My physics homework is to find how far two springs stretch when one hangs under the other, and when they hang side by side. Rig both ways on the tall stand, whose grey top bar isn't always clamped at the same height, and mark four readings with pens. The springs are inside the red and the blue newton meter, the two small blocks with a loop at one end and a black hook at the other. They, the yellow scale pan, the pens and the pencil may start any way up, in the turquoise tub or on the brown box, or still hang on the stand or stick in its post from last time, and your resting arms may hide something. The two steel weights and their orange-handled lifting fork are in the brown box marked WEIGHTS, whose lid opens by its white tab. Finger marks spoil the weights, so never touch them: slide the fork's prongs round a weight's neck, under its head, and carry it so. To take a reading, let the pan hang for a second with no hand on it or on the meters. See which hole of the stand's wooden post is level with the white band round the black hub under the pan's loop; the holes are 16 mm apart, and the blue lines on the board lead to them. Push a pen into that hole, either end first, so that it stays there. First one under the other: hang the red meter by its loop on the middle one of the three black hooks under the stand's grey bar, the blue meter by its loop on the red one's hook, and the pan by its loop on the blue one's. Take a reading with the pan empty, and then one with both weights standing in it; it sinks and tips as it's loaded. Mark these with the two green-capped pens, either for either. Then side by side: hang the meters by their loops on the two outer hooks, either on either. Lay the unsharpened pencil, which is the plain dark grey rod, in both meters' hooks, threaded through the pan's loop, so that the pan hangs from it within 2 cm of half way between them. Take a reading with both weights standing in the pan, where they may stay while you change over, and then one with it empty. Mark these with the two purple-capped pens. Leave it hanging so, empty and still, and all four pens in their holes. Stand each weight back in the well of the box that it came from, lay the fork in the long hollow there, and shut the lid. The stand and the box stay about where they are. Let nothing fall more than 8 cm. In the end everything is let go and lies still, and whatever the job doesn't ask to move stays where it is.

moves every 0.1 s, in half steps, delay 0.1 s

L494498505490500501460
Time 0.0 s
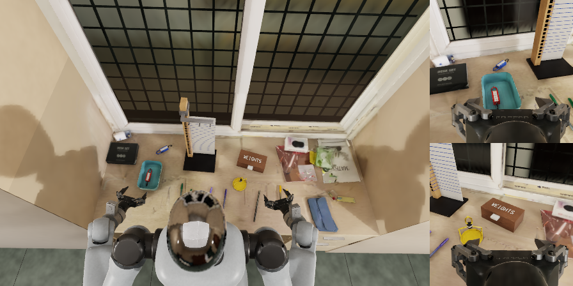C560 R579803357479556580596497527102e571766210 L408803359521557580596501474102e404756210

L491496509480500502460
L489486517478500504460e354416547
L489488517478500504468e316346558
L493512513474500506480
L494522521474498506490
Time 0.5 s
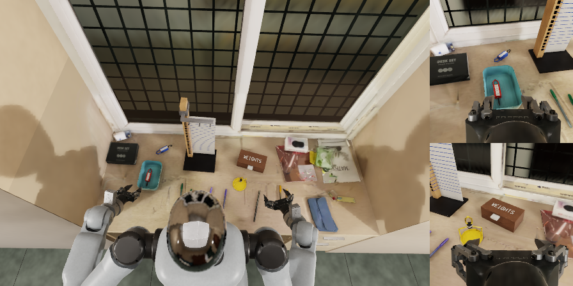C560 R579803357479556580596497527102e571766210 L406802362520570569597497475048e379741221

L494528523474496506500e396404616
L490526525476496506500
L495534531478494506500
L493542537478492506500e447464629
L499546536476492506500e460470632
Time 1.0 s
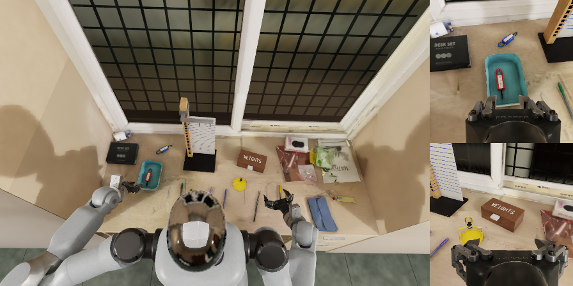C560 R579803357479556580596497527102e571766210 L406809368514584553598496481042e356723250

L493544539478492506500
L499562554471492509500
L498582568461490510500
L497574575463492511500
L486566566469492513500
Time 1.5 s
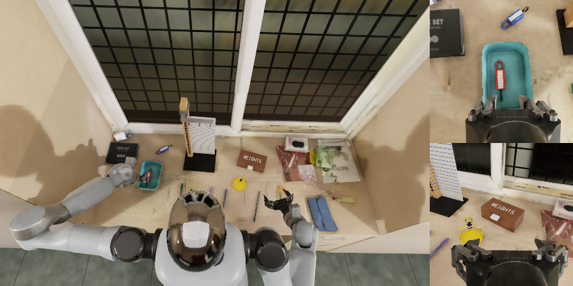C560 R579803357479556580596497527102e571766210 L409824380507596528599496488042e352716292

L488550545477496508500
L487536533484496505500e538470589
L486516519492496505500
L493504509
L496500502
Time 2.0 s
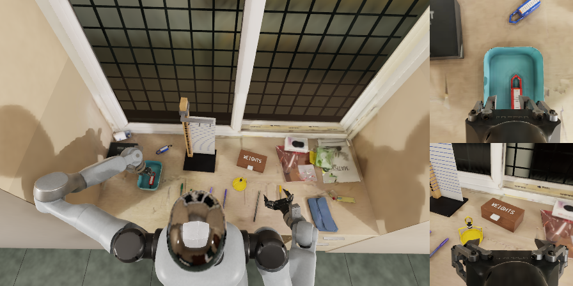C560 R579803357479556580596497527102e571766210 L408834388501599513600500491042e359710318

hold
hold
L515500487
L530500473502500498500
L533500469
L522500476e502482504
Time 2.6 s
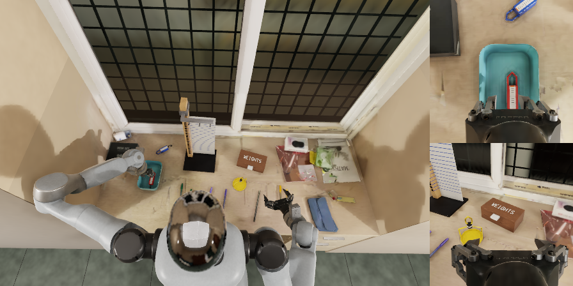C560 R579803357479556580596497527102e571766210 L411834386501599514600500492042e359710318

L511500487e505480508
L508500495
hold
hold
hold
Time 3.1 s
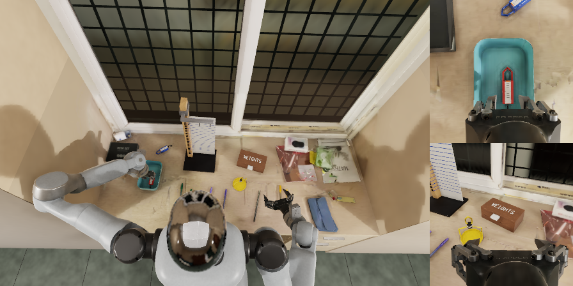C560 R579803357479556580596497527102e571766210 L412834384501599514600500491042e360708318

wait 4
L500516502
L502532504
L496542504
L494542505e521494534
L494532505e519486532
L492520505
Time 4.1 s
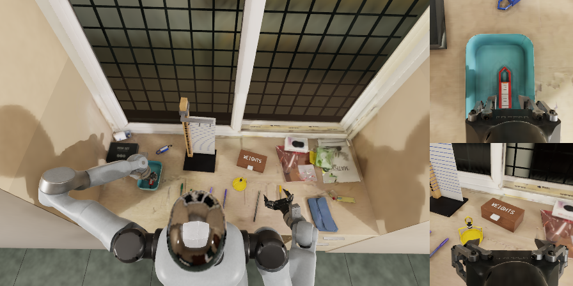C560 R579803357479556580596497527102e571766210 L414842384502599514600499491042e363709323

L495508507
L494504503
L496500502
hold
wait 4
L498500500500502500460
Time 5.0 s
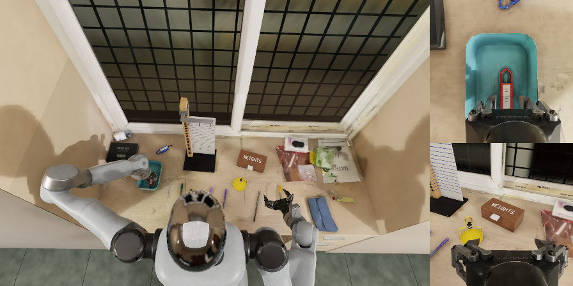C560 R579803357479556580596497527102e571766210 L413844385502599514600499491042e364708326

L498500500500502500460
L498502498500500498469
L498500498500500500477e505492506
L498500498498500500477e505490506
L500502498498500500477
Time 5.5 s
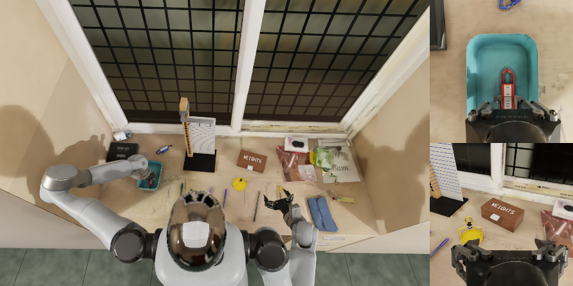C560 R579803357479556580596497527102e571766210 L413844385502599514600499491024e364707325

L500470498
L500436498
L503416506
L502416504e491454469
L487432517504506502490e500452480
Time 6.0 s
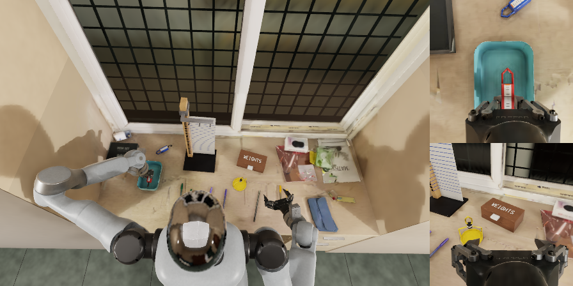C560 R579803357479556580596497527102e571766210 L412832385502599513600499491024e362702321

L470450527507512505490
L462460527505514508490
L461460532505512508490e518442504
L446440549509520511490e539404509
L429422562515526515490
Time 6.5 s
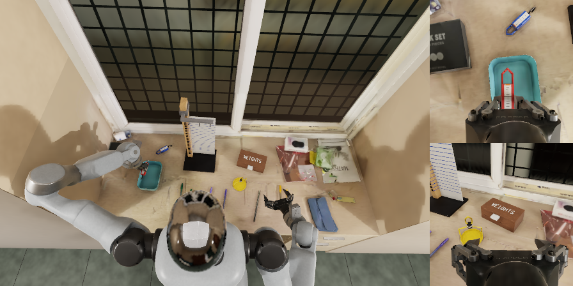C560 R579803357479556580596497527102e571766210 L405819392499599517598505479024e363691317

L458422552527528512490
L498434528537532505490e484466433
L552454497540532496490e477480426
L569464482542530496490
L592478470542530494490
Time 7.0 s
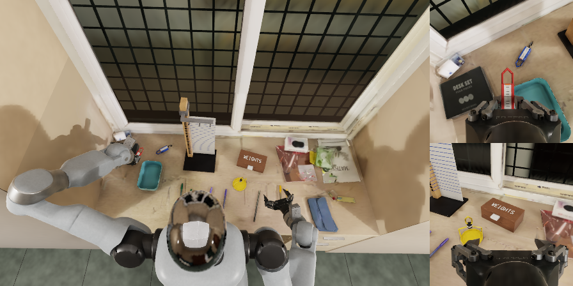C560 R579803357479556580596497527102e571766210 L400802403498590544589521460024e364678307

L599480467543528492490e471534442
L607480464543528490490e476536458
L607484460543526488490
L613480462543524486490
L613478464545522486490
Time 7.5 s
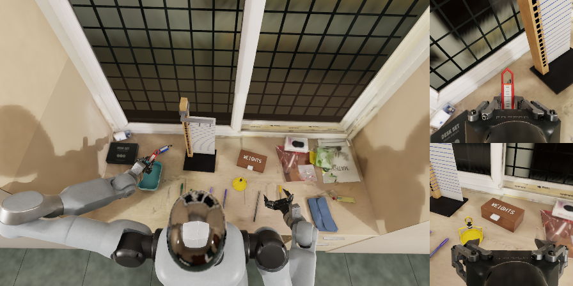C560 R579803357479556580596497527102e571766210 L425794398520561577579537451024e355691293

L594478474535514485490
L568482480523506486490
L560470495523506488490
L558476493523506488490
L576454499530500479490
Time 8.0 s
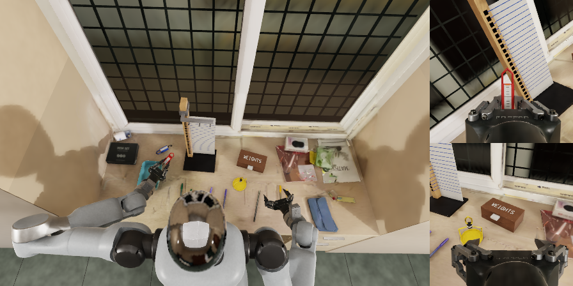C560 R579803357479556580596497527102e571766210 L446788393534533588577544453024e352723283

L595438506536496471490
L604422515531490463490
L593416526525486462490
L585404535518480458490
L578404539514478457490e665664524
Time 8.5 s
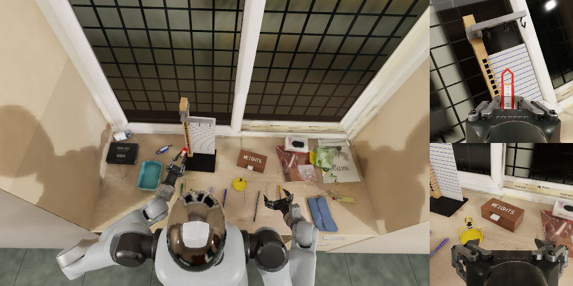C560 R579803357479556580596497527102e571766210 L468770397530500595591531471024e372770271

L580400541514478457490e688644536
L576406541512476457490
L556436541509484469490
L536466543505492484490
L509490529502494496490
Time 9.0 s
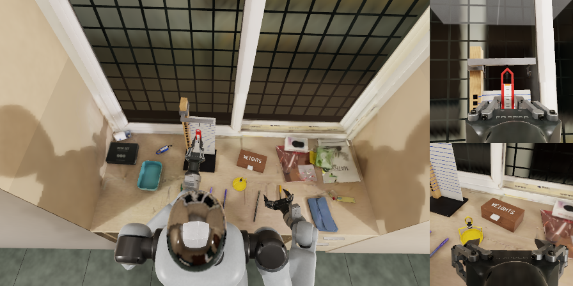C560 R579803357479556580596497527102e571766210 L485749407511483598599501489024e410799280

L503494510
hold
hold
hold
L501500508500506500490
L501498516502510502490
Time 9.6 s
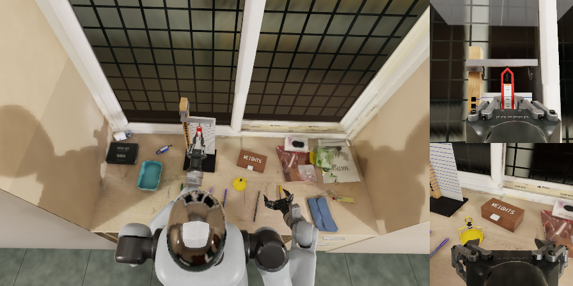C560 R579803357479556580596497527102e571766210 L486748409510482598600500490024e414800283

L496500520502506502490
L498506518
L501508514
L501504510e489496515
L501506506e487494513
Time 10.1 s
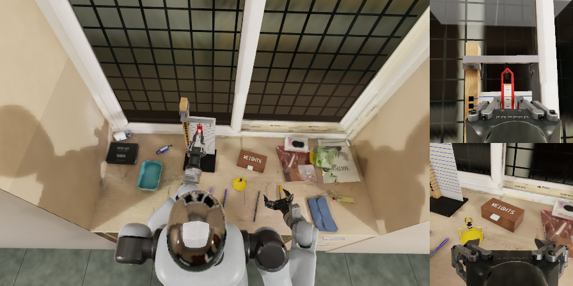C560 R579803357479556580596497527102e571766210 L486749413513482597599501487024e411799285

L500508504
L500514504
L500514504
L500510502
L500504500
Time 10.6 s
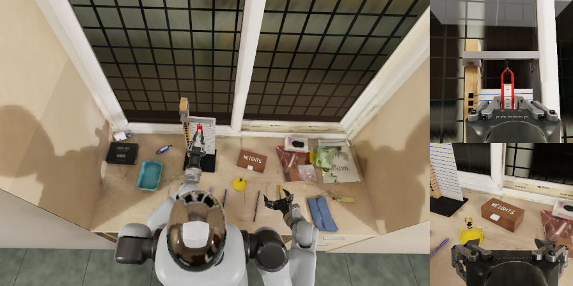C560 R579803357479556580596497527102e571766210 L486751414513482597599501487024e410799286

hold
hold
L500502500500500500521
L500502500500500500521
L500500500500500500518
L502500500500500500506
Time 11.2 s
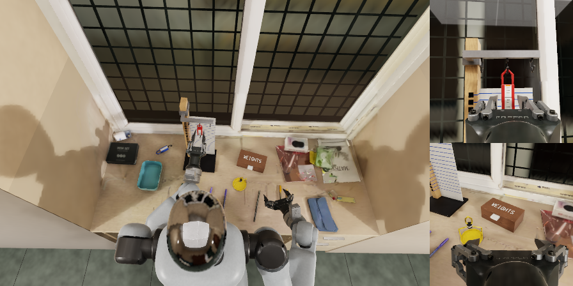C560 R579803357479556580596497527102e571766210 L486751414513482597599501487040e409798286

L502500500
L500502500
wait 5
L495506466
L490514435
L468550459489514507500
L440578499477524514500
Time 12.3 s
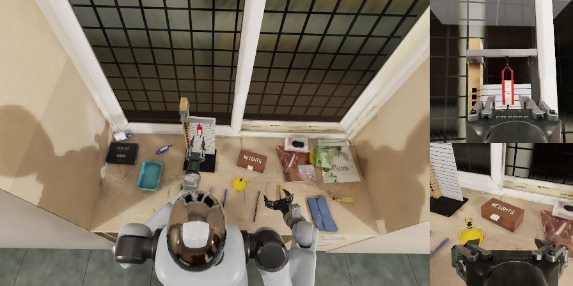C560 R579803357479556580596497527102e571766210 L485756407515484598599502485043e404796280

L412586530474522520500e381430472
L421588533472526521500e398428485
L417594539472526521500
L410600544472524523500
L412604544470524523500
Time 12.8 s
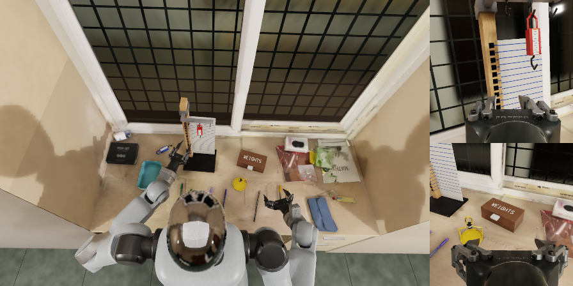C560 R579803357479556580596497527102e571766210 L467779413539512591591510459043e377779277

L410602544470524523500
L410602546470524521500
L408604546470524521500e477464556
L406608545468524521500e492476565
L406608545468522523500
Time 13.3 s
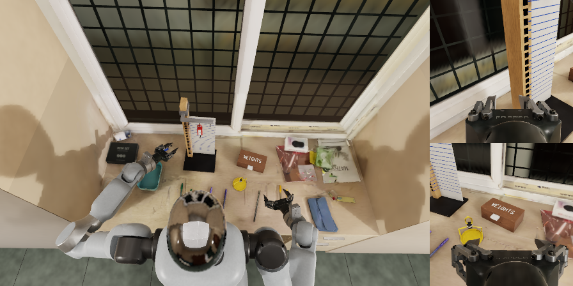C560 R579803357479556580596497527102e571766210 L450802422554540574577512437043e365764286

L404606547470522523500
L406606545468524521500
L423588539473518516500
L439564534481510512500
L454556522485510509500
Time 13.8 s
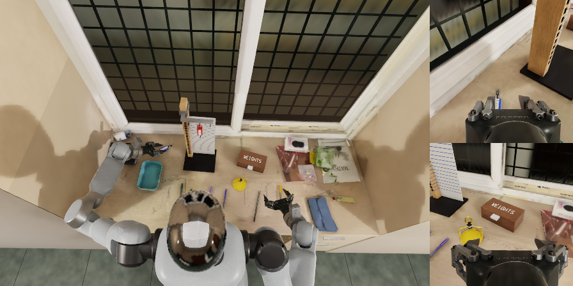C560 R579803357479556580596497527102e571766210 L428829432557568545558505419043e369761309

L456552520485512509500
L469530515490506505500
L485510509
hold
L504500498
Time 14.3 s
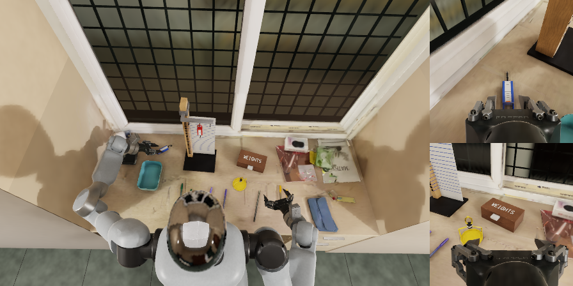C560 R579803357479556580596497527102e571766210 L421837435556574536553502415043e375761320

L506498497
L504498500
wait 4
L513512507
L523526514
L529534515
L524534516
L513524513
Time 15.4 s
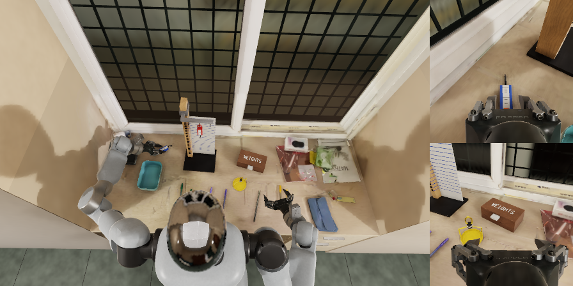C560 R579803357479556580596497527102e571766210 L426842437557574536552501415043e378763323

L507516509
L499506506
L498502504
hold
hold
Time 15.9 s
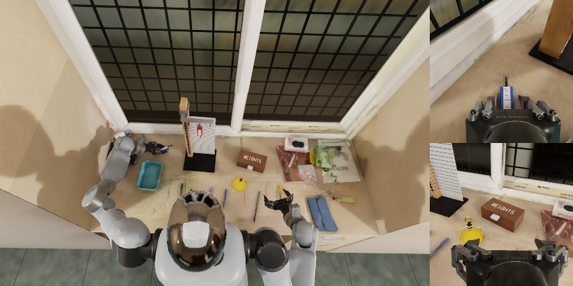C560 R579803357479556580596497527102e571766210 L428845438557574536552501415043e381764325

hold
L498500502500500500460
L498500500500500500460
L498500500500500500468
L500500498500500500477
L500500498500500500477
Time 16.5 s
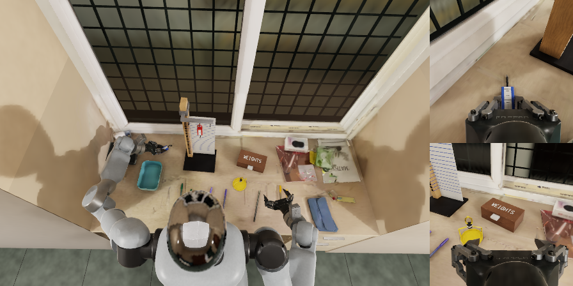C560 R579803357479556580596497527102e571766210 L428845439557574536552501415024e381764325

L500500498500500500477
L507470493503506506490
L513438489505514512490
L531432483514526521490
L546444474519536530490
L555460463519540532490
L557454467519540532490
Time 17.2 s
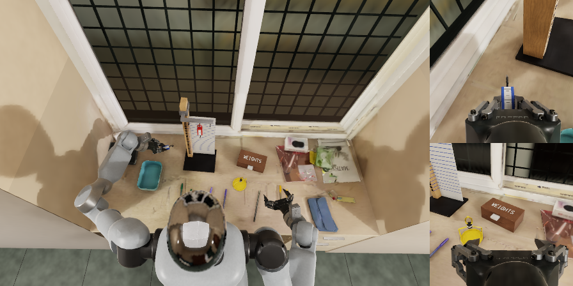C560 R579803357479556580596497527102e571766210 L431835435550580533537515408024e375759323

L549454470519538534490
L553452469521538532490
L551452467521540532490
L547454468519538532490
L548450474521538532490e501484516
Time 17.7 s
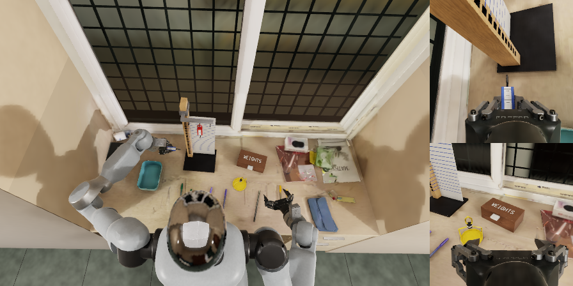C560 R579803357479556580596497527102e571766210 L444824427534588534493538408024e372752325

L548450474521538532490e506486518
L552448473521538532490
L554448473521538532490
L550448473521538532490
L550448475521538532490
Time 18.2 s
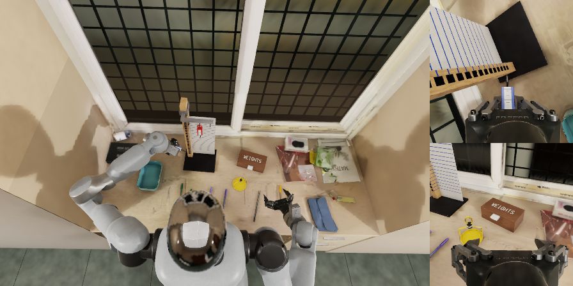C560 R579803357479556580596497527102e571766210 L453811422518589542452545425024e373747330

L550446475523538532490
L550446475523538532490
L550448473521538534490
L552446473521538534490e522458540
L554446473523538532490e522450540
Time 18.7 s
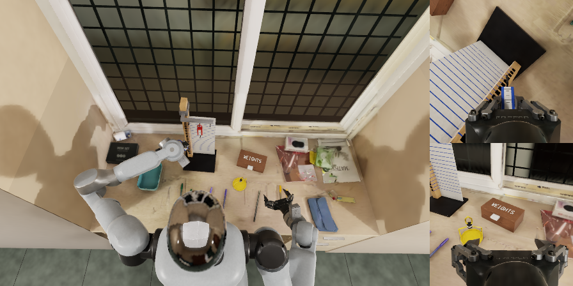C560 R579803357479556580596497527102e571766210 L464798417508583555419537455024e378741337

L550444473523538532490
L553446467523536532490
L555442469523536532490
L559442465523538534490e540436545
L557440467523536534490e544422544
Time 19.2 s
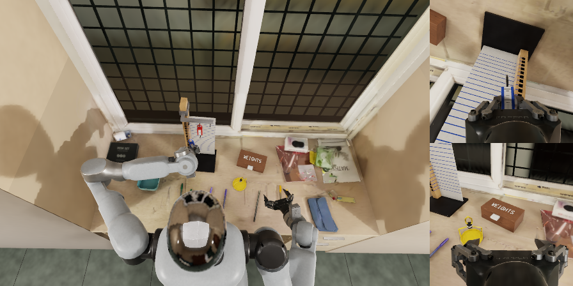C560 R579803357479556580596497527102e571766210 L477784410505572569402516490024e385731347

L545454488518528526490
L533470509512520517490
L513486513507508507490e511466509
L505494508e504472504
hold
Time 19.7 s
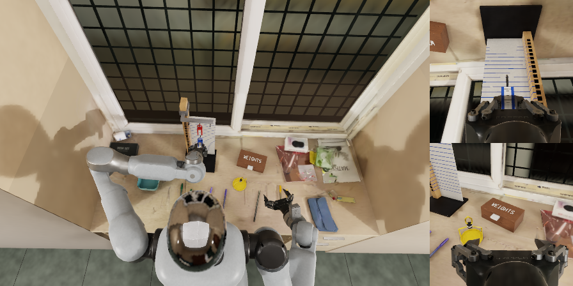C560 R579803357479556580596497527102e571766210 L486776409507564577400500509024e392719354

hold
hold
hold
L501502508
L499508516
L498510520e508470505
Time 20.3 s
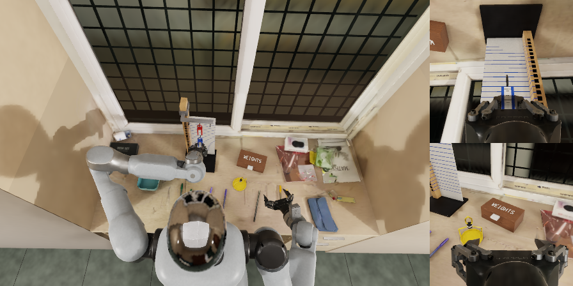C560 R579803357479556580596497527102e571766210 L486776410507564577400500509024e392718354

L498508522e510462505
L498506520
L497512512
L499514508e512478505
L500514504e515470507
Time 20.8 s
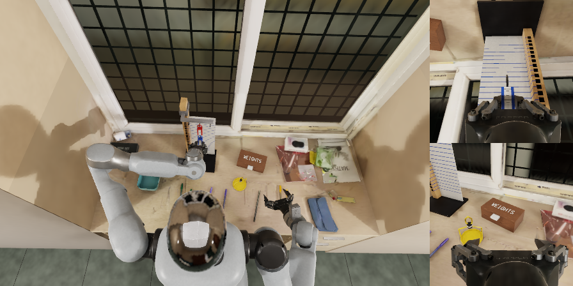C560 R579803357479556580596497527102e571766210 L486779414507564577400500509024e393714354

L498510504
L498514502
L500510502e512480505
L500506500e512480505
hold
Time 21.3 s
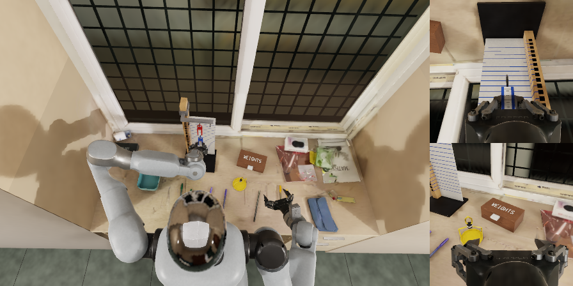C560 R579803357479556580596497527102e571766210 L486782414507564576400500509024e395709355

hold
hold
R467536515502496502500 L500500500502498500521
R436570530504492504500 L500500500502498500521
R415590534503488508500e516522523 L500502498500500500518
R417590534503488508500e523524528 L498502500500500500506e510468501
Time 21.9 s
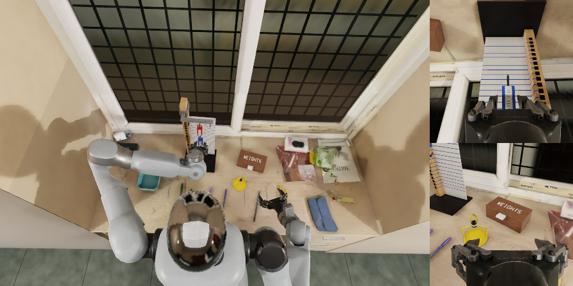C560 R571811361476554581595497531102e571769212 L486782414506563577400500508040e396707355

R417592534503488506500 Le514460501
R417592534503490506500
R426582531503490506500 L498480472
R438572526501492506500 L495460446
R458552520 L480480452485490487500e470468477
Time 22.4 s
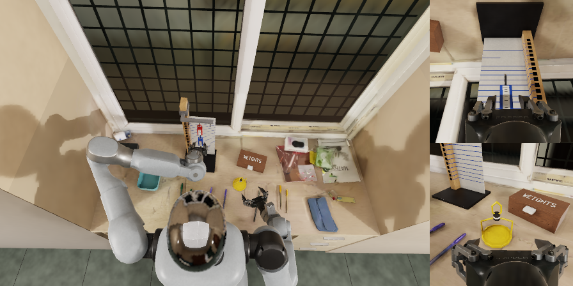C560 R552832369466550580592499539102e573777220 L485780411505563577400499508043e396702354

R467536513500496502500e510514519 L459516471470478475500e444488463
R483516508e517502511 L445530495467472469500
R496508500 L446534503467470467500
L448538507465470469500
L451534510465472471500
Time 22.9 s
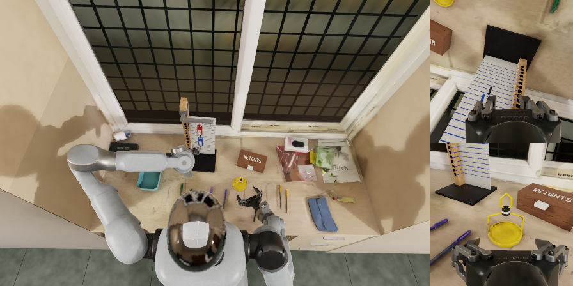C560 R547838371464550579591500541102e574780224 L476784405508579561403520488043e384702347

L453532516463472471500
L454530520463472469500
L454528526463470469500
L452528526463470471500
L454526528463472471500
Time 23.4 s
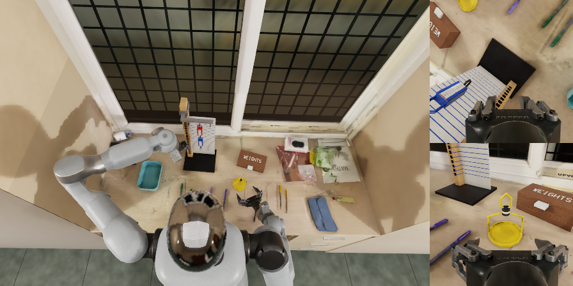C560 R547838371464550579591500542102e575780224 L465794407521592532419535453043e372710337

Re512496501 L454528528463472471500
Re512494501 L452528528463470471500
L452528526463470471500
L448528525463468473500
L448528523463468473500e500540498
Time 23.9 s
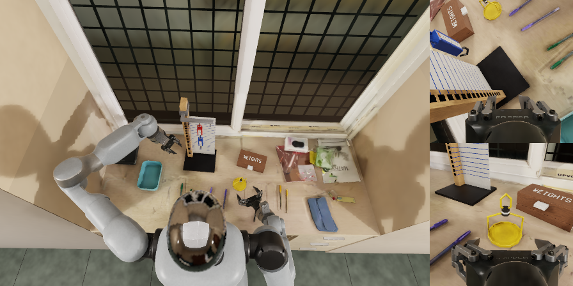C560 R547838371464550579591500541102e576779224 L456800411542591507443532424043e370717335

L450528521465468473500e502542500
L451528518465468471500
L451528516465468471500
L449528517465468473500
L449528517465468473500
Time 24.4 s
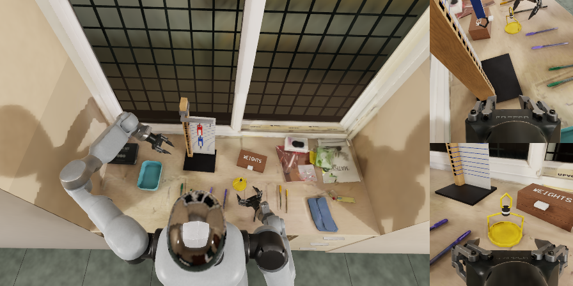C560 R547838371464550579591500542102e576779224 L445806414564576494474515405043e372725335

L449528517465468471500
L465522511480480484500
L479512508494492499500
L500496504
hold
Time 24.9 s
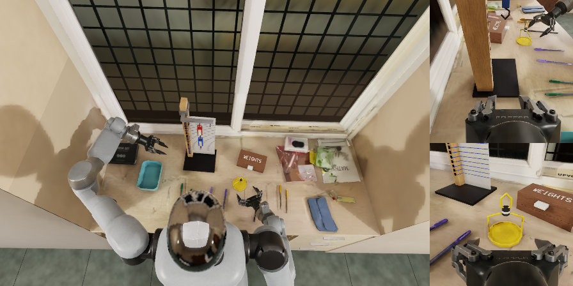C560 R547838371464550579591500542102e576780225 L438811417576565493491499400043e374732337

hold
hold
R490514521
R480528542500502500500
R473534555
R471534555
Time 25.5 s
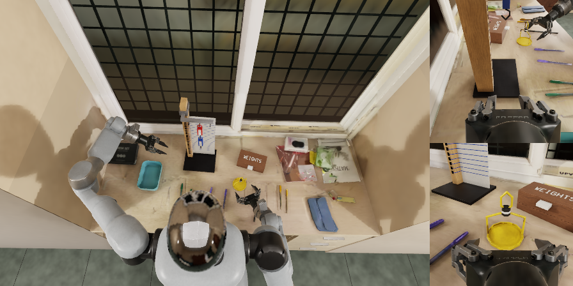C560 R545841376465550579591500541102e575783229 L438810417576565493491499400043e375732338

R481524540
R490512523
R497506508
R498500504e506500503
Re508498501
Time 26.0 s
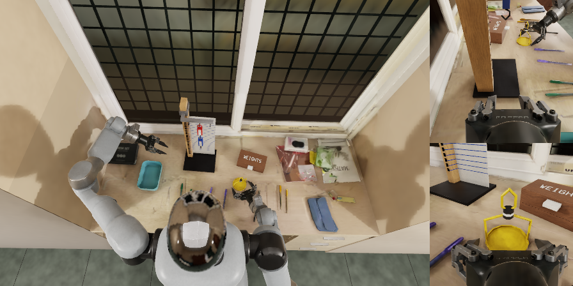C560 R541846383465550579591500541102e574788235 L438810417576565493491499400043e375732338

hold
hold
hold
R498498502500502500460
R498498502500502500460
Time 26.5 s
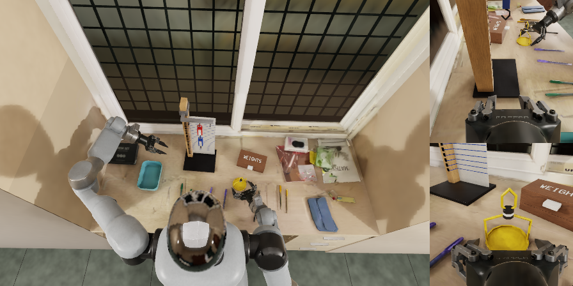C560 R541846383465550579591500540098e575788236 L438810417576565493491499400043e375732338

R496498502502500500460
R498498500500500500460
R500500500500500500460
R500498502500500500460
hold
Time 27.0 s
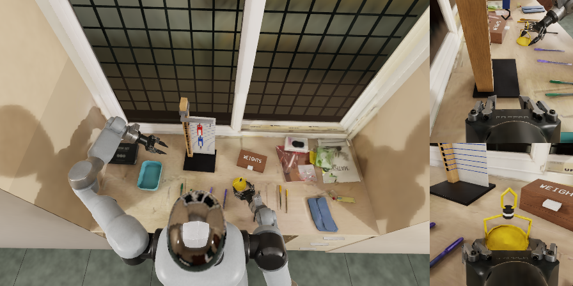C560 R541846383465550579592500540081e574788236 L438810417576565493491499400043e375732338

hold
R500470500495506507490
R498440500487510511490
R475428510481520512490
R451434518475530512490e446532527
R435446520487520511490e522514540
R445460515498506502490e576496543
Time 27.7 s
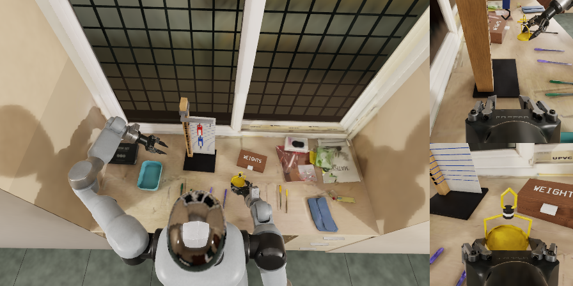C560 R536835384473561575596514523081e570791239 L438810417576565493491499400043e375732338

R461484508497502494490
R455482508497502494490
R455480510500504496490
R455480508500504496490
R445478511498504496490e528510572
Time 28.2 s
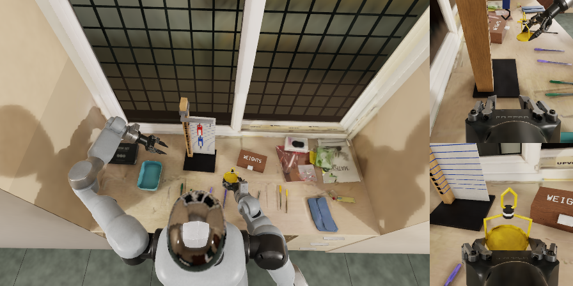C560 R527831387480563575598512516081e583792251 L438810417576565493491499400043e375732338

R439476515499504494490e520514585
R435472518501504494490
R433476514500504496490
R408474528501506494490e451532601
R389470544505508490490e418536618
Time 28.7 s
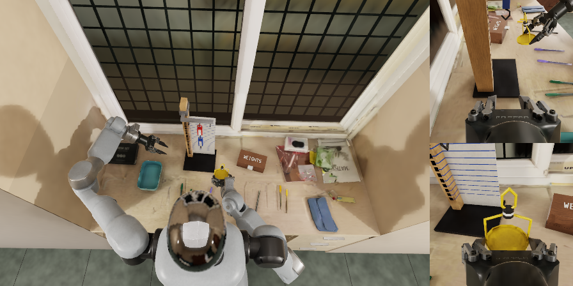C560 R513826390488566575599507510081e582796269 L438810417576565493491499400043e375732338

R379478567513502493490
R391492580520500496490
R424514593522498498490
R436522598524496500490e492484595
R478514588516498497490e508478590
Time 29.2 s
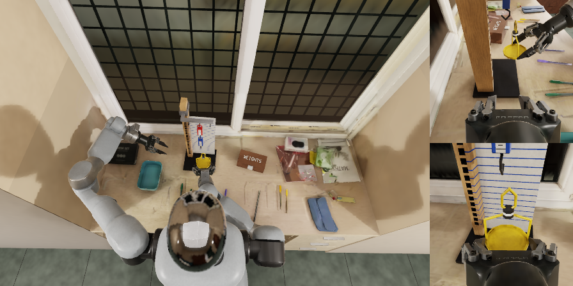C560 R488823409492553584600502508081e566801292 L438810417576565493491499400043e375732338

R496500573506498495490
R506472548
R502456524
R497446508e516480543
R496442504e522476548
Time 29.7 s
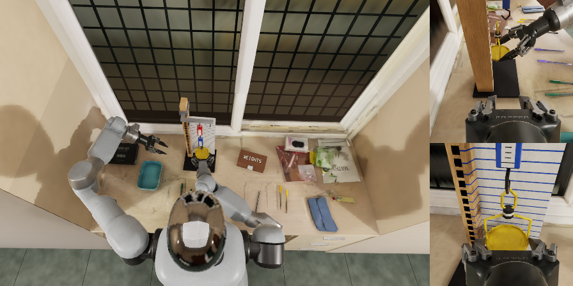C560 R487821421493550586600499509081e566798305 L438810417576565493491499400043e375732338

R499458506
R496482502
hold
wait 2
R499500488500496500490
R500502476498494500490
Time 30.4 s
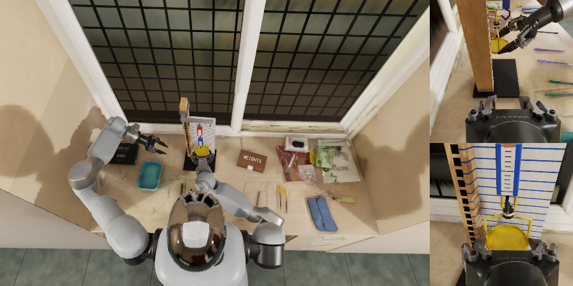C560 R487813421492550587600500509081e570794311 L438810417576565493491499400043e375732338

R500508472e531486509
R498510474e527484514
R499512486
R497516490
R499516494
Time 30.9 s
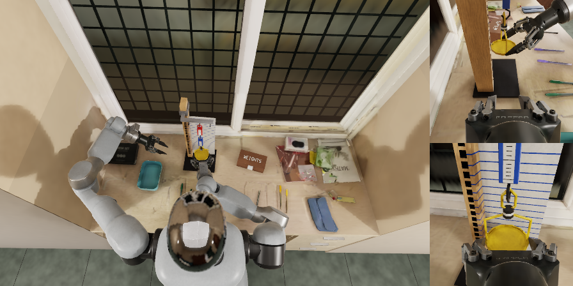C560 R486815416490550586599500511081e574792312 L438810417576565493491499400043e375732338

R502514496e513490513
R502512500e514488517
R502510504
R502514502
R502516500
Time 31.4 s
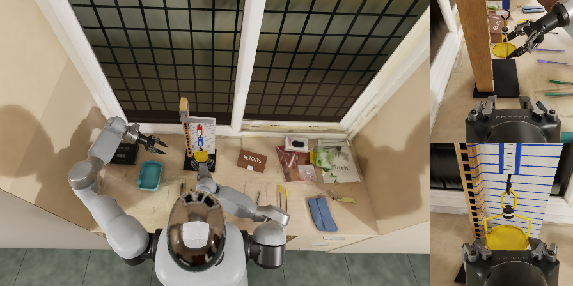C560 R486818415490550586599501511081e576791313 L438810417576565493491499400043e375732338

R502514500
R502510498
R500504500e505494508
R500502500e505494508
hold
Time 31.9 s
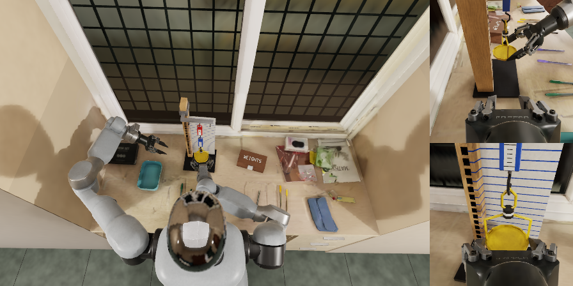C560 R486820415490551586599501512081e576791313 L438810417576565493491499400043e375732338

R504502502
hold
hold
hold
hold
R500502500500500500520 L500500500500500500473
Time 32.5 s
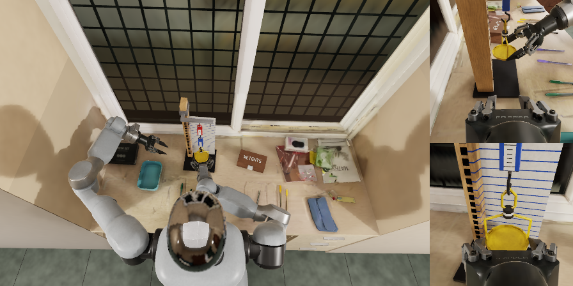C560 R486820415490550586599500511081e577791314 L438810417576565493491499400043e375732338

R500502500500500500520 L500500500500500500473
R500500500500500498518 L500500500500500500480
R500500500500500500507 L500500500500500500494
hold
hold
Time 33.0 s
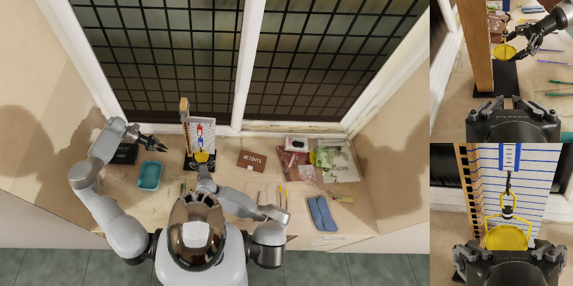C560 R487820415490550586599500511100e577791314 L438810417576565493491499400017e375732338

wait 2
L510514475507522505500
L519526448513544511500
L533530437515552511500
L533528437515552511500
L528530435515552513500
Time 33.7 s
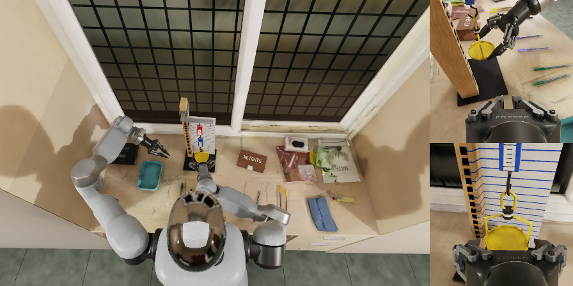C560 R486820415490550586599500511100e577791314 L441815409568570480468505406016e377732340

L531528437515554513500
R502484474 L532528435515554511500e511478515
R505470447e517502482 L532530435515554511500e511476515
R506460429502494500500 L528530433515554513500
R507460425502490500500 L532530433515552511500
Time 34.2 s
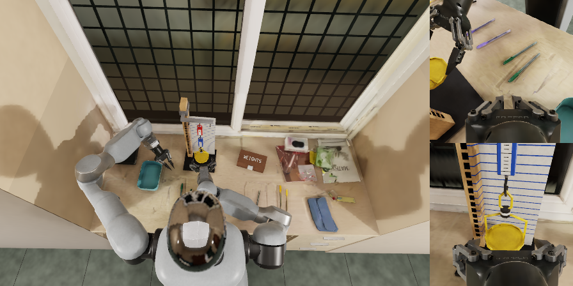C560 R488817411491550586599500510100e578791312 L446824393545582464428510432016e379728343

R528472429504472502500 L534528433515554511500
R542480432506456503500 L532528433515554511500
R571488438508452499500 L534528433513554511500e522482520
R561486436508450501500 L532528431513554511500e526482524
R554490453506462499500e605394440 L530528431515554511500
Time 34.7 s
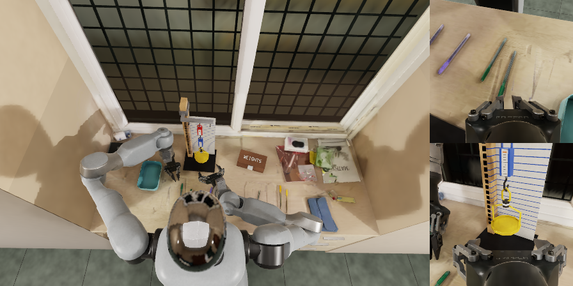C560 R496811392461545580590502543100e608774301 L453833377514591462403506477016e384726347

R543496466504472500500e566422452 L530530429513554511500
R530492471502476502500 L522518452507532505500
R536496473504476500500 L512504475500510502500e515478513
R523494486504486500500 L496500500e507474507
R514502499
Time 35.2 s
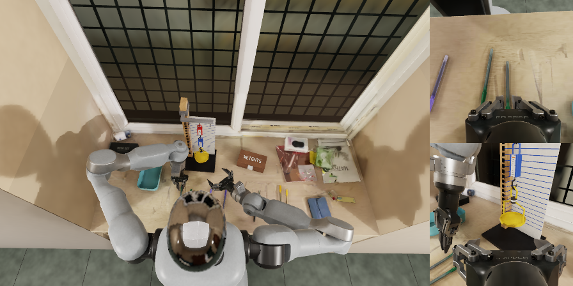C560 R503809383442542570577501564100e625754291 L457838366499594467400500505016e389725351

hold
hold
hold
L499514494
L499530488498502500500
L494540482
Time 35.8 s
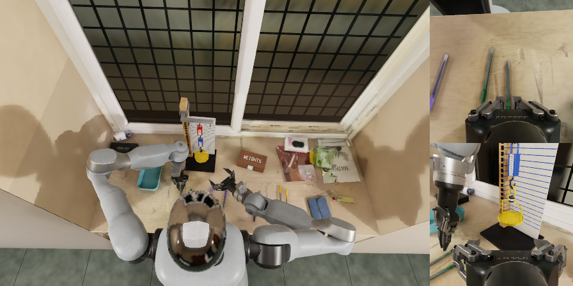C560 R505809383441542569576500565100e626752290 L457839366498595467400500506016e389724352

L494540482
L497530488
L499520490e506498503
L500508498e507492505
hold
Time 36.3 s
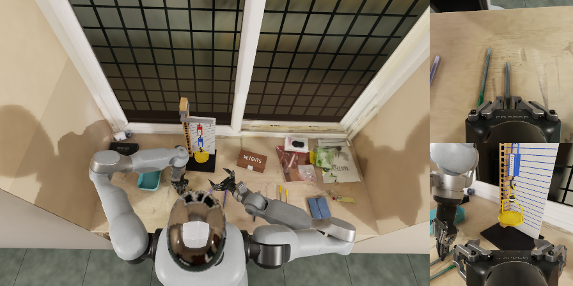C560 R505809383441542569576500565100e626752290 L457846363498594466400500506016e390727352

hold
hold
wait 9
L498504500500500500484
L498504500500500500484
L500504498500500500491
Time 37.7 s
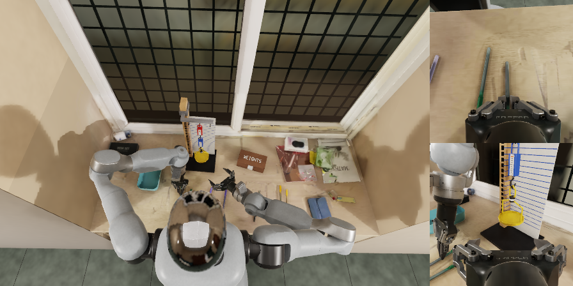C560 R505809383441542569576500565100e626753290 L457846363498594467400500506008e391727352

L500502496500500500495
L500502496500500500495
L500502498500500500495
L502474500494490501495
L502444500488480501495
L503442514484468501495
L508460517478456502495
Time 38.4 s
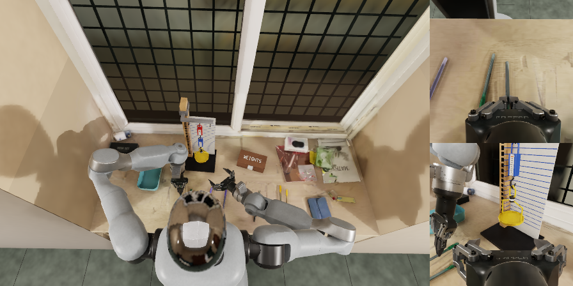C560 R505809383441542569576500565100e626753290 L457841362500592462400500500006e390725352

L506474518474452502494
L504474520476452502494e508490505
L504476518476452504495e507488505
L504474520476454504495
L506474522474454502494
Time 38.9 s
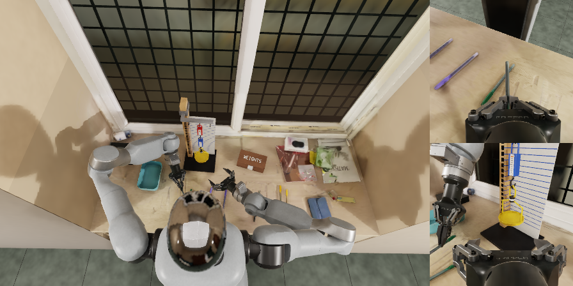C560 R505809383441542569576500565100e626753290 L460832365520581445410493456006e391722353

L506474522474452502495
L506476526476450502495
L508474527476452500494e494498497
L508474527474452500495e494496497
L505474530474452502494
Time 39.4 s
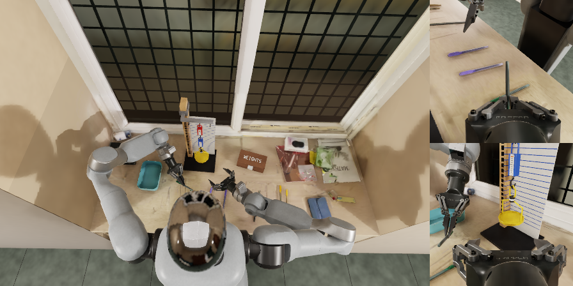C560 R505809383441542569576500565100e626753290 L464825370545567441437477426006e389724352

L509472529474452500494
L508474527474452500495
L511472531476452500494
L511472533476452498494
L513472529474454498494
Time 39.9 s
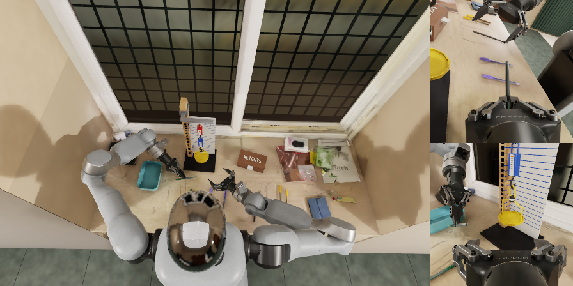C560 R505809383441542569576500565100e626753290 L466819377566556450470459414006e385725348

L512474525472456496495
L510474525471456495494
L506478524470456497494
L506478522469456495494
L508476521469458493495
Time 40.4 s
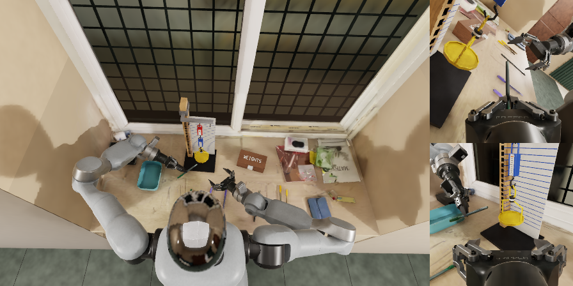C560 R505809383441542569576500565100e626753290 L468812386586543472507436424006e376727340

L504480518467460491495
L504480518467460491494
L499482516467460491495
L499482514467460489495
L501482514465462487494
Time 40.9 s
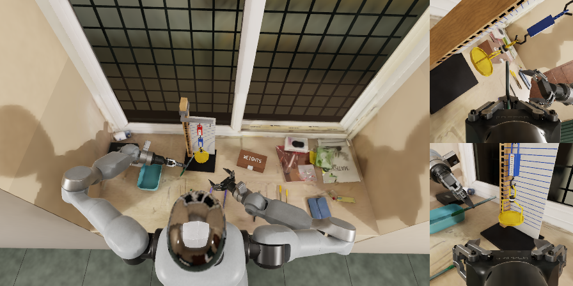C560 R505809383441542569576500565100e626753290 L468808392594533494525417450006e369728332

L501484514465462487495
L500482518467462487495
L499482516465462487495
L502486526473472490495
L507488534483482493495
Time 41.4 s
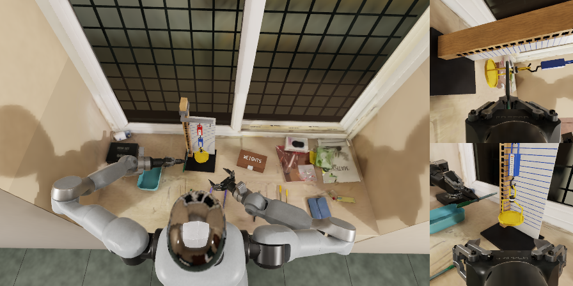C560 R505809383441542569576500565100e626753290 L466806399594525522527404492006e363729322

L506490526494492497494
L505492508
L500494504
L500494504
L502494502
L502494502
L502494502
L502494502
L502494502
L502494502
L502494502
L502496500
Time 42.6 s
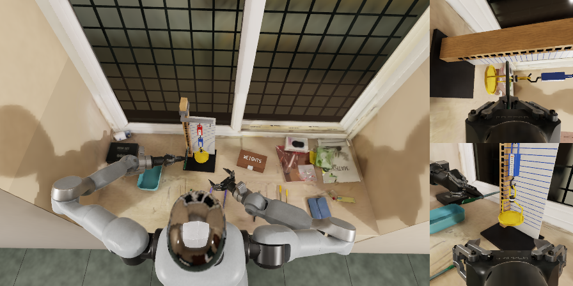C560 R505809383441542569576500565100e626753290 L467805403594525526526403498006e363729322

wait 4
L498500504
L495498508
L495500516
L500500520
L501500514
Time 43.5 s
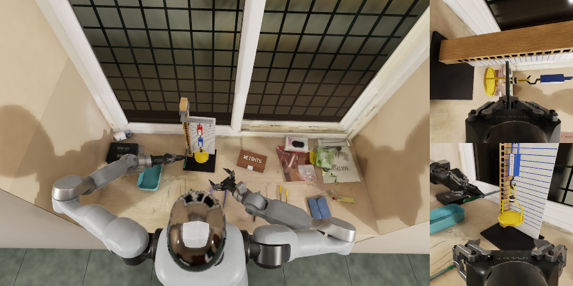C560 R505809383441542569576500565100e626753290 L467804404594524525526403498006e363729323

L499498508
L498500502
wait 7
L500500502
L500500504
L500500504
L500500504
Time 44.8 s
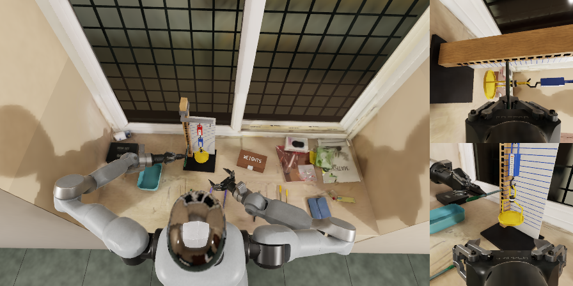C560 R505809383441542569576500565100e626753290 L467804406594524526526403498006e364729324

L500500504
L501498506e505486514
L499498508e507484515
L499502508
L499502506
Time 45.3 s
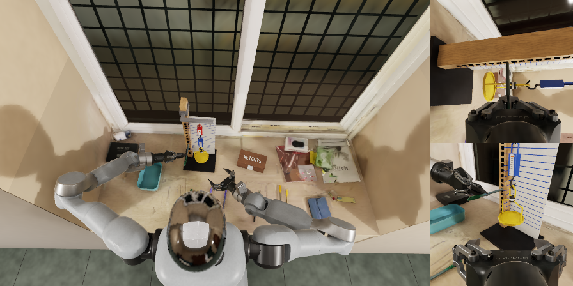C560 R505809383441542569576500565100e626753290 L467804407594524525525403498006e365728326

hold
hold
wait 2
L501500514
L502500526
L503500534
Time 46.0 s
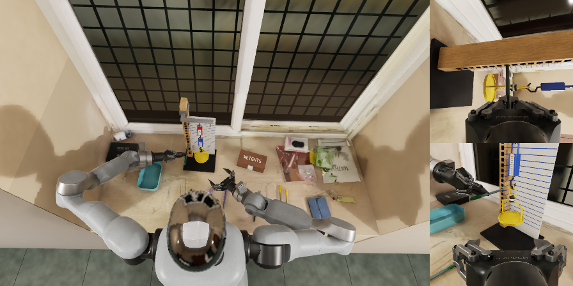C560 R505809383441542569576500565100e626753290 L467804409594524525526403498006e366728328

L501498538
L500498524
L499500510
hold
hold
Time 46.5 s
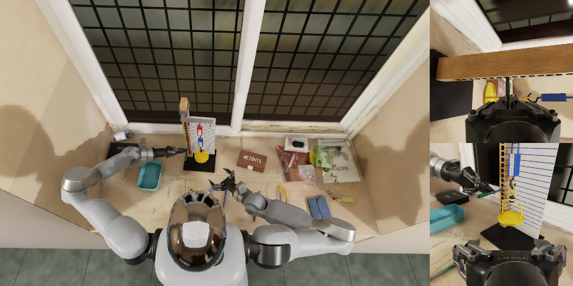C560 R505809383441542569576500565100e626753290 L468804415594524526526403498006e369729331

hold
hold
R541518510504524502460 L500500498500500500531
R580536519508546501460 L500500498502498500531
R591556510504552502460 L500500500502498500524
R591556512506552503470 L500500498500500500508e505488510
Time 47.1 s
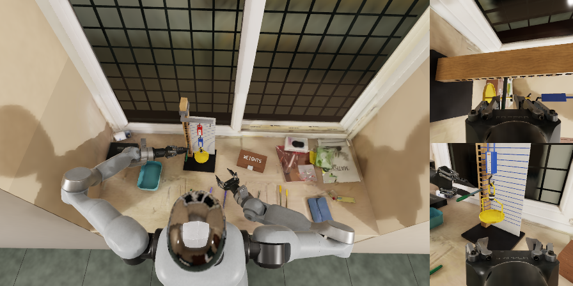C560 R516812387458538582589498546066e625756287 L468804415594524526525403497031e369729331

R592554514508554503483e467564465 Le507484513
R594558514506554501492e457572464
R596554518506554503500 L469494493
R598550519508554501500 L438486485
R586546516508548501500 L431494490517508511500
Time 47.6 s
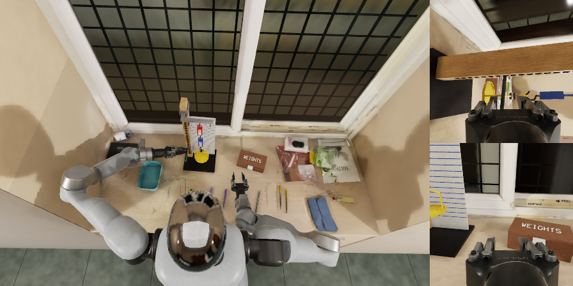C560 R538823391496531595600499504043e617769281 L467803414594524525525403497035e369727332

R571540514506542501500 L448504499534518521500
R553528511504530500500e456544480 L463502509542522524500
R537520509504520500500e464534477 L469504513542522524500e510476517
R522514502500510502500 L473510512540522525500e510478517
R510506501 L473512510540522525500
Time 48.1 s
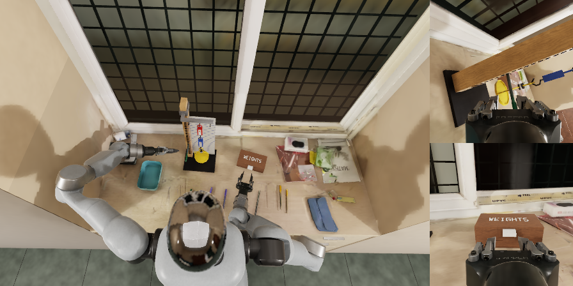C560 R554831394527526593596500472043e606782277 L453804413592534518538415463035e367722331

R504498502 L471510511540522525500
L473508510540522525500
Re493506487 L475506512540522525500
Re491508485 L475508508540522525500
L475508508540522523500
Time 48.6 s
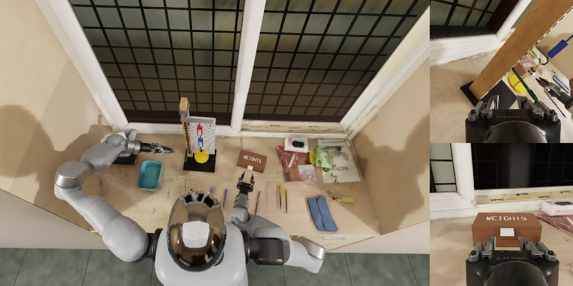C560 R555832394528526592596500471043e605782276 L447807415586549515543445428035e368718332

L474506506540522523500e489496485
L472508506540522525500e486496481
L479504510542522522500
L481504508540524523500
Re491506491 L478506506540524523500
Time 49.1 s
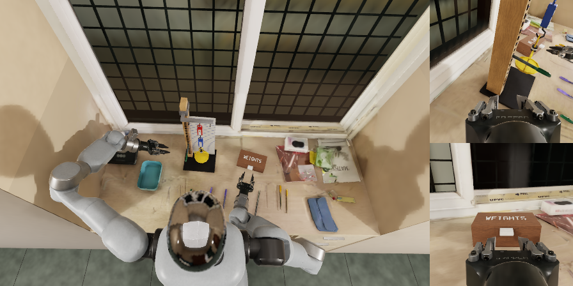C560 R555832394528526592596500471043e604783275 L440809418577561518533485407035e366715329

Re491506491 L486504503523514512500
L498500498506504501500
hold
hold
hold
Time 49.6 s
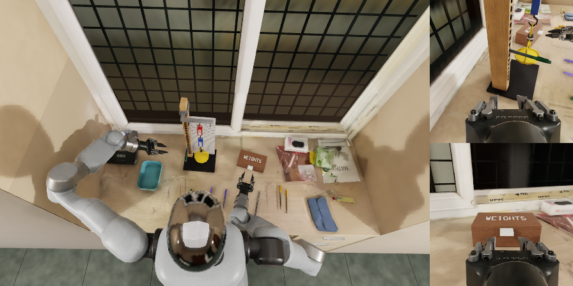C560 R555832394528526592596501471043e604783274 L438810418574564520526500403035e365714328

R505504516
R511508533
R518510543
R518510545
R513510531
R512506521e490508503
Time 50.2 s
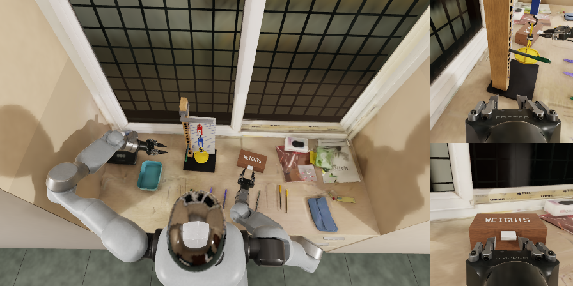C560 R557834402528526593596501471043e603784277 L438810418574564520526500403035e365714328

R507504509e492506497
R506502503
hold
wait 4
R500500500502500498495
R500500500502500498495
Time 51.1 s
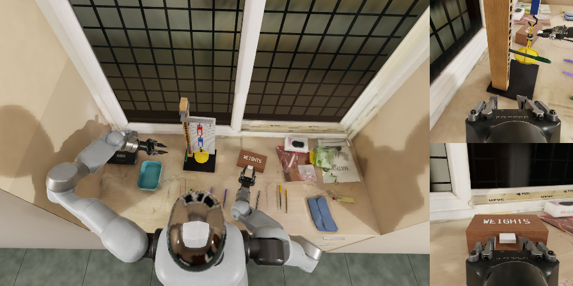C560 R558834404528526592596501471043e602785277 L438810418574564520526500403035e365714328

R500502498500500500492
R498502498500500500492
R498502498500500500492
R498502498500500500492
R500502498500500500492
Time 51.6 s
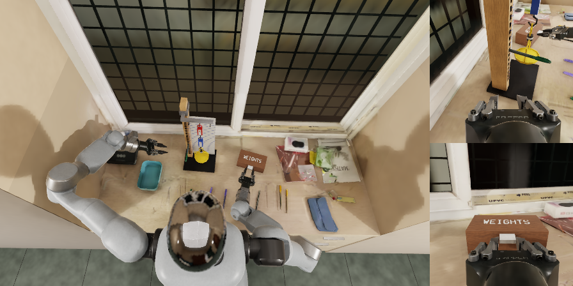C560 R559834404528525593596500471031e601785277 L438810418574564520526500403035e365714328

R498500498500500502492
R498500498500500502495
R498502498500500500495
R498502498500500500506
hold
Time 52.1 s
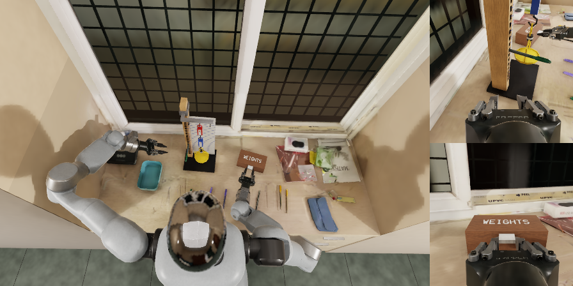C560 R559834404529525593596500471030e601785277 L438810418574564520526500403035e365714328

hold
hold
R501480506486500503500
R503458514475500508500
R506434528475498510500
R509426537479500508500
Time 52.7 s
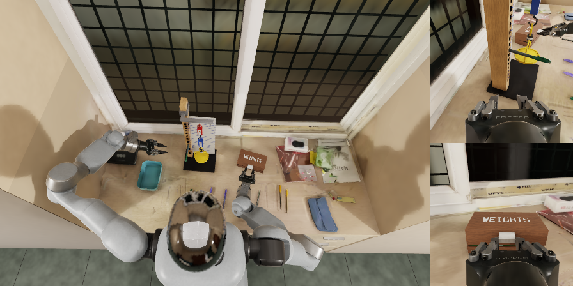C560 R559832405527539588596499471030e603784279 L438810418574564520526500403035e365714328

R514426547481500508500e505494536
R517430553481500508500
R519440557479502508500
R519444561479502508500
R522452564479502510500
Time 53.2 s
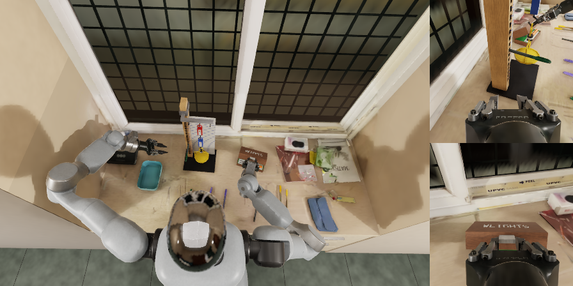C560 R561822412524559577596499471030e605782288 L438810418574564520526500403035e365714328

R524462566479502508500
R526472568477502508500e502466594
R526482566475502508500e507452598
R522488542486500501500
R521496536488502501500
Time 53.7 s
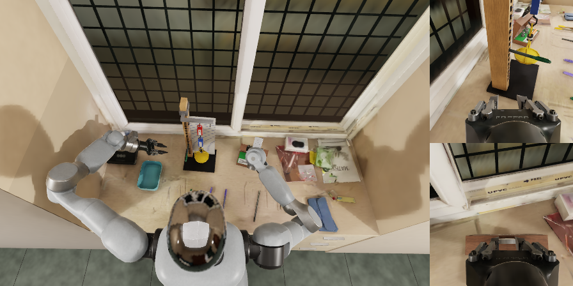C560 R564816427517578561596501472030e603777309 L438810418574564520526500403035e365714328

R515502535484502503500e505462554
R517504539484502505500e511448559
R514502523492500501500
R512504517492500501500
R512506517490500501500e511464529
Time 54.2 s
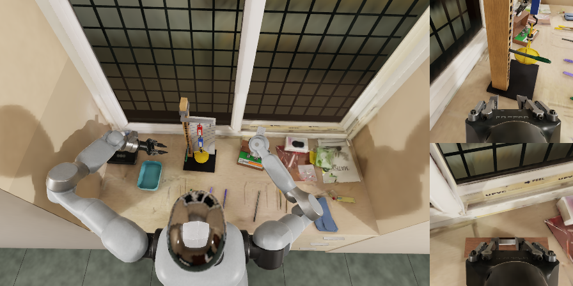C560 R567816435515584552596501471030e603769320 L438810418574564520526500403035e365714328

R512508517490502501500e513458531
R511508513494500501500
R509508511494500501500
R509508509494500503500
R509508509494502501500e512460521
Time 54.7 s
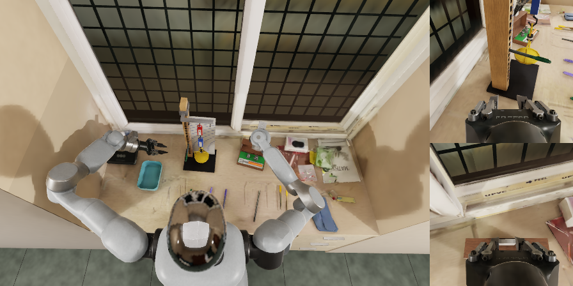C560 R568817438513588546596501471030e604762326 L438810418574564520526500403035e365714328

R509508509492500501500e514456523
R508506505
R508504501
R506502497e506488501
R506502497e506490499
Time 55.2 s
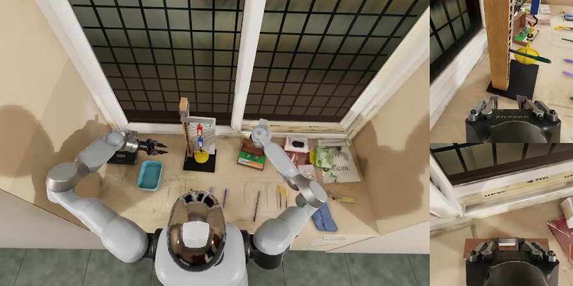C560 R569818440512589543596501471030e605757330 L438810418574564520526500403035e365714328

R506502497
R506502497
R506502497
R506502497
R504502498
R504502498
R504502498
R504502498
R504502498
R504502500
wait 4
R502502500500502500514
R502502500500502500513
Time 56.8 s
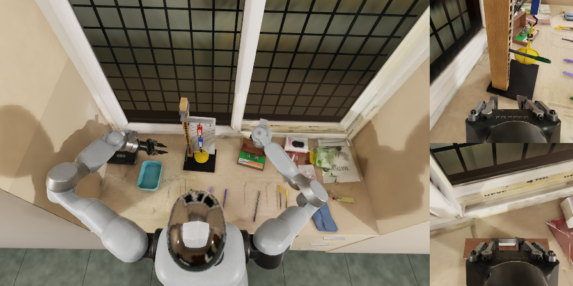C560 R569818440513589543596501471031e606755330 L438810418574564520526500403035e365714328

R500500500500500500509
R494496503
R492494503
R492494503
R492494503
R492494503
R492494503
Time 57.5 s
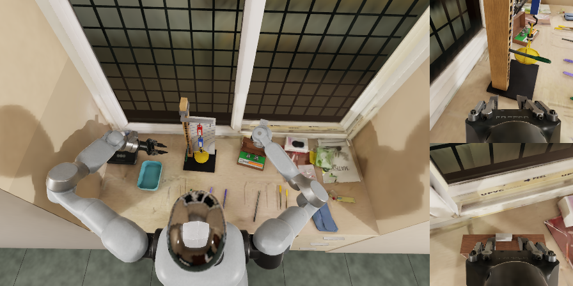C560 R570819439514590542595500470042e606756330 L438810418574564520526500403035e365714328

R492496503
R494496505
R491470489502496500500
R486444473502492500500
R486454477502482502500
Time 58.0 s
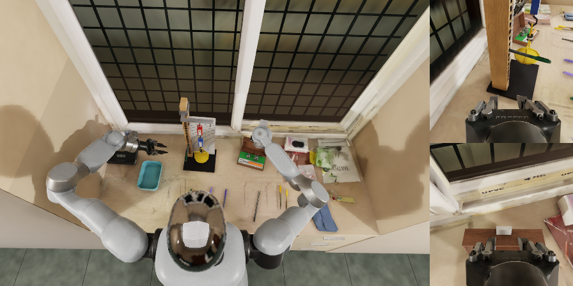C560 R569817437513590542596499472042e608754329 L438810418574564520526500403035e365714328

R491482487502476502500e545430488
R503504484500474498500
R503504486500474496500
R501504488502474498500
R501506488502474498500
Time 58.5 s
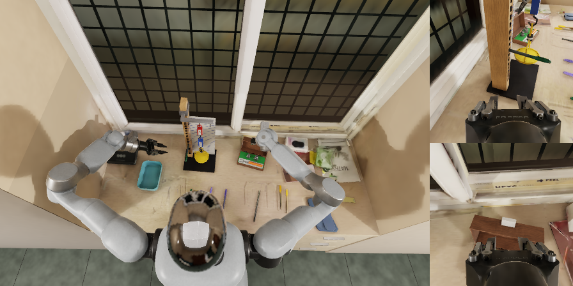C560 R567814433504590544600501491042e617740326 L438810418574564520526500403035e365714328

R503510486500474498500e516420501
R499508488500472498500e510424503
R503506488500472496500
R503508486500474498500
R499508488500474500500
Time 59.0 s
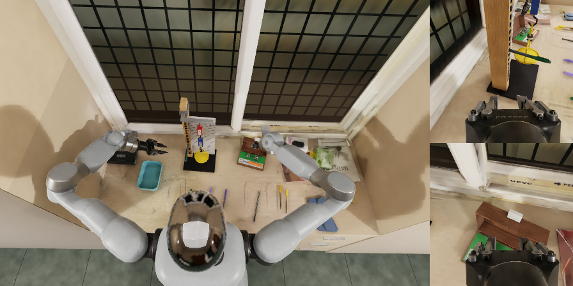C560 R566817429492590544598500518042e621722325 L438810418574564520526500403035e365714328

R499510488500474500500
R501514484500464498500
R500520478500454498500
R502524474500450498500
R500522474500450500500e493466511
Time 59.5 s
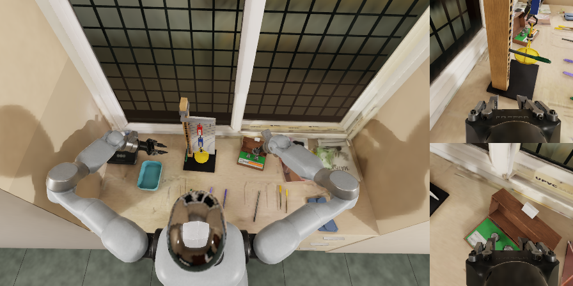C560 R565822424478590538586499550042e622716324 L438810418574564520526500403035e365714328

R500522474498450500500e486464519
R504522478500448496500
R500522480500448498500
R498524476498448498500
R498522478500450498500
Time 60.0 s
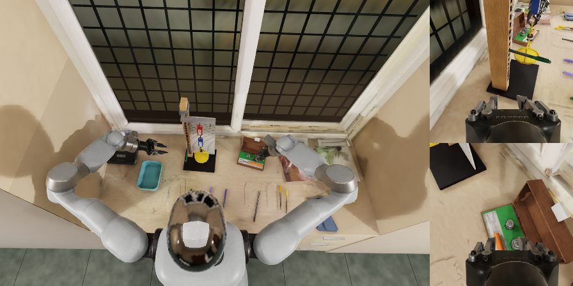C560 R564828416463590523554500584042e619712328 L438810418574564520526500403035e365714328

R496522478500450498500
R499516488500470498500
R500506500500492498500e496510504
Re502508498
R496496502
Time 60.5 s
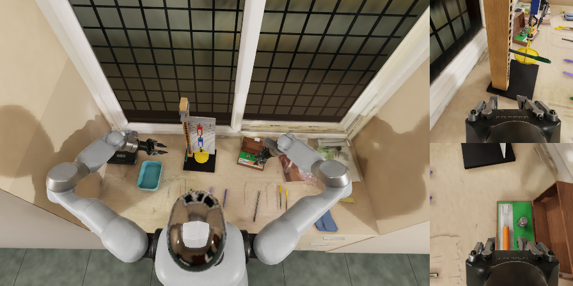C560 R564832412460591512530500596042e616712332 L438810418574564520526500403035e365714328

R496496502
R496496502
R496496502
R496496502
R498498502
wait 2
R498500500500500500478
R496502500500500500478
R490518501500500500484
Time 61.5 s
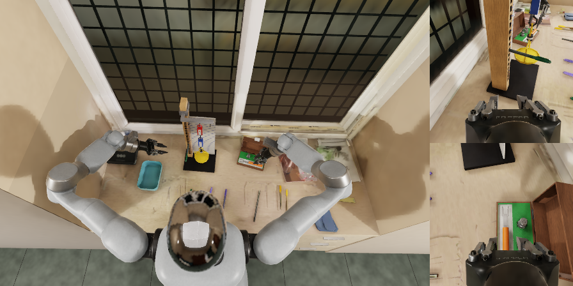C560 R564832412460591512530500596030e616713332 L438810418574564520526500403035e365714328

R484534503
R478542504
R480542506
R484530505
R490520505
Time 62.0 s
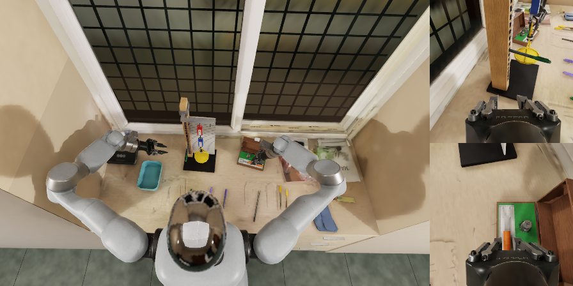C560 R560840413460591512530500596020e613717336 L438810418574564520526500403035e365714328

R494508505
R498504502
hold
hold
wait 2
R498502500500500500480
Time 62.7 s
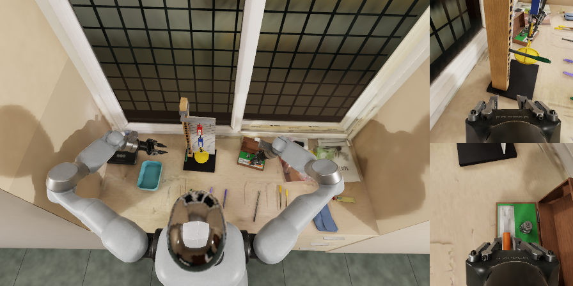C560 R559841414460591513530500595020e612718337 L438810418574564520526500403035e365714328

R498502500500498500480
R500502498500498500487
R500502498500500500487
R500502498498500500487
hold
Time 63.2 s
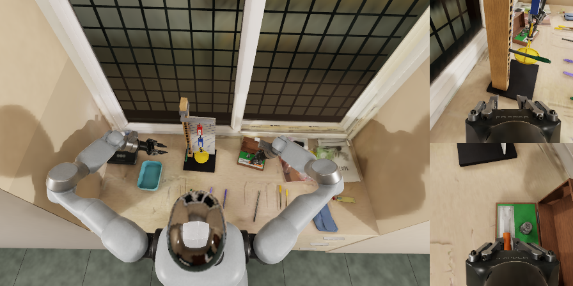C560 R559841414459590512529500596014e613718336 L438810418574564520526500403035e365714328

R504476482500510500490
R509450467502518500490
R517454446502534502490
R520472436502548504490
R521484438498552502490
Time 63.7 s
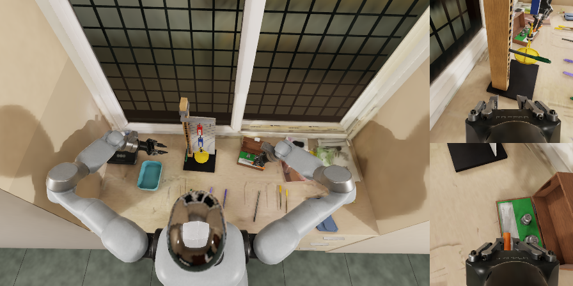C560 R563835407464591521548499588014e620714326 L438810418574564520526500403035e365714328

R521480460496552502490
R520478482498550502490
R531486487498552500490
R542504498502552500490
R551520510504550502490
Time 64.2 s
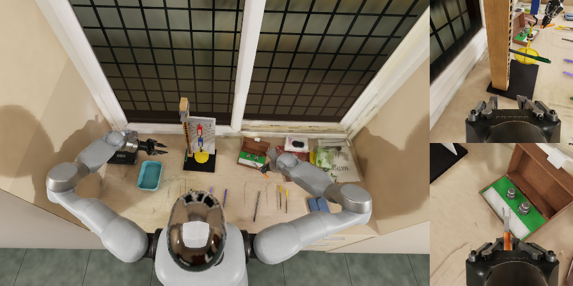C560 R572833400477591534584500555014e629716310 L438810418574564520526500403035e365714328

R535518505502530502490
R512504501500508500490
R501494506
R500494504
R500494504
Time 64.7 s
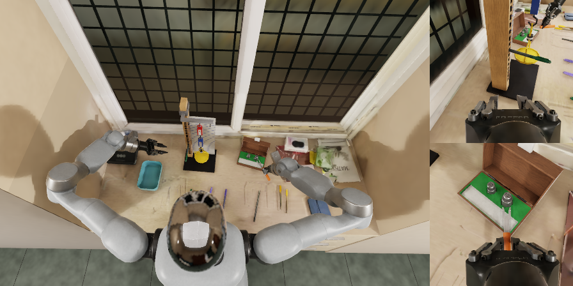C560 R577836401483591538592500539014e630718307 L438810418574564520526500403035e365714328

R498494504
R499494506
R501494506
R500494504
R498494504
R498494504
R500494504
R500494504
R499492510
R497490514502498502490
R495492514
R499494510
R499494506
R499494506
R499494506
R500496504
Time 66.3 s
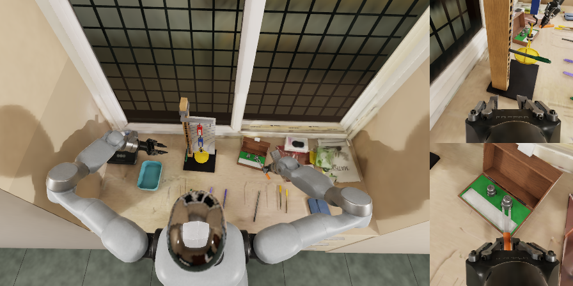C560 R577835402483591539592501540014e630718308 L438810418574564520526500403035e365714328

R500496504
R500496504
R500496504
R500496502
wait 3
R499498506
R497498510
R492498519
R488500525
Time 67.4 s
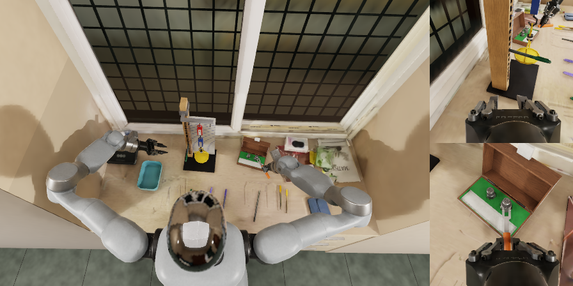C560 R576835404482590539592501540014e629718309 L438810418574564520526500403035e365714328

R487500531e483486538
R487502531e483484540
R494500519
R498498504
R502490496
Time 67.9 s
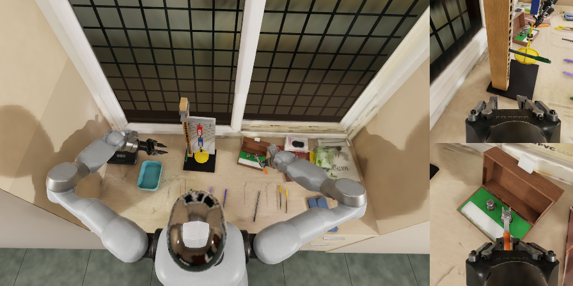C560 R574834410482590539592501540014e626716316 L438810418574564520526500403035e365714328

R502480498e500476500
R494466497e502468496
R486456495502502500490
R454456482502504502490
R433460470500506502490
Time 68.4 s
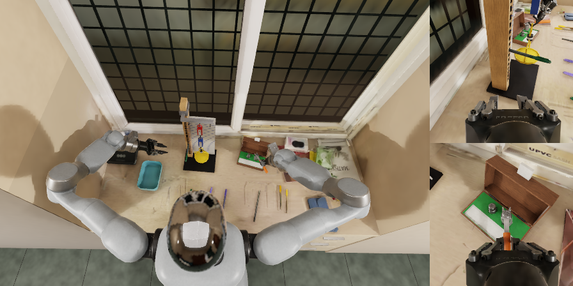C560 R573828409483590539592500539014e627712315 L438810418574564520526500403035e365714328

R414462463500506502490e495482510
R415462465502506502490e490480519
R411468468500506500490
R411474468500506500490
R406474476502506502490
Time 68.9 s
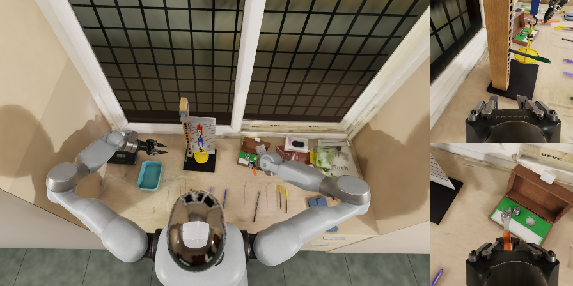C560 R554819401487590541596501530014e625708318 L438810418574564520526500403035e365714328

R408478476500508502490
R406484480500510500490
R404484484500510500490
R404488482500508500490
R406488484500508500490e446524567
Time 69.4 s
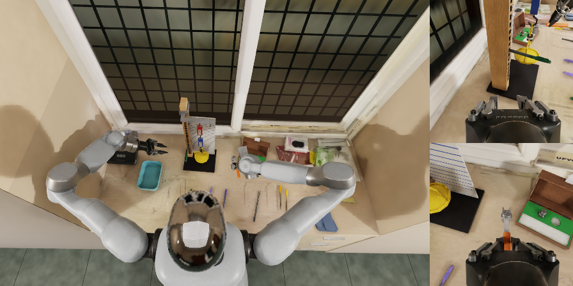C560 R533814397491590543598501519014e615708332 L438810418574564520526500403035e365714328

R406490480500508500490e443532563
R404490478500508502490
R403490474500506502490
R407488472
R411490470500500500490
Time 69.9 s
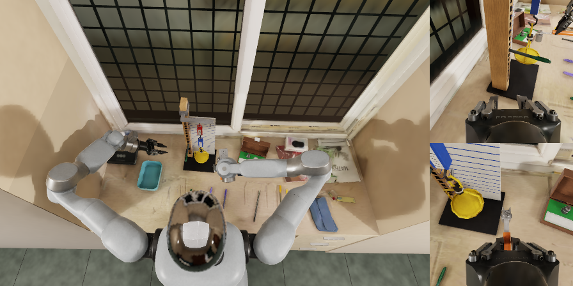C560 R513811393495590544599501511014e601712347 L438810418574564520526500403035e365714328

R413490470
R423490473500502500490
R432492476
R452494482
R465496487
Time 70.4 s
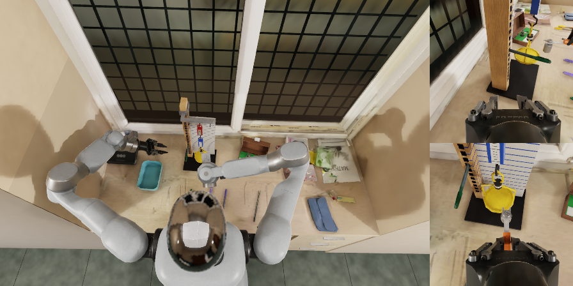C560 R492809385495590544600501509014e583714358 L438810418574564520526500403035e365714328

R486498495
R494500499
hold
hold
R500502520
R499502538498500502490
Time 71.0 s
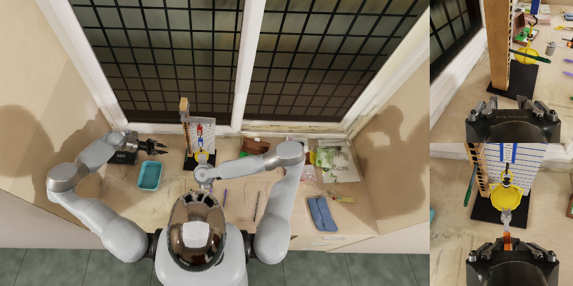C560 R489808385495590544600501510014e580714359 L438810418574564520526500403035e365714328

R497500553
R499500554
R497500553
R494498551
R494502547
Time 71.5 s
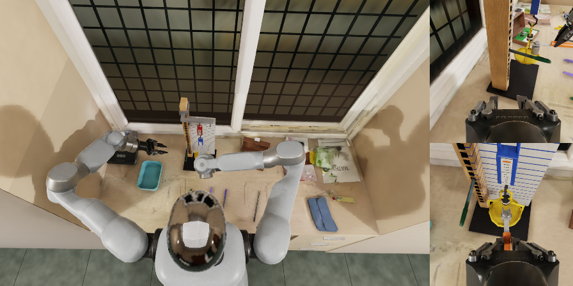C560 R489809396494590543600502510014e580715359 L438810418574564520526500403035e365714328

R496504545
R498516524
R499524508e498528500
R499534494494500499490e498534500
R499534492492500501490
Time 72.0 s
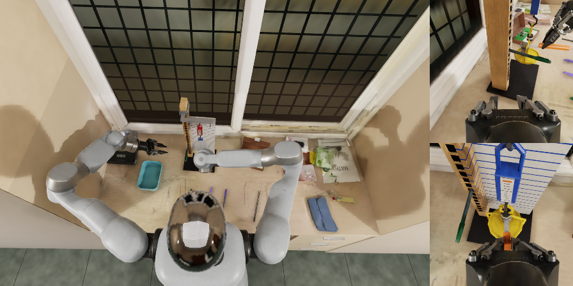C560 R488812403494590543600502509014e579717360 L438810418574564520526500403035e365714328

R498528498494500501490
R500526496494500501490
R500524496
R500516496
R500512496496500500490e502518498
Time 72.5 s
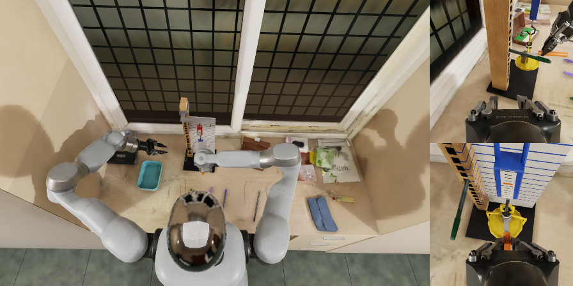C560 R488818402494592539600503509014e578722360 L438810418574564520526500403035e365714328

R500512498e502520498
R502514498496500500490
R502514498
R502514498
R502510498498500500490
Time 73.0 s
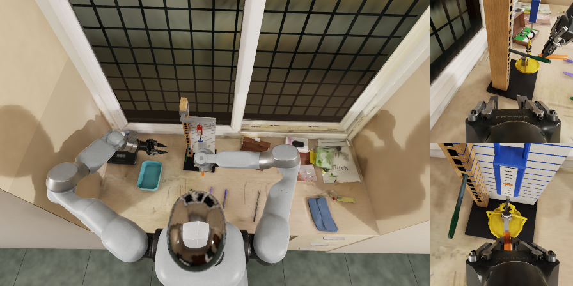C560 R488821402494593537600503509014e578724359 L438810418574564520526500403035e365714328

R502508498
R502504500
hold
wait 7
R501502492
R503504484498500498490
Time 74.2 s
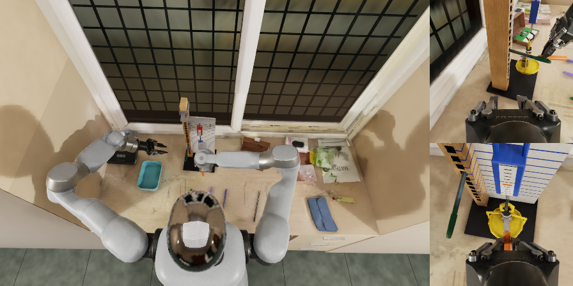C560 R488822401494593536600503509014e578725359 L438810418574564520526500403035e365714328

R504502474
R502498472
R502494458
R506492449e517508492
R511492439e521508490
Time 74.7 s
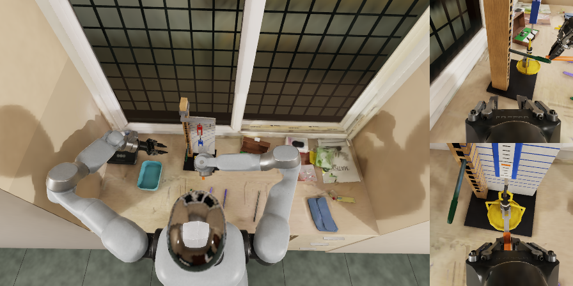C560 R489822394495593535600502509014e580725359 L438810418574564520526500403035e365714328

R514492434500502502490
R556506475502514502490
R596524514504524500490
R620534538504532498490
R614534536502530498490
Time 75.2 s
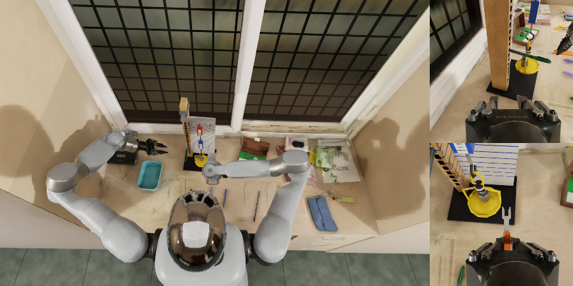C560 R503824389499593538600503496014e590727354 L438810418574564520526500403035e365714328

R614532538504530498490
R618532542504532498490
R618534540504532498490
R618534542504532498490
R603530535504528498490
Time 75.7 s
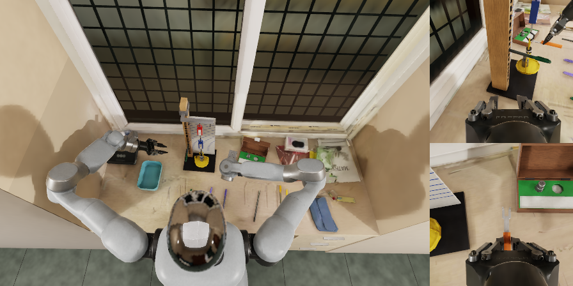C560 R531832399510591539595502470014e603729344 L438810418574564520526500403035e365714328

R591524532504524498490
R564516522502516498490e520516476
R548512516502512498490e515516483
R519506508502506500490
R507500505
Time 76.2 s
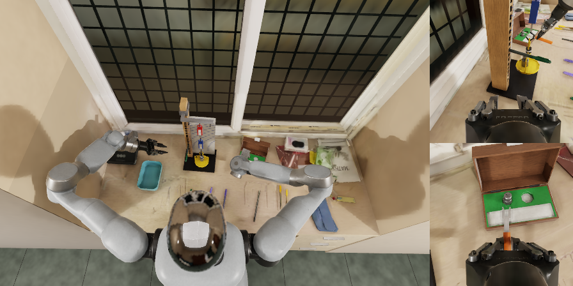C560 R548837405518590539590501456014e609731339 L438810418574564520526500403035e365714328

R498496504
R500496504
R500496504
R500496504
R498496502
R498498502
R500498502
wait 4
R500498504
R503496508500502502490
R507498515
R512498523
R514498525
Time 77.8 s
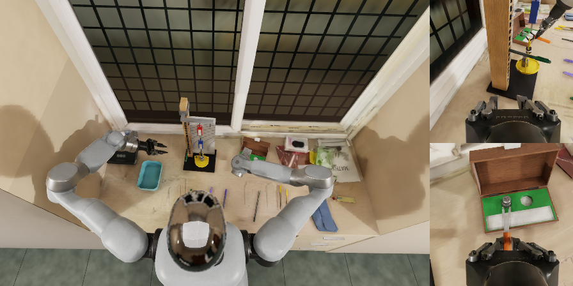C560 R549837406518591539589502455014e609732338 L438810418574564520526500403035e365714328

R512498527
R510498527
R510498527
R505496516
R501494506
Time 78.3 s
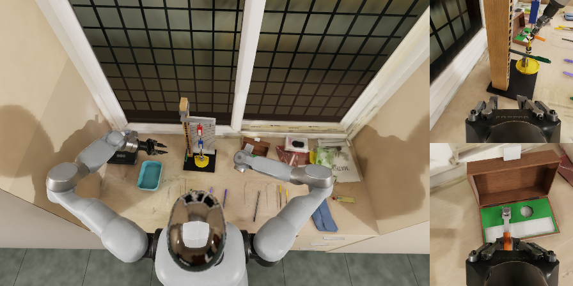C560 R552837412518590539589502455014e609731339 L438810418574564520526500403035e365714328

R496486502
R496476500
R488464497502498500490
R479458492502496500490
R448466479500490502490
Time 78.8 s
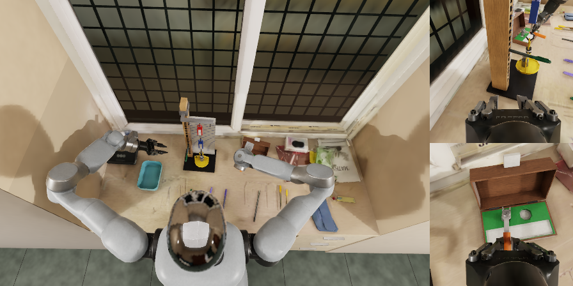C560 R552833413518590539589502455014e609729338 L438810418574564520526500403035e365714328

R427478468500488502490
R410486462500486500490
R408486462500484500490
R410486462500484500490e466512527
R412486462500486500490e462512529
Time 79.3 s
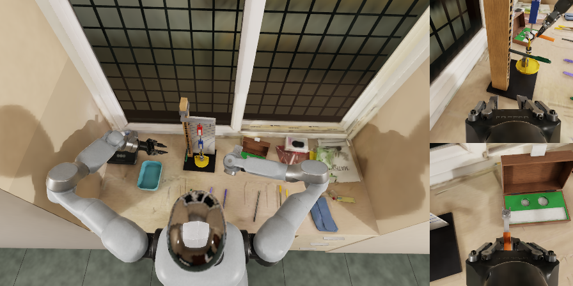C560 R536828405514590540593502463014e605729343 L438810418574564520526500403035e365714328

R408488460500486502490
R410488460500484502490
R412488460500484500490
R412488460500486500490e439488540
R410488460500486500490e435482540
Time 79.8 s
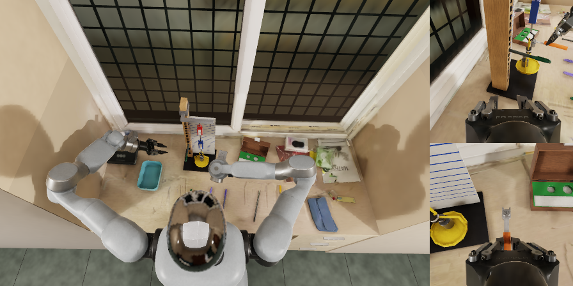C560 R514824395509590542597502475014e593731351 L438810418574564520526500403035e365714328

R414486461502484500490
R416488459500484500490
R416488459500486500490e427480533
R425488465500488500490e428472530
R435488474502488498490
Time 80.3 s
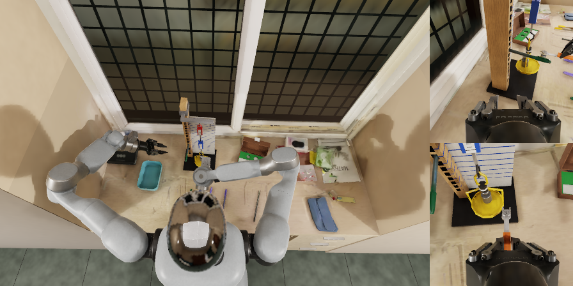C560 R493821386504590543599503486014e578728359 L438810418574564520526500403035e365714328

R456494482500492498490
R469496487
R486498495e481482508
R492498497e488482505
R500498502
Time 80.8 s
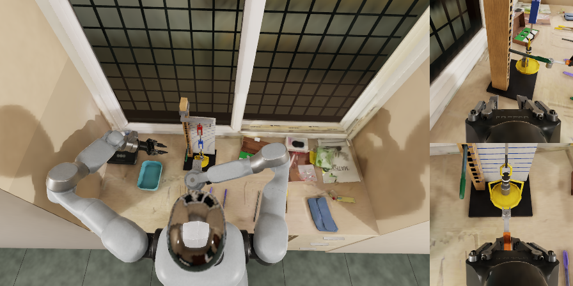C560 R484820382502590543600502491014e569725362 L438810418574564520526500403035e365714328

hold
hold
R504502520
R506502540
R507500552
R507498552
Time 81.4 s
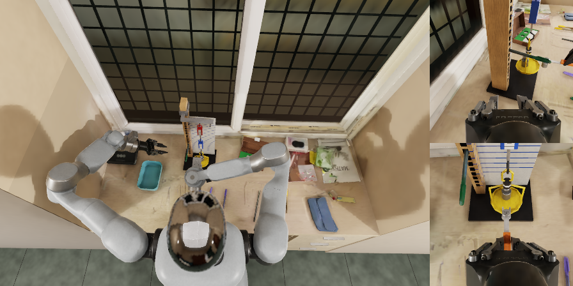C560 R484820386502590543600502492014e569724362 L438810418574564520526500403035e365714328

R503506538
R504514526
R503522512
R504528504
R502528504
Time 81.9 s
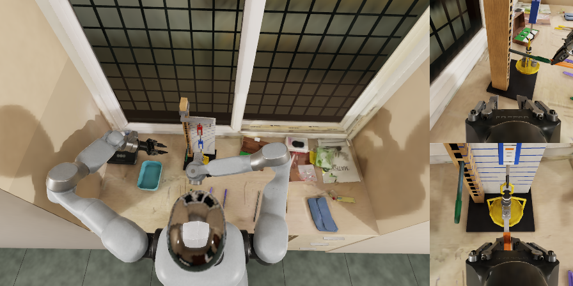C560 R485823393502590543600502491014e569725362 L438810418574564520526500403035e365714328

R500526504500498500490
R498520504
R500514500
R500510500
R498512502
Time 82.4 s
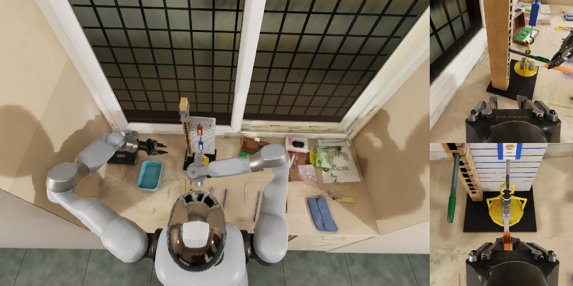C560 R485828395502590544600502491014e569727362 L438810418574564520526500403035e365714328

R498514502
R500514502
R500514502502500500490
R500510500
R498506496
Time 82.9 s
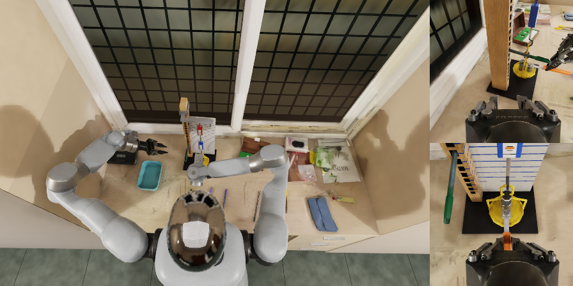C560 R485830396502590544600502491014e568728362 L438810418574564520526500403035e365714328

hold
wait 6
R499500488498500500490
R498500478496500498490
R497500466
R493498463
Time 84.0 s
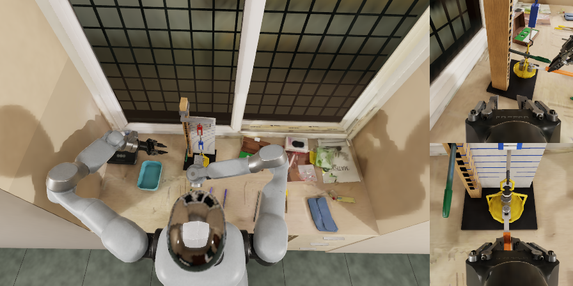C560 R485831393503590543600501491014e568729362 L438810418574564520526500403035e365714328

R520496452498500496490
R547494444497504492490
R585510488497500494490
R605526535498494496490
R623534571500496498490
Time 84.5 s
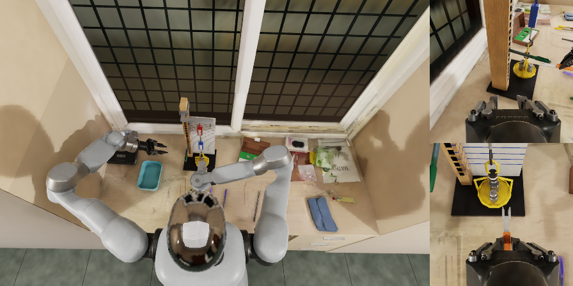C560 R492831384504591542600499492014e572728361 L438810418574564520526500403035e365714328

R610536581500492502490
R612526586502494504490
R620516586505496506490e595500441
R584528559e562520456
R549548528
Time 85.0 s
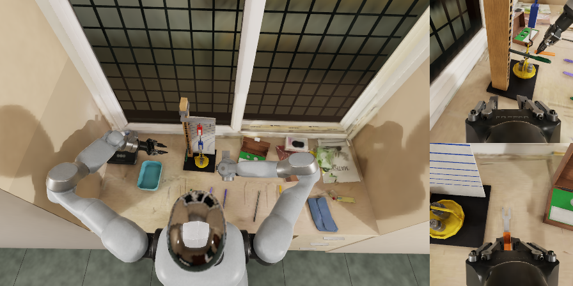C560 R521839405499590543600502499014e596725350 L438810418574564520526500403035e365714328

R508536503
R506514501
hold
hold
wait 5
R500500500500500502514 L514510475505522506480
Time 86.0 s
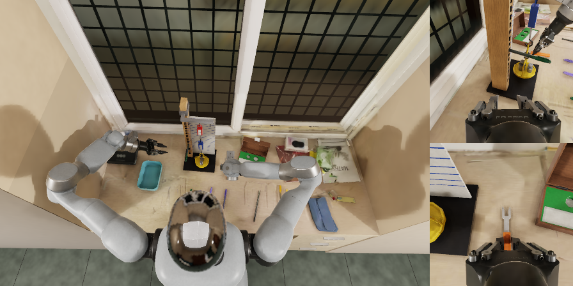C560 R525844407499590543600502498014e598729348 L438810418574564520526500403035e365714328

R500500500500500502507 L528522449509544511480
R504500500500500500505 L535526443511554513486
L531526445513554513500
L529526445511554513500e523508528
L531526443511554513500e522510526
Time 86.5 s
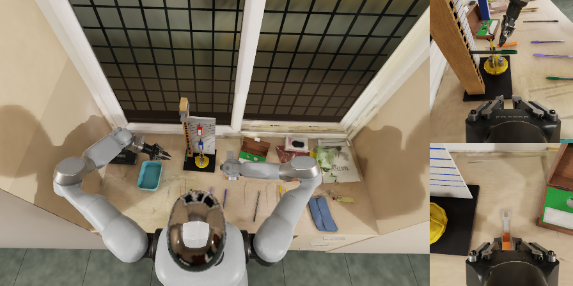C560 R524844407498590543600503499021e599728348 L444816405571571496485510402017e370713334

R503472486 L535524445513552513500
R504444472 L537524441511554513500
R494434480505480506500 L539522438511556511500
R489438493511460509500 L535524441511556511500e526510526
R502456502513454509500e563478442 L533526439511554513500e524516522
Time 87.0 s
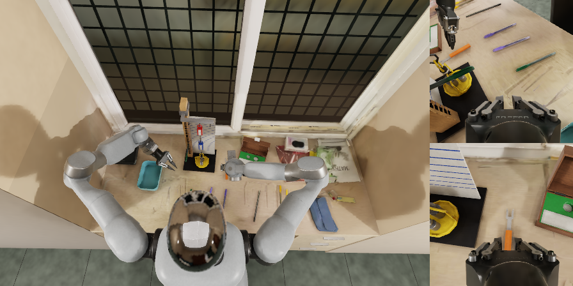C560 R523835405492589545599505509021e604724344 L451823391554580474440515422017e377714342

R500466502511452509500e559488443 L541524438511554511500
R503470506511452511500 L543522436509556511500
R501468510513452511500 L539524436509556513500
R507472511511454509500 L535524439511556513500e532518525
R505472514511454509500 L535524437511556511500e532524523
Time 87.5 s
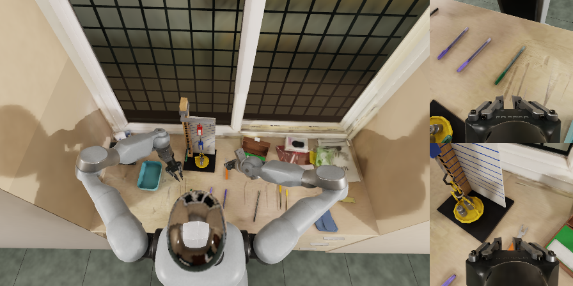C560 R521826405465582545586510550021e616719332 L458829378530588463411512456017e384715348

R508470517513454509500 L538524434509556509500
R507472515513454509500e511496485 L538524434509556511500
R508472517513454509500e505502493 L534526435511556513500
R506470520513454511500 L532528433511556513500
R506468522515454509500 L522516456505534508500
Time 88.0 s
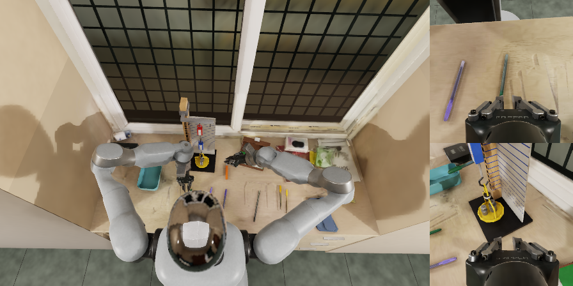C560 R520818407437572529550509586021e618716329 L467836362499594466401502510017e395718356

R504470522515454509500 L508504481500510502500
R502470520513452509500 L494500503
R502474520513452509500
R504486518508474505500e482518522
R503498516e498516502
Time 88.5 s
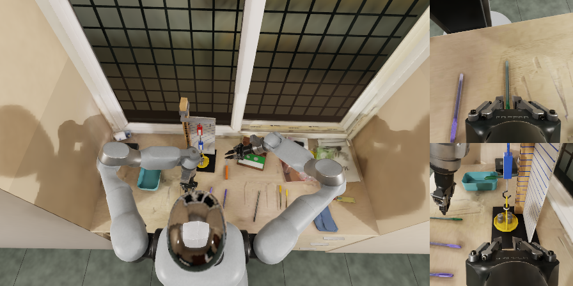C560 R519810409423564507509501600021e613716336 L469837358494594468402500520017e400719358

hold
hold
hold
hold
L497516494
L497532486
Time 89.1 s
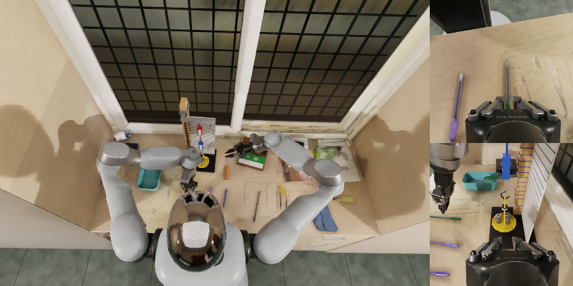C560 R519810410423564506508500600021e613718336 L469838358494595468402500520017e400719358

L496540478
L496540480498502500500
L499528488
L501520492
L504510498
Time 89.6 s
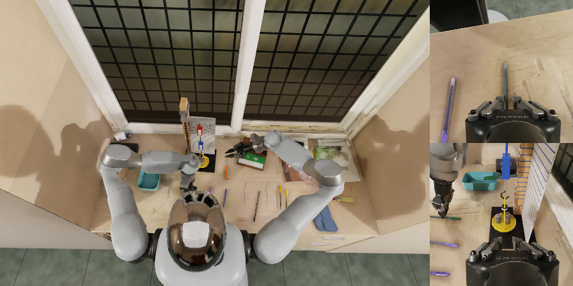C560 R519810410423564506508500600021e613718336 L467846355493594468402499520017e400724358

L504504498
L504502498
L504502498
L504502498
L504502498
L502502498
L502502498
L502502498
L502502498
L502502498
L502502498
L502502500
L502504498498500498483
L504504498498500498483
L502504498500500500491
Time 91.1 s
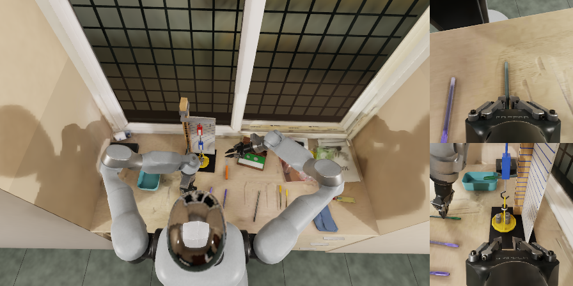C560 R519810410423564506508500600021e613718336 L467846355493594468402500520010e400724358

L500502500500498500495
L500502500500500500495
L502502500500500500494
L502476504494488499495
L501450508488478497495
L498456528482464496494
L501476532477454492494
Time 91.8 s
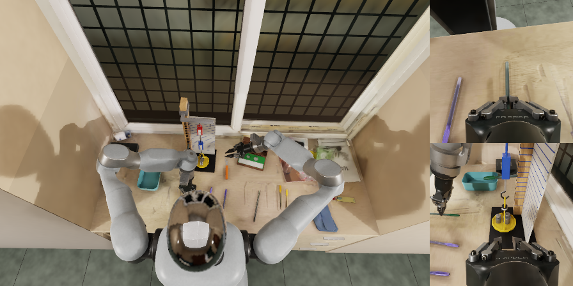C560 R519810410423564506508500600021e613718336 L468841354499592460400503509006e398723357

L495490533475450494494
L495490533473450494494
L499490532473450494494e481530486
L495492533474450496494e478534482
L497492530472450498494
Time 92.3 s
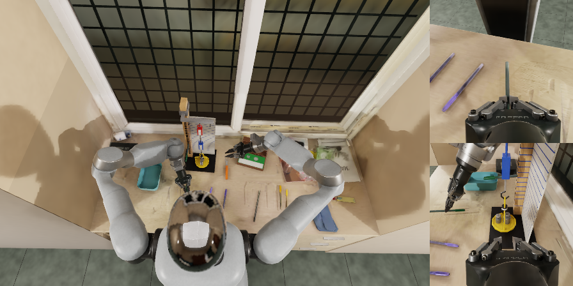C560 R519810410423564506508500600021e613718336 L469837360525579444406505465006e393726354

L499492530472450498494
L495492531472450500494
L493494529472450500494
L496492528472452500494
L494492527470452501494
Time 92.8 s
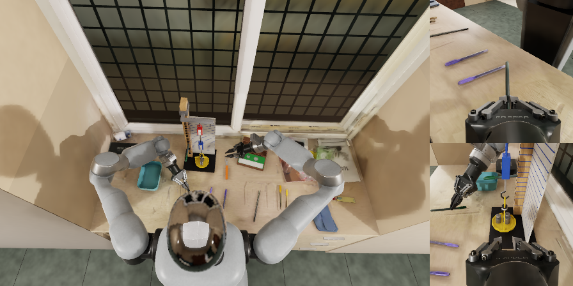C560 R519810410423564506508500600021e613718336 L470834366552563442431491428006e389732350

L496490526470452503494
L494492527470452503494
L496490524470454503494
L496490522468454503494
L496488524470452503494
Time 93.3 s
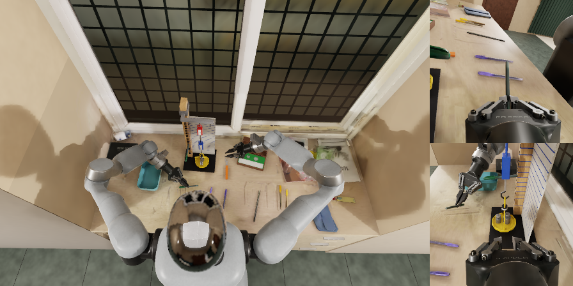C560 R519810410423564506508500600021e613718336 L469831371573549453466467412006e383736344

L496490522470454503494
L498488518468454501494
L502488520468454501494
L500488520468456503494
L502486520468456501494
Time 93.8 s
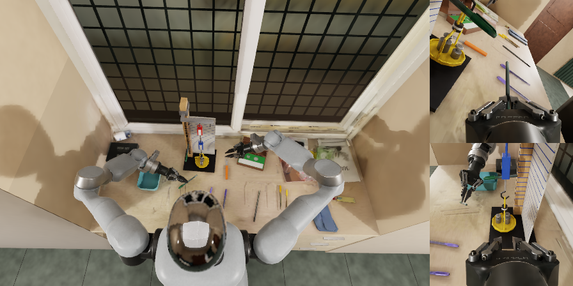C560 R519810410423564506508500600021e613718336 L468829377587542473502443418006e375737337

L502484520470456501494
L500486520468456503494
L502482524468456501494e463500447
L504480524468456501494e465500447
L502480528468454501494
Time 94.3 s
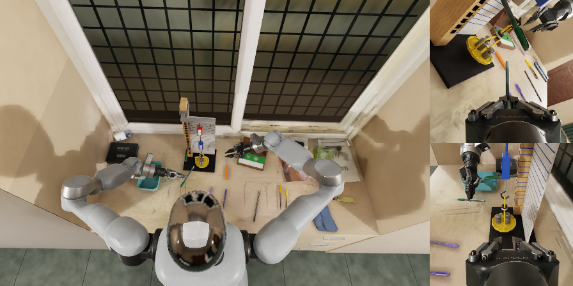C560 R519810410423564506508500600021e613718336 L467827385591541502536422449006e366736325

L503476532470456501494
L502472546468458501494
L501468558466458501494
L504472564480472500494
L505480560492486499494
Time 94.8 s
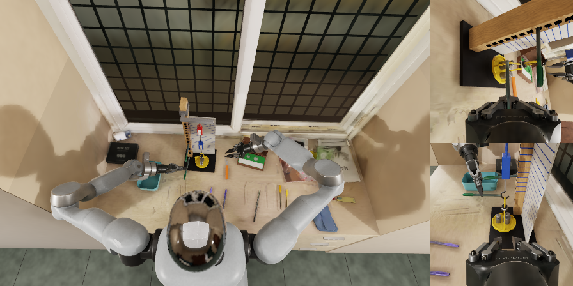C560 R519810410423564506508500600021e613718336 L466822397585547524550414491006e361733318

L502494540496494500494
L500494520
L499498506
L500498504
L500496504
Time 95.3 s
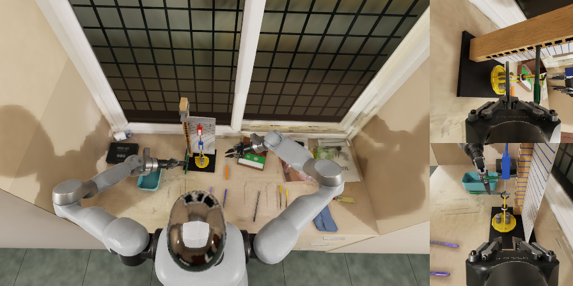C560 R519810410423564506508500600021e613718336 L467821403584548526550414496006e362733320

L500496504
L500496504
L500496504
L500496504
L500498504
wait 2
L499498506
L497498512502498500495
L500498518
L502498520
L501498514
L499498506
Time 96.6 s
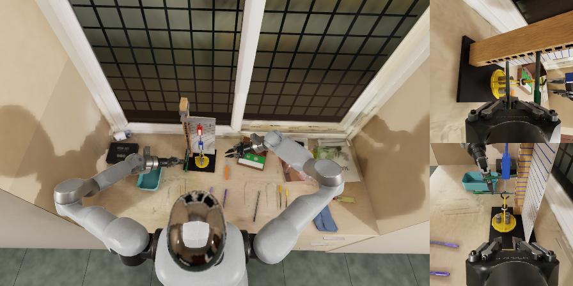C560 R519810410423564506508500600021e613718336 L467821406584547527550414496006e363734321

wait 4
L500498502
L500498504
L500500504
L500500504
L500500504
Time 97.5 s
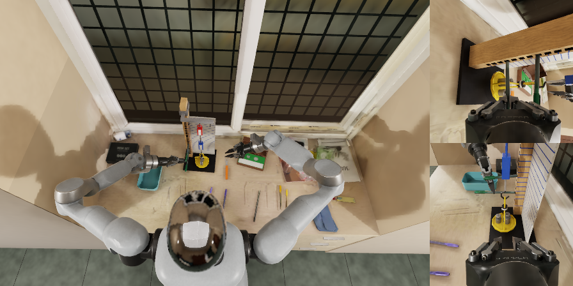C560 R519810410423564506508500600021e613718336 L467820406584547527550414496006e363734322

L502500504e505488512
L503498506e505486516
L501502508
L499502506
hold
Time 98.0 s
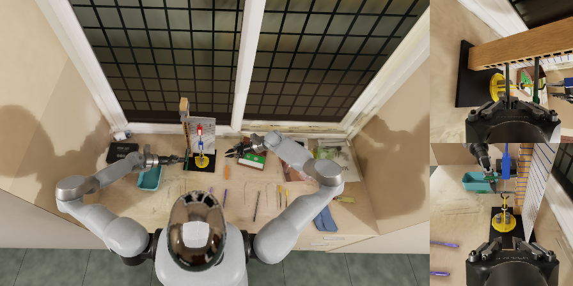C560 R519810410423564506508500600021e613718336 L467820408584547527550414496006e364732324

hold
hold
L501502514
L502502528
L503500536
L501498538
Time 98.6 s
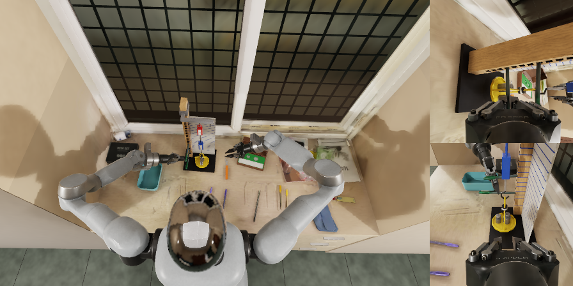C560 R519810410423564506508500600021e613718336 L467821411584547527550414496006e366733326

L500498524
L499498510
hold
hold
hold
L500500500500500500540
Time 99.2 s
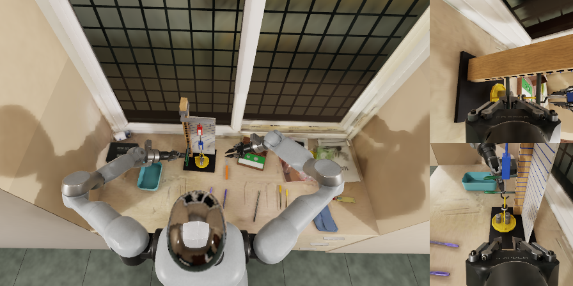C560 R519810410423564506508500600021e613718336 L468820415584547527550414496006e368733329

L500500500500500500540
L500500500500500500537
L500500500500500500518
L500502500500500500507
hold
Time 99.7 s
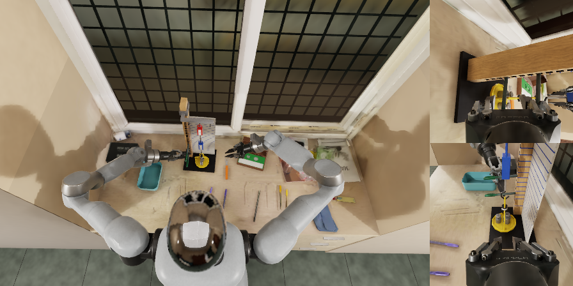C560 R519810410423564506508500600021e613718336 L468820415584547527550414496048e367733328

hold
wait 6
L471484491
L444468481
L438462461501514516500
L458466439503530532500
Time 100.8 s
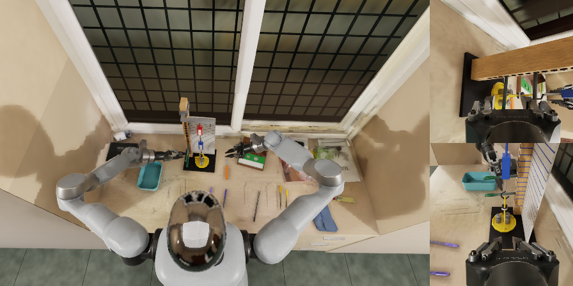C560 R519810410423564506508500600021e613718336 L460817412583549526552415495049e365730325

L481466449504528528500
L488476461504520522500
L488492459500520522500
L491488463502520520500e521412528
L484482451502528528500
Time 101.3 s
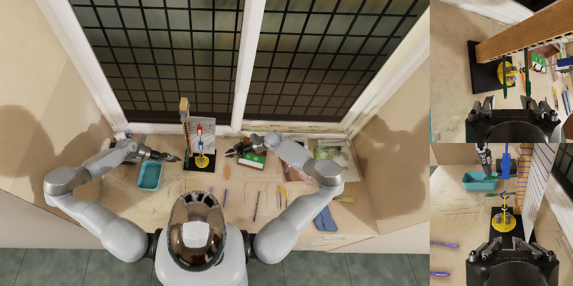C560 R519810410423564506508500600021e613718336 L455811401574567511567429480049e364712325

L474480436501534538500
L480470434506538542500e558362523
L480474432508538541500
L484484431514532541500
L492486434522530540500e540408480
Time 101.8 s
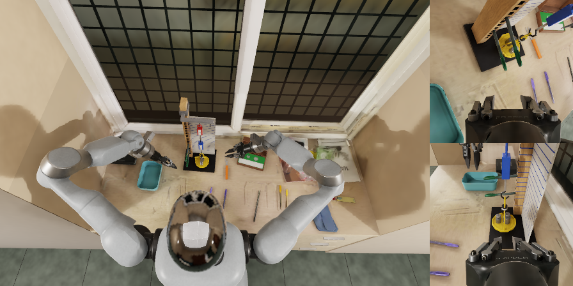C560 R519810410423564506508500600021e613718336 L449806388548588497578456455049e375683330

L515492444533522529500e532418473
L528498457542514522500
L537514467545502510500
L552516479548496498500
L551524491547490492500
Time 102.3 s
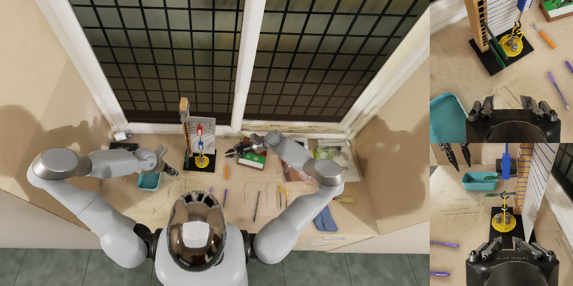C560 R519810410423564506508500600021e613718336 L452805382529593523578491439049e379670325

L556528497545486488500
L559534505543482484500
L559538509543480484500
L549536508531482489500
L539534505519484490500e544598568
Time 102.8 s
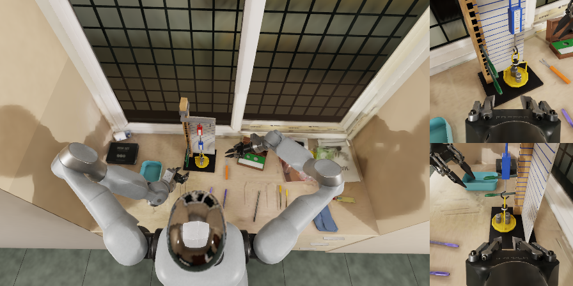C560 R519810410423564506508500600021e613718336 L466812387530567568588509453049e383692342

L532524519519484492500e534598547
L528528518517482492500
L545540532519470488500
L556558545521460484500e586678537
L556554541517464484500e559666507
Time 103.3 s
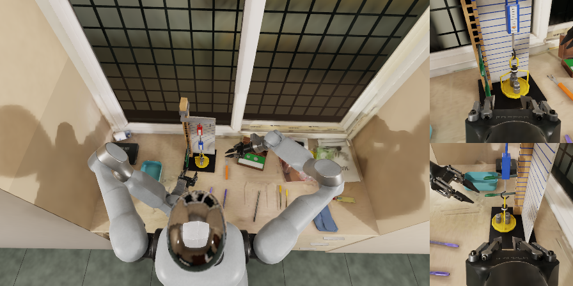C560 R519810410423564506508500600021e613718336 L476819393519551584596508473049e397719356

L527548536509468489500
L527534536509474491500
L529532534509474491500e469686398
L502528518502480496500e468630416
L485516507498490498500
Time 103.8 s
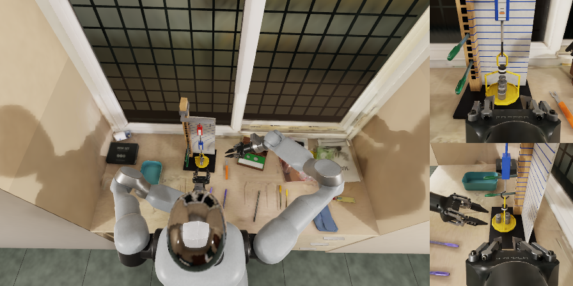C560 R519810410423564506508500600021e613718336 L487829400504542591600500496049e403757348

L491498507
L496500502
hold
hold
L498500500500498500540
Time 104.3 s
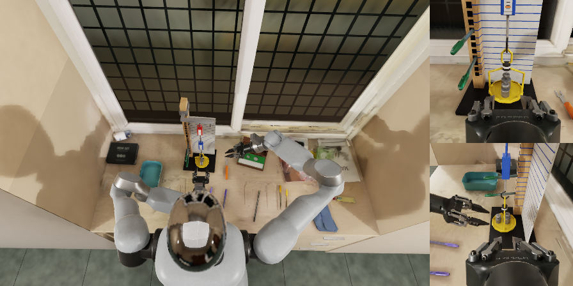C560 R519810410423564506508500600021e613718336 L486830401502542591600499499049e402762344

L500498500500496502540
L502500502500492502540e496550458
L500506504500490500523
L497510510502486500512
L502508518502486500500e519572438
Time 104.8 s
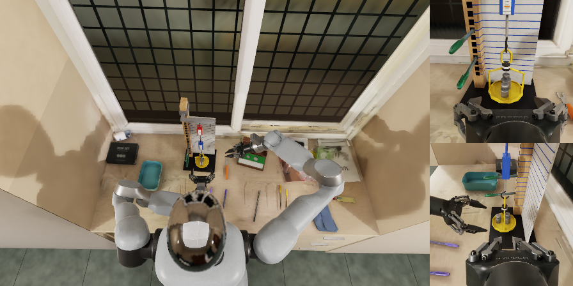C560 R519810410423564506508500600021e613718336 L486830402497541591600500504099e403771337

L498520526502480500500
L496522541504476500500
L490526547502472502500e570564448
L482526550502470502500e576560447
L481526540500470502500
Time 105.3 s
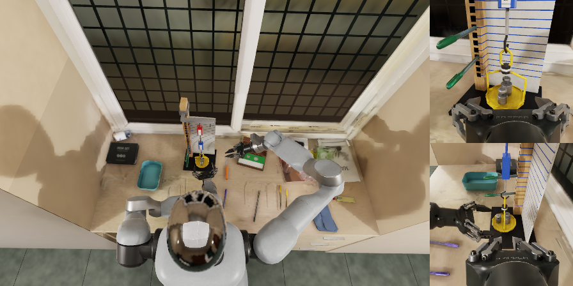C560 R519810410423564506508500600021e613718336 L487833411480538590598499522101e414787324

L481522534500472504500
L484514522500482502500
L485514511498490500500
L490506505e512512479
Le510512479
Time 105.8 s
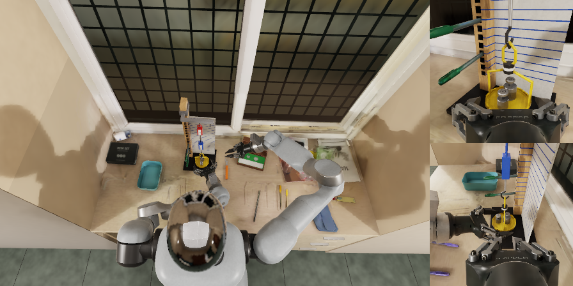C560 R519810410423564506508500600021e613718336 L484837417466538586593500537101e426793319

L500504496
hold
hold
hold
L500500502500500502460
L500500502500500502460
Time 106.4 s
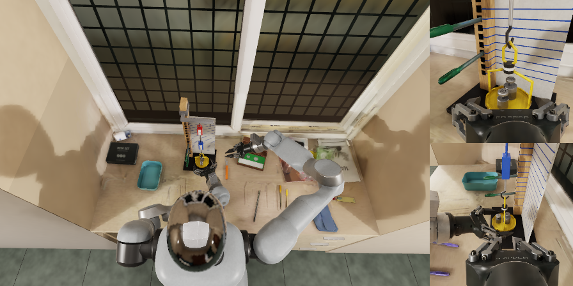C560 R519810410423564506508500600021e613718336 L484837417465538586593499538097e428795316

L500498502500500502460
L500498500500500500460e505508486
L500498500500500500460e505508486
L500502498500500500460
hold
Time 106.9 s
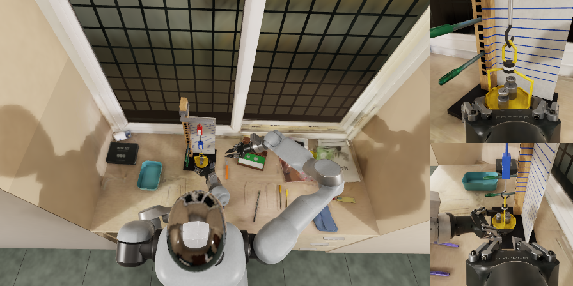C560 R519810410423564506508500600021e613718336 L483837417465538586593500538081e428795315

hold
L504492500500502498490
L504486498
L502472500500506498490e490510475
L500464500500508500490e487512469
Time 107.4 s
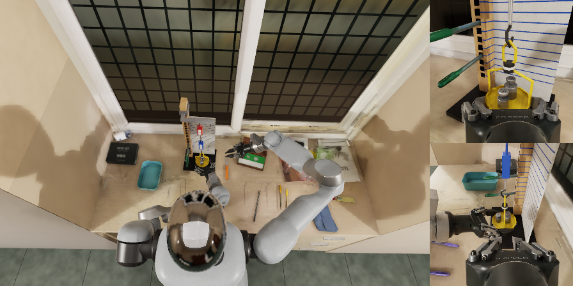C560 R519810410423564506508500600021e613718336 L484835417467538586593500536081e427796314

L498460500500508498490
L500458502500508498490
L500456502502508500490e486506479
L502454502502510500490e492508473
L502460500500508498490
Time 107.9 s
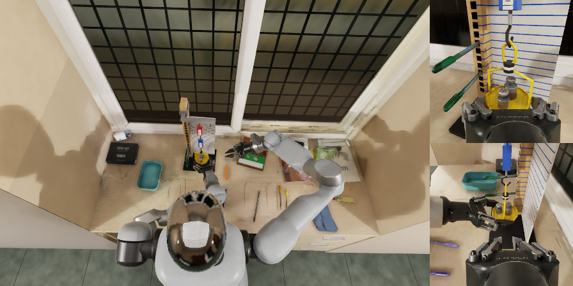C560 R519810410423564506508500600021e613718336 L484826417473538589596501529081e423797309

L502456502502508498490
L502454504502510500490
L500452504502510500490e492506479
L500466504e502508478
L500488498
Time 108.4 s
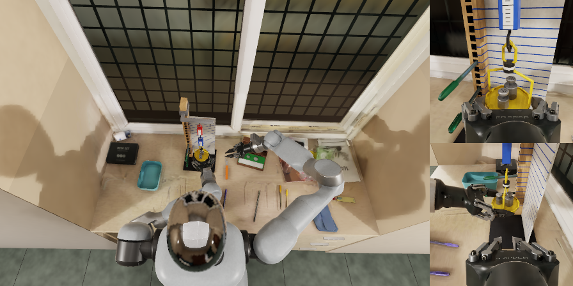C560 R519810410423564506508500600021e613718336 L484817418480537591598501521081e420797306

L504496500
L502496500
L502496500
L502496500
L502496500
L502496500
L502496500
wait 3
R480456500502500520516 L503494510
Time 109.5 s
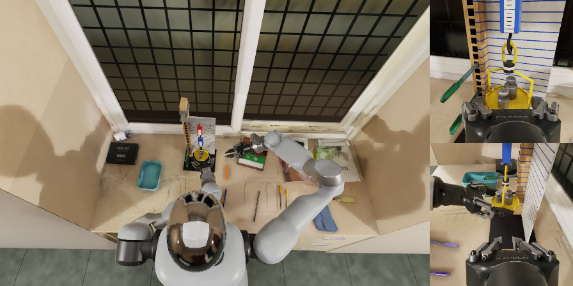C560 R519810410423564506508500600021e613718336 L484816418480537591598500521081e421798305

R458410502504500540516 L504490518
R452392504504500546512 L502492528
R450394504504500546500 L501498532e518502502
R452396504504500548500e509548485 L500520520e511506491
R452398504504500548500e503556488 L497542506500502500490
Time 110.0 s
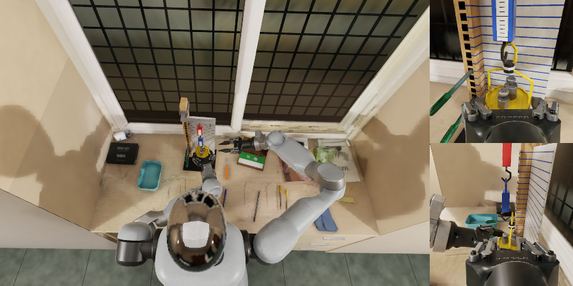C560 R508787411406533507508500600036e615722333 L486815423481537591598500520081e422798306

R452394504504502548500 L496558498498504500490
R450392504504500548500 L494554499500504502490
R452406498504498542500 L494536476500508502490
R456424498503498536500e483546508 L492524455498512502490
R472444498502500526500e488540501 L495508444500514500490
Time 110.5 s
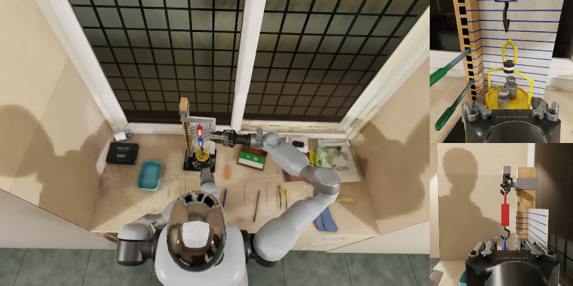C560 R497761412401493509509500600036e613732333 L485826420486538592599500515081e419798302

R478460500502500518500 L501498444502514500490
R488478499501500510500 L497492442502516500490e449494450
R492492499 L495490440500518498490e445490447
R496500498 L481474443500520498490
R496498498 L473456450502524500490
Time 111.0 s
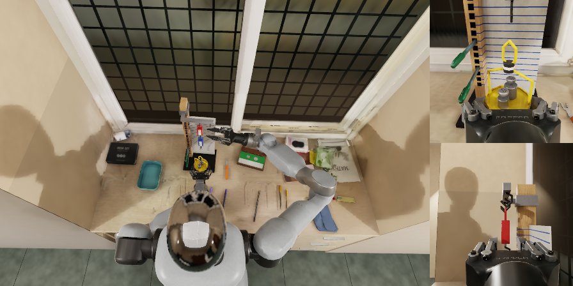C560 R494754412402482509509500600036e612737333 L484826405499538593600500501081e404795292

R496498498 L472446454502526500490
R496498498 L474444452500528498490
L472442456500532498490
L470440458502534498490e390400478
L469438469502542498490e386370484
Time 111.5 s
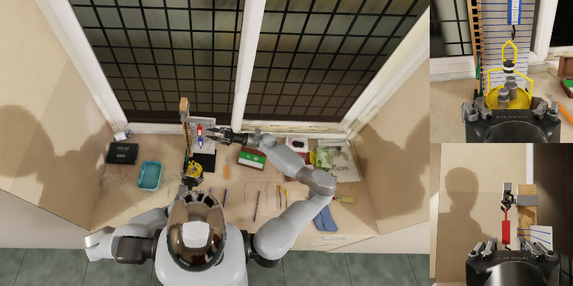C560 R494754412402482509509500600036e612738334 L477814393524538589597500475081e378778286

L472442474500550500490
L470450497504540502490
L478464506504532500490
L483476508502528500490
L473480514502524502490
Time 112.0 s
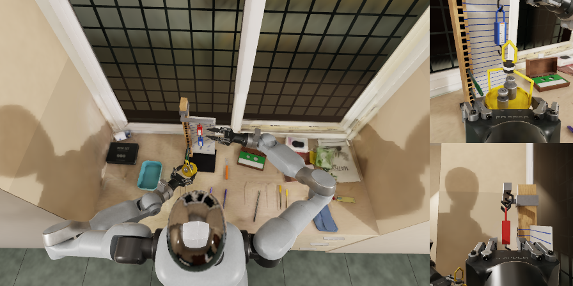C560 R494754412402482509509500600036e612738334 L473804388555538574581498441081e357748286

L472480519502522502490
L466484523502520502490
L462484527502520502490
L462484527502520502490
Re500510496 L455486534502516502490
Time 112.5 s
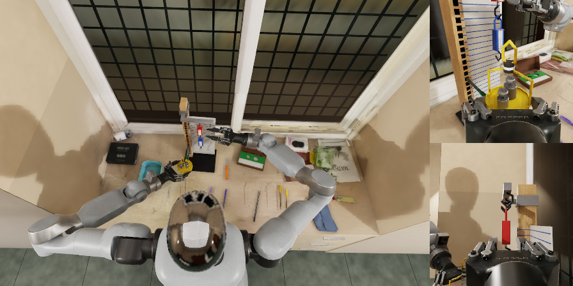C560 R494754412402482509509500600036e611738334 L468799391570538561566499425081e353736287

Re500510496 L451488536502514502490
L457492534502508500490
L466492529502504500490
L481496516
L491496511
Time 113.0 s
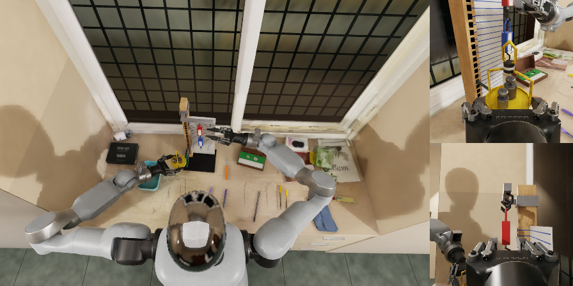C560 R494754412402482509509500600036e611739333 L460798396576538553557500418081e352733288

L496498504
L498496504
L498496504
L498498504
L498498504
L498496502
L496496502
L496498504
L498498504
L498496504
L498496504
R484496501 L496498504
R468494503 L496498504
R456490500 L498496504
R456490500 L498496504
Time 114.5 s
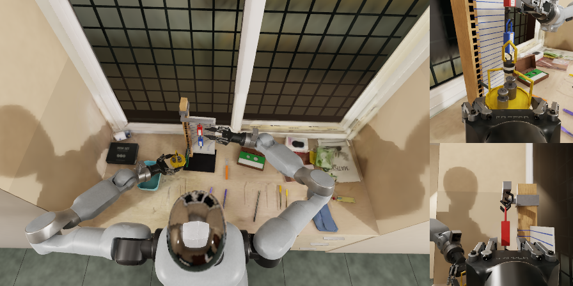C560 R490753413402482509509500600036e610739334 L459798396576538553557500418081e352733288

R468492501 L496498504
R478496500 L496498504
R490500501 L498496502
R494502499 L498496502
L498496504
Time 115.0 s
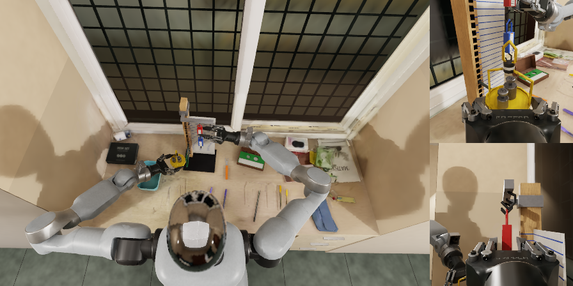C560 R484752413402482509509500600036e608739337 L459798396576538553557500418081e352733288

L498498504
L496498504
L496496504
L498496504
L498496504
L496498504
L496498504
L496496504
L498496504
L498496504
R502498500500500498464 L496498504
R502498500500500498464 L496498504
R502498502500500500475 L496496504
R504502502500500500483 L498496504
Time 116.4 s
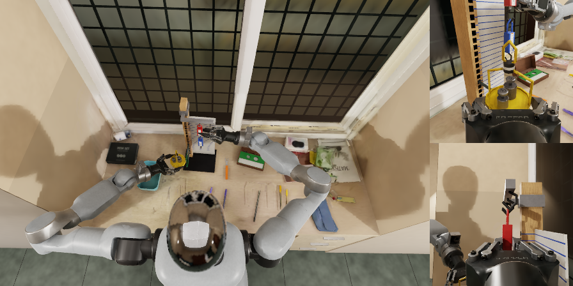C560 R484752413402482508508500600018e608739337 L459798396576538553557500418081e352733288

R504502502500500500483 L498496504
R502500502500500500483 L496498504
R502488498 L496498504
R501478492 L496496504
R503476484 L498496504
R502484478 L498496504
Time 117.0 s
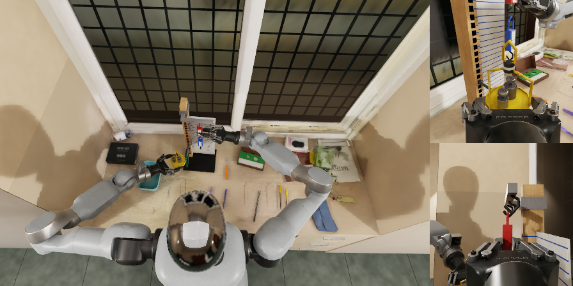C560 R484750412402483508508500600018e609738336 L459798396576538553557500418081e352733288

R496492476 L496498504
R490496477 L496498504
R479498488 L498496504
R472496498 L498496504
R464496501e481518514 L496498504
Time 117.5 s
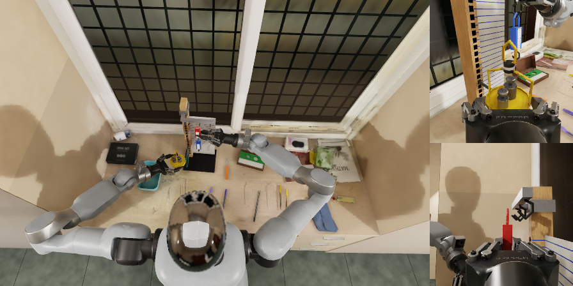C560 R481748408402483508509500600018e610737335 L459798396576538553557500418081e352733288

R462496501e479520514 L496498504
R462494503 L498496504
R462494503 L498496502
R478496504 L498496504
R496498504 L498496504
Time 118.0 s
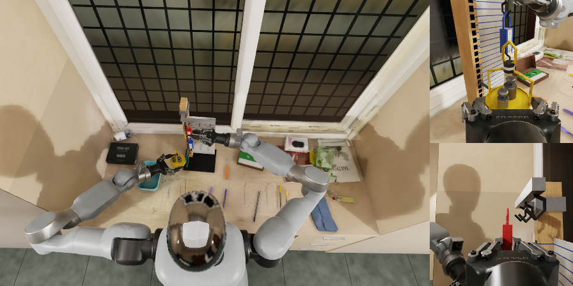C560 R471748407402483508508500600018e606740339 L459798396576538553557500418081e352733288

R505498506 L496498504
R504498504 L496498504
R504498504 L498496504
R504498504 L498496502
R504498504 L498496502
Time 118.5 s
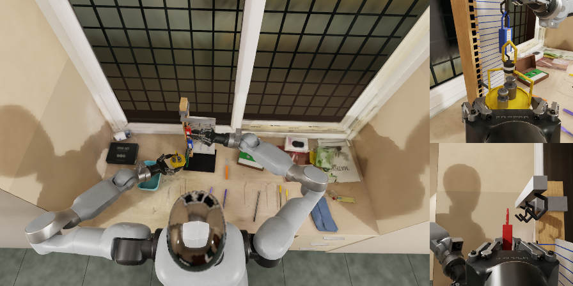C560 R471748407402483508508500600018e605740339 L459798396576538553557500418081e352733288

R502498504 L498496504
R502498504 L498498504
R502498504 L496498504
R502498504 L496498504
R502498504 L496496504
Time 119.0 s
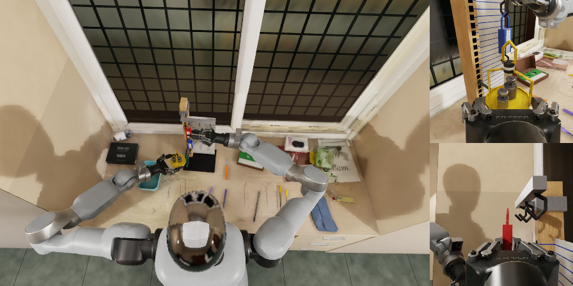C560 R471748408402483508508500600018e606740339 L459798396576538553557500418081e352733288

L496496504
L496498504
L496498504
L496496504
R501500510502498500490 L496496504
R500498522506496499490 L498498504
R498498520 L496498504
R500500518 L496498504
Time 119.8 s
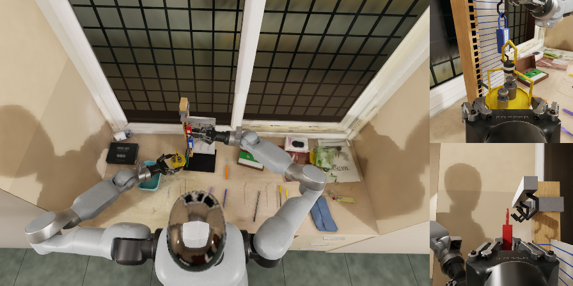C560 R471748410402483506507498600018e604740340 L459798396576538553557500418081e352733288

R499506514 L496496504
R499506516 L496496504
R499502508 L496498504
R498506504 L496498504
R498510502 L496496504
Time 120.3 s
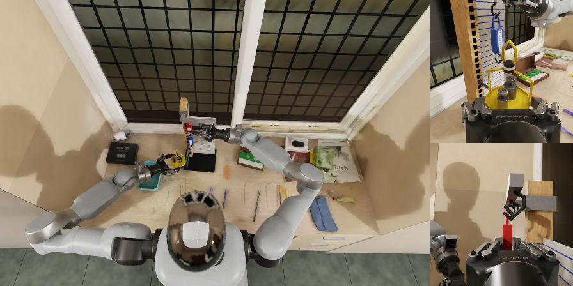C560 R471749413402483506507497600018e602741342 L459798396576538553557500418081e352733288

R498512502 L498496504
R498514504 L498496504
R498512502 L496498504
R498508500 L496498504
R498504498 L498496504
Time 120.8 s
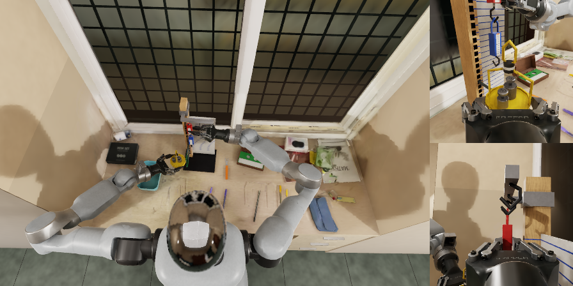C560 R472751414402482506507497600018e601742343 L459798396576538553557500418081e352733288

R498504496 L498496504
R498504496 L496498504
R498502498 L496498504
L498496504
L498496502
L496496504
L498496502
L498498504
L498498504
L496496504
L496496504
R500500500500500500521 L496498504
R500500500500500500521 L496498504
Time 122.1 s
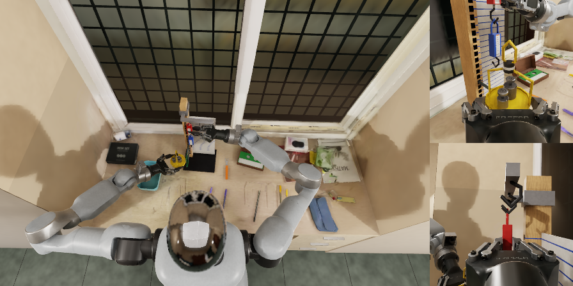C560 R471751414402483506507497600018e601742343 L459798396576538553557500418081e352733288

R500500500500500500518 L496496504
R500500500500500500506 L496496504
L496498504
L496498504
L496496504
L498496502
L498496504
L498496504
L496498504
R532506497 L496498504
R564514494 L496496504
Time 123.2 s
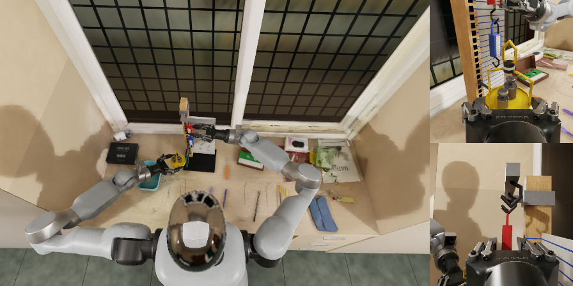C560 R472751414402482505506497600037e601742342 L459798396576538553557500418081e352733288

R562562502497504490500 L496496504
R537602505496504480500 L496498504
R514612501494500478500e497530490 L496498504
R508602503494500480500e491534493 L496496504
R502566504497502488500 L496496504
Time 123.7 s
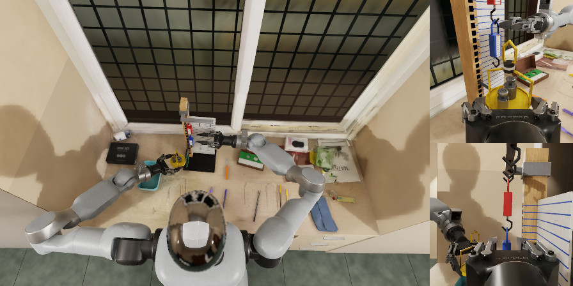C560 R481770413400495506506499600037e604744339 L459798396576538553557500418081e352733288

R500546504497502492500 L498496504
R500524502 L496498504
R500512500 L496498504
L496496504
L496496504
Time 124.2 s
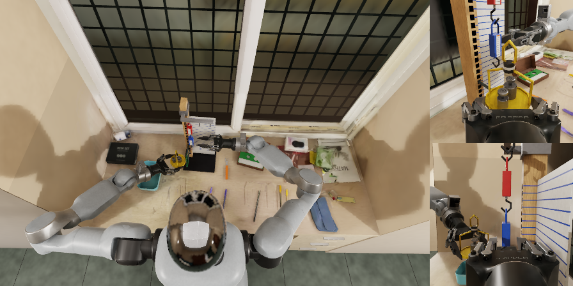C560 R481778414400500507507500600037e603747338 L459798396576538553557500418081e352733288

L496498504
L496498504
L496496504
L496496504
L498496504
L498498504
L496498504
L496496504
L496496504
R484502501 L496498504
R468502501 L496498504
R454502498500500500500 L496496504
R454502498 L498496502
R466500497 L498496502
R476500498 L498496504
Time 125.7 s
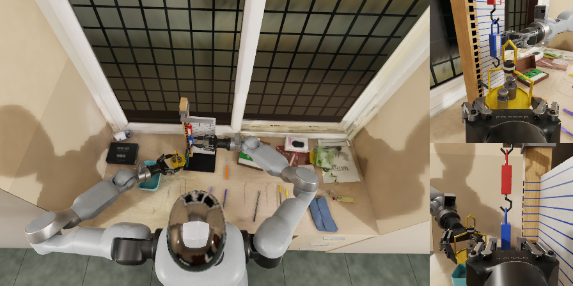C560 R475779414400500508508500600037e600748341 L459798396576538553557500418081e352733288

R488500501e494510499 L496498504
R494500501e498510496 L496498504
R498496502 L496498504
L496498504
L496498504
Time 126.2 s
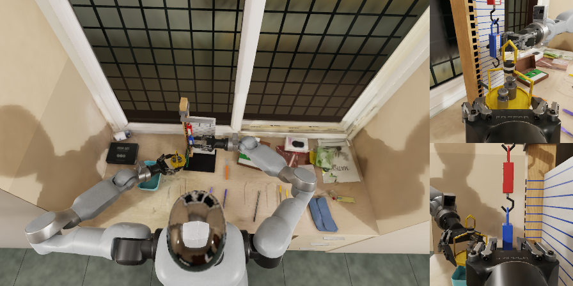C560 R472779414400501508508500600037e598749341 L459798396576538553557500418081e352733288

L498496502
L498496502
hold
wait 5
R500500500500502500463
R500500500500502500463
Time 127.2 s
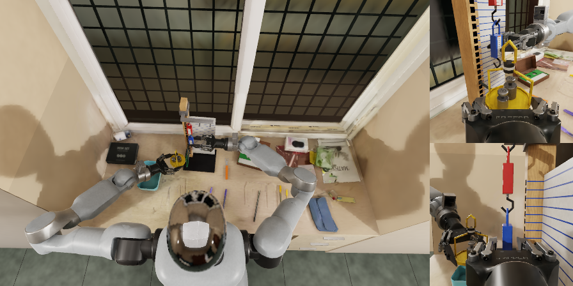C560 R471779414400500508508500600032e598749341 L459797397576537553558500418081e352733288

R502500498500500502473
R504500500500500500483
R502500502500500500483
R502500502500500500483
R502484500
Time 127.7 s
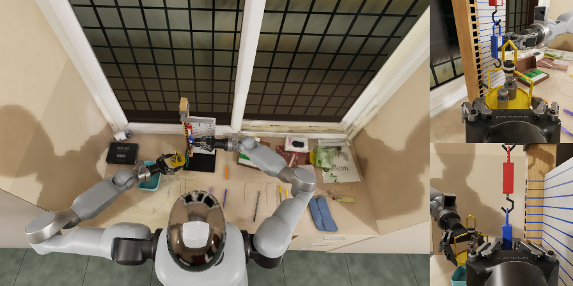C560 R471779414400500508508500600018e598750341 L459797397576537553558500418081e352733288

R500468498
R499466490
R500474482
R505482461
R510484449
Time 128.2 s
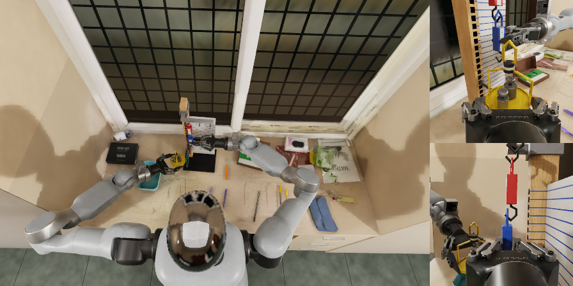C560 R471774412400500508508500600018e602747339 L459797397576537553558500418081e352733288

R527464423498494498490
R544446404493490495490
R559416439494490499490e559474445
R564400476494490505490e539482460
R576406523503502506490
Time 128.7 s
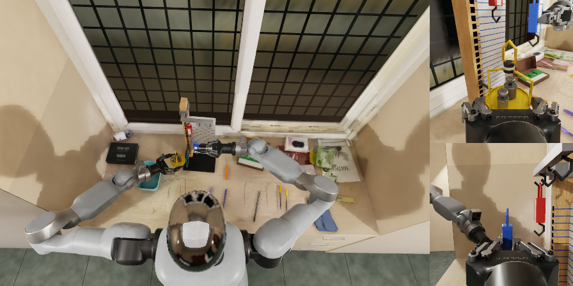C560 R481761396400502501501504600018e614741329 L459797397576537553558500418081e352733288

R589426548508512501490
R569456554508514501490
R543478552506510501490e502504496
R516496527e496510502
R505496512
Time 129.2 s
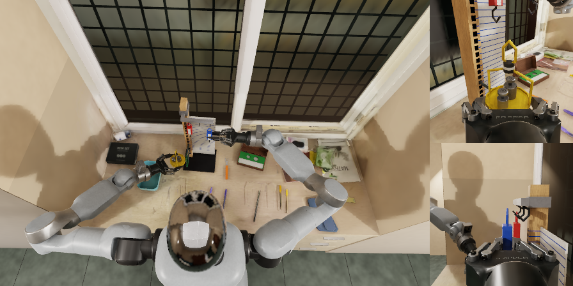C560 R495748405400500507507500600018e618738324 L459797397576537553558500418081e352733288

hold
hold
R499500510
R498500520500498498490
R500498518
R502502518
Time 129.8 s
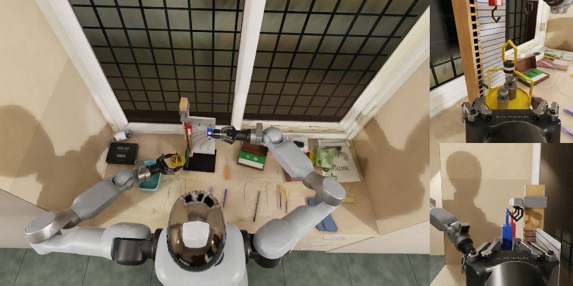C560 R495748408400500507507500600018e617739326 L459797397576537553558500418081e352733288

R501508516
R501508516
R501504508
R501508506
R500510504
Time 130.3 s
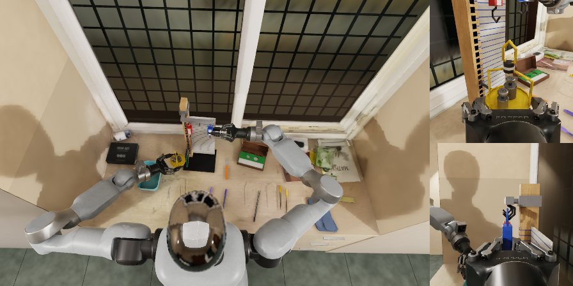C560 R496749411400500507507500600018e615739328 L459797397576537553558500418081e352733288

R500514504
R500516502
R500514502
R500508500
R500504500
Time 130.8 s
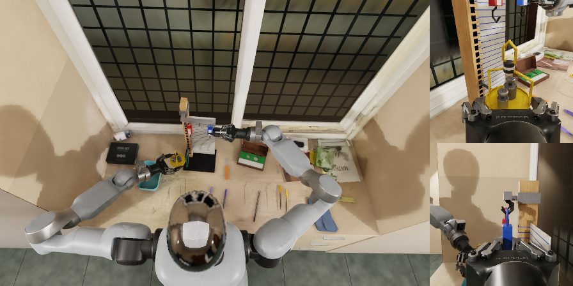C560 R496751412400500507507500600018e614740329 L459797397576537553558500418081e352733288

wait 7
R500500500500500500521
R500500500500500500521
R500500500500500500518
R500500500500500500506
hold
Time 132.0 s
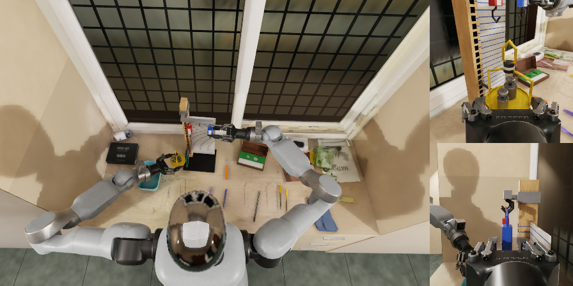C560 R496752412400500507507500600037e615740328 L459797397576537554558500418081e352733288

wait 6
R534500497
R568502494
R584536472492518495500
R576564447483534491500
R560586408479536488500
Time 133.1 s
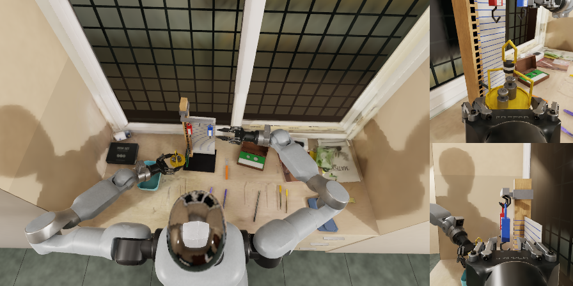C560 R508756410401503516516503599037e621738319 L459797397576537554558500418081e352733288

R547590399477536488500e559470354
R545590398477538488500e544460362
R545590400477538488500
R545586400479540486500
R543590398477540486500
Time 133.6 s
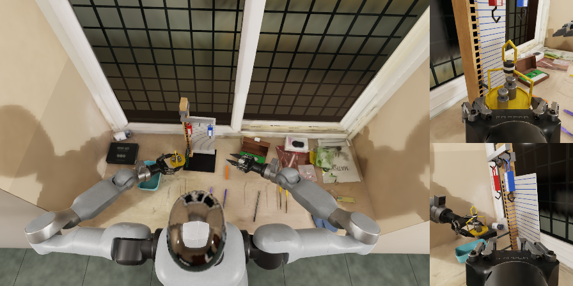C560 R523779389415520549552516584037e634728286 L459797397576537554558500418081e352733288

R541588396477542486500
R541590398476542484500
R539588396477542486500
R541588398477544486500
R541590398475546484500
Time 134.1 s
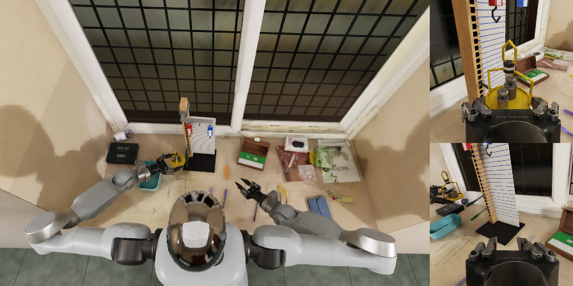C560 R535800369441539571580519557037e635714272 L459797397576537554558500418081e352733288

R541586398475546486500
R537582398473544488500
R539584398471546487500
R538576402473546486500
R534574403473544488500
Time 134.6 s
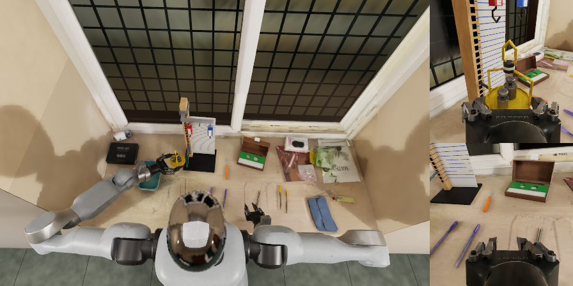C560 R551824344487563576599511508037e634724276 L459797397576537554558500418081e352733288

R529564417475538490500e484590497
R524556430479534492500e481580486
R522538452487526493500
R513528467492516497500
R509512487496508498500
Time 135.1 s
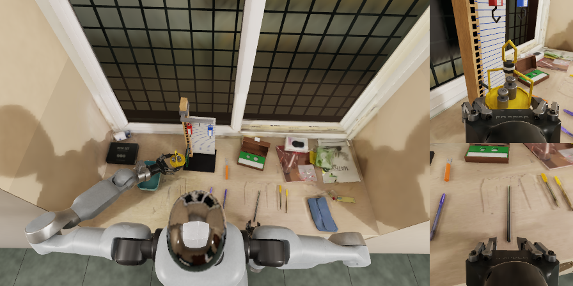C560 R558838326514576564597501477037e631743277 L459797397576537554558500418081e352733288

R504504498
hold
hold
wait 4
R503512512500500500479
R504526524500500500479
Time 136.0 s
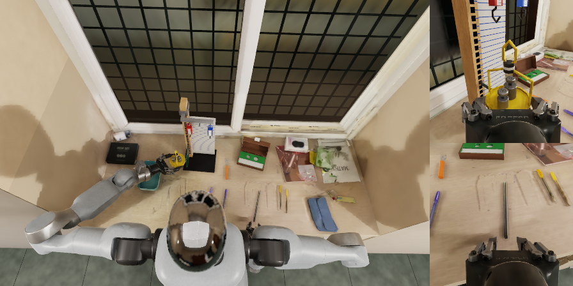C560 R559839325516576563597500475037e630745277 L459797397576537554558500418081e352733288

R507530534502500500484
R507530534502500500495
R506522526
R506514518e497508490
R503506508e499504488
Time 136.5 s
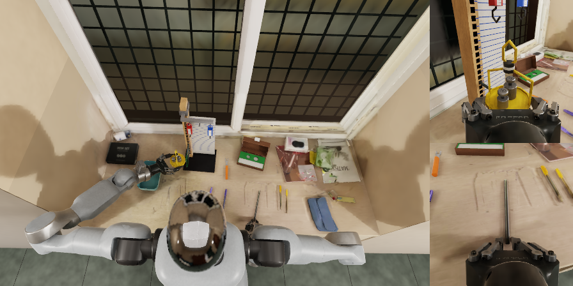C560 R560845331516576563597501475016e629747279 L459797397576537554558500418081e352733288

R504506500
R500500500
R500500500
hold
hold
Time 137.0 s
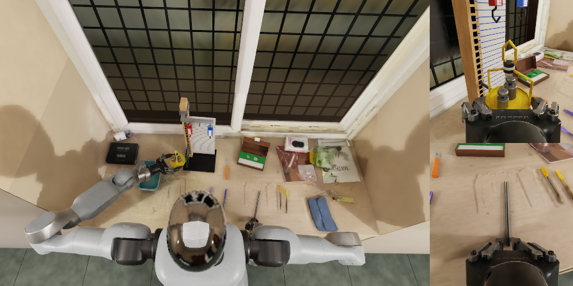C560 R560845332516576563597500475016e629747279 L459797397576537554558500418081e352733288

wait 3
R502502500
R502504500
R504504500
R504504498
R504504498
R504504498
R504504498
R504504498
R504504498
R504504498
R504504498
R504504498
R504504498
R504504498
R504504498
R504504498
R504504498500500500484 L506500503
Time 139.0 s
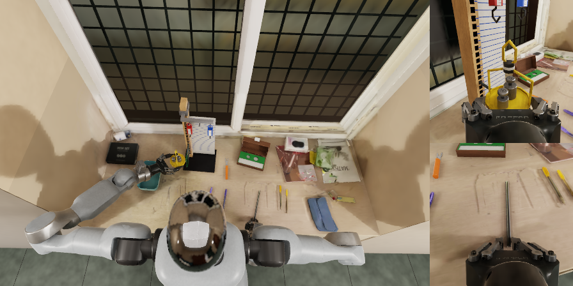C560 R560845332516576563597501475016e629747279 L459797397576537554558500418081e353734288

R504504498500500500484 L513500507
R504504496498500500491 L525500514
R504504496498500498494 L532500521
R505468506500494498494 L541498529
R505434516502488498494 L545498532
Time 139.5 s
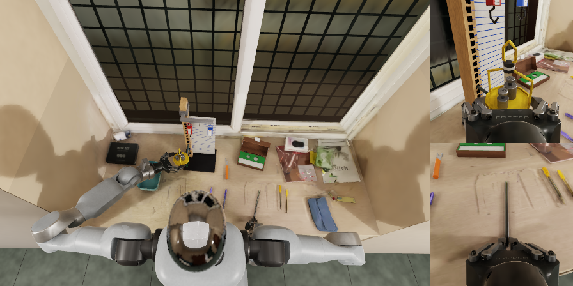C560 R560845332515576563597501476007e630745279 L464797400576538553557500418081e355740290

R501416552512472497494 L551498532
R493418581518456494494 L551498532
R498420593517452490494 L551500532
R500418594517452490494 L549500532
R499412597515452491494 L549500532
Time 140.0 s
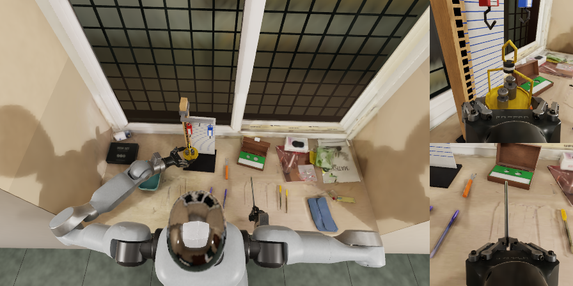C560 R558828347495570572600498509007e634724276 L477796408576537553557500418081e361754298

R503410598515452489494 L549500532e541554534
R499402600513452487494 L547494530e541548532
R505402600511452485494 L545488530
R503396604511452485494e492458483 L528470522
R505398604509452485494e498486496 L513458509
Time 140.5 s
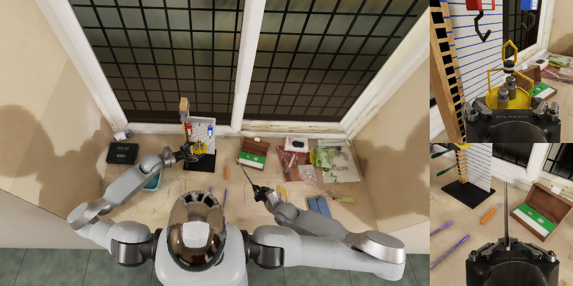C560 R555807369468566568585488552007e634705268 L488795415576537553558500418081e370764306

R501418580507462487494 L504454502
R504436566507474491494 L502456502
R492448551503474494494 L502472500
R495448553503474494494 L502478500
R493446553503476494494 L502488500e491480509
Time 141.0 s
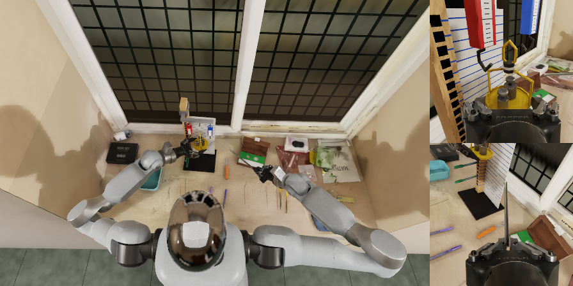C560 R554791384453568556562480576007e634709270 L489786416576538553558500418081e370762309

R490448549504476496494 L500494500e491478509
R488448549504476498494
R490450549504478496494
R486448549504476496494
R482448548504474498494
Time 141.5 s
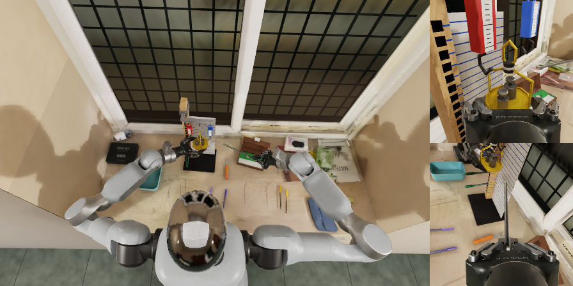C560 R551782393446570546544478587007e635724279 L489785416576538554558500418081e368760310

R484450548504476498494 Le495486507
R484450548502476498494 Le493482509
R478446550502472496494
R475440556502468496494
R480450548502474498494
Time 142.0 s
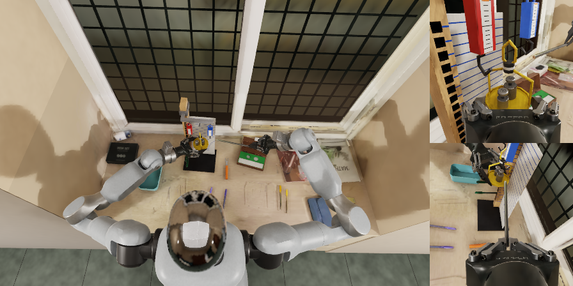C560 R546769404438573530517476595007e629737302 L489785416576537553558500418081e367758311

R487464537502482498494
R498484518500492498494
R499492508e501484508 Le496492504
Re506486495 Le496492504
R504500502
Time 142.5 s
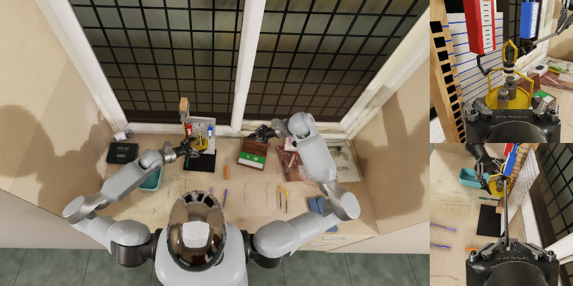C560 R543763410436573523506476597007e624737315 L489785416576537553558500418081e367757311

hold
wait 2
R496496498
R488492499 L502500500
R472494498
R460496500e497482512
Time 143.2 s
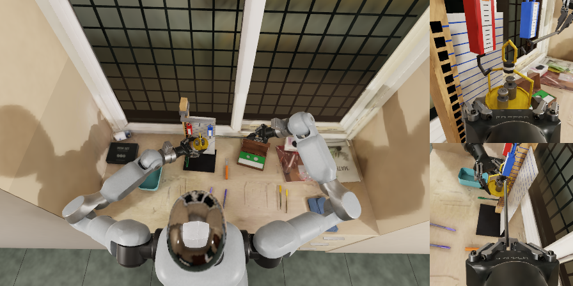C560 R542762410437574523507476597007e624735315 L489785416576537554558500418081e367756311

R460500500e499478512
R480500498
R484500499 Le494488505
R478500500 Le494486505
R478500498
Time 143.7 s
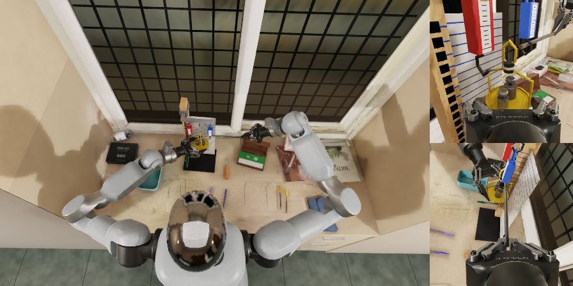C560 R536762410437574523507475597007e624733317 L490785415576537553558500418081e367756311

R482500498e502482504
R484498499e504476502
R490500499
R490500499
R488500499
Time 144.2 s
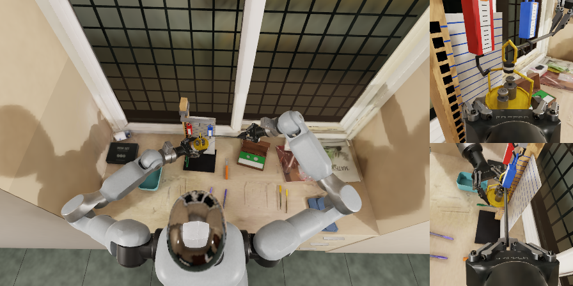C560 R532762410437574523507475597007e624730319 L490785415576537553558500418081e366755312

R488500497
R494500499e502490500
Re502490500
hold
hold
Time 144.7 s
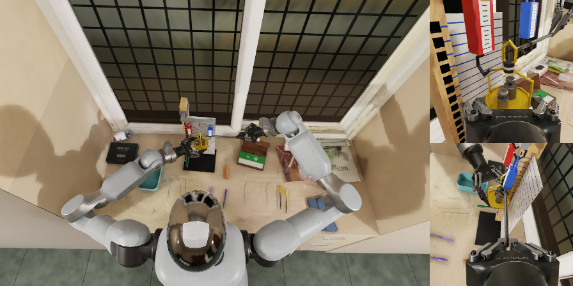C560 R530762410436574523506476597007e623729319 L490785415576537553558500418080e366755312

hold
R496498498
R490498499500502498494
R482500500
R474500498
R472500498
R472500498e497486510
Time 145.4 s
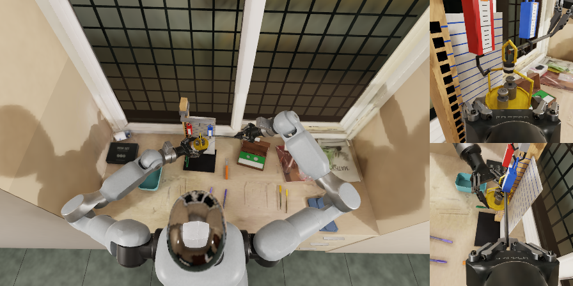C560 R528762411437574524508476597007e623729321 L490785415576537553558500418080e366755312

R456500502e490488519
R442500501
R432500502 Le496488504
R440500499 Le494486505
R456500500
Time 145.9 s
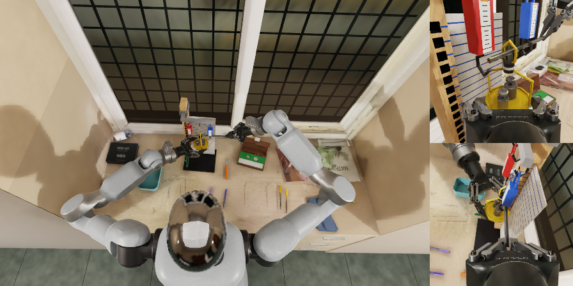C560 R517762412437574524508476597007e619728326 L490785415576537553558500418081e366754312

R466500499
R470500501
R470500499e493484513
R474500498e495480510
R482500500
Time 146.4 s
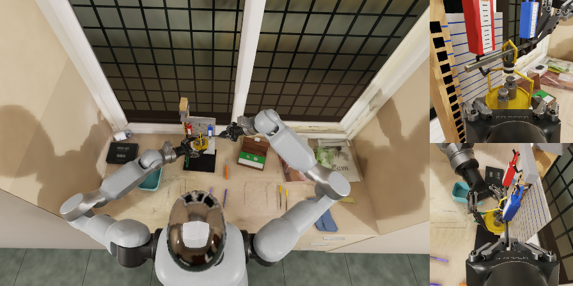C560 R508762412437574524508476597007e616728331 L490785416576537553558500418081e366753312

R484500499
R486500499
R492504499 L500504500
R494510499e504482498 L500510500
R496512498e506478495 L498514500
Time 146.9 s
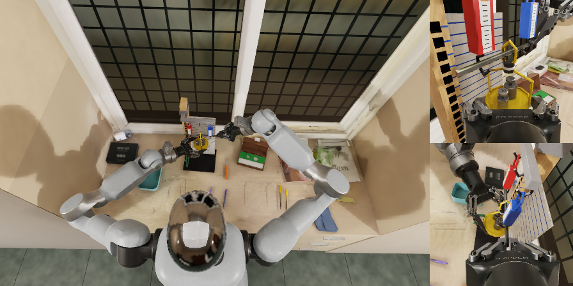C560 R505763412437574524507475597007e615726333 L490785416576537553558500418081e366753312

R502508500 L498512500
L500506500
hold
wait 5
R500500500500500500524
R500500500500500500524
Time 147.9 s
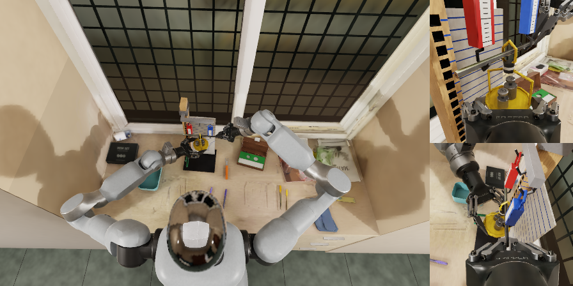C560 R505764412437574523507475597008e615724333 L489787416576537554558500418081e366753312

R500500500500500500520
R500500500500500500506
hold
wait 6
R512488495 L500508500
R519478492 L500514500
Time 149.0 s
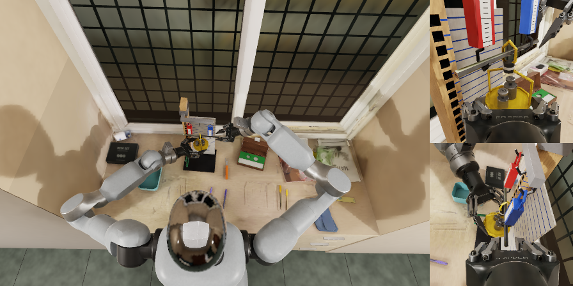C560 R505764412437574523507476597030e616723332 L489787416576537554558500418081e366754312

R518480494 L500514500
R514480497 L502512500
R514482495e511474487 L502510502
R514480497e511470487 L502510500
R514488499 L500510500
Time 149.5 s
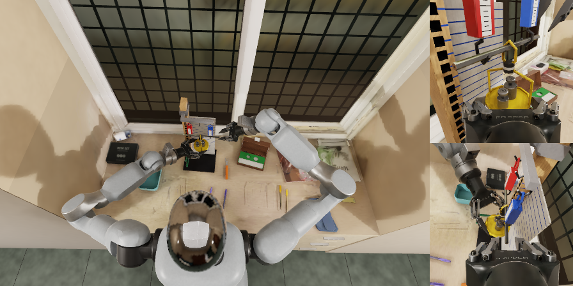C560 R509759410437574523507476597030e618720330 L490790416576537554558500418081e366754312

R510492497 L500508500
R504496498 L500510500
L500514500
Re504480496 L500516500
Re503474494 L500514500
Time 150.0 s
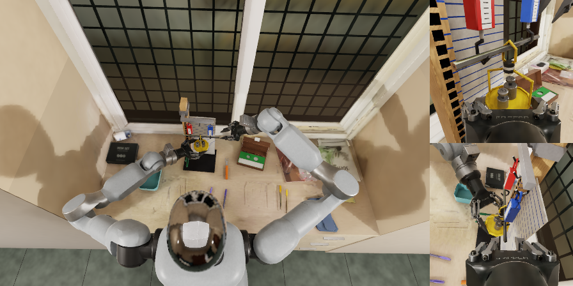C560 R510757410437574523507476597030e619718329 L490791416576537554558500418081e367755312

R504500502 L500508498
L500506498
L500504498
L500504498
L500504498
L500504498
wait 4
R548524496493500509500 L500500500500500500518
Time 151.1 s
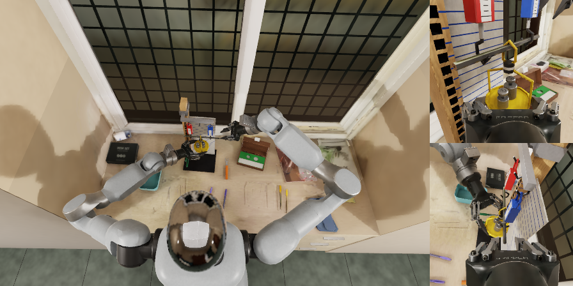C560 R511757410437574523507475597030e620715327 L490793416576537554558500418081e367755312

R596546494483500516500 L500500500500500500518
R635566502475504516500 L500500500500500500516
R629564503475502516500 L500500500500500500506
R613556504479504514500
R599550503483504512500e508530481
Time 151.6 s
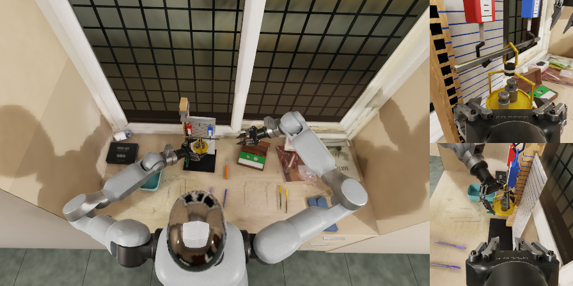C560 R531767408428569512506489599030e625719319 L490793416576537554558500418097e367755312

R568536502489502509500e503524492
R549526506493504507500
R522510502 L474488482
R508506501 L451476466
L440468457
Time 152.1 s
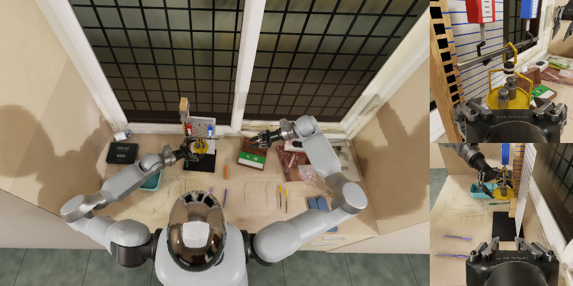C560 R547775408424564507509499600030e626723316 L486792414576538554558500418097e365753310

L446466453
L483480445518516498500
L521492440536530497500
Re498486504 L538516434534540501500
Re500484504 L531526445531540507500
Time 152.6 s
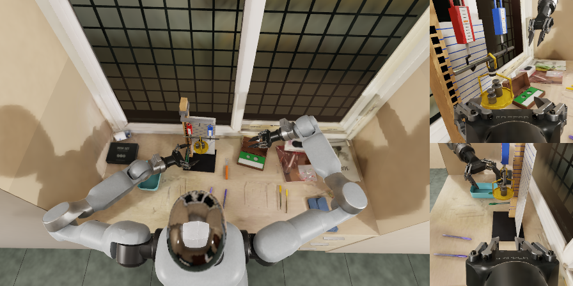C560 R547775408424564507509499600030e626723316 L482786401584528547545514412097e358744300

L526526454525540512500e515530513
L524530452520544518500e518530519
L518530456518544522500
L515528461516542525500
L514532457514542525500
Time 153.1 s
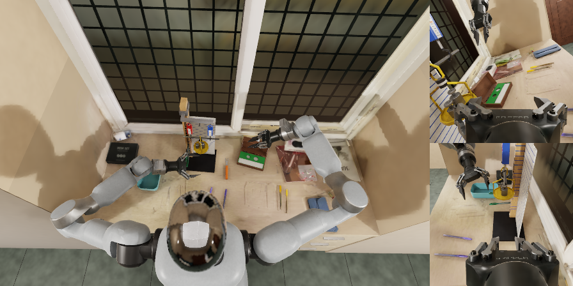C560 R547775408424564507509500600030e626721316 L489794386592535517503536407097e361749305

L514532457512544527500
L514534457513544529500
Re500486502 L514530459513542529500
Re500486502 L514534455511542529500
L512534457511544529500e547518560
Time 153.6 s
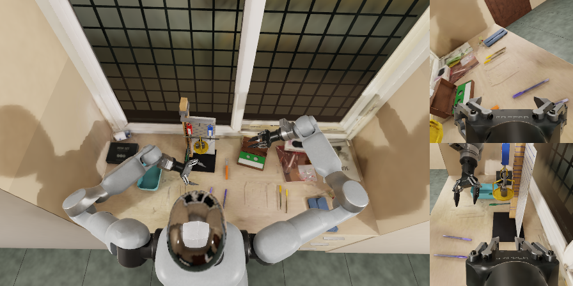C560 R547775408423564507509499600030e626720316 L492804373581558487457541419097e369752318

L512536459511544529500e552514564
L515534463511542529500
L511536463511544529500
L511538465511544529500
L509540471513544529500e563472575
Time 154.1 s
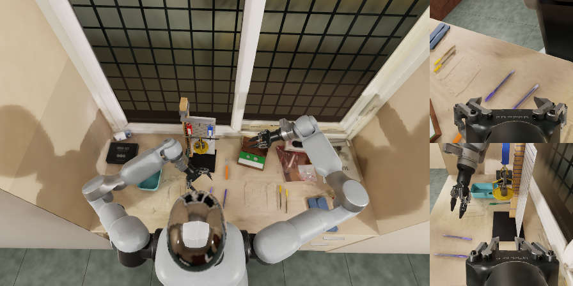C560 R547775408424564507509499600030e626719316 L494814362552579466420531448097e382754335

L512540473512546527500e567462576
Re498488502 L507544483512548527500
Re498486502 L507548487512546525500
L506552501512546521500e583474557
L505554512512548519500e587458557
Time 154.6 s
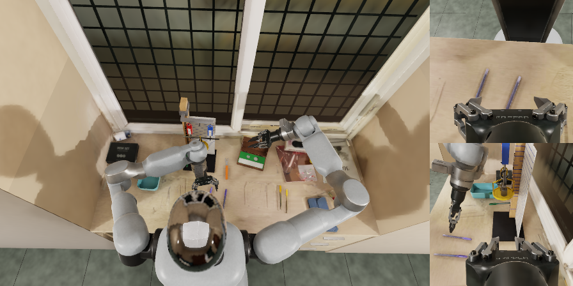C560 R547775408424564507509499600030e626718316 L496826356516591462401513490097e401750351

L502558524512548519500
L502560526512550519500
L502536518507528511500e558480523
L499508510504506504500e519482510
L495498508
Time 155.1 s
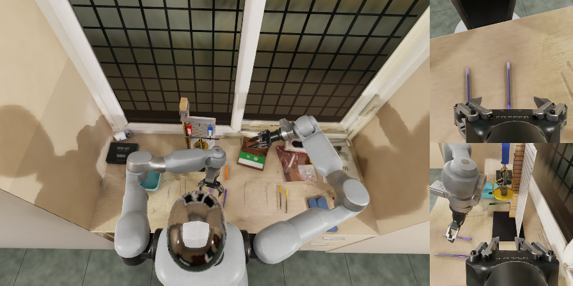C560 R547775408424564507509499600030e626718316 L498837359492594468403500526097e420744360

hold
hold
hold
L500498500498500500460
L500498500498500500460
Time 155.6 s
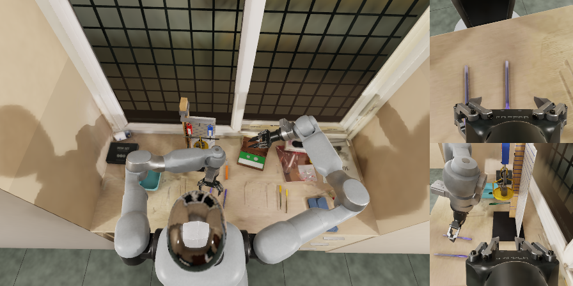C560 R547775408424564507509499600030e626718316 L497837360492594468403500525093e420742361

L498498500500500500460e505474510
L500498500500502500460e505474510
L497514494500502502460
L499532486498500500471
L496542482498500500486e508492503
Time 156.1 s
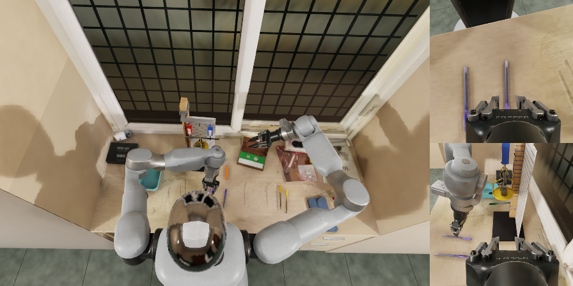C560 R547775408424564507509499600030e626718316 L497839360492594468403500526026e420740362

L497540484500500500495e513480509
L495526494
L497518494
L502508498e510486505
L502504498e508484505
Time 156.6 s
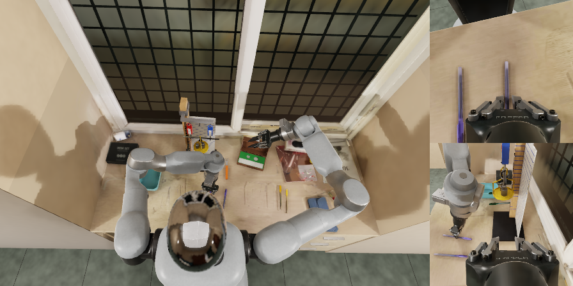C560 R547775408424564507509499600030e626718316 L496846357492594468403500526016e422739362

hold
hold
hold
L500502498500500500484
L500502498500500500484
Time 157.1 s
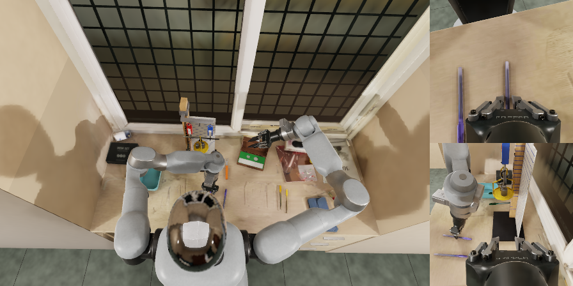C560 R547775408424564507509499600030e626718316 L496846357492594468403500526013e422737363

L500500498500500500491e508486505
L500500498500500500494e508486505
L500500498500500500494
L500500498500500500494
L497468488496492502494
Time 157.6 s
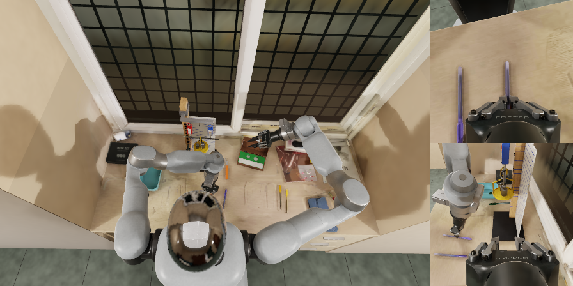C560 R547775408424564507509499600030e626718316 L496846357492594468403500525006e422734363

L492434479492484505494
L485428465489468509494
L479440448485456511494e464452499
L474450438481452512494e459452496
L473448446481452512494
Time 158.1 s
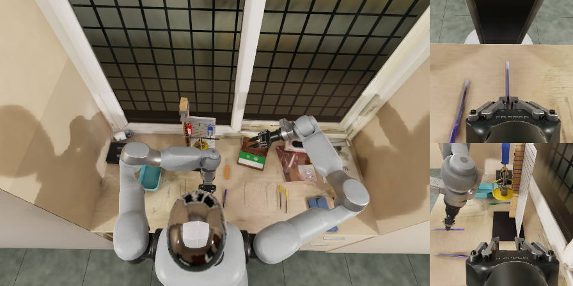C560 R547775408424564507509499600030e626718316 L493833347495590456400494498006e416727363

L478452454479452512494
L483452461477454510494
L490452475474454506494e454474484
L490454483472452506494e454474482
L492458495474452506494
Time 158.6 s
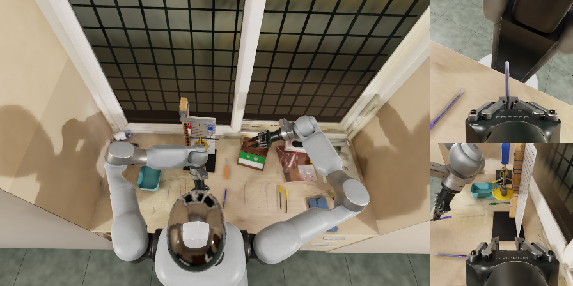C560 R547775408424564507509499600030e626718316 L489820337511578439411480459006e404722359

L494460499472454504494
L496460504470454505494
L499460506470454503494
L501460512470452503494
L501462512470452501494e451498466
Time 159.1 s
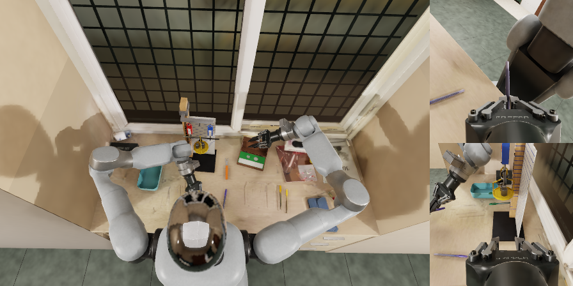C560 R547775408424564507509499600030e626718316 L488810337536561430436462433006e390722352

L503462516470454501494e453498466
L497464516470456503494
L502462520470454501494
L502462520470454499494
L500462522468456499495
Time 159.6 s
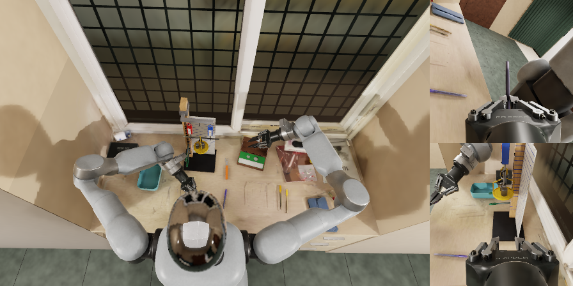C560 R547775408424564507509499600030e626718316 L489800342565543437467441426006e378723342

L498462524468456499495
L495462533468456497494
L491462535468456497494
L488466543468456497495
L484464548467456495494
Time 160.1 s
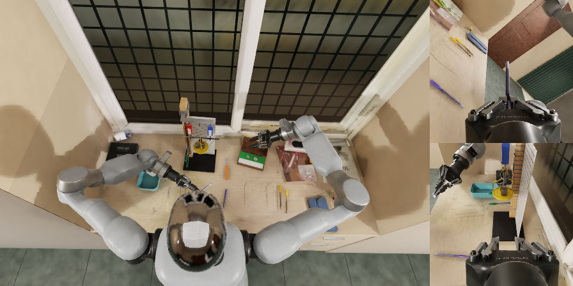C560 R547775408424564507509499600030e626718316 L488790350587526458495420440006e366725329

L479466556467458493495
L473466563467458493495
L467470579467458491494
L460470590467458489495
L449476609467458489495
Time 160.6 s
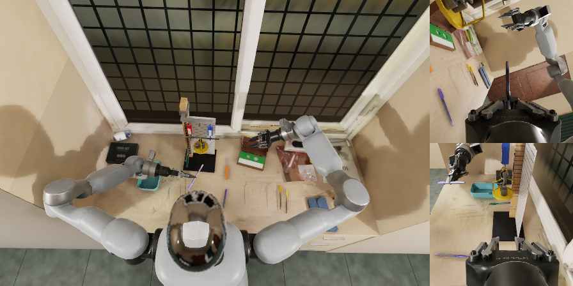C560 R547775408424564507509499600030e626718316 L481782368599510490507405468006e359724317

L442478618469460487495
L441480622469460487495
L440482620469460487495
L462486594481476492495
L484496568494490497495
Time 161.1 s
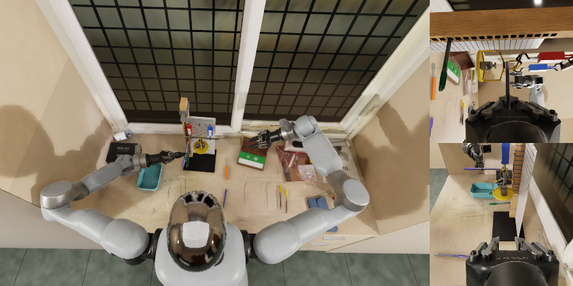C560 R547775408424564507509499600030e626718316 L469776395598500521501400497006e358724314

L497496538
L497496516
L498496504
L498496502
L498496502
L500496502
L500496502
L500496502
L500496502
L500496502
L500496502
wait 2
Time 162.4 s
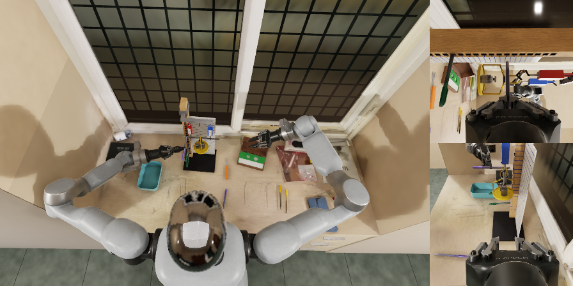C560 R547775408424564507509499600030e626718316 L467776403597500525500400500006e360725318

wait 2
L498500504
L497500508
L497500514
L502500518
L501500514
L499500506e505490510
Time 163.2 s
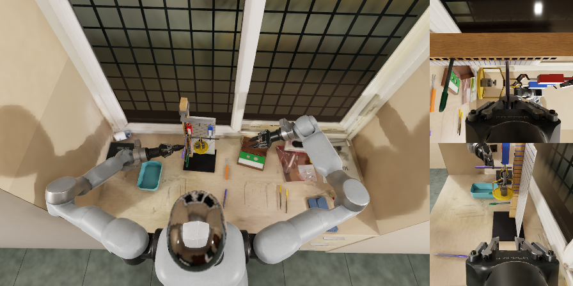C560 R547775408424564507509499600030e626718316 L467776406597500526500400500006e361725319

Le503490506
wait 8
L500500502
hold
L500500504
hold
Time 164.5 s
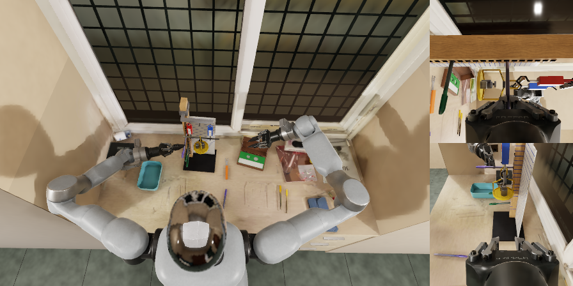C560 R547775408424564507509499600030e626718316 L467776406597500526500400500006e361724321

L500500504e505484514
L500500504e507482515
L503500506
L501500508
L501498506
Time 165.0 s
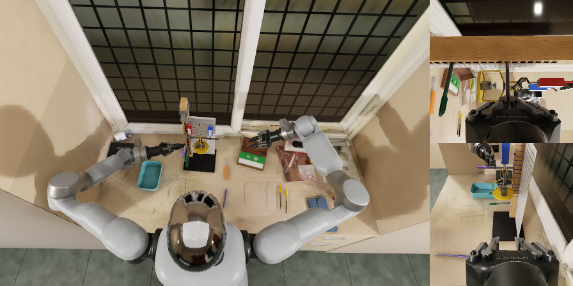C560 R547775408424564507509499600030e626718316 L467776407597500525500400500006e362722323

hold
hold
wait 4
L499500514
L500500528
L503500536
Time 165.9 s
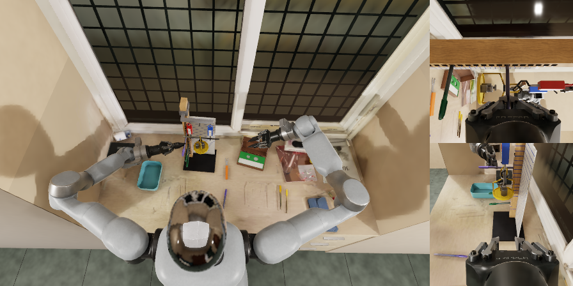C560 R547775408424564507509499600030e626718316 L467776410597500525500400500006e363723325

L503500536
L500502522
L499500508e507492511
Le503490506
hold
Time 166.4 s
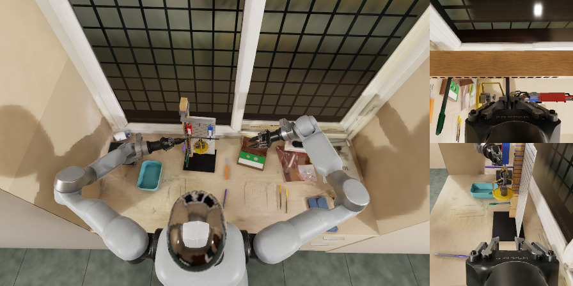C560 R547775408424564507509499600030e626718316 L468775415597500526500400500006e366723329

hold
hold
R488530497498520498490 L502500500500500500525
R477562494496542496490 L502500500500500500525
R470582475492548497493 L500502500500500500520
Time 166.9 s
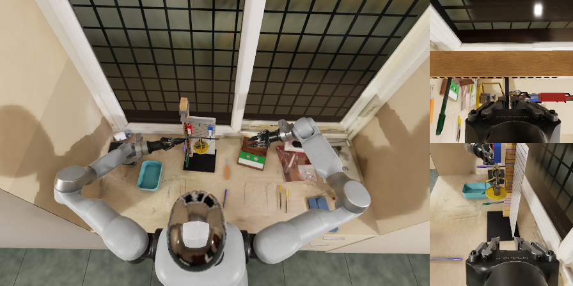C560 R546778410426565516521499598025e627719314 L468775415597500526500400500016e366722329

R465584471492546497500 L500502498500500500506
R469566473494534497500 L500502498e507482511
R476550474494526499500 Le509478515
R481540486496524498500 L471502491
R483540485496524498500 L436500484502500502500
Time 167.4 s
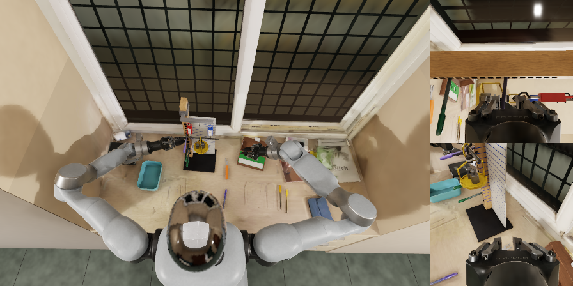C560 R540794408437568538554503584021e631722303 L467775415597499525499400500029e367719331

R481540486498522498500 L429504490521504512500
R483540485498522498500 L446502501540508523500
R481540486496524498500 L465494511548510526500
R481542486496524498500 L467492513548510524500
R476540484496522498500 L469494513548510524500
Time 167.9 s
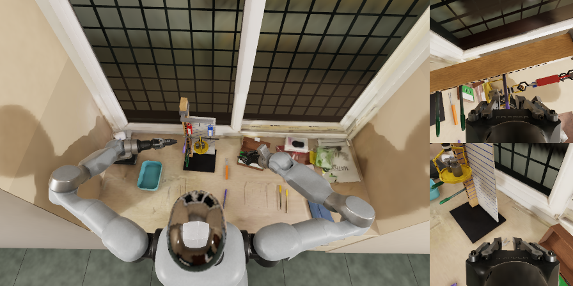C560 R537804407449570550572503569021e631725303 L455776413598508519513405472029e365717327

R477540486496522498500 L471496513548510524500
R477540486496522498500 L473494512548510524500
R477540486496522498500 L471496511546510524500
R477540486498524498500 L471494511546510524500
R477540488498524500500 L473494510548510526500
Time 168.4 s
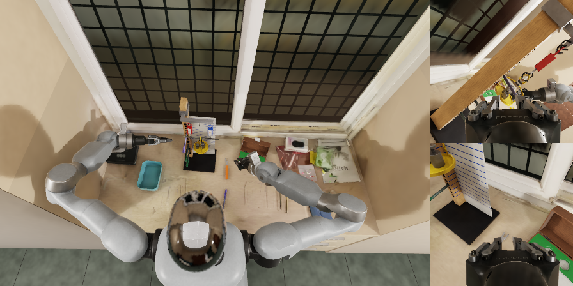C560 R534814405463572559586502551021e628731308 L448776415596522515527431433029e364714326

R475542484496522500500 L473494510548510526500
R479542488496522498500 L475494508546510524500
R471558485494534499500 L476494506546510524500e483502471
R466574483494544497500 L476494506548510524500e481504468
R460572481494540499500 L479492508548512522500
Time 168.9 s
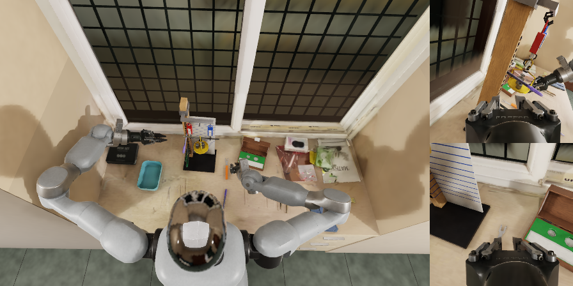C560 R530826404483574565597501524021e621741317 L441775417591537519531473409029e361711321

R467562487494536499500e435586536 L478496506546512524500
R481544494496526498500e449568519 L488494505527506514500
R481532494498518500500 L498494500508502501500
R496516498500510500500
R496506498
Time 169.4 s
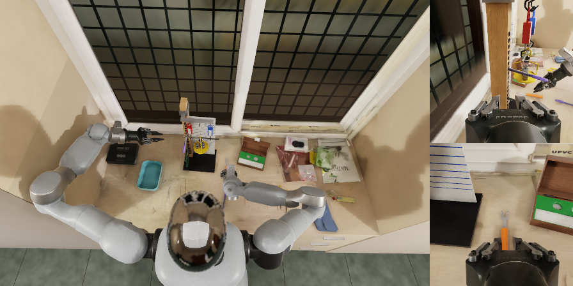C560 R524837401500576565600500500021e609757325 L438774418587543524526500403029e359710317

hold
R504498502
R504498504
R502500502
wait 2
R503514514
R502526524500502500500
R503534530
R501536530500504500500
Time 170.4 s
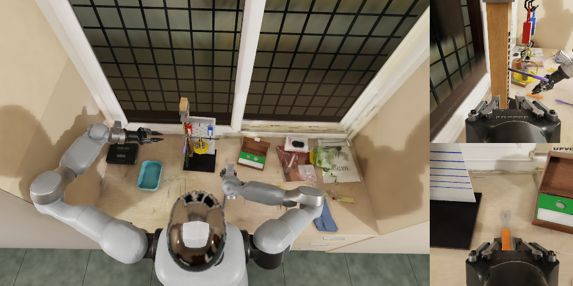C560 R524841404500576565600501499021e607759326 L438774418587542524526500403029e359710317

R504528522
R501518512
R501508506
hold
hold
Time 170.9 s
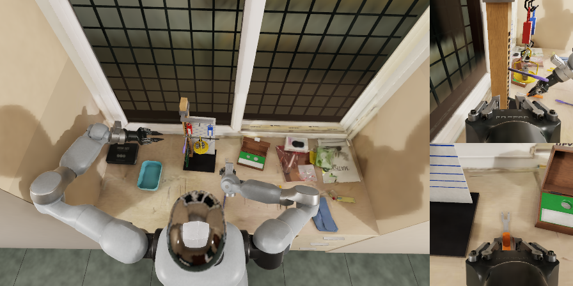C560 R525845408502576565600501497021e604761328 L438774418587542524526500403029e359710317

hold
R500502498498500498479
R500502498498500498479
R498502498500500500487
R498502498500500500487
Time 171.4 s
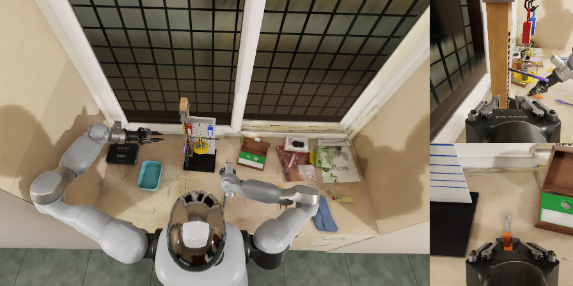C560 R525846408502576565600500497014e604761328 L438774418587542524526500403029e359710317

R498502498500498500487
hold
R495466488498498500490
R490432479496496500490
R464406457494490505490
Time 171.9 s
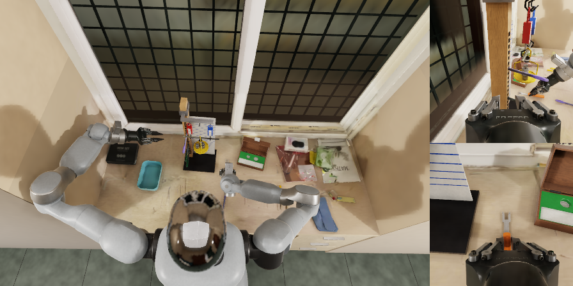C560 R524843406502578563600499498014e604760328 L438774418587542524526500403029e359710317

R448402434493488507490
R439402421493486507490e506494497
R439400425494488505490e497498506
R441398429498492502490
R436394433502492502490
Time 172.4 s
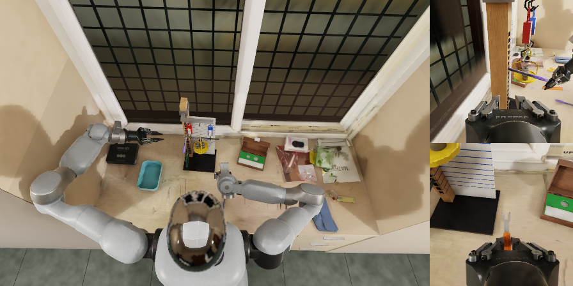C560 R515823391496582557600502505014e607757328 L438774418587542524526500403029e359710317

R441410451504492502490
R453430470504494500490e463362602
R468440483506496495490e456350592
R469438485508496497490
R444426497510496497490
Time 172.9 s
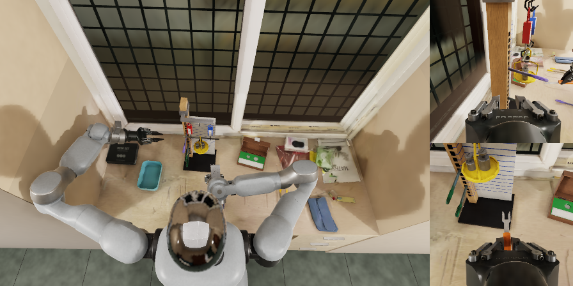C560 R502803379494582557600502507014e595733349 L438774418587542524526500403029e359710317

R421414511512496497490e386348568
R416418546518496498490e396378547
R429438564516498499490
R462470568508502499490
R482484566e490462499
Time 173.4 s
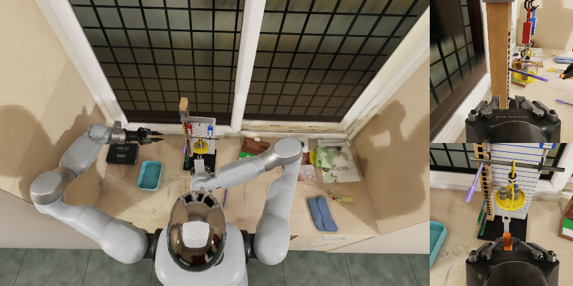C560 R485788385494577564600500510014e575708360 L438774418587542524526500403029e359710317

R500496540e500466496
R504494520
hold
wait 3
R500498504
R499498506500498502490
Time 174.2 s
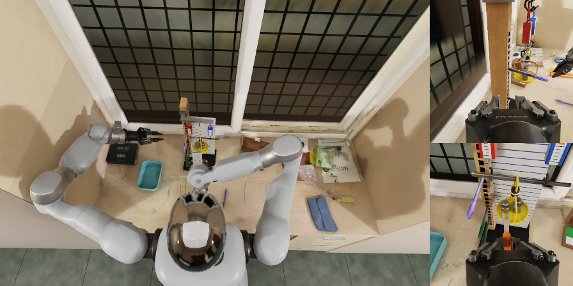C560 R484787392494576565600500509014e574704360 L438774418587542524526500403029e359710317

R499500516e495462494
R502500526e492454495
R503494536
R501496532
R499498530
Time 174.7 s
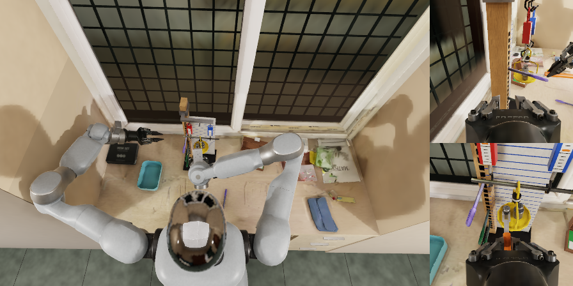C560 R483787397493576565600501510014e574698359 L438774418587542524526500403029e359710317

R501500530e494488499
R502498520e494484499
R503494508
R494490499
R486486495
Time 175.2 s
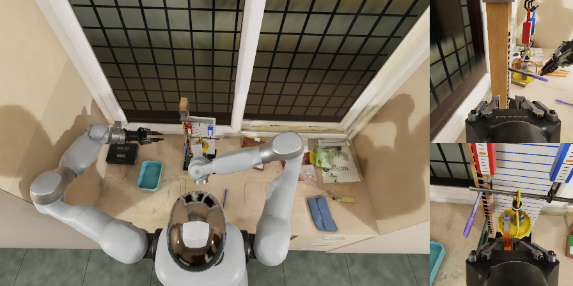C560 R483786401493576565600501509014e573696359 L438774418587542524526500403029e359710317

R484478497
R488474499
R497476488
R500480474
R502488456
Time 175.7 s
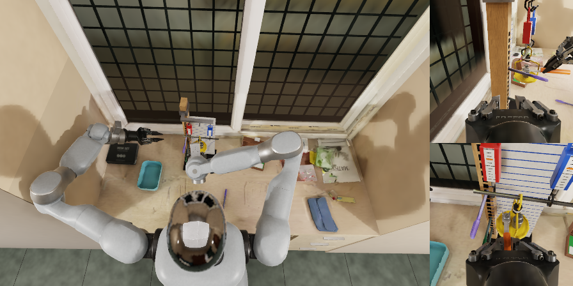C560 R481782399494576565600501509014e571694359 L438774418587542524526500403029e359710317

R502494450
R501496446
R501496444
R517500442e497478494
R535502439e509472489
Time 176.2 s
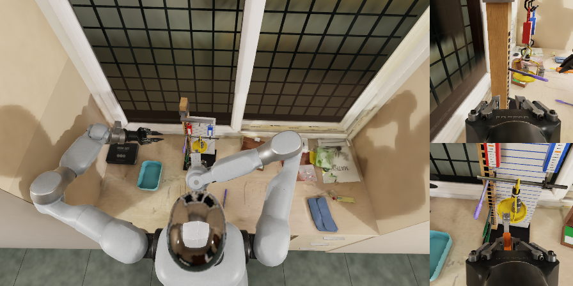C560 R483781387493576565600501509014e571692359 L438774418587542524526500403029e359710317

R561516462500504498490
R577530487500508498490
R583542511500514498490
R580548517500516500490e539504487
R575548526500516500490e533502487
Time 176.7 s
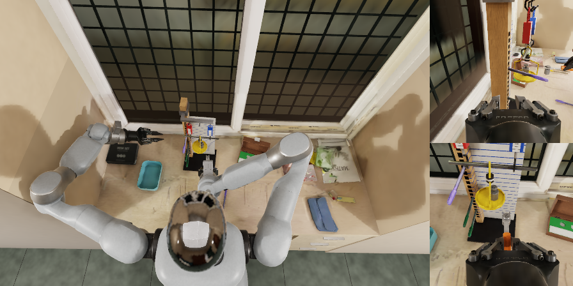C560 R498787383498576565600501502014e579691355 L438774418587542524526500403029e359710317

R575548531500516498490
R573548536500518498490
R574550538498518500490
R572550538498518500490
R574550538500518500490
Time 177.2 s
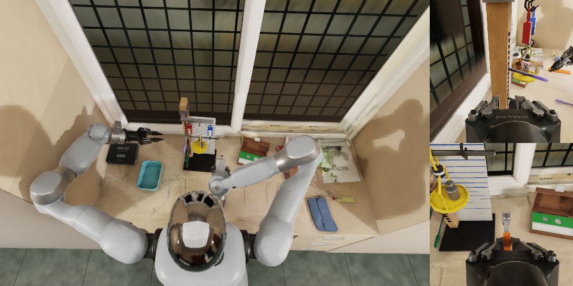C560 R515799391507576565599501489014e587694353 L438774418587542524526500403029e359710317

R570550538500516500490
R572550538500516500490
R572548540500516500490
R574550538500514500490
R574550540500512498490e544544478
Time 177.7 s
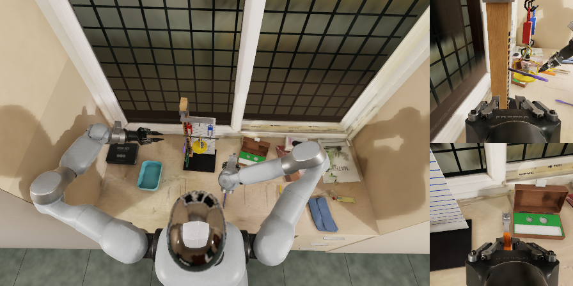C560 R532811400515576564597501477014e595701350 L438774418587542524526500403029e359710317

R576550537500510498490e546548474
R574548538498508500490
R572546538
R567548534
R561550529e528534477
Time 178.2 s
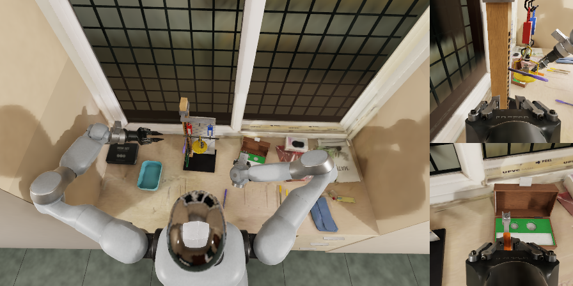C560 R547821409518576563596501472014e603709345 L438774418587542524526500403029e359710317

R538548517e517538486
R519546506
R502524502
R500508502
hold
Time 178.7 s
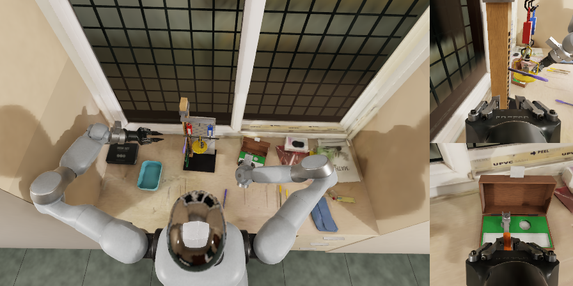C560 R555832412519576562596500471014e606716343 L438774418587542524526500403029e359710317

hold
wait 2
R498502500500498502490
R498506498
R502506498
R504504498
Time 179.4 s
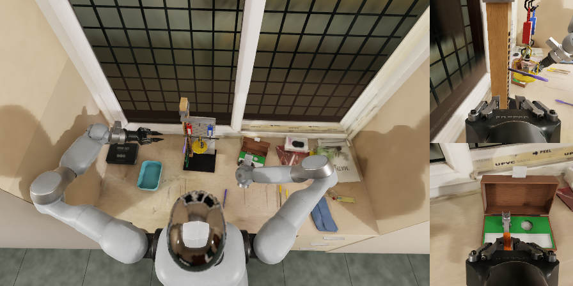C560 R554833413517576562596501472014e606716343 L438774418587542524526500403029e359710317

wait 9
R500504500
R500510500
R500512500
R498512500
R496512500
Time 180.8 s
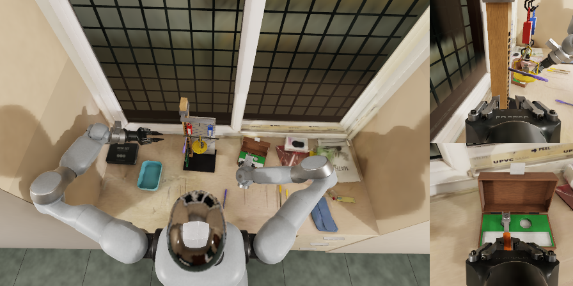C560 R555835413518576562596501472014e606717343 L438774418587542524526500403029e359710317

R498512500
R498508500
R498504500
hold
hold
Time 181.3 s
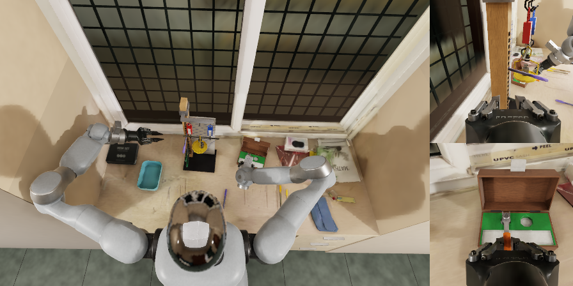C560 R555837413518576562596501472014e605718343 L438774418587542524526500403029e359710317

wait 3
R497500490
R496500478498500502490
R491500469
R493500466
R470478452498492504490
R450456436497484508490
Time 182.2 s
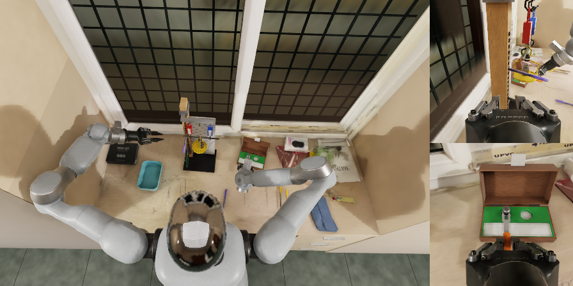C560 R553837408517577562596501472014e606719343 L438774418587542524526500403029e359710317

R424428438499474510490e539476462
R411414446501466510490e538476458
R402402464507460509490
R402396481513458507490
R407394490516456503490
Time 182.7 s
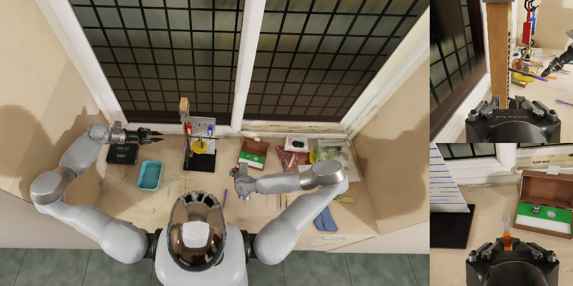C560 R533818395493576565600508501014e613711335 L438774418587542524526500403029e359710317

R407396492516454501490e514472479
R410396486510456499490e516472475
R410392482506458499490
R414396484498460498490
R420408485490464495490
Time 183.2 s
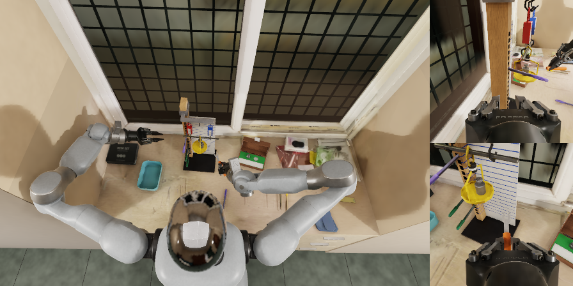C560 R510794391468572561591507540014e615702332 L438774418587542524526500403029e359710317

R440438521496480496490e476474522
R457466556504494500490e471502535
R481494538
R493496513
hold
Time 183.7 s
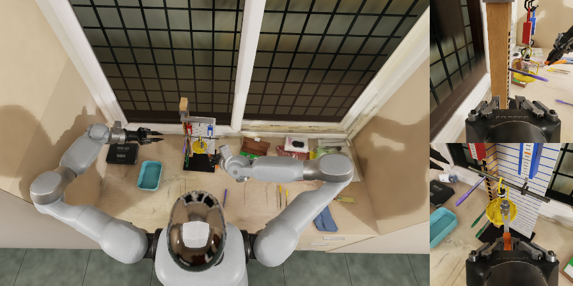C560 R499784395462574555586506551014e610696336 L438774418587542524526500403029e359710317

hold
R496498500
R494500503502502500490
R489498513
R486498519
R484496527
R484498527
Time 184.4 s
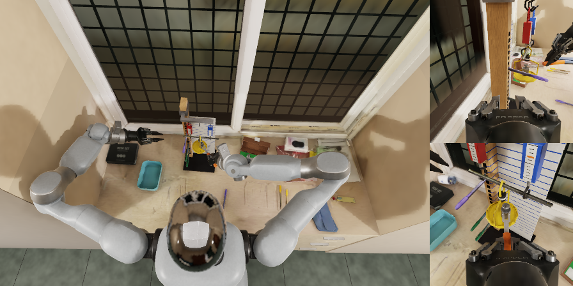C560 R496784398463574556586506550014e608696338 L438774418587542524526500403029e359710317

R484496527
R486496527
R491494517e497510506
R497494506e502510500
R502486500500500498490
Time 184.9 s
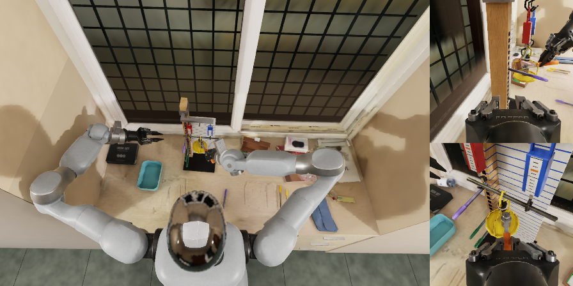C560 R493784403463574556586506550014e605697341 L438774418587542524526500403029e359710317

R508478501501500492490
R506470503501500492490
R500470500501500494490
R505470493
R509472485
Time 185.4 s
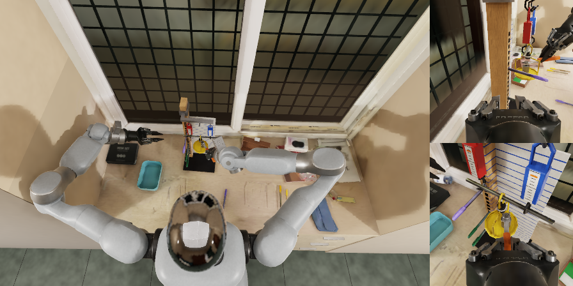C560 R495780402467576555587501550014e604694340 L438774418587542524526500403029e359710317

R517482470
R523490460
R526496454
R526498454e537518467
R539508462e541528462
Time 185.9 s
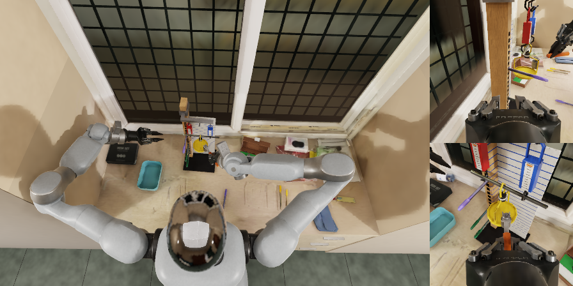C560 R500777394467576556587501550014e610694334 L438774418587542524526500403029e359710317

R546516470500504500490
R562534493500512500490
R567546510500514500490
R576556517498514500490
R574554522498516500490e536550457
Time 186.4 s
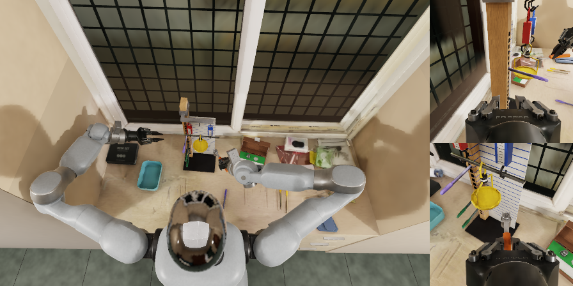C560 R513784391471576558590500544014e619700325 L438774418587542524526500403029e359710317

R576554523500518500490e532550459
R574552524500516502490
R574552522500516502490
R578554523500516500490
R576554521498516500490
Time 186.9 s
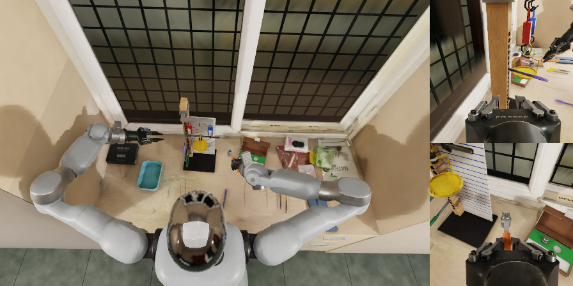C560 R531797397478575562595501532014e626710316 L438774418587542524526500403029e359710317

R578554523498516500490
R578552523500516500490e515532469
R578552523500516498490e513534471
R576552523500516500490
R575548526502516500490
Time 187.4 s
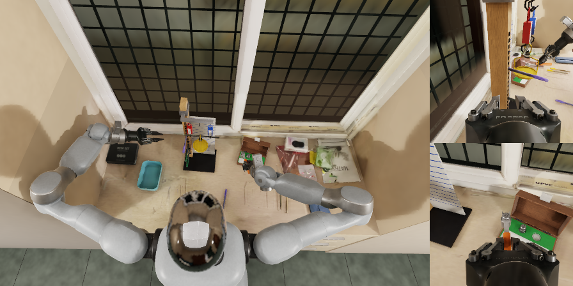C560 R549811402486576564598501520014e629716309 L438774418587542524526500403029e359710317

R581550525500516500490
R578554521500516500490
R572552522500514500490
R562554517500512498490
R539550511500508498490e496526504
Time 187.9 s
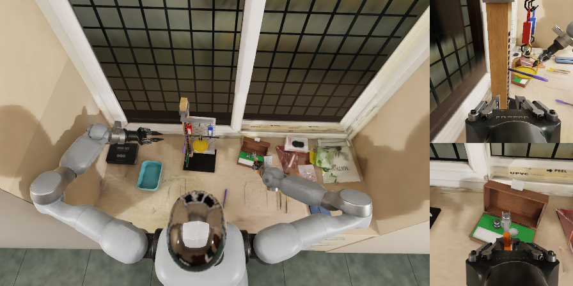C560 R567823408494575565600501508014e630719308 L438774418587542524526500403029e359710317

R512546505e495528508
R500524502
R500504504
R501494506
R499496506
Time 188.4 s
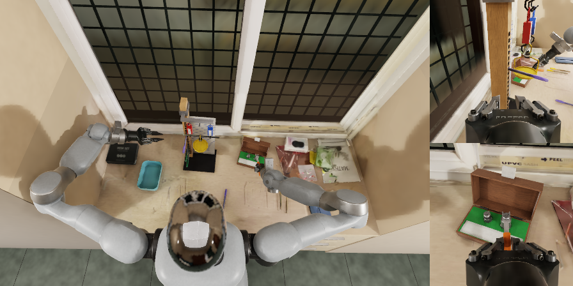C560 R570831408496576565600501506014e629723309 L438774418587542524526500403029e359710317

R501496506
R500496504
R498496502
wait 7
R500504500
R500506498
R500506498
R502506498
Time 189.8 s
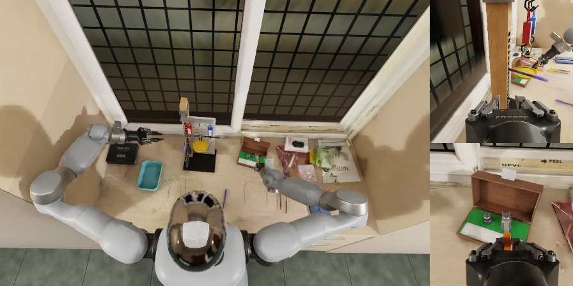C560 R570831409496576565600501506014e629723309 L438774418587542524526500403029e359710317

R502504500
hold
R500504498
R500504498
R500504498
R502504498
R502504498
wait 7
R500504500
R500510500
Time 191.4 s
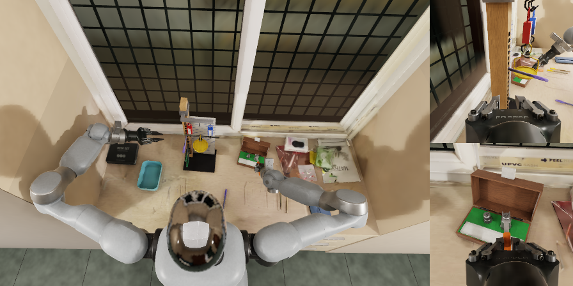C560 R570831408496576565600501506014e629723309 L438774418587542524526500403029e359710317

R498512500
R498512500
R498512500
R500514500
R500510498
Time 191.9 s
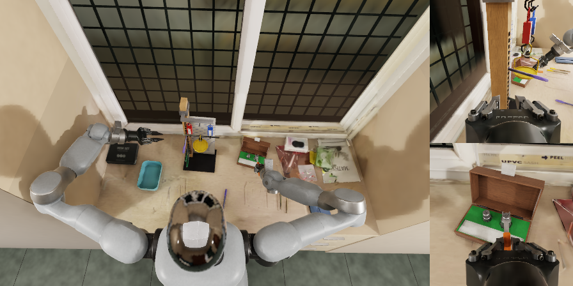C560 R570834409496575565600501506014e628724310 L438774418587542524526500403029e359710317

hold
hold
hold
R499502488498500502490
R502502476
R503500466
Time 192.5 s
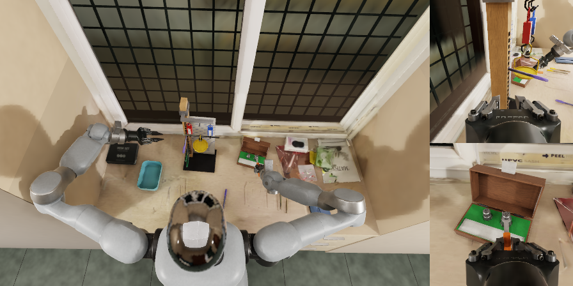C560 R570835408495576565600501506014e629724310 L438774418587542524526500403029e359710317

R503500462
R493500466498482500490
R485500469498462500490
R489502485500454500490
R494506499500452500490
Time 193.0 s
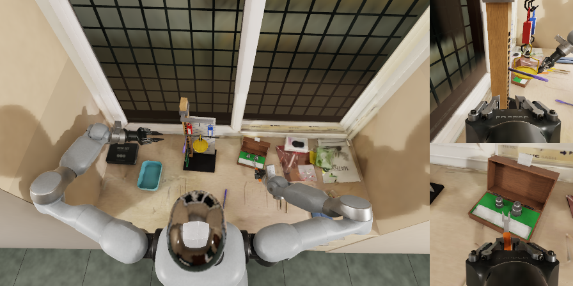C560 R567835400485576563598502521014e631723303 L438774418587542524526500403029e359710317

R498506518498450500490e500504500
R501504534498450502490e494510519
R502498550500452504490
R499498554500452502490
R499492552502450498490
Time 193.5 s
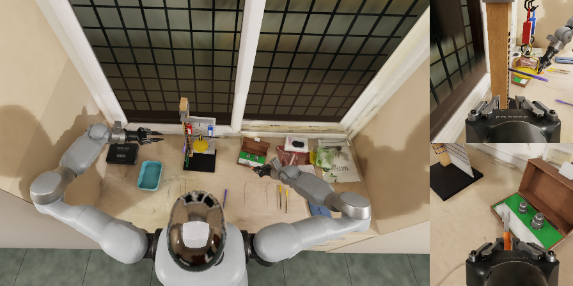C560 R562836404453576545574506567014e629723307 L438774418587542524526500403029e359710317

R496490547504450498490
R495494539504450496490
R495498535505450493490e460520568
R496516528506464495490e463530554
R498534524504478500490
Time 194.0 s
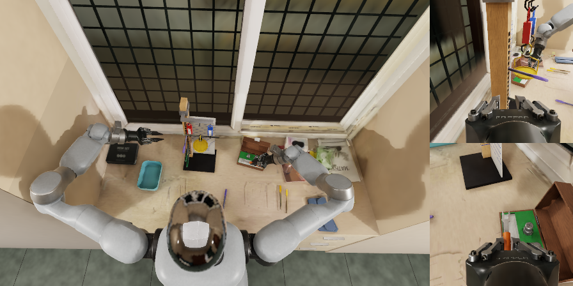C560 R559835412439576521535503593014e621725324 L438774418587542524526500403029e359710317

R503538508500490498490
R503524506
R502510502
R500504500
hold
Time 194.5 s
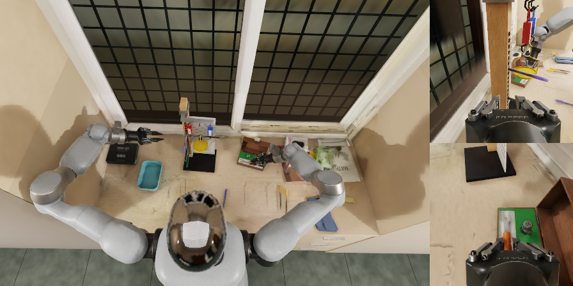C560 R558841413438576517529502596014e617729329 L438774418587542524526500403029e359710317

hold
R500500502500500500514
R500500502500500500507
R500500500500500502505
hold
hold
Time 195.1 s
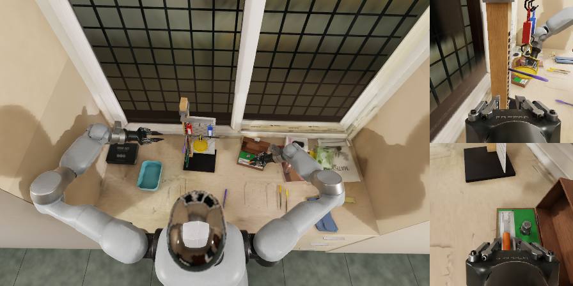C560 R558841414438576518529501596021e617729330 L438774418587542524526500403029e359710317

hold
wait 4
R522474496
R541450490
R544442502498524496500
R531450509494544497500
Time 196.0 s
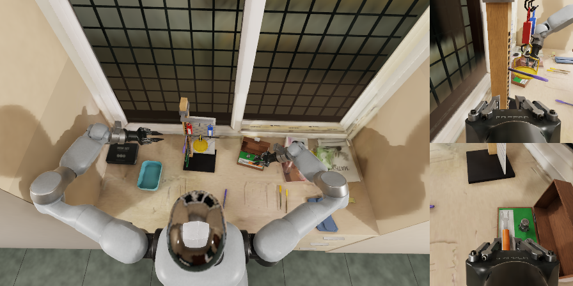C560 R564835413439577519532502595021e620727326 L438774418587542524526500403029e359710317

R505456510492548499500
R499462516492550499500e527496447
R492464521492550499500e519504460
R490466523492550499500
R488468525492550499500
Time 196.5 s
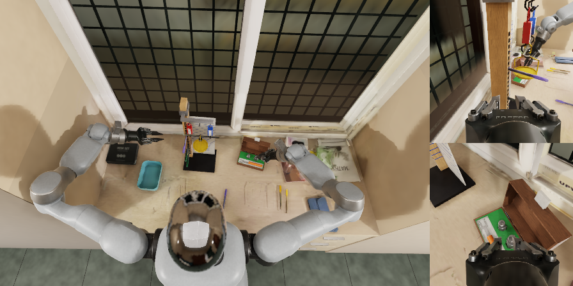C560 R568826419455580539572507569021e627723314 L438774418587542524526500403029e359710317

R487466529492550499500
R489468529490550499500
R487468533490548497500
R485468535490548495500
R487468537492548495500
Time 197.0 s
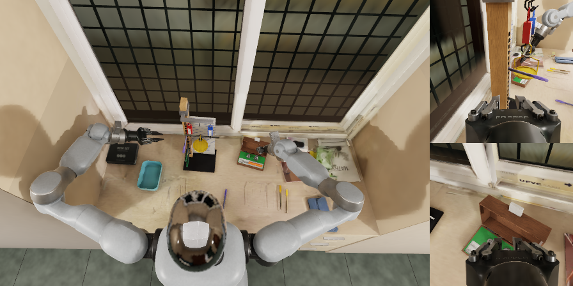C560 R569819426476585547595510530021e626724315 L438774418587542524526500403029e359710317

R490470541492548495500e465484563
R494472545491548493500e454478574
R505472552491548487500
R507476552491550485500
R501484534495528490500
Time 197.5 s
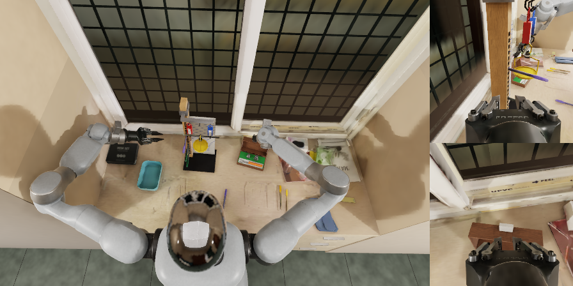C560 R569813437507590542598503479021e616722332 L438774418587542524526500403029e359710317

R495490516500506498500
R508498501
R506500499
hold
hold
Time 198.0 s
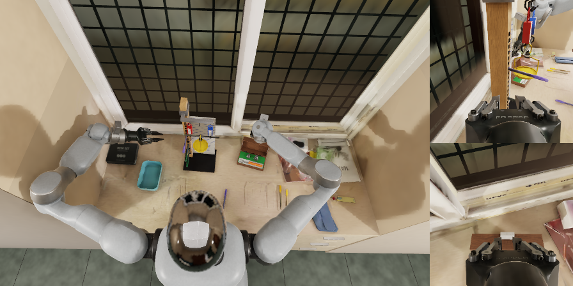C560 R568811440512591541596500471021e611722338 L438774418587542524526500403029e359710317

R504508504500500500522
R507518507500500500522
R509538513500500500516
R508552519
R507544513
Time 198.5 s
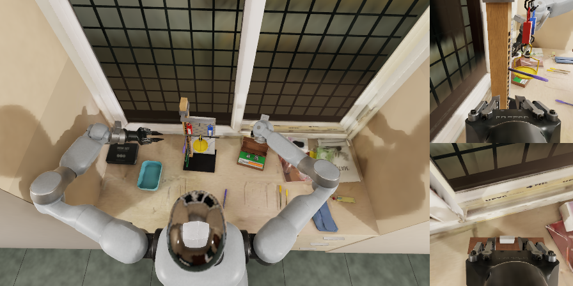C560 R569815443511590542596501471042e610723338 L438774418587542524526500403029e359710317

R505526506
R500510502
R498506500e495490507
Re495490507
hold
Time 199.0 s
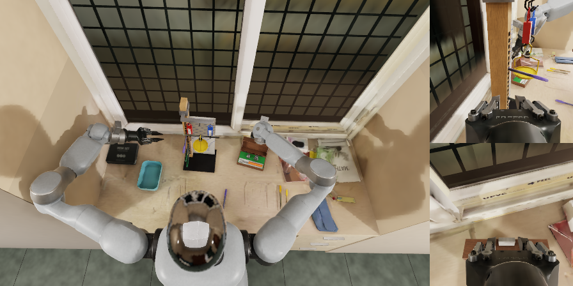C560 R570820444511591541596501471042e609725340 L438774418587542524526500403029e359710317

hold
R500500500500500498495
R500500500500500498495
R500498500500500500492
R500498500500500500492
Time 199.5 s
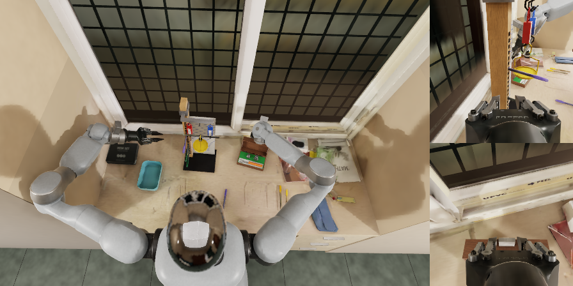C560 R570820444512590541596501471039e608724340 L438774418587542524526500403029e359710317

R500500500500500500492
R500500500500500500492
R500500500500500500492
R500500500500500500492
R500500500500500500495
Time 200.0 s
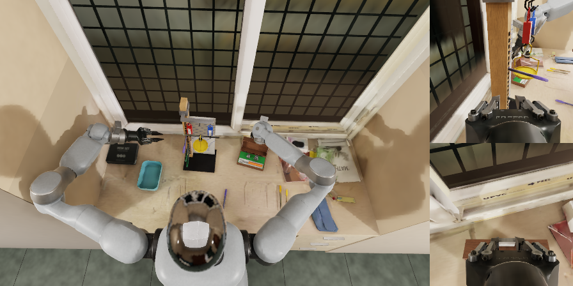C560 R570820444512590541596501471030e608724340 L438774418587542524526500403029e359710317

R500500500500500500495
R500500500500500500506
hold
hold
hold
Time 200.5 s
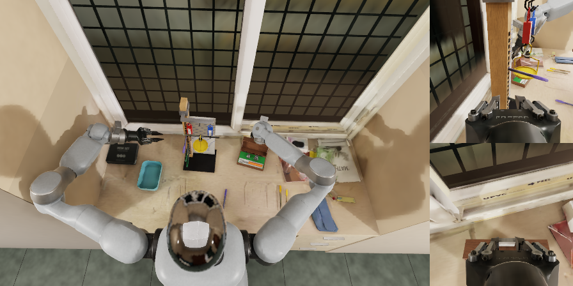C560 R570820444512590541596501471030e609724340 L438774418587542524526500403029e359710317

R494490480508500497500
R488480461516500495500
R481480445520498494500
R479484444520498494500
R477492440520498494500
R476498438518498494500
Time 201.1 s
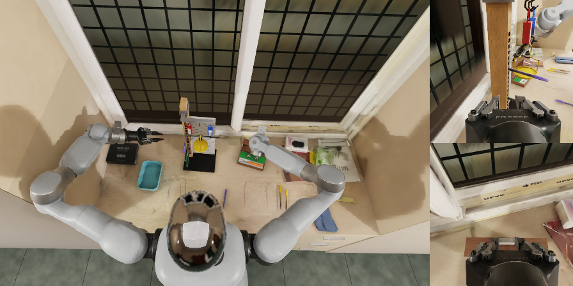C560 R568815435517582555595500470030e615724333 L438774418587542524526500403029e359710317

R476508436518498494500
R476514436518498494500e517534468
R476524436516498495500e513540471
R478530436516498497500
R478536438516498497500
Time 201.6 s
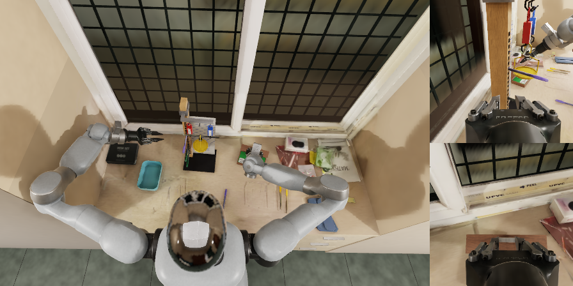C560 R564816423521569570595500470030e619730326 L438774418587542524526500403029e359710317

R480542435514498495500
R483548439514498495500
R483552443514498495500
R488540461506500495500
R491538467504500496500
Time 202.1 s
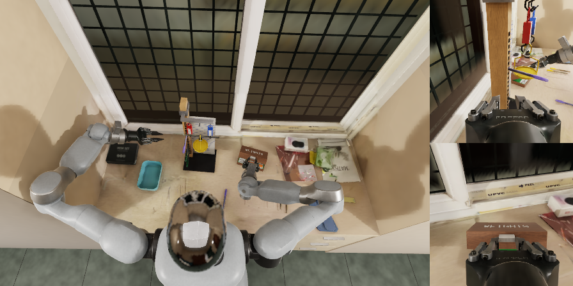C560 R561823412524556580596501471030e618738324 L438774418587542524526500403029e359710317

R494528478512500497500
R494536474510498497500e491542491
R494528480e495534486
R497522484502502498500
R497516492506502497500
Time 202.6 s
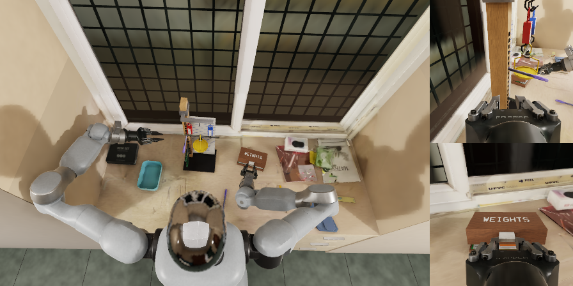C560 R559829407524550583596500472030e616745324 L438774418587542524526500403029e359710317

R497518490506500499500
R499518490504500500500e498528482
R499516490504500498500e498530480
R499516490
R497516490502500500500
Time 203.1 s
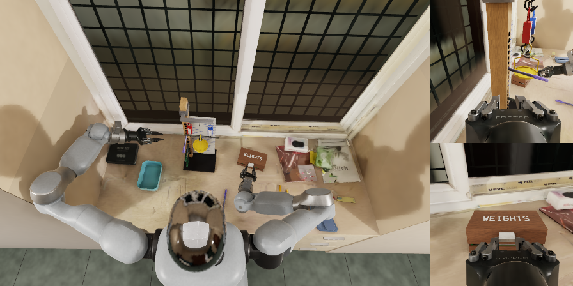C560 R559832406525545586596500471030e615751322 L438774418587542524526500403029e359710317

R497512492504500500500
R499510494e499522484
R499506494e501516484
R500502496
hold
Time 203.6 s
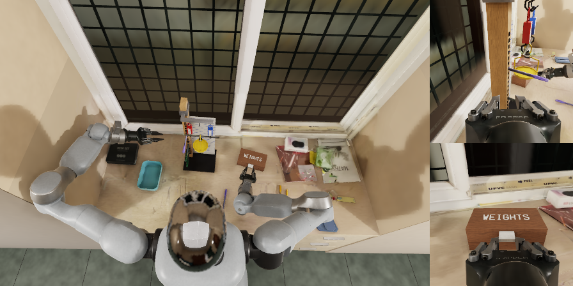C560 R559834405525543587596501472030e614754320 L438774418587542524526500403029e359710317

hold
R500502498498500500514
R500502498498500500513
R500498500500500500510
hold
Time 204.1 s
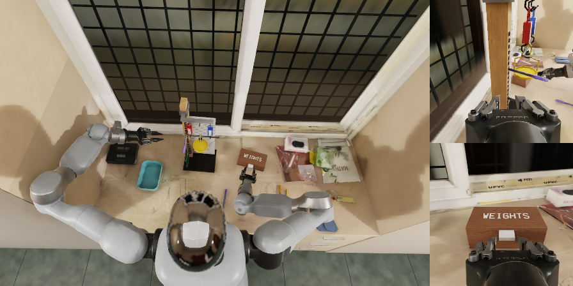C560 R559835405526544586596500471040e614754320 L438774418587542524526500403029e359710317

hold
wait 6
R487486471
R475472442
R419486445504484504500e493542470
R378502465508472505500e477566470
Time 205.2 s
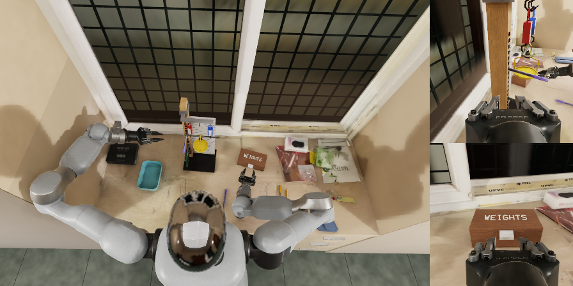C560 R555830399524541588596501473042e615755318 L438774418587542524526500403029e359710317

R371516471507466505500
R375512477506458503500
R414510478504450498500e519496470
R444508477501446494500e542470458
R482506480501450490500
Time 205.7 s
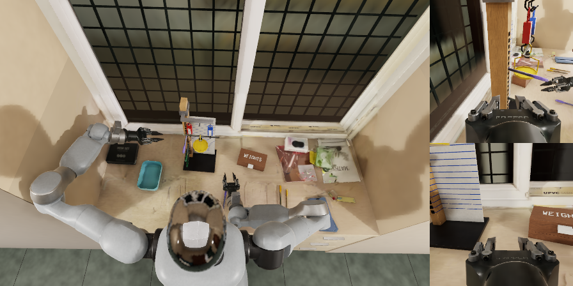C560 R525831393488536593599503512042e614761313 L438774418587542524526500403029e359710317

R482500481501448490500
R490500481501448488500
R498498482501448488500
R505502486499448486500
R509500489501448486500e527450469
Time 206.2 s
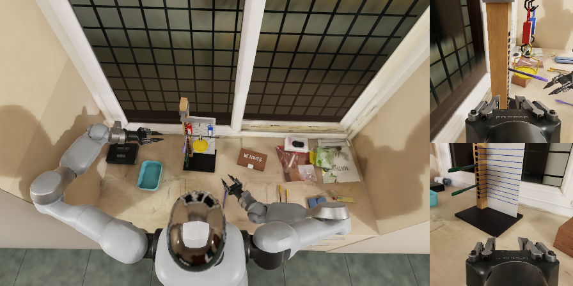C560 R519831387448538576582496558042e625746306 L438774418587542524526500403029e359710317

R511498489501448486500e520462474
R517500492501450486500
R516496495501448486500
R516496497501448486500
R516496497503450486500
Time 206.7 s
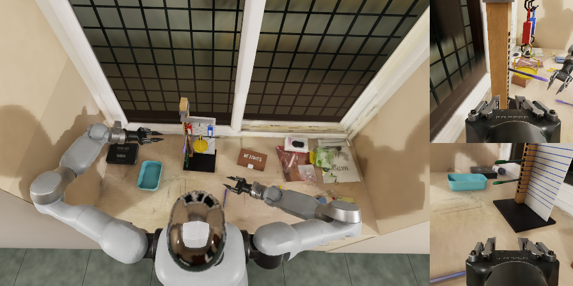C560 R520831380422547543543489590042e629736304 L438774418587542524526500403029e359710317

R514498497503448488500
R509498493501448488500
R512498497501448486500e478512544
R509496493503448486500e474516550
R508496497503448488500
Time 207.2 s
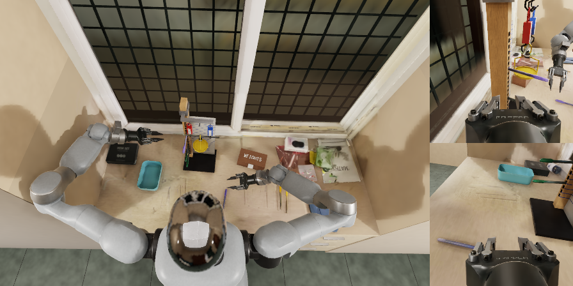C560 R522830375417556502494487599042e625735314 L438774418587542524526500403029e359710317

R507500491501446486500
R506500495503448486500
R505502492503448486500
R505504488503446486500
R503504488505446484500e445510563
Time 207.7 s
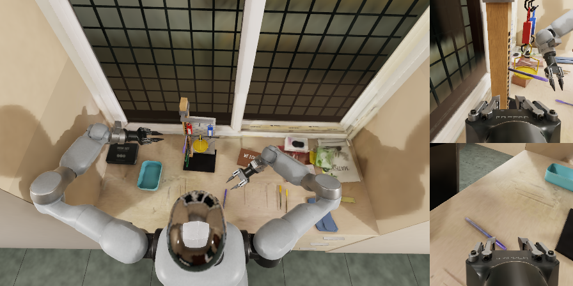C560 R524830371433566466447490584042e615736330 L438774418587542524526500403029e359710317

R503504488505448484500e443506559
R495504488505448488500
R497508486507446485500
R490516483513448485500
R484520483519448484500
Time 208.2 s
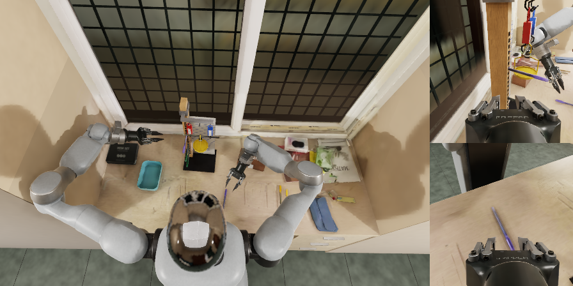C560 R525832367465576445413496550042e601736344 L438774418587542524526500403029e359710317

R476526478521450486500e446466545
R470528477525450488500e446462545
R486516481515468491500
R491502487502488498500
hold
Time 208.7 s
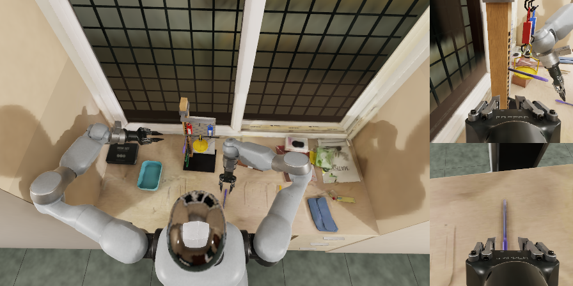C560 R520837363491587451401499516042e591731353 L438774418587542524526500403029e359710317

hold
hold
hold
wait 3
R499516492500502500474
R498530482500502500474
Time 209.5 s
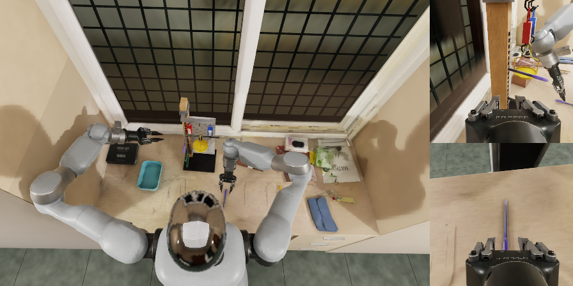C560 R521837363492587451401500516042e590731353 L438774418587542524526500403029e359710317

R500538474500500498481
R498538472500500500495e492504503
R496528478e492496505
R501518486
R500508496
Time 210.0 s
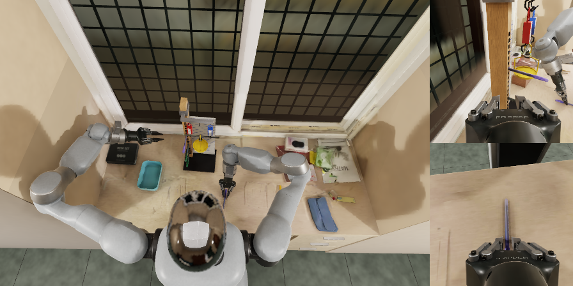C560 R520845359492587451401500517017e590733353 L438774418587542524526500403029e359710317

R498504498
R498504496
R498504496
R498504498
R498504498
R498504496
R500504496
R500504496
R500504498
R500504498
R498504496
R498504496
R500504496500500500483
R500504496500500500483
R500504496500500500491
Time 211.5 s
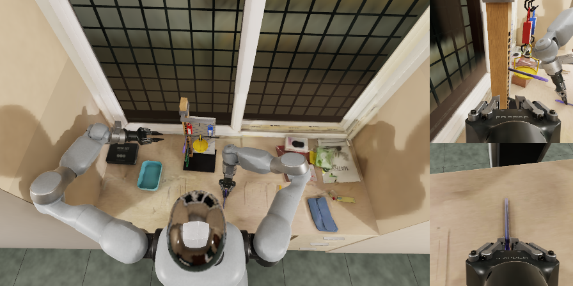C560 R520846359492587451401500517010e589733353 L438774418587542524526500403029e359710317

R500504496500500500495
R500504496500500500495
R500504496500500500495
R494472497496512500495
R490442497492522503495
R489440507489536507495
R483456510485548509495
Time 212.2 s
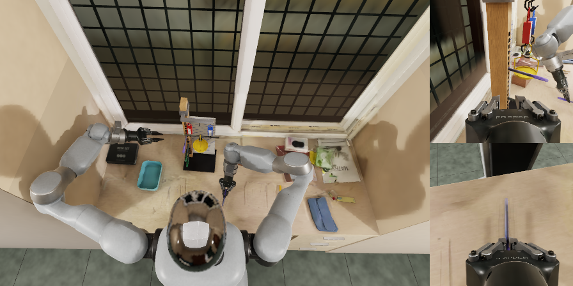C560 R518839358485584449404500528006e593730351 L438774418587542524526500403029e359710317

R485466507483554508495
R483468510483554508495
R477462512483554508494
R471458511483554508494
R461448515485552507494
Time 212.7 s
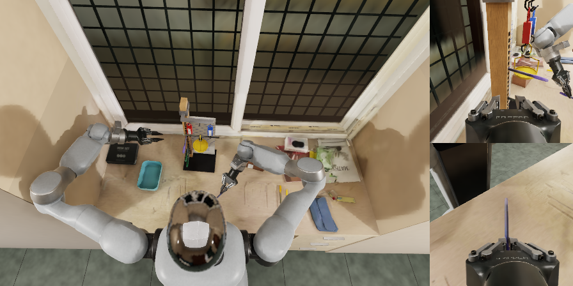C560 R512829360455574451428502569006e603729344 L438774418587542524526500403029e359710317

R458444520485552507494
R450436525486552505494
R448434527486554505494
R442426529486552505494
R442424529486552503494
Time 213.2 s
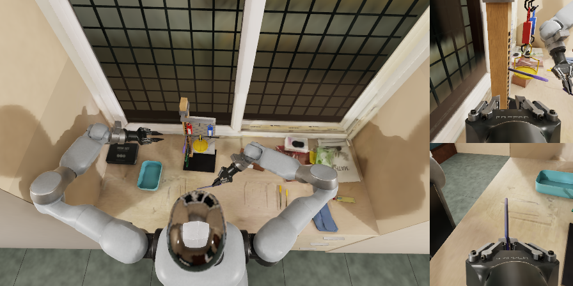C560 R500814367431566469469511594006e612728336 L438774418587542524526500403029e359710317

R435418534486552503494e523512470
R435418532486552505494e518518474
R434420530486552505494
R438424528486550503494
R449438519490538503495
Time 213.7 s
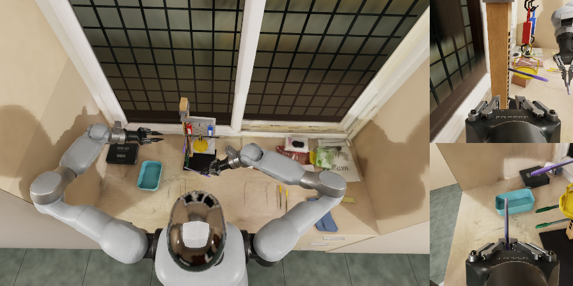C560 R484795378421562499518525595006e616729330 L438774418587542524526500403029e359710317

R465458511492526501494
R471468511492524501494e493480515
R469466513494526501494e492470519
R475472510494524499494
R474472506492522501494
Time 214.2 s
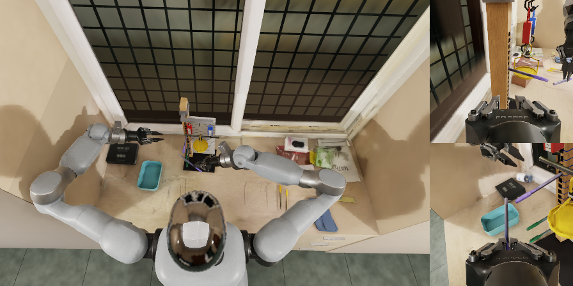C560 R476785383423562516543533584006e615727333 L438774418587542524526500403029e359710317

R477472510492524501494
R475472510494526503494e484472524
R477474508494524503494e482466524
R483482508492524499494
R483482510492524499494
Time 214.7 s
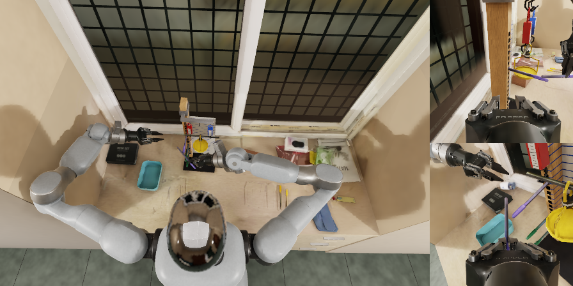C560 R471780386427562528559539571006e612723337 L438774418587542524526500403029e359710317

R481478508492524501494
R479476512488536501494
R477476516484546501494
R477478510482546502494
R481484512482548502494
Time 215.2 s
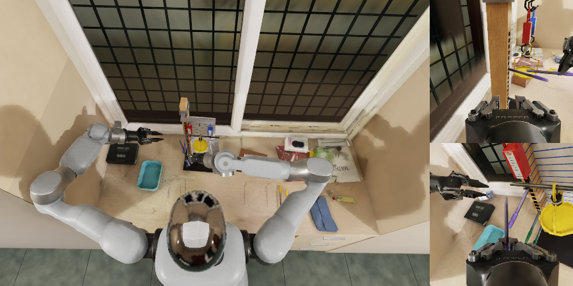C560 R468776391441568544580546538006e602723345 L438774418587542524526500403029e359710317

R483486516482550504494e430522546
R483486518482550504494e424524545
R489492529484538503494
R489492539490524501494
R501496532496514500494
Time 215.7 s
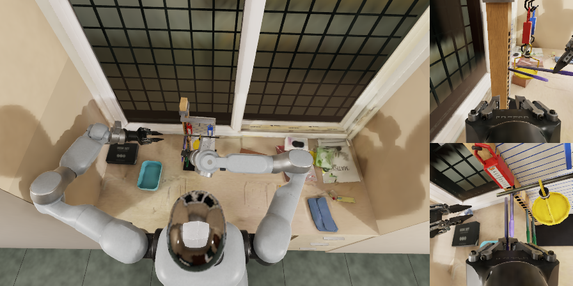C560 R465774397459574553587550497007e587725355 L438774418587542524526500403029e359710317

R499494512
hold
hold
R500496500
R502494500
R503496508
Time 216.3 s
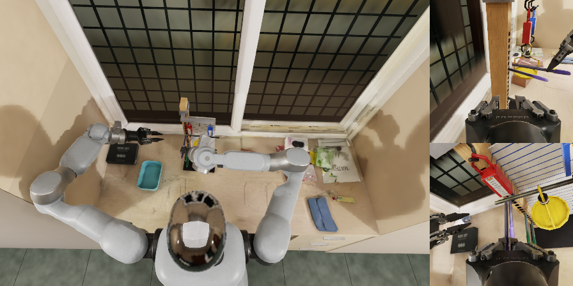C560 R465773399461575554586550493007e585725356 L438774418587542524526500403029e359710317

R503496516
R503498514
R503498508
hold
hold
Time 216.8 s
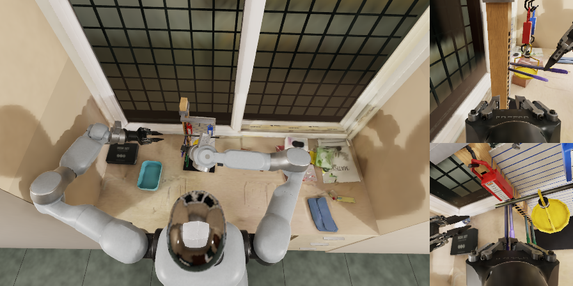C560 R465773401461575554586550493007e585725356 L438774418587542524526500403029e359710317

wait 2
R500500502
R500500504
R500500504
R500500504
R500500504
R502500504
R501500506
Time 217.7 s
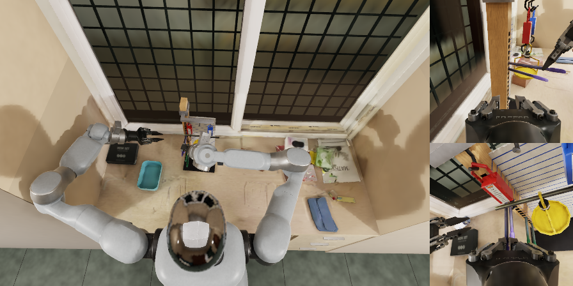C560 R465773402461575554586550493007e585725356 L438774418587542524526500403029e359710317

R501500508
R501500506
hold
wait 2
R501500514
R502500528
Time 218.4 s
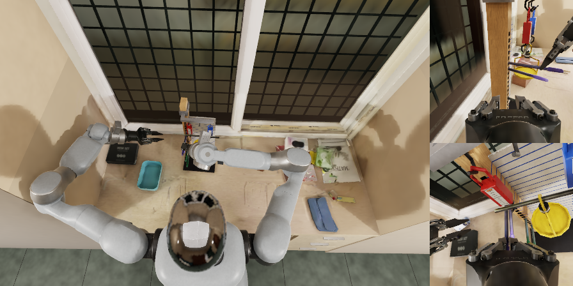C560 R466773404461575554586550493007e585725356 L438774418587542524526500403029e359710317

R505500536
R505500536
R502500522e498514500
R501500510e498514500
hold
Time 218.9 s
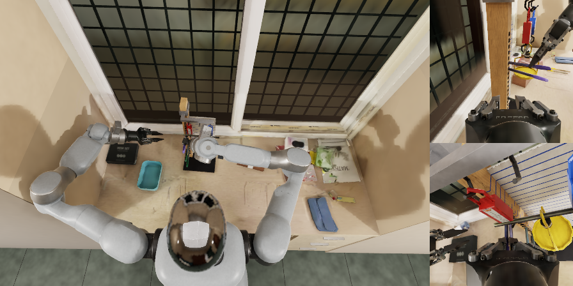C560 R467772410461575554586550493007e585726356 L438774418587542524526500403029e359710317

hold
hold
hold
R498502498498498500524
R500500498498498500524
R500500500500500500520
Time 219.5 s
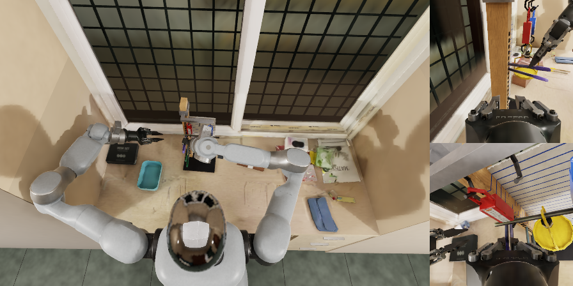C560 R466772410461575553586550493016e585727356 L438774418587542524526500403029e359710317

R500500500500500500506
hold
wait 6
R511482487
R520464474
R519456460
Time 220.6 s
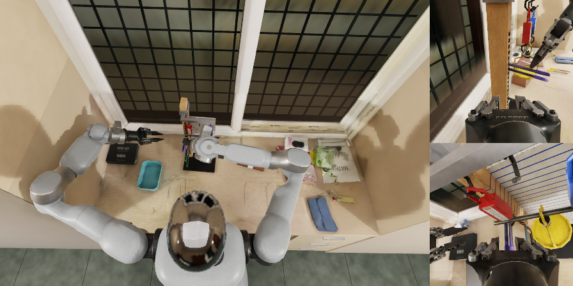C560 R467771408461576553586550493029e586726356 L438774418587542524526500403029e359710317

R514462451
R504480435
R496490430
R494498452e496506502
R496498482
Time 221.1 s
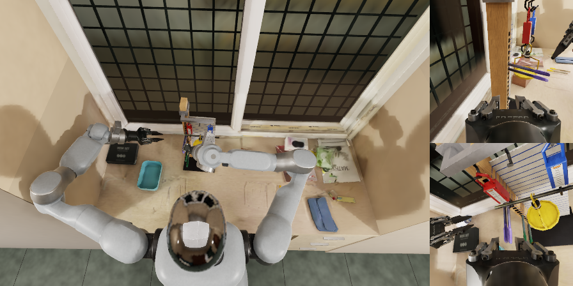C560 R470765397461575553586550492029e589723355 L438774418587542524526500403029e359710317

hold
hold
hold
R498498478500500500540 L500500500500500500540
R496500456500500500540 L500500500500500500540
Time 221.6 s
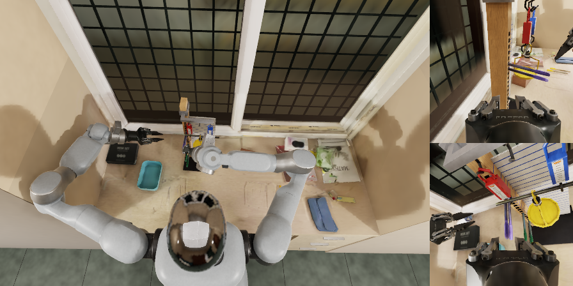C560 R469765395461575553586550493029e589724355 L438774418587542524526500403029e359710317

R491498443500498500540 L500500500500500500540
R491498441500498500540 L500500500500500500540
R495500464502498500531e494480505 L500500500500500500532
R497502484502498500519e498482502 L500500500500500500519
R502500500500500500506 L500500500500500500507
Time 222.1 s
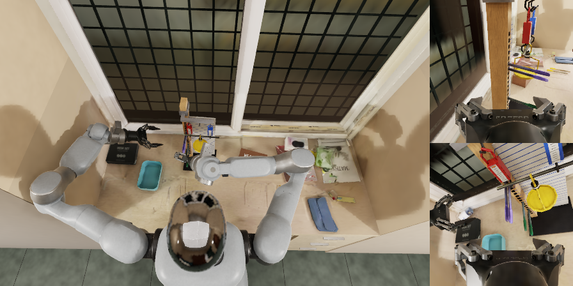C560 R468765384460575553586550493098e587723356 L438774418587542524526500403097e359710317

hold
hold
hold
hold
hold
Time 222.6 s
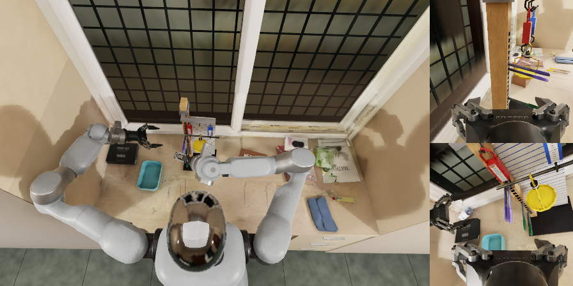C560 R468765384460575553586550493101e587722356 L438774418587542524526500403101e359710317

hold
hold
hold
hold
hold
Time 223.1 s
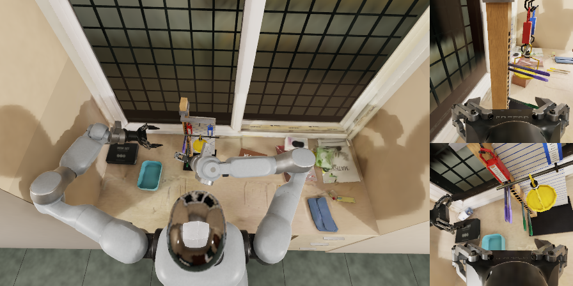C560 R468765384460575553586550493101e587722355 L438774418587542524526500403101e359710317

hold
hold
hold
hold
hold
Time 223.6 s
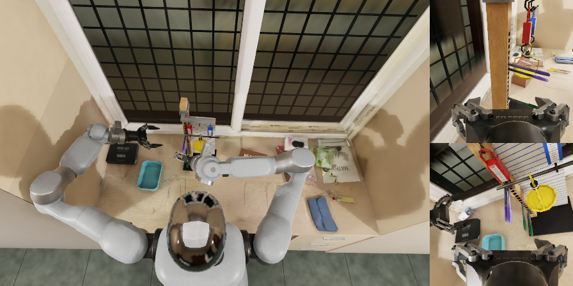C560 R468765384460575553586550493101e587722355 L438774418587542524526500403101e359710317

done
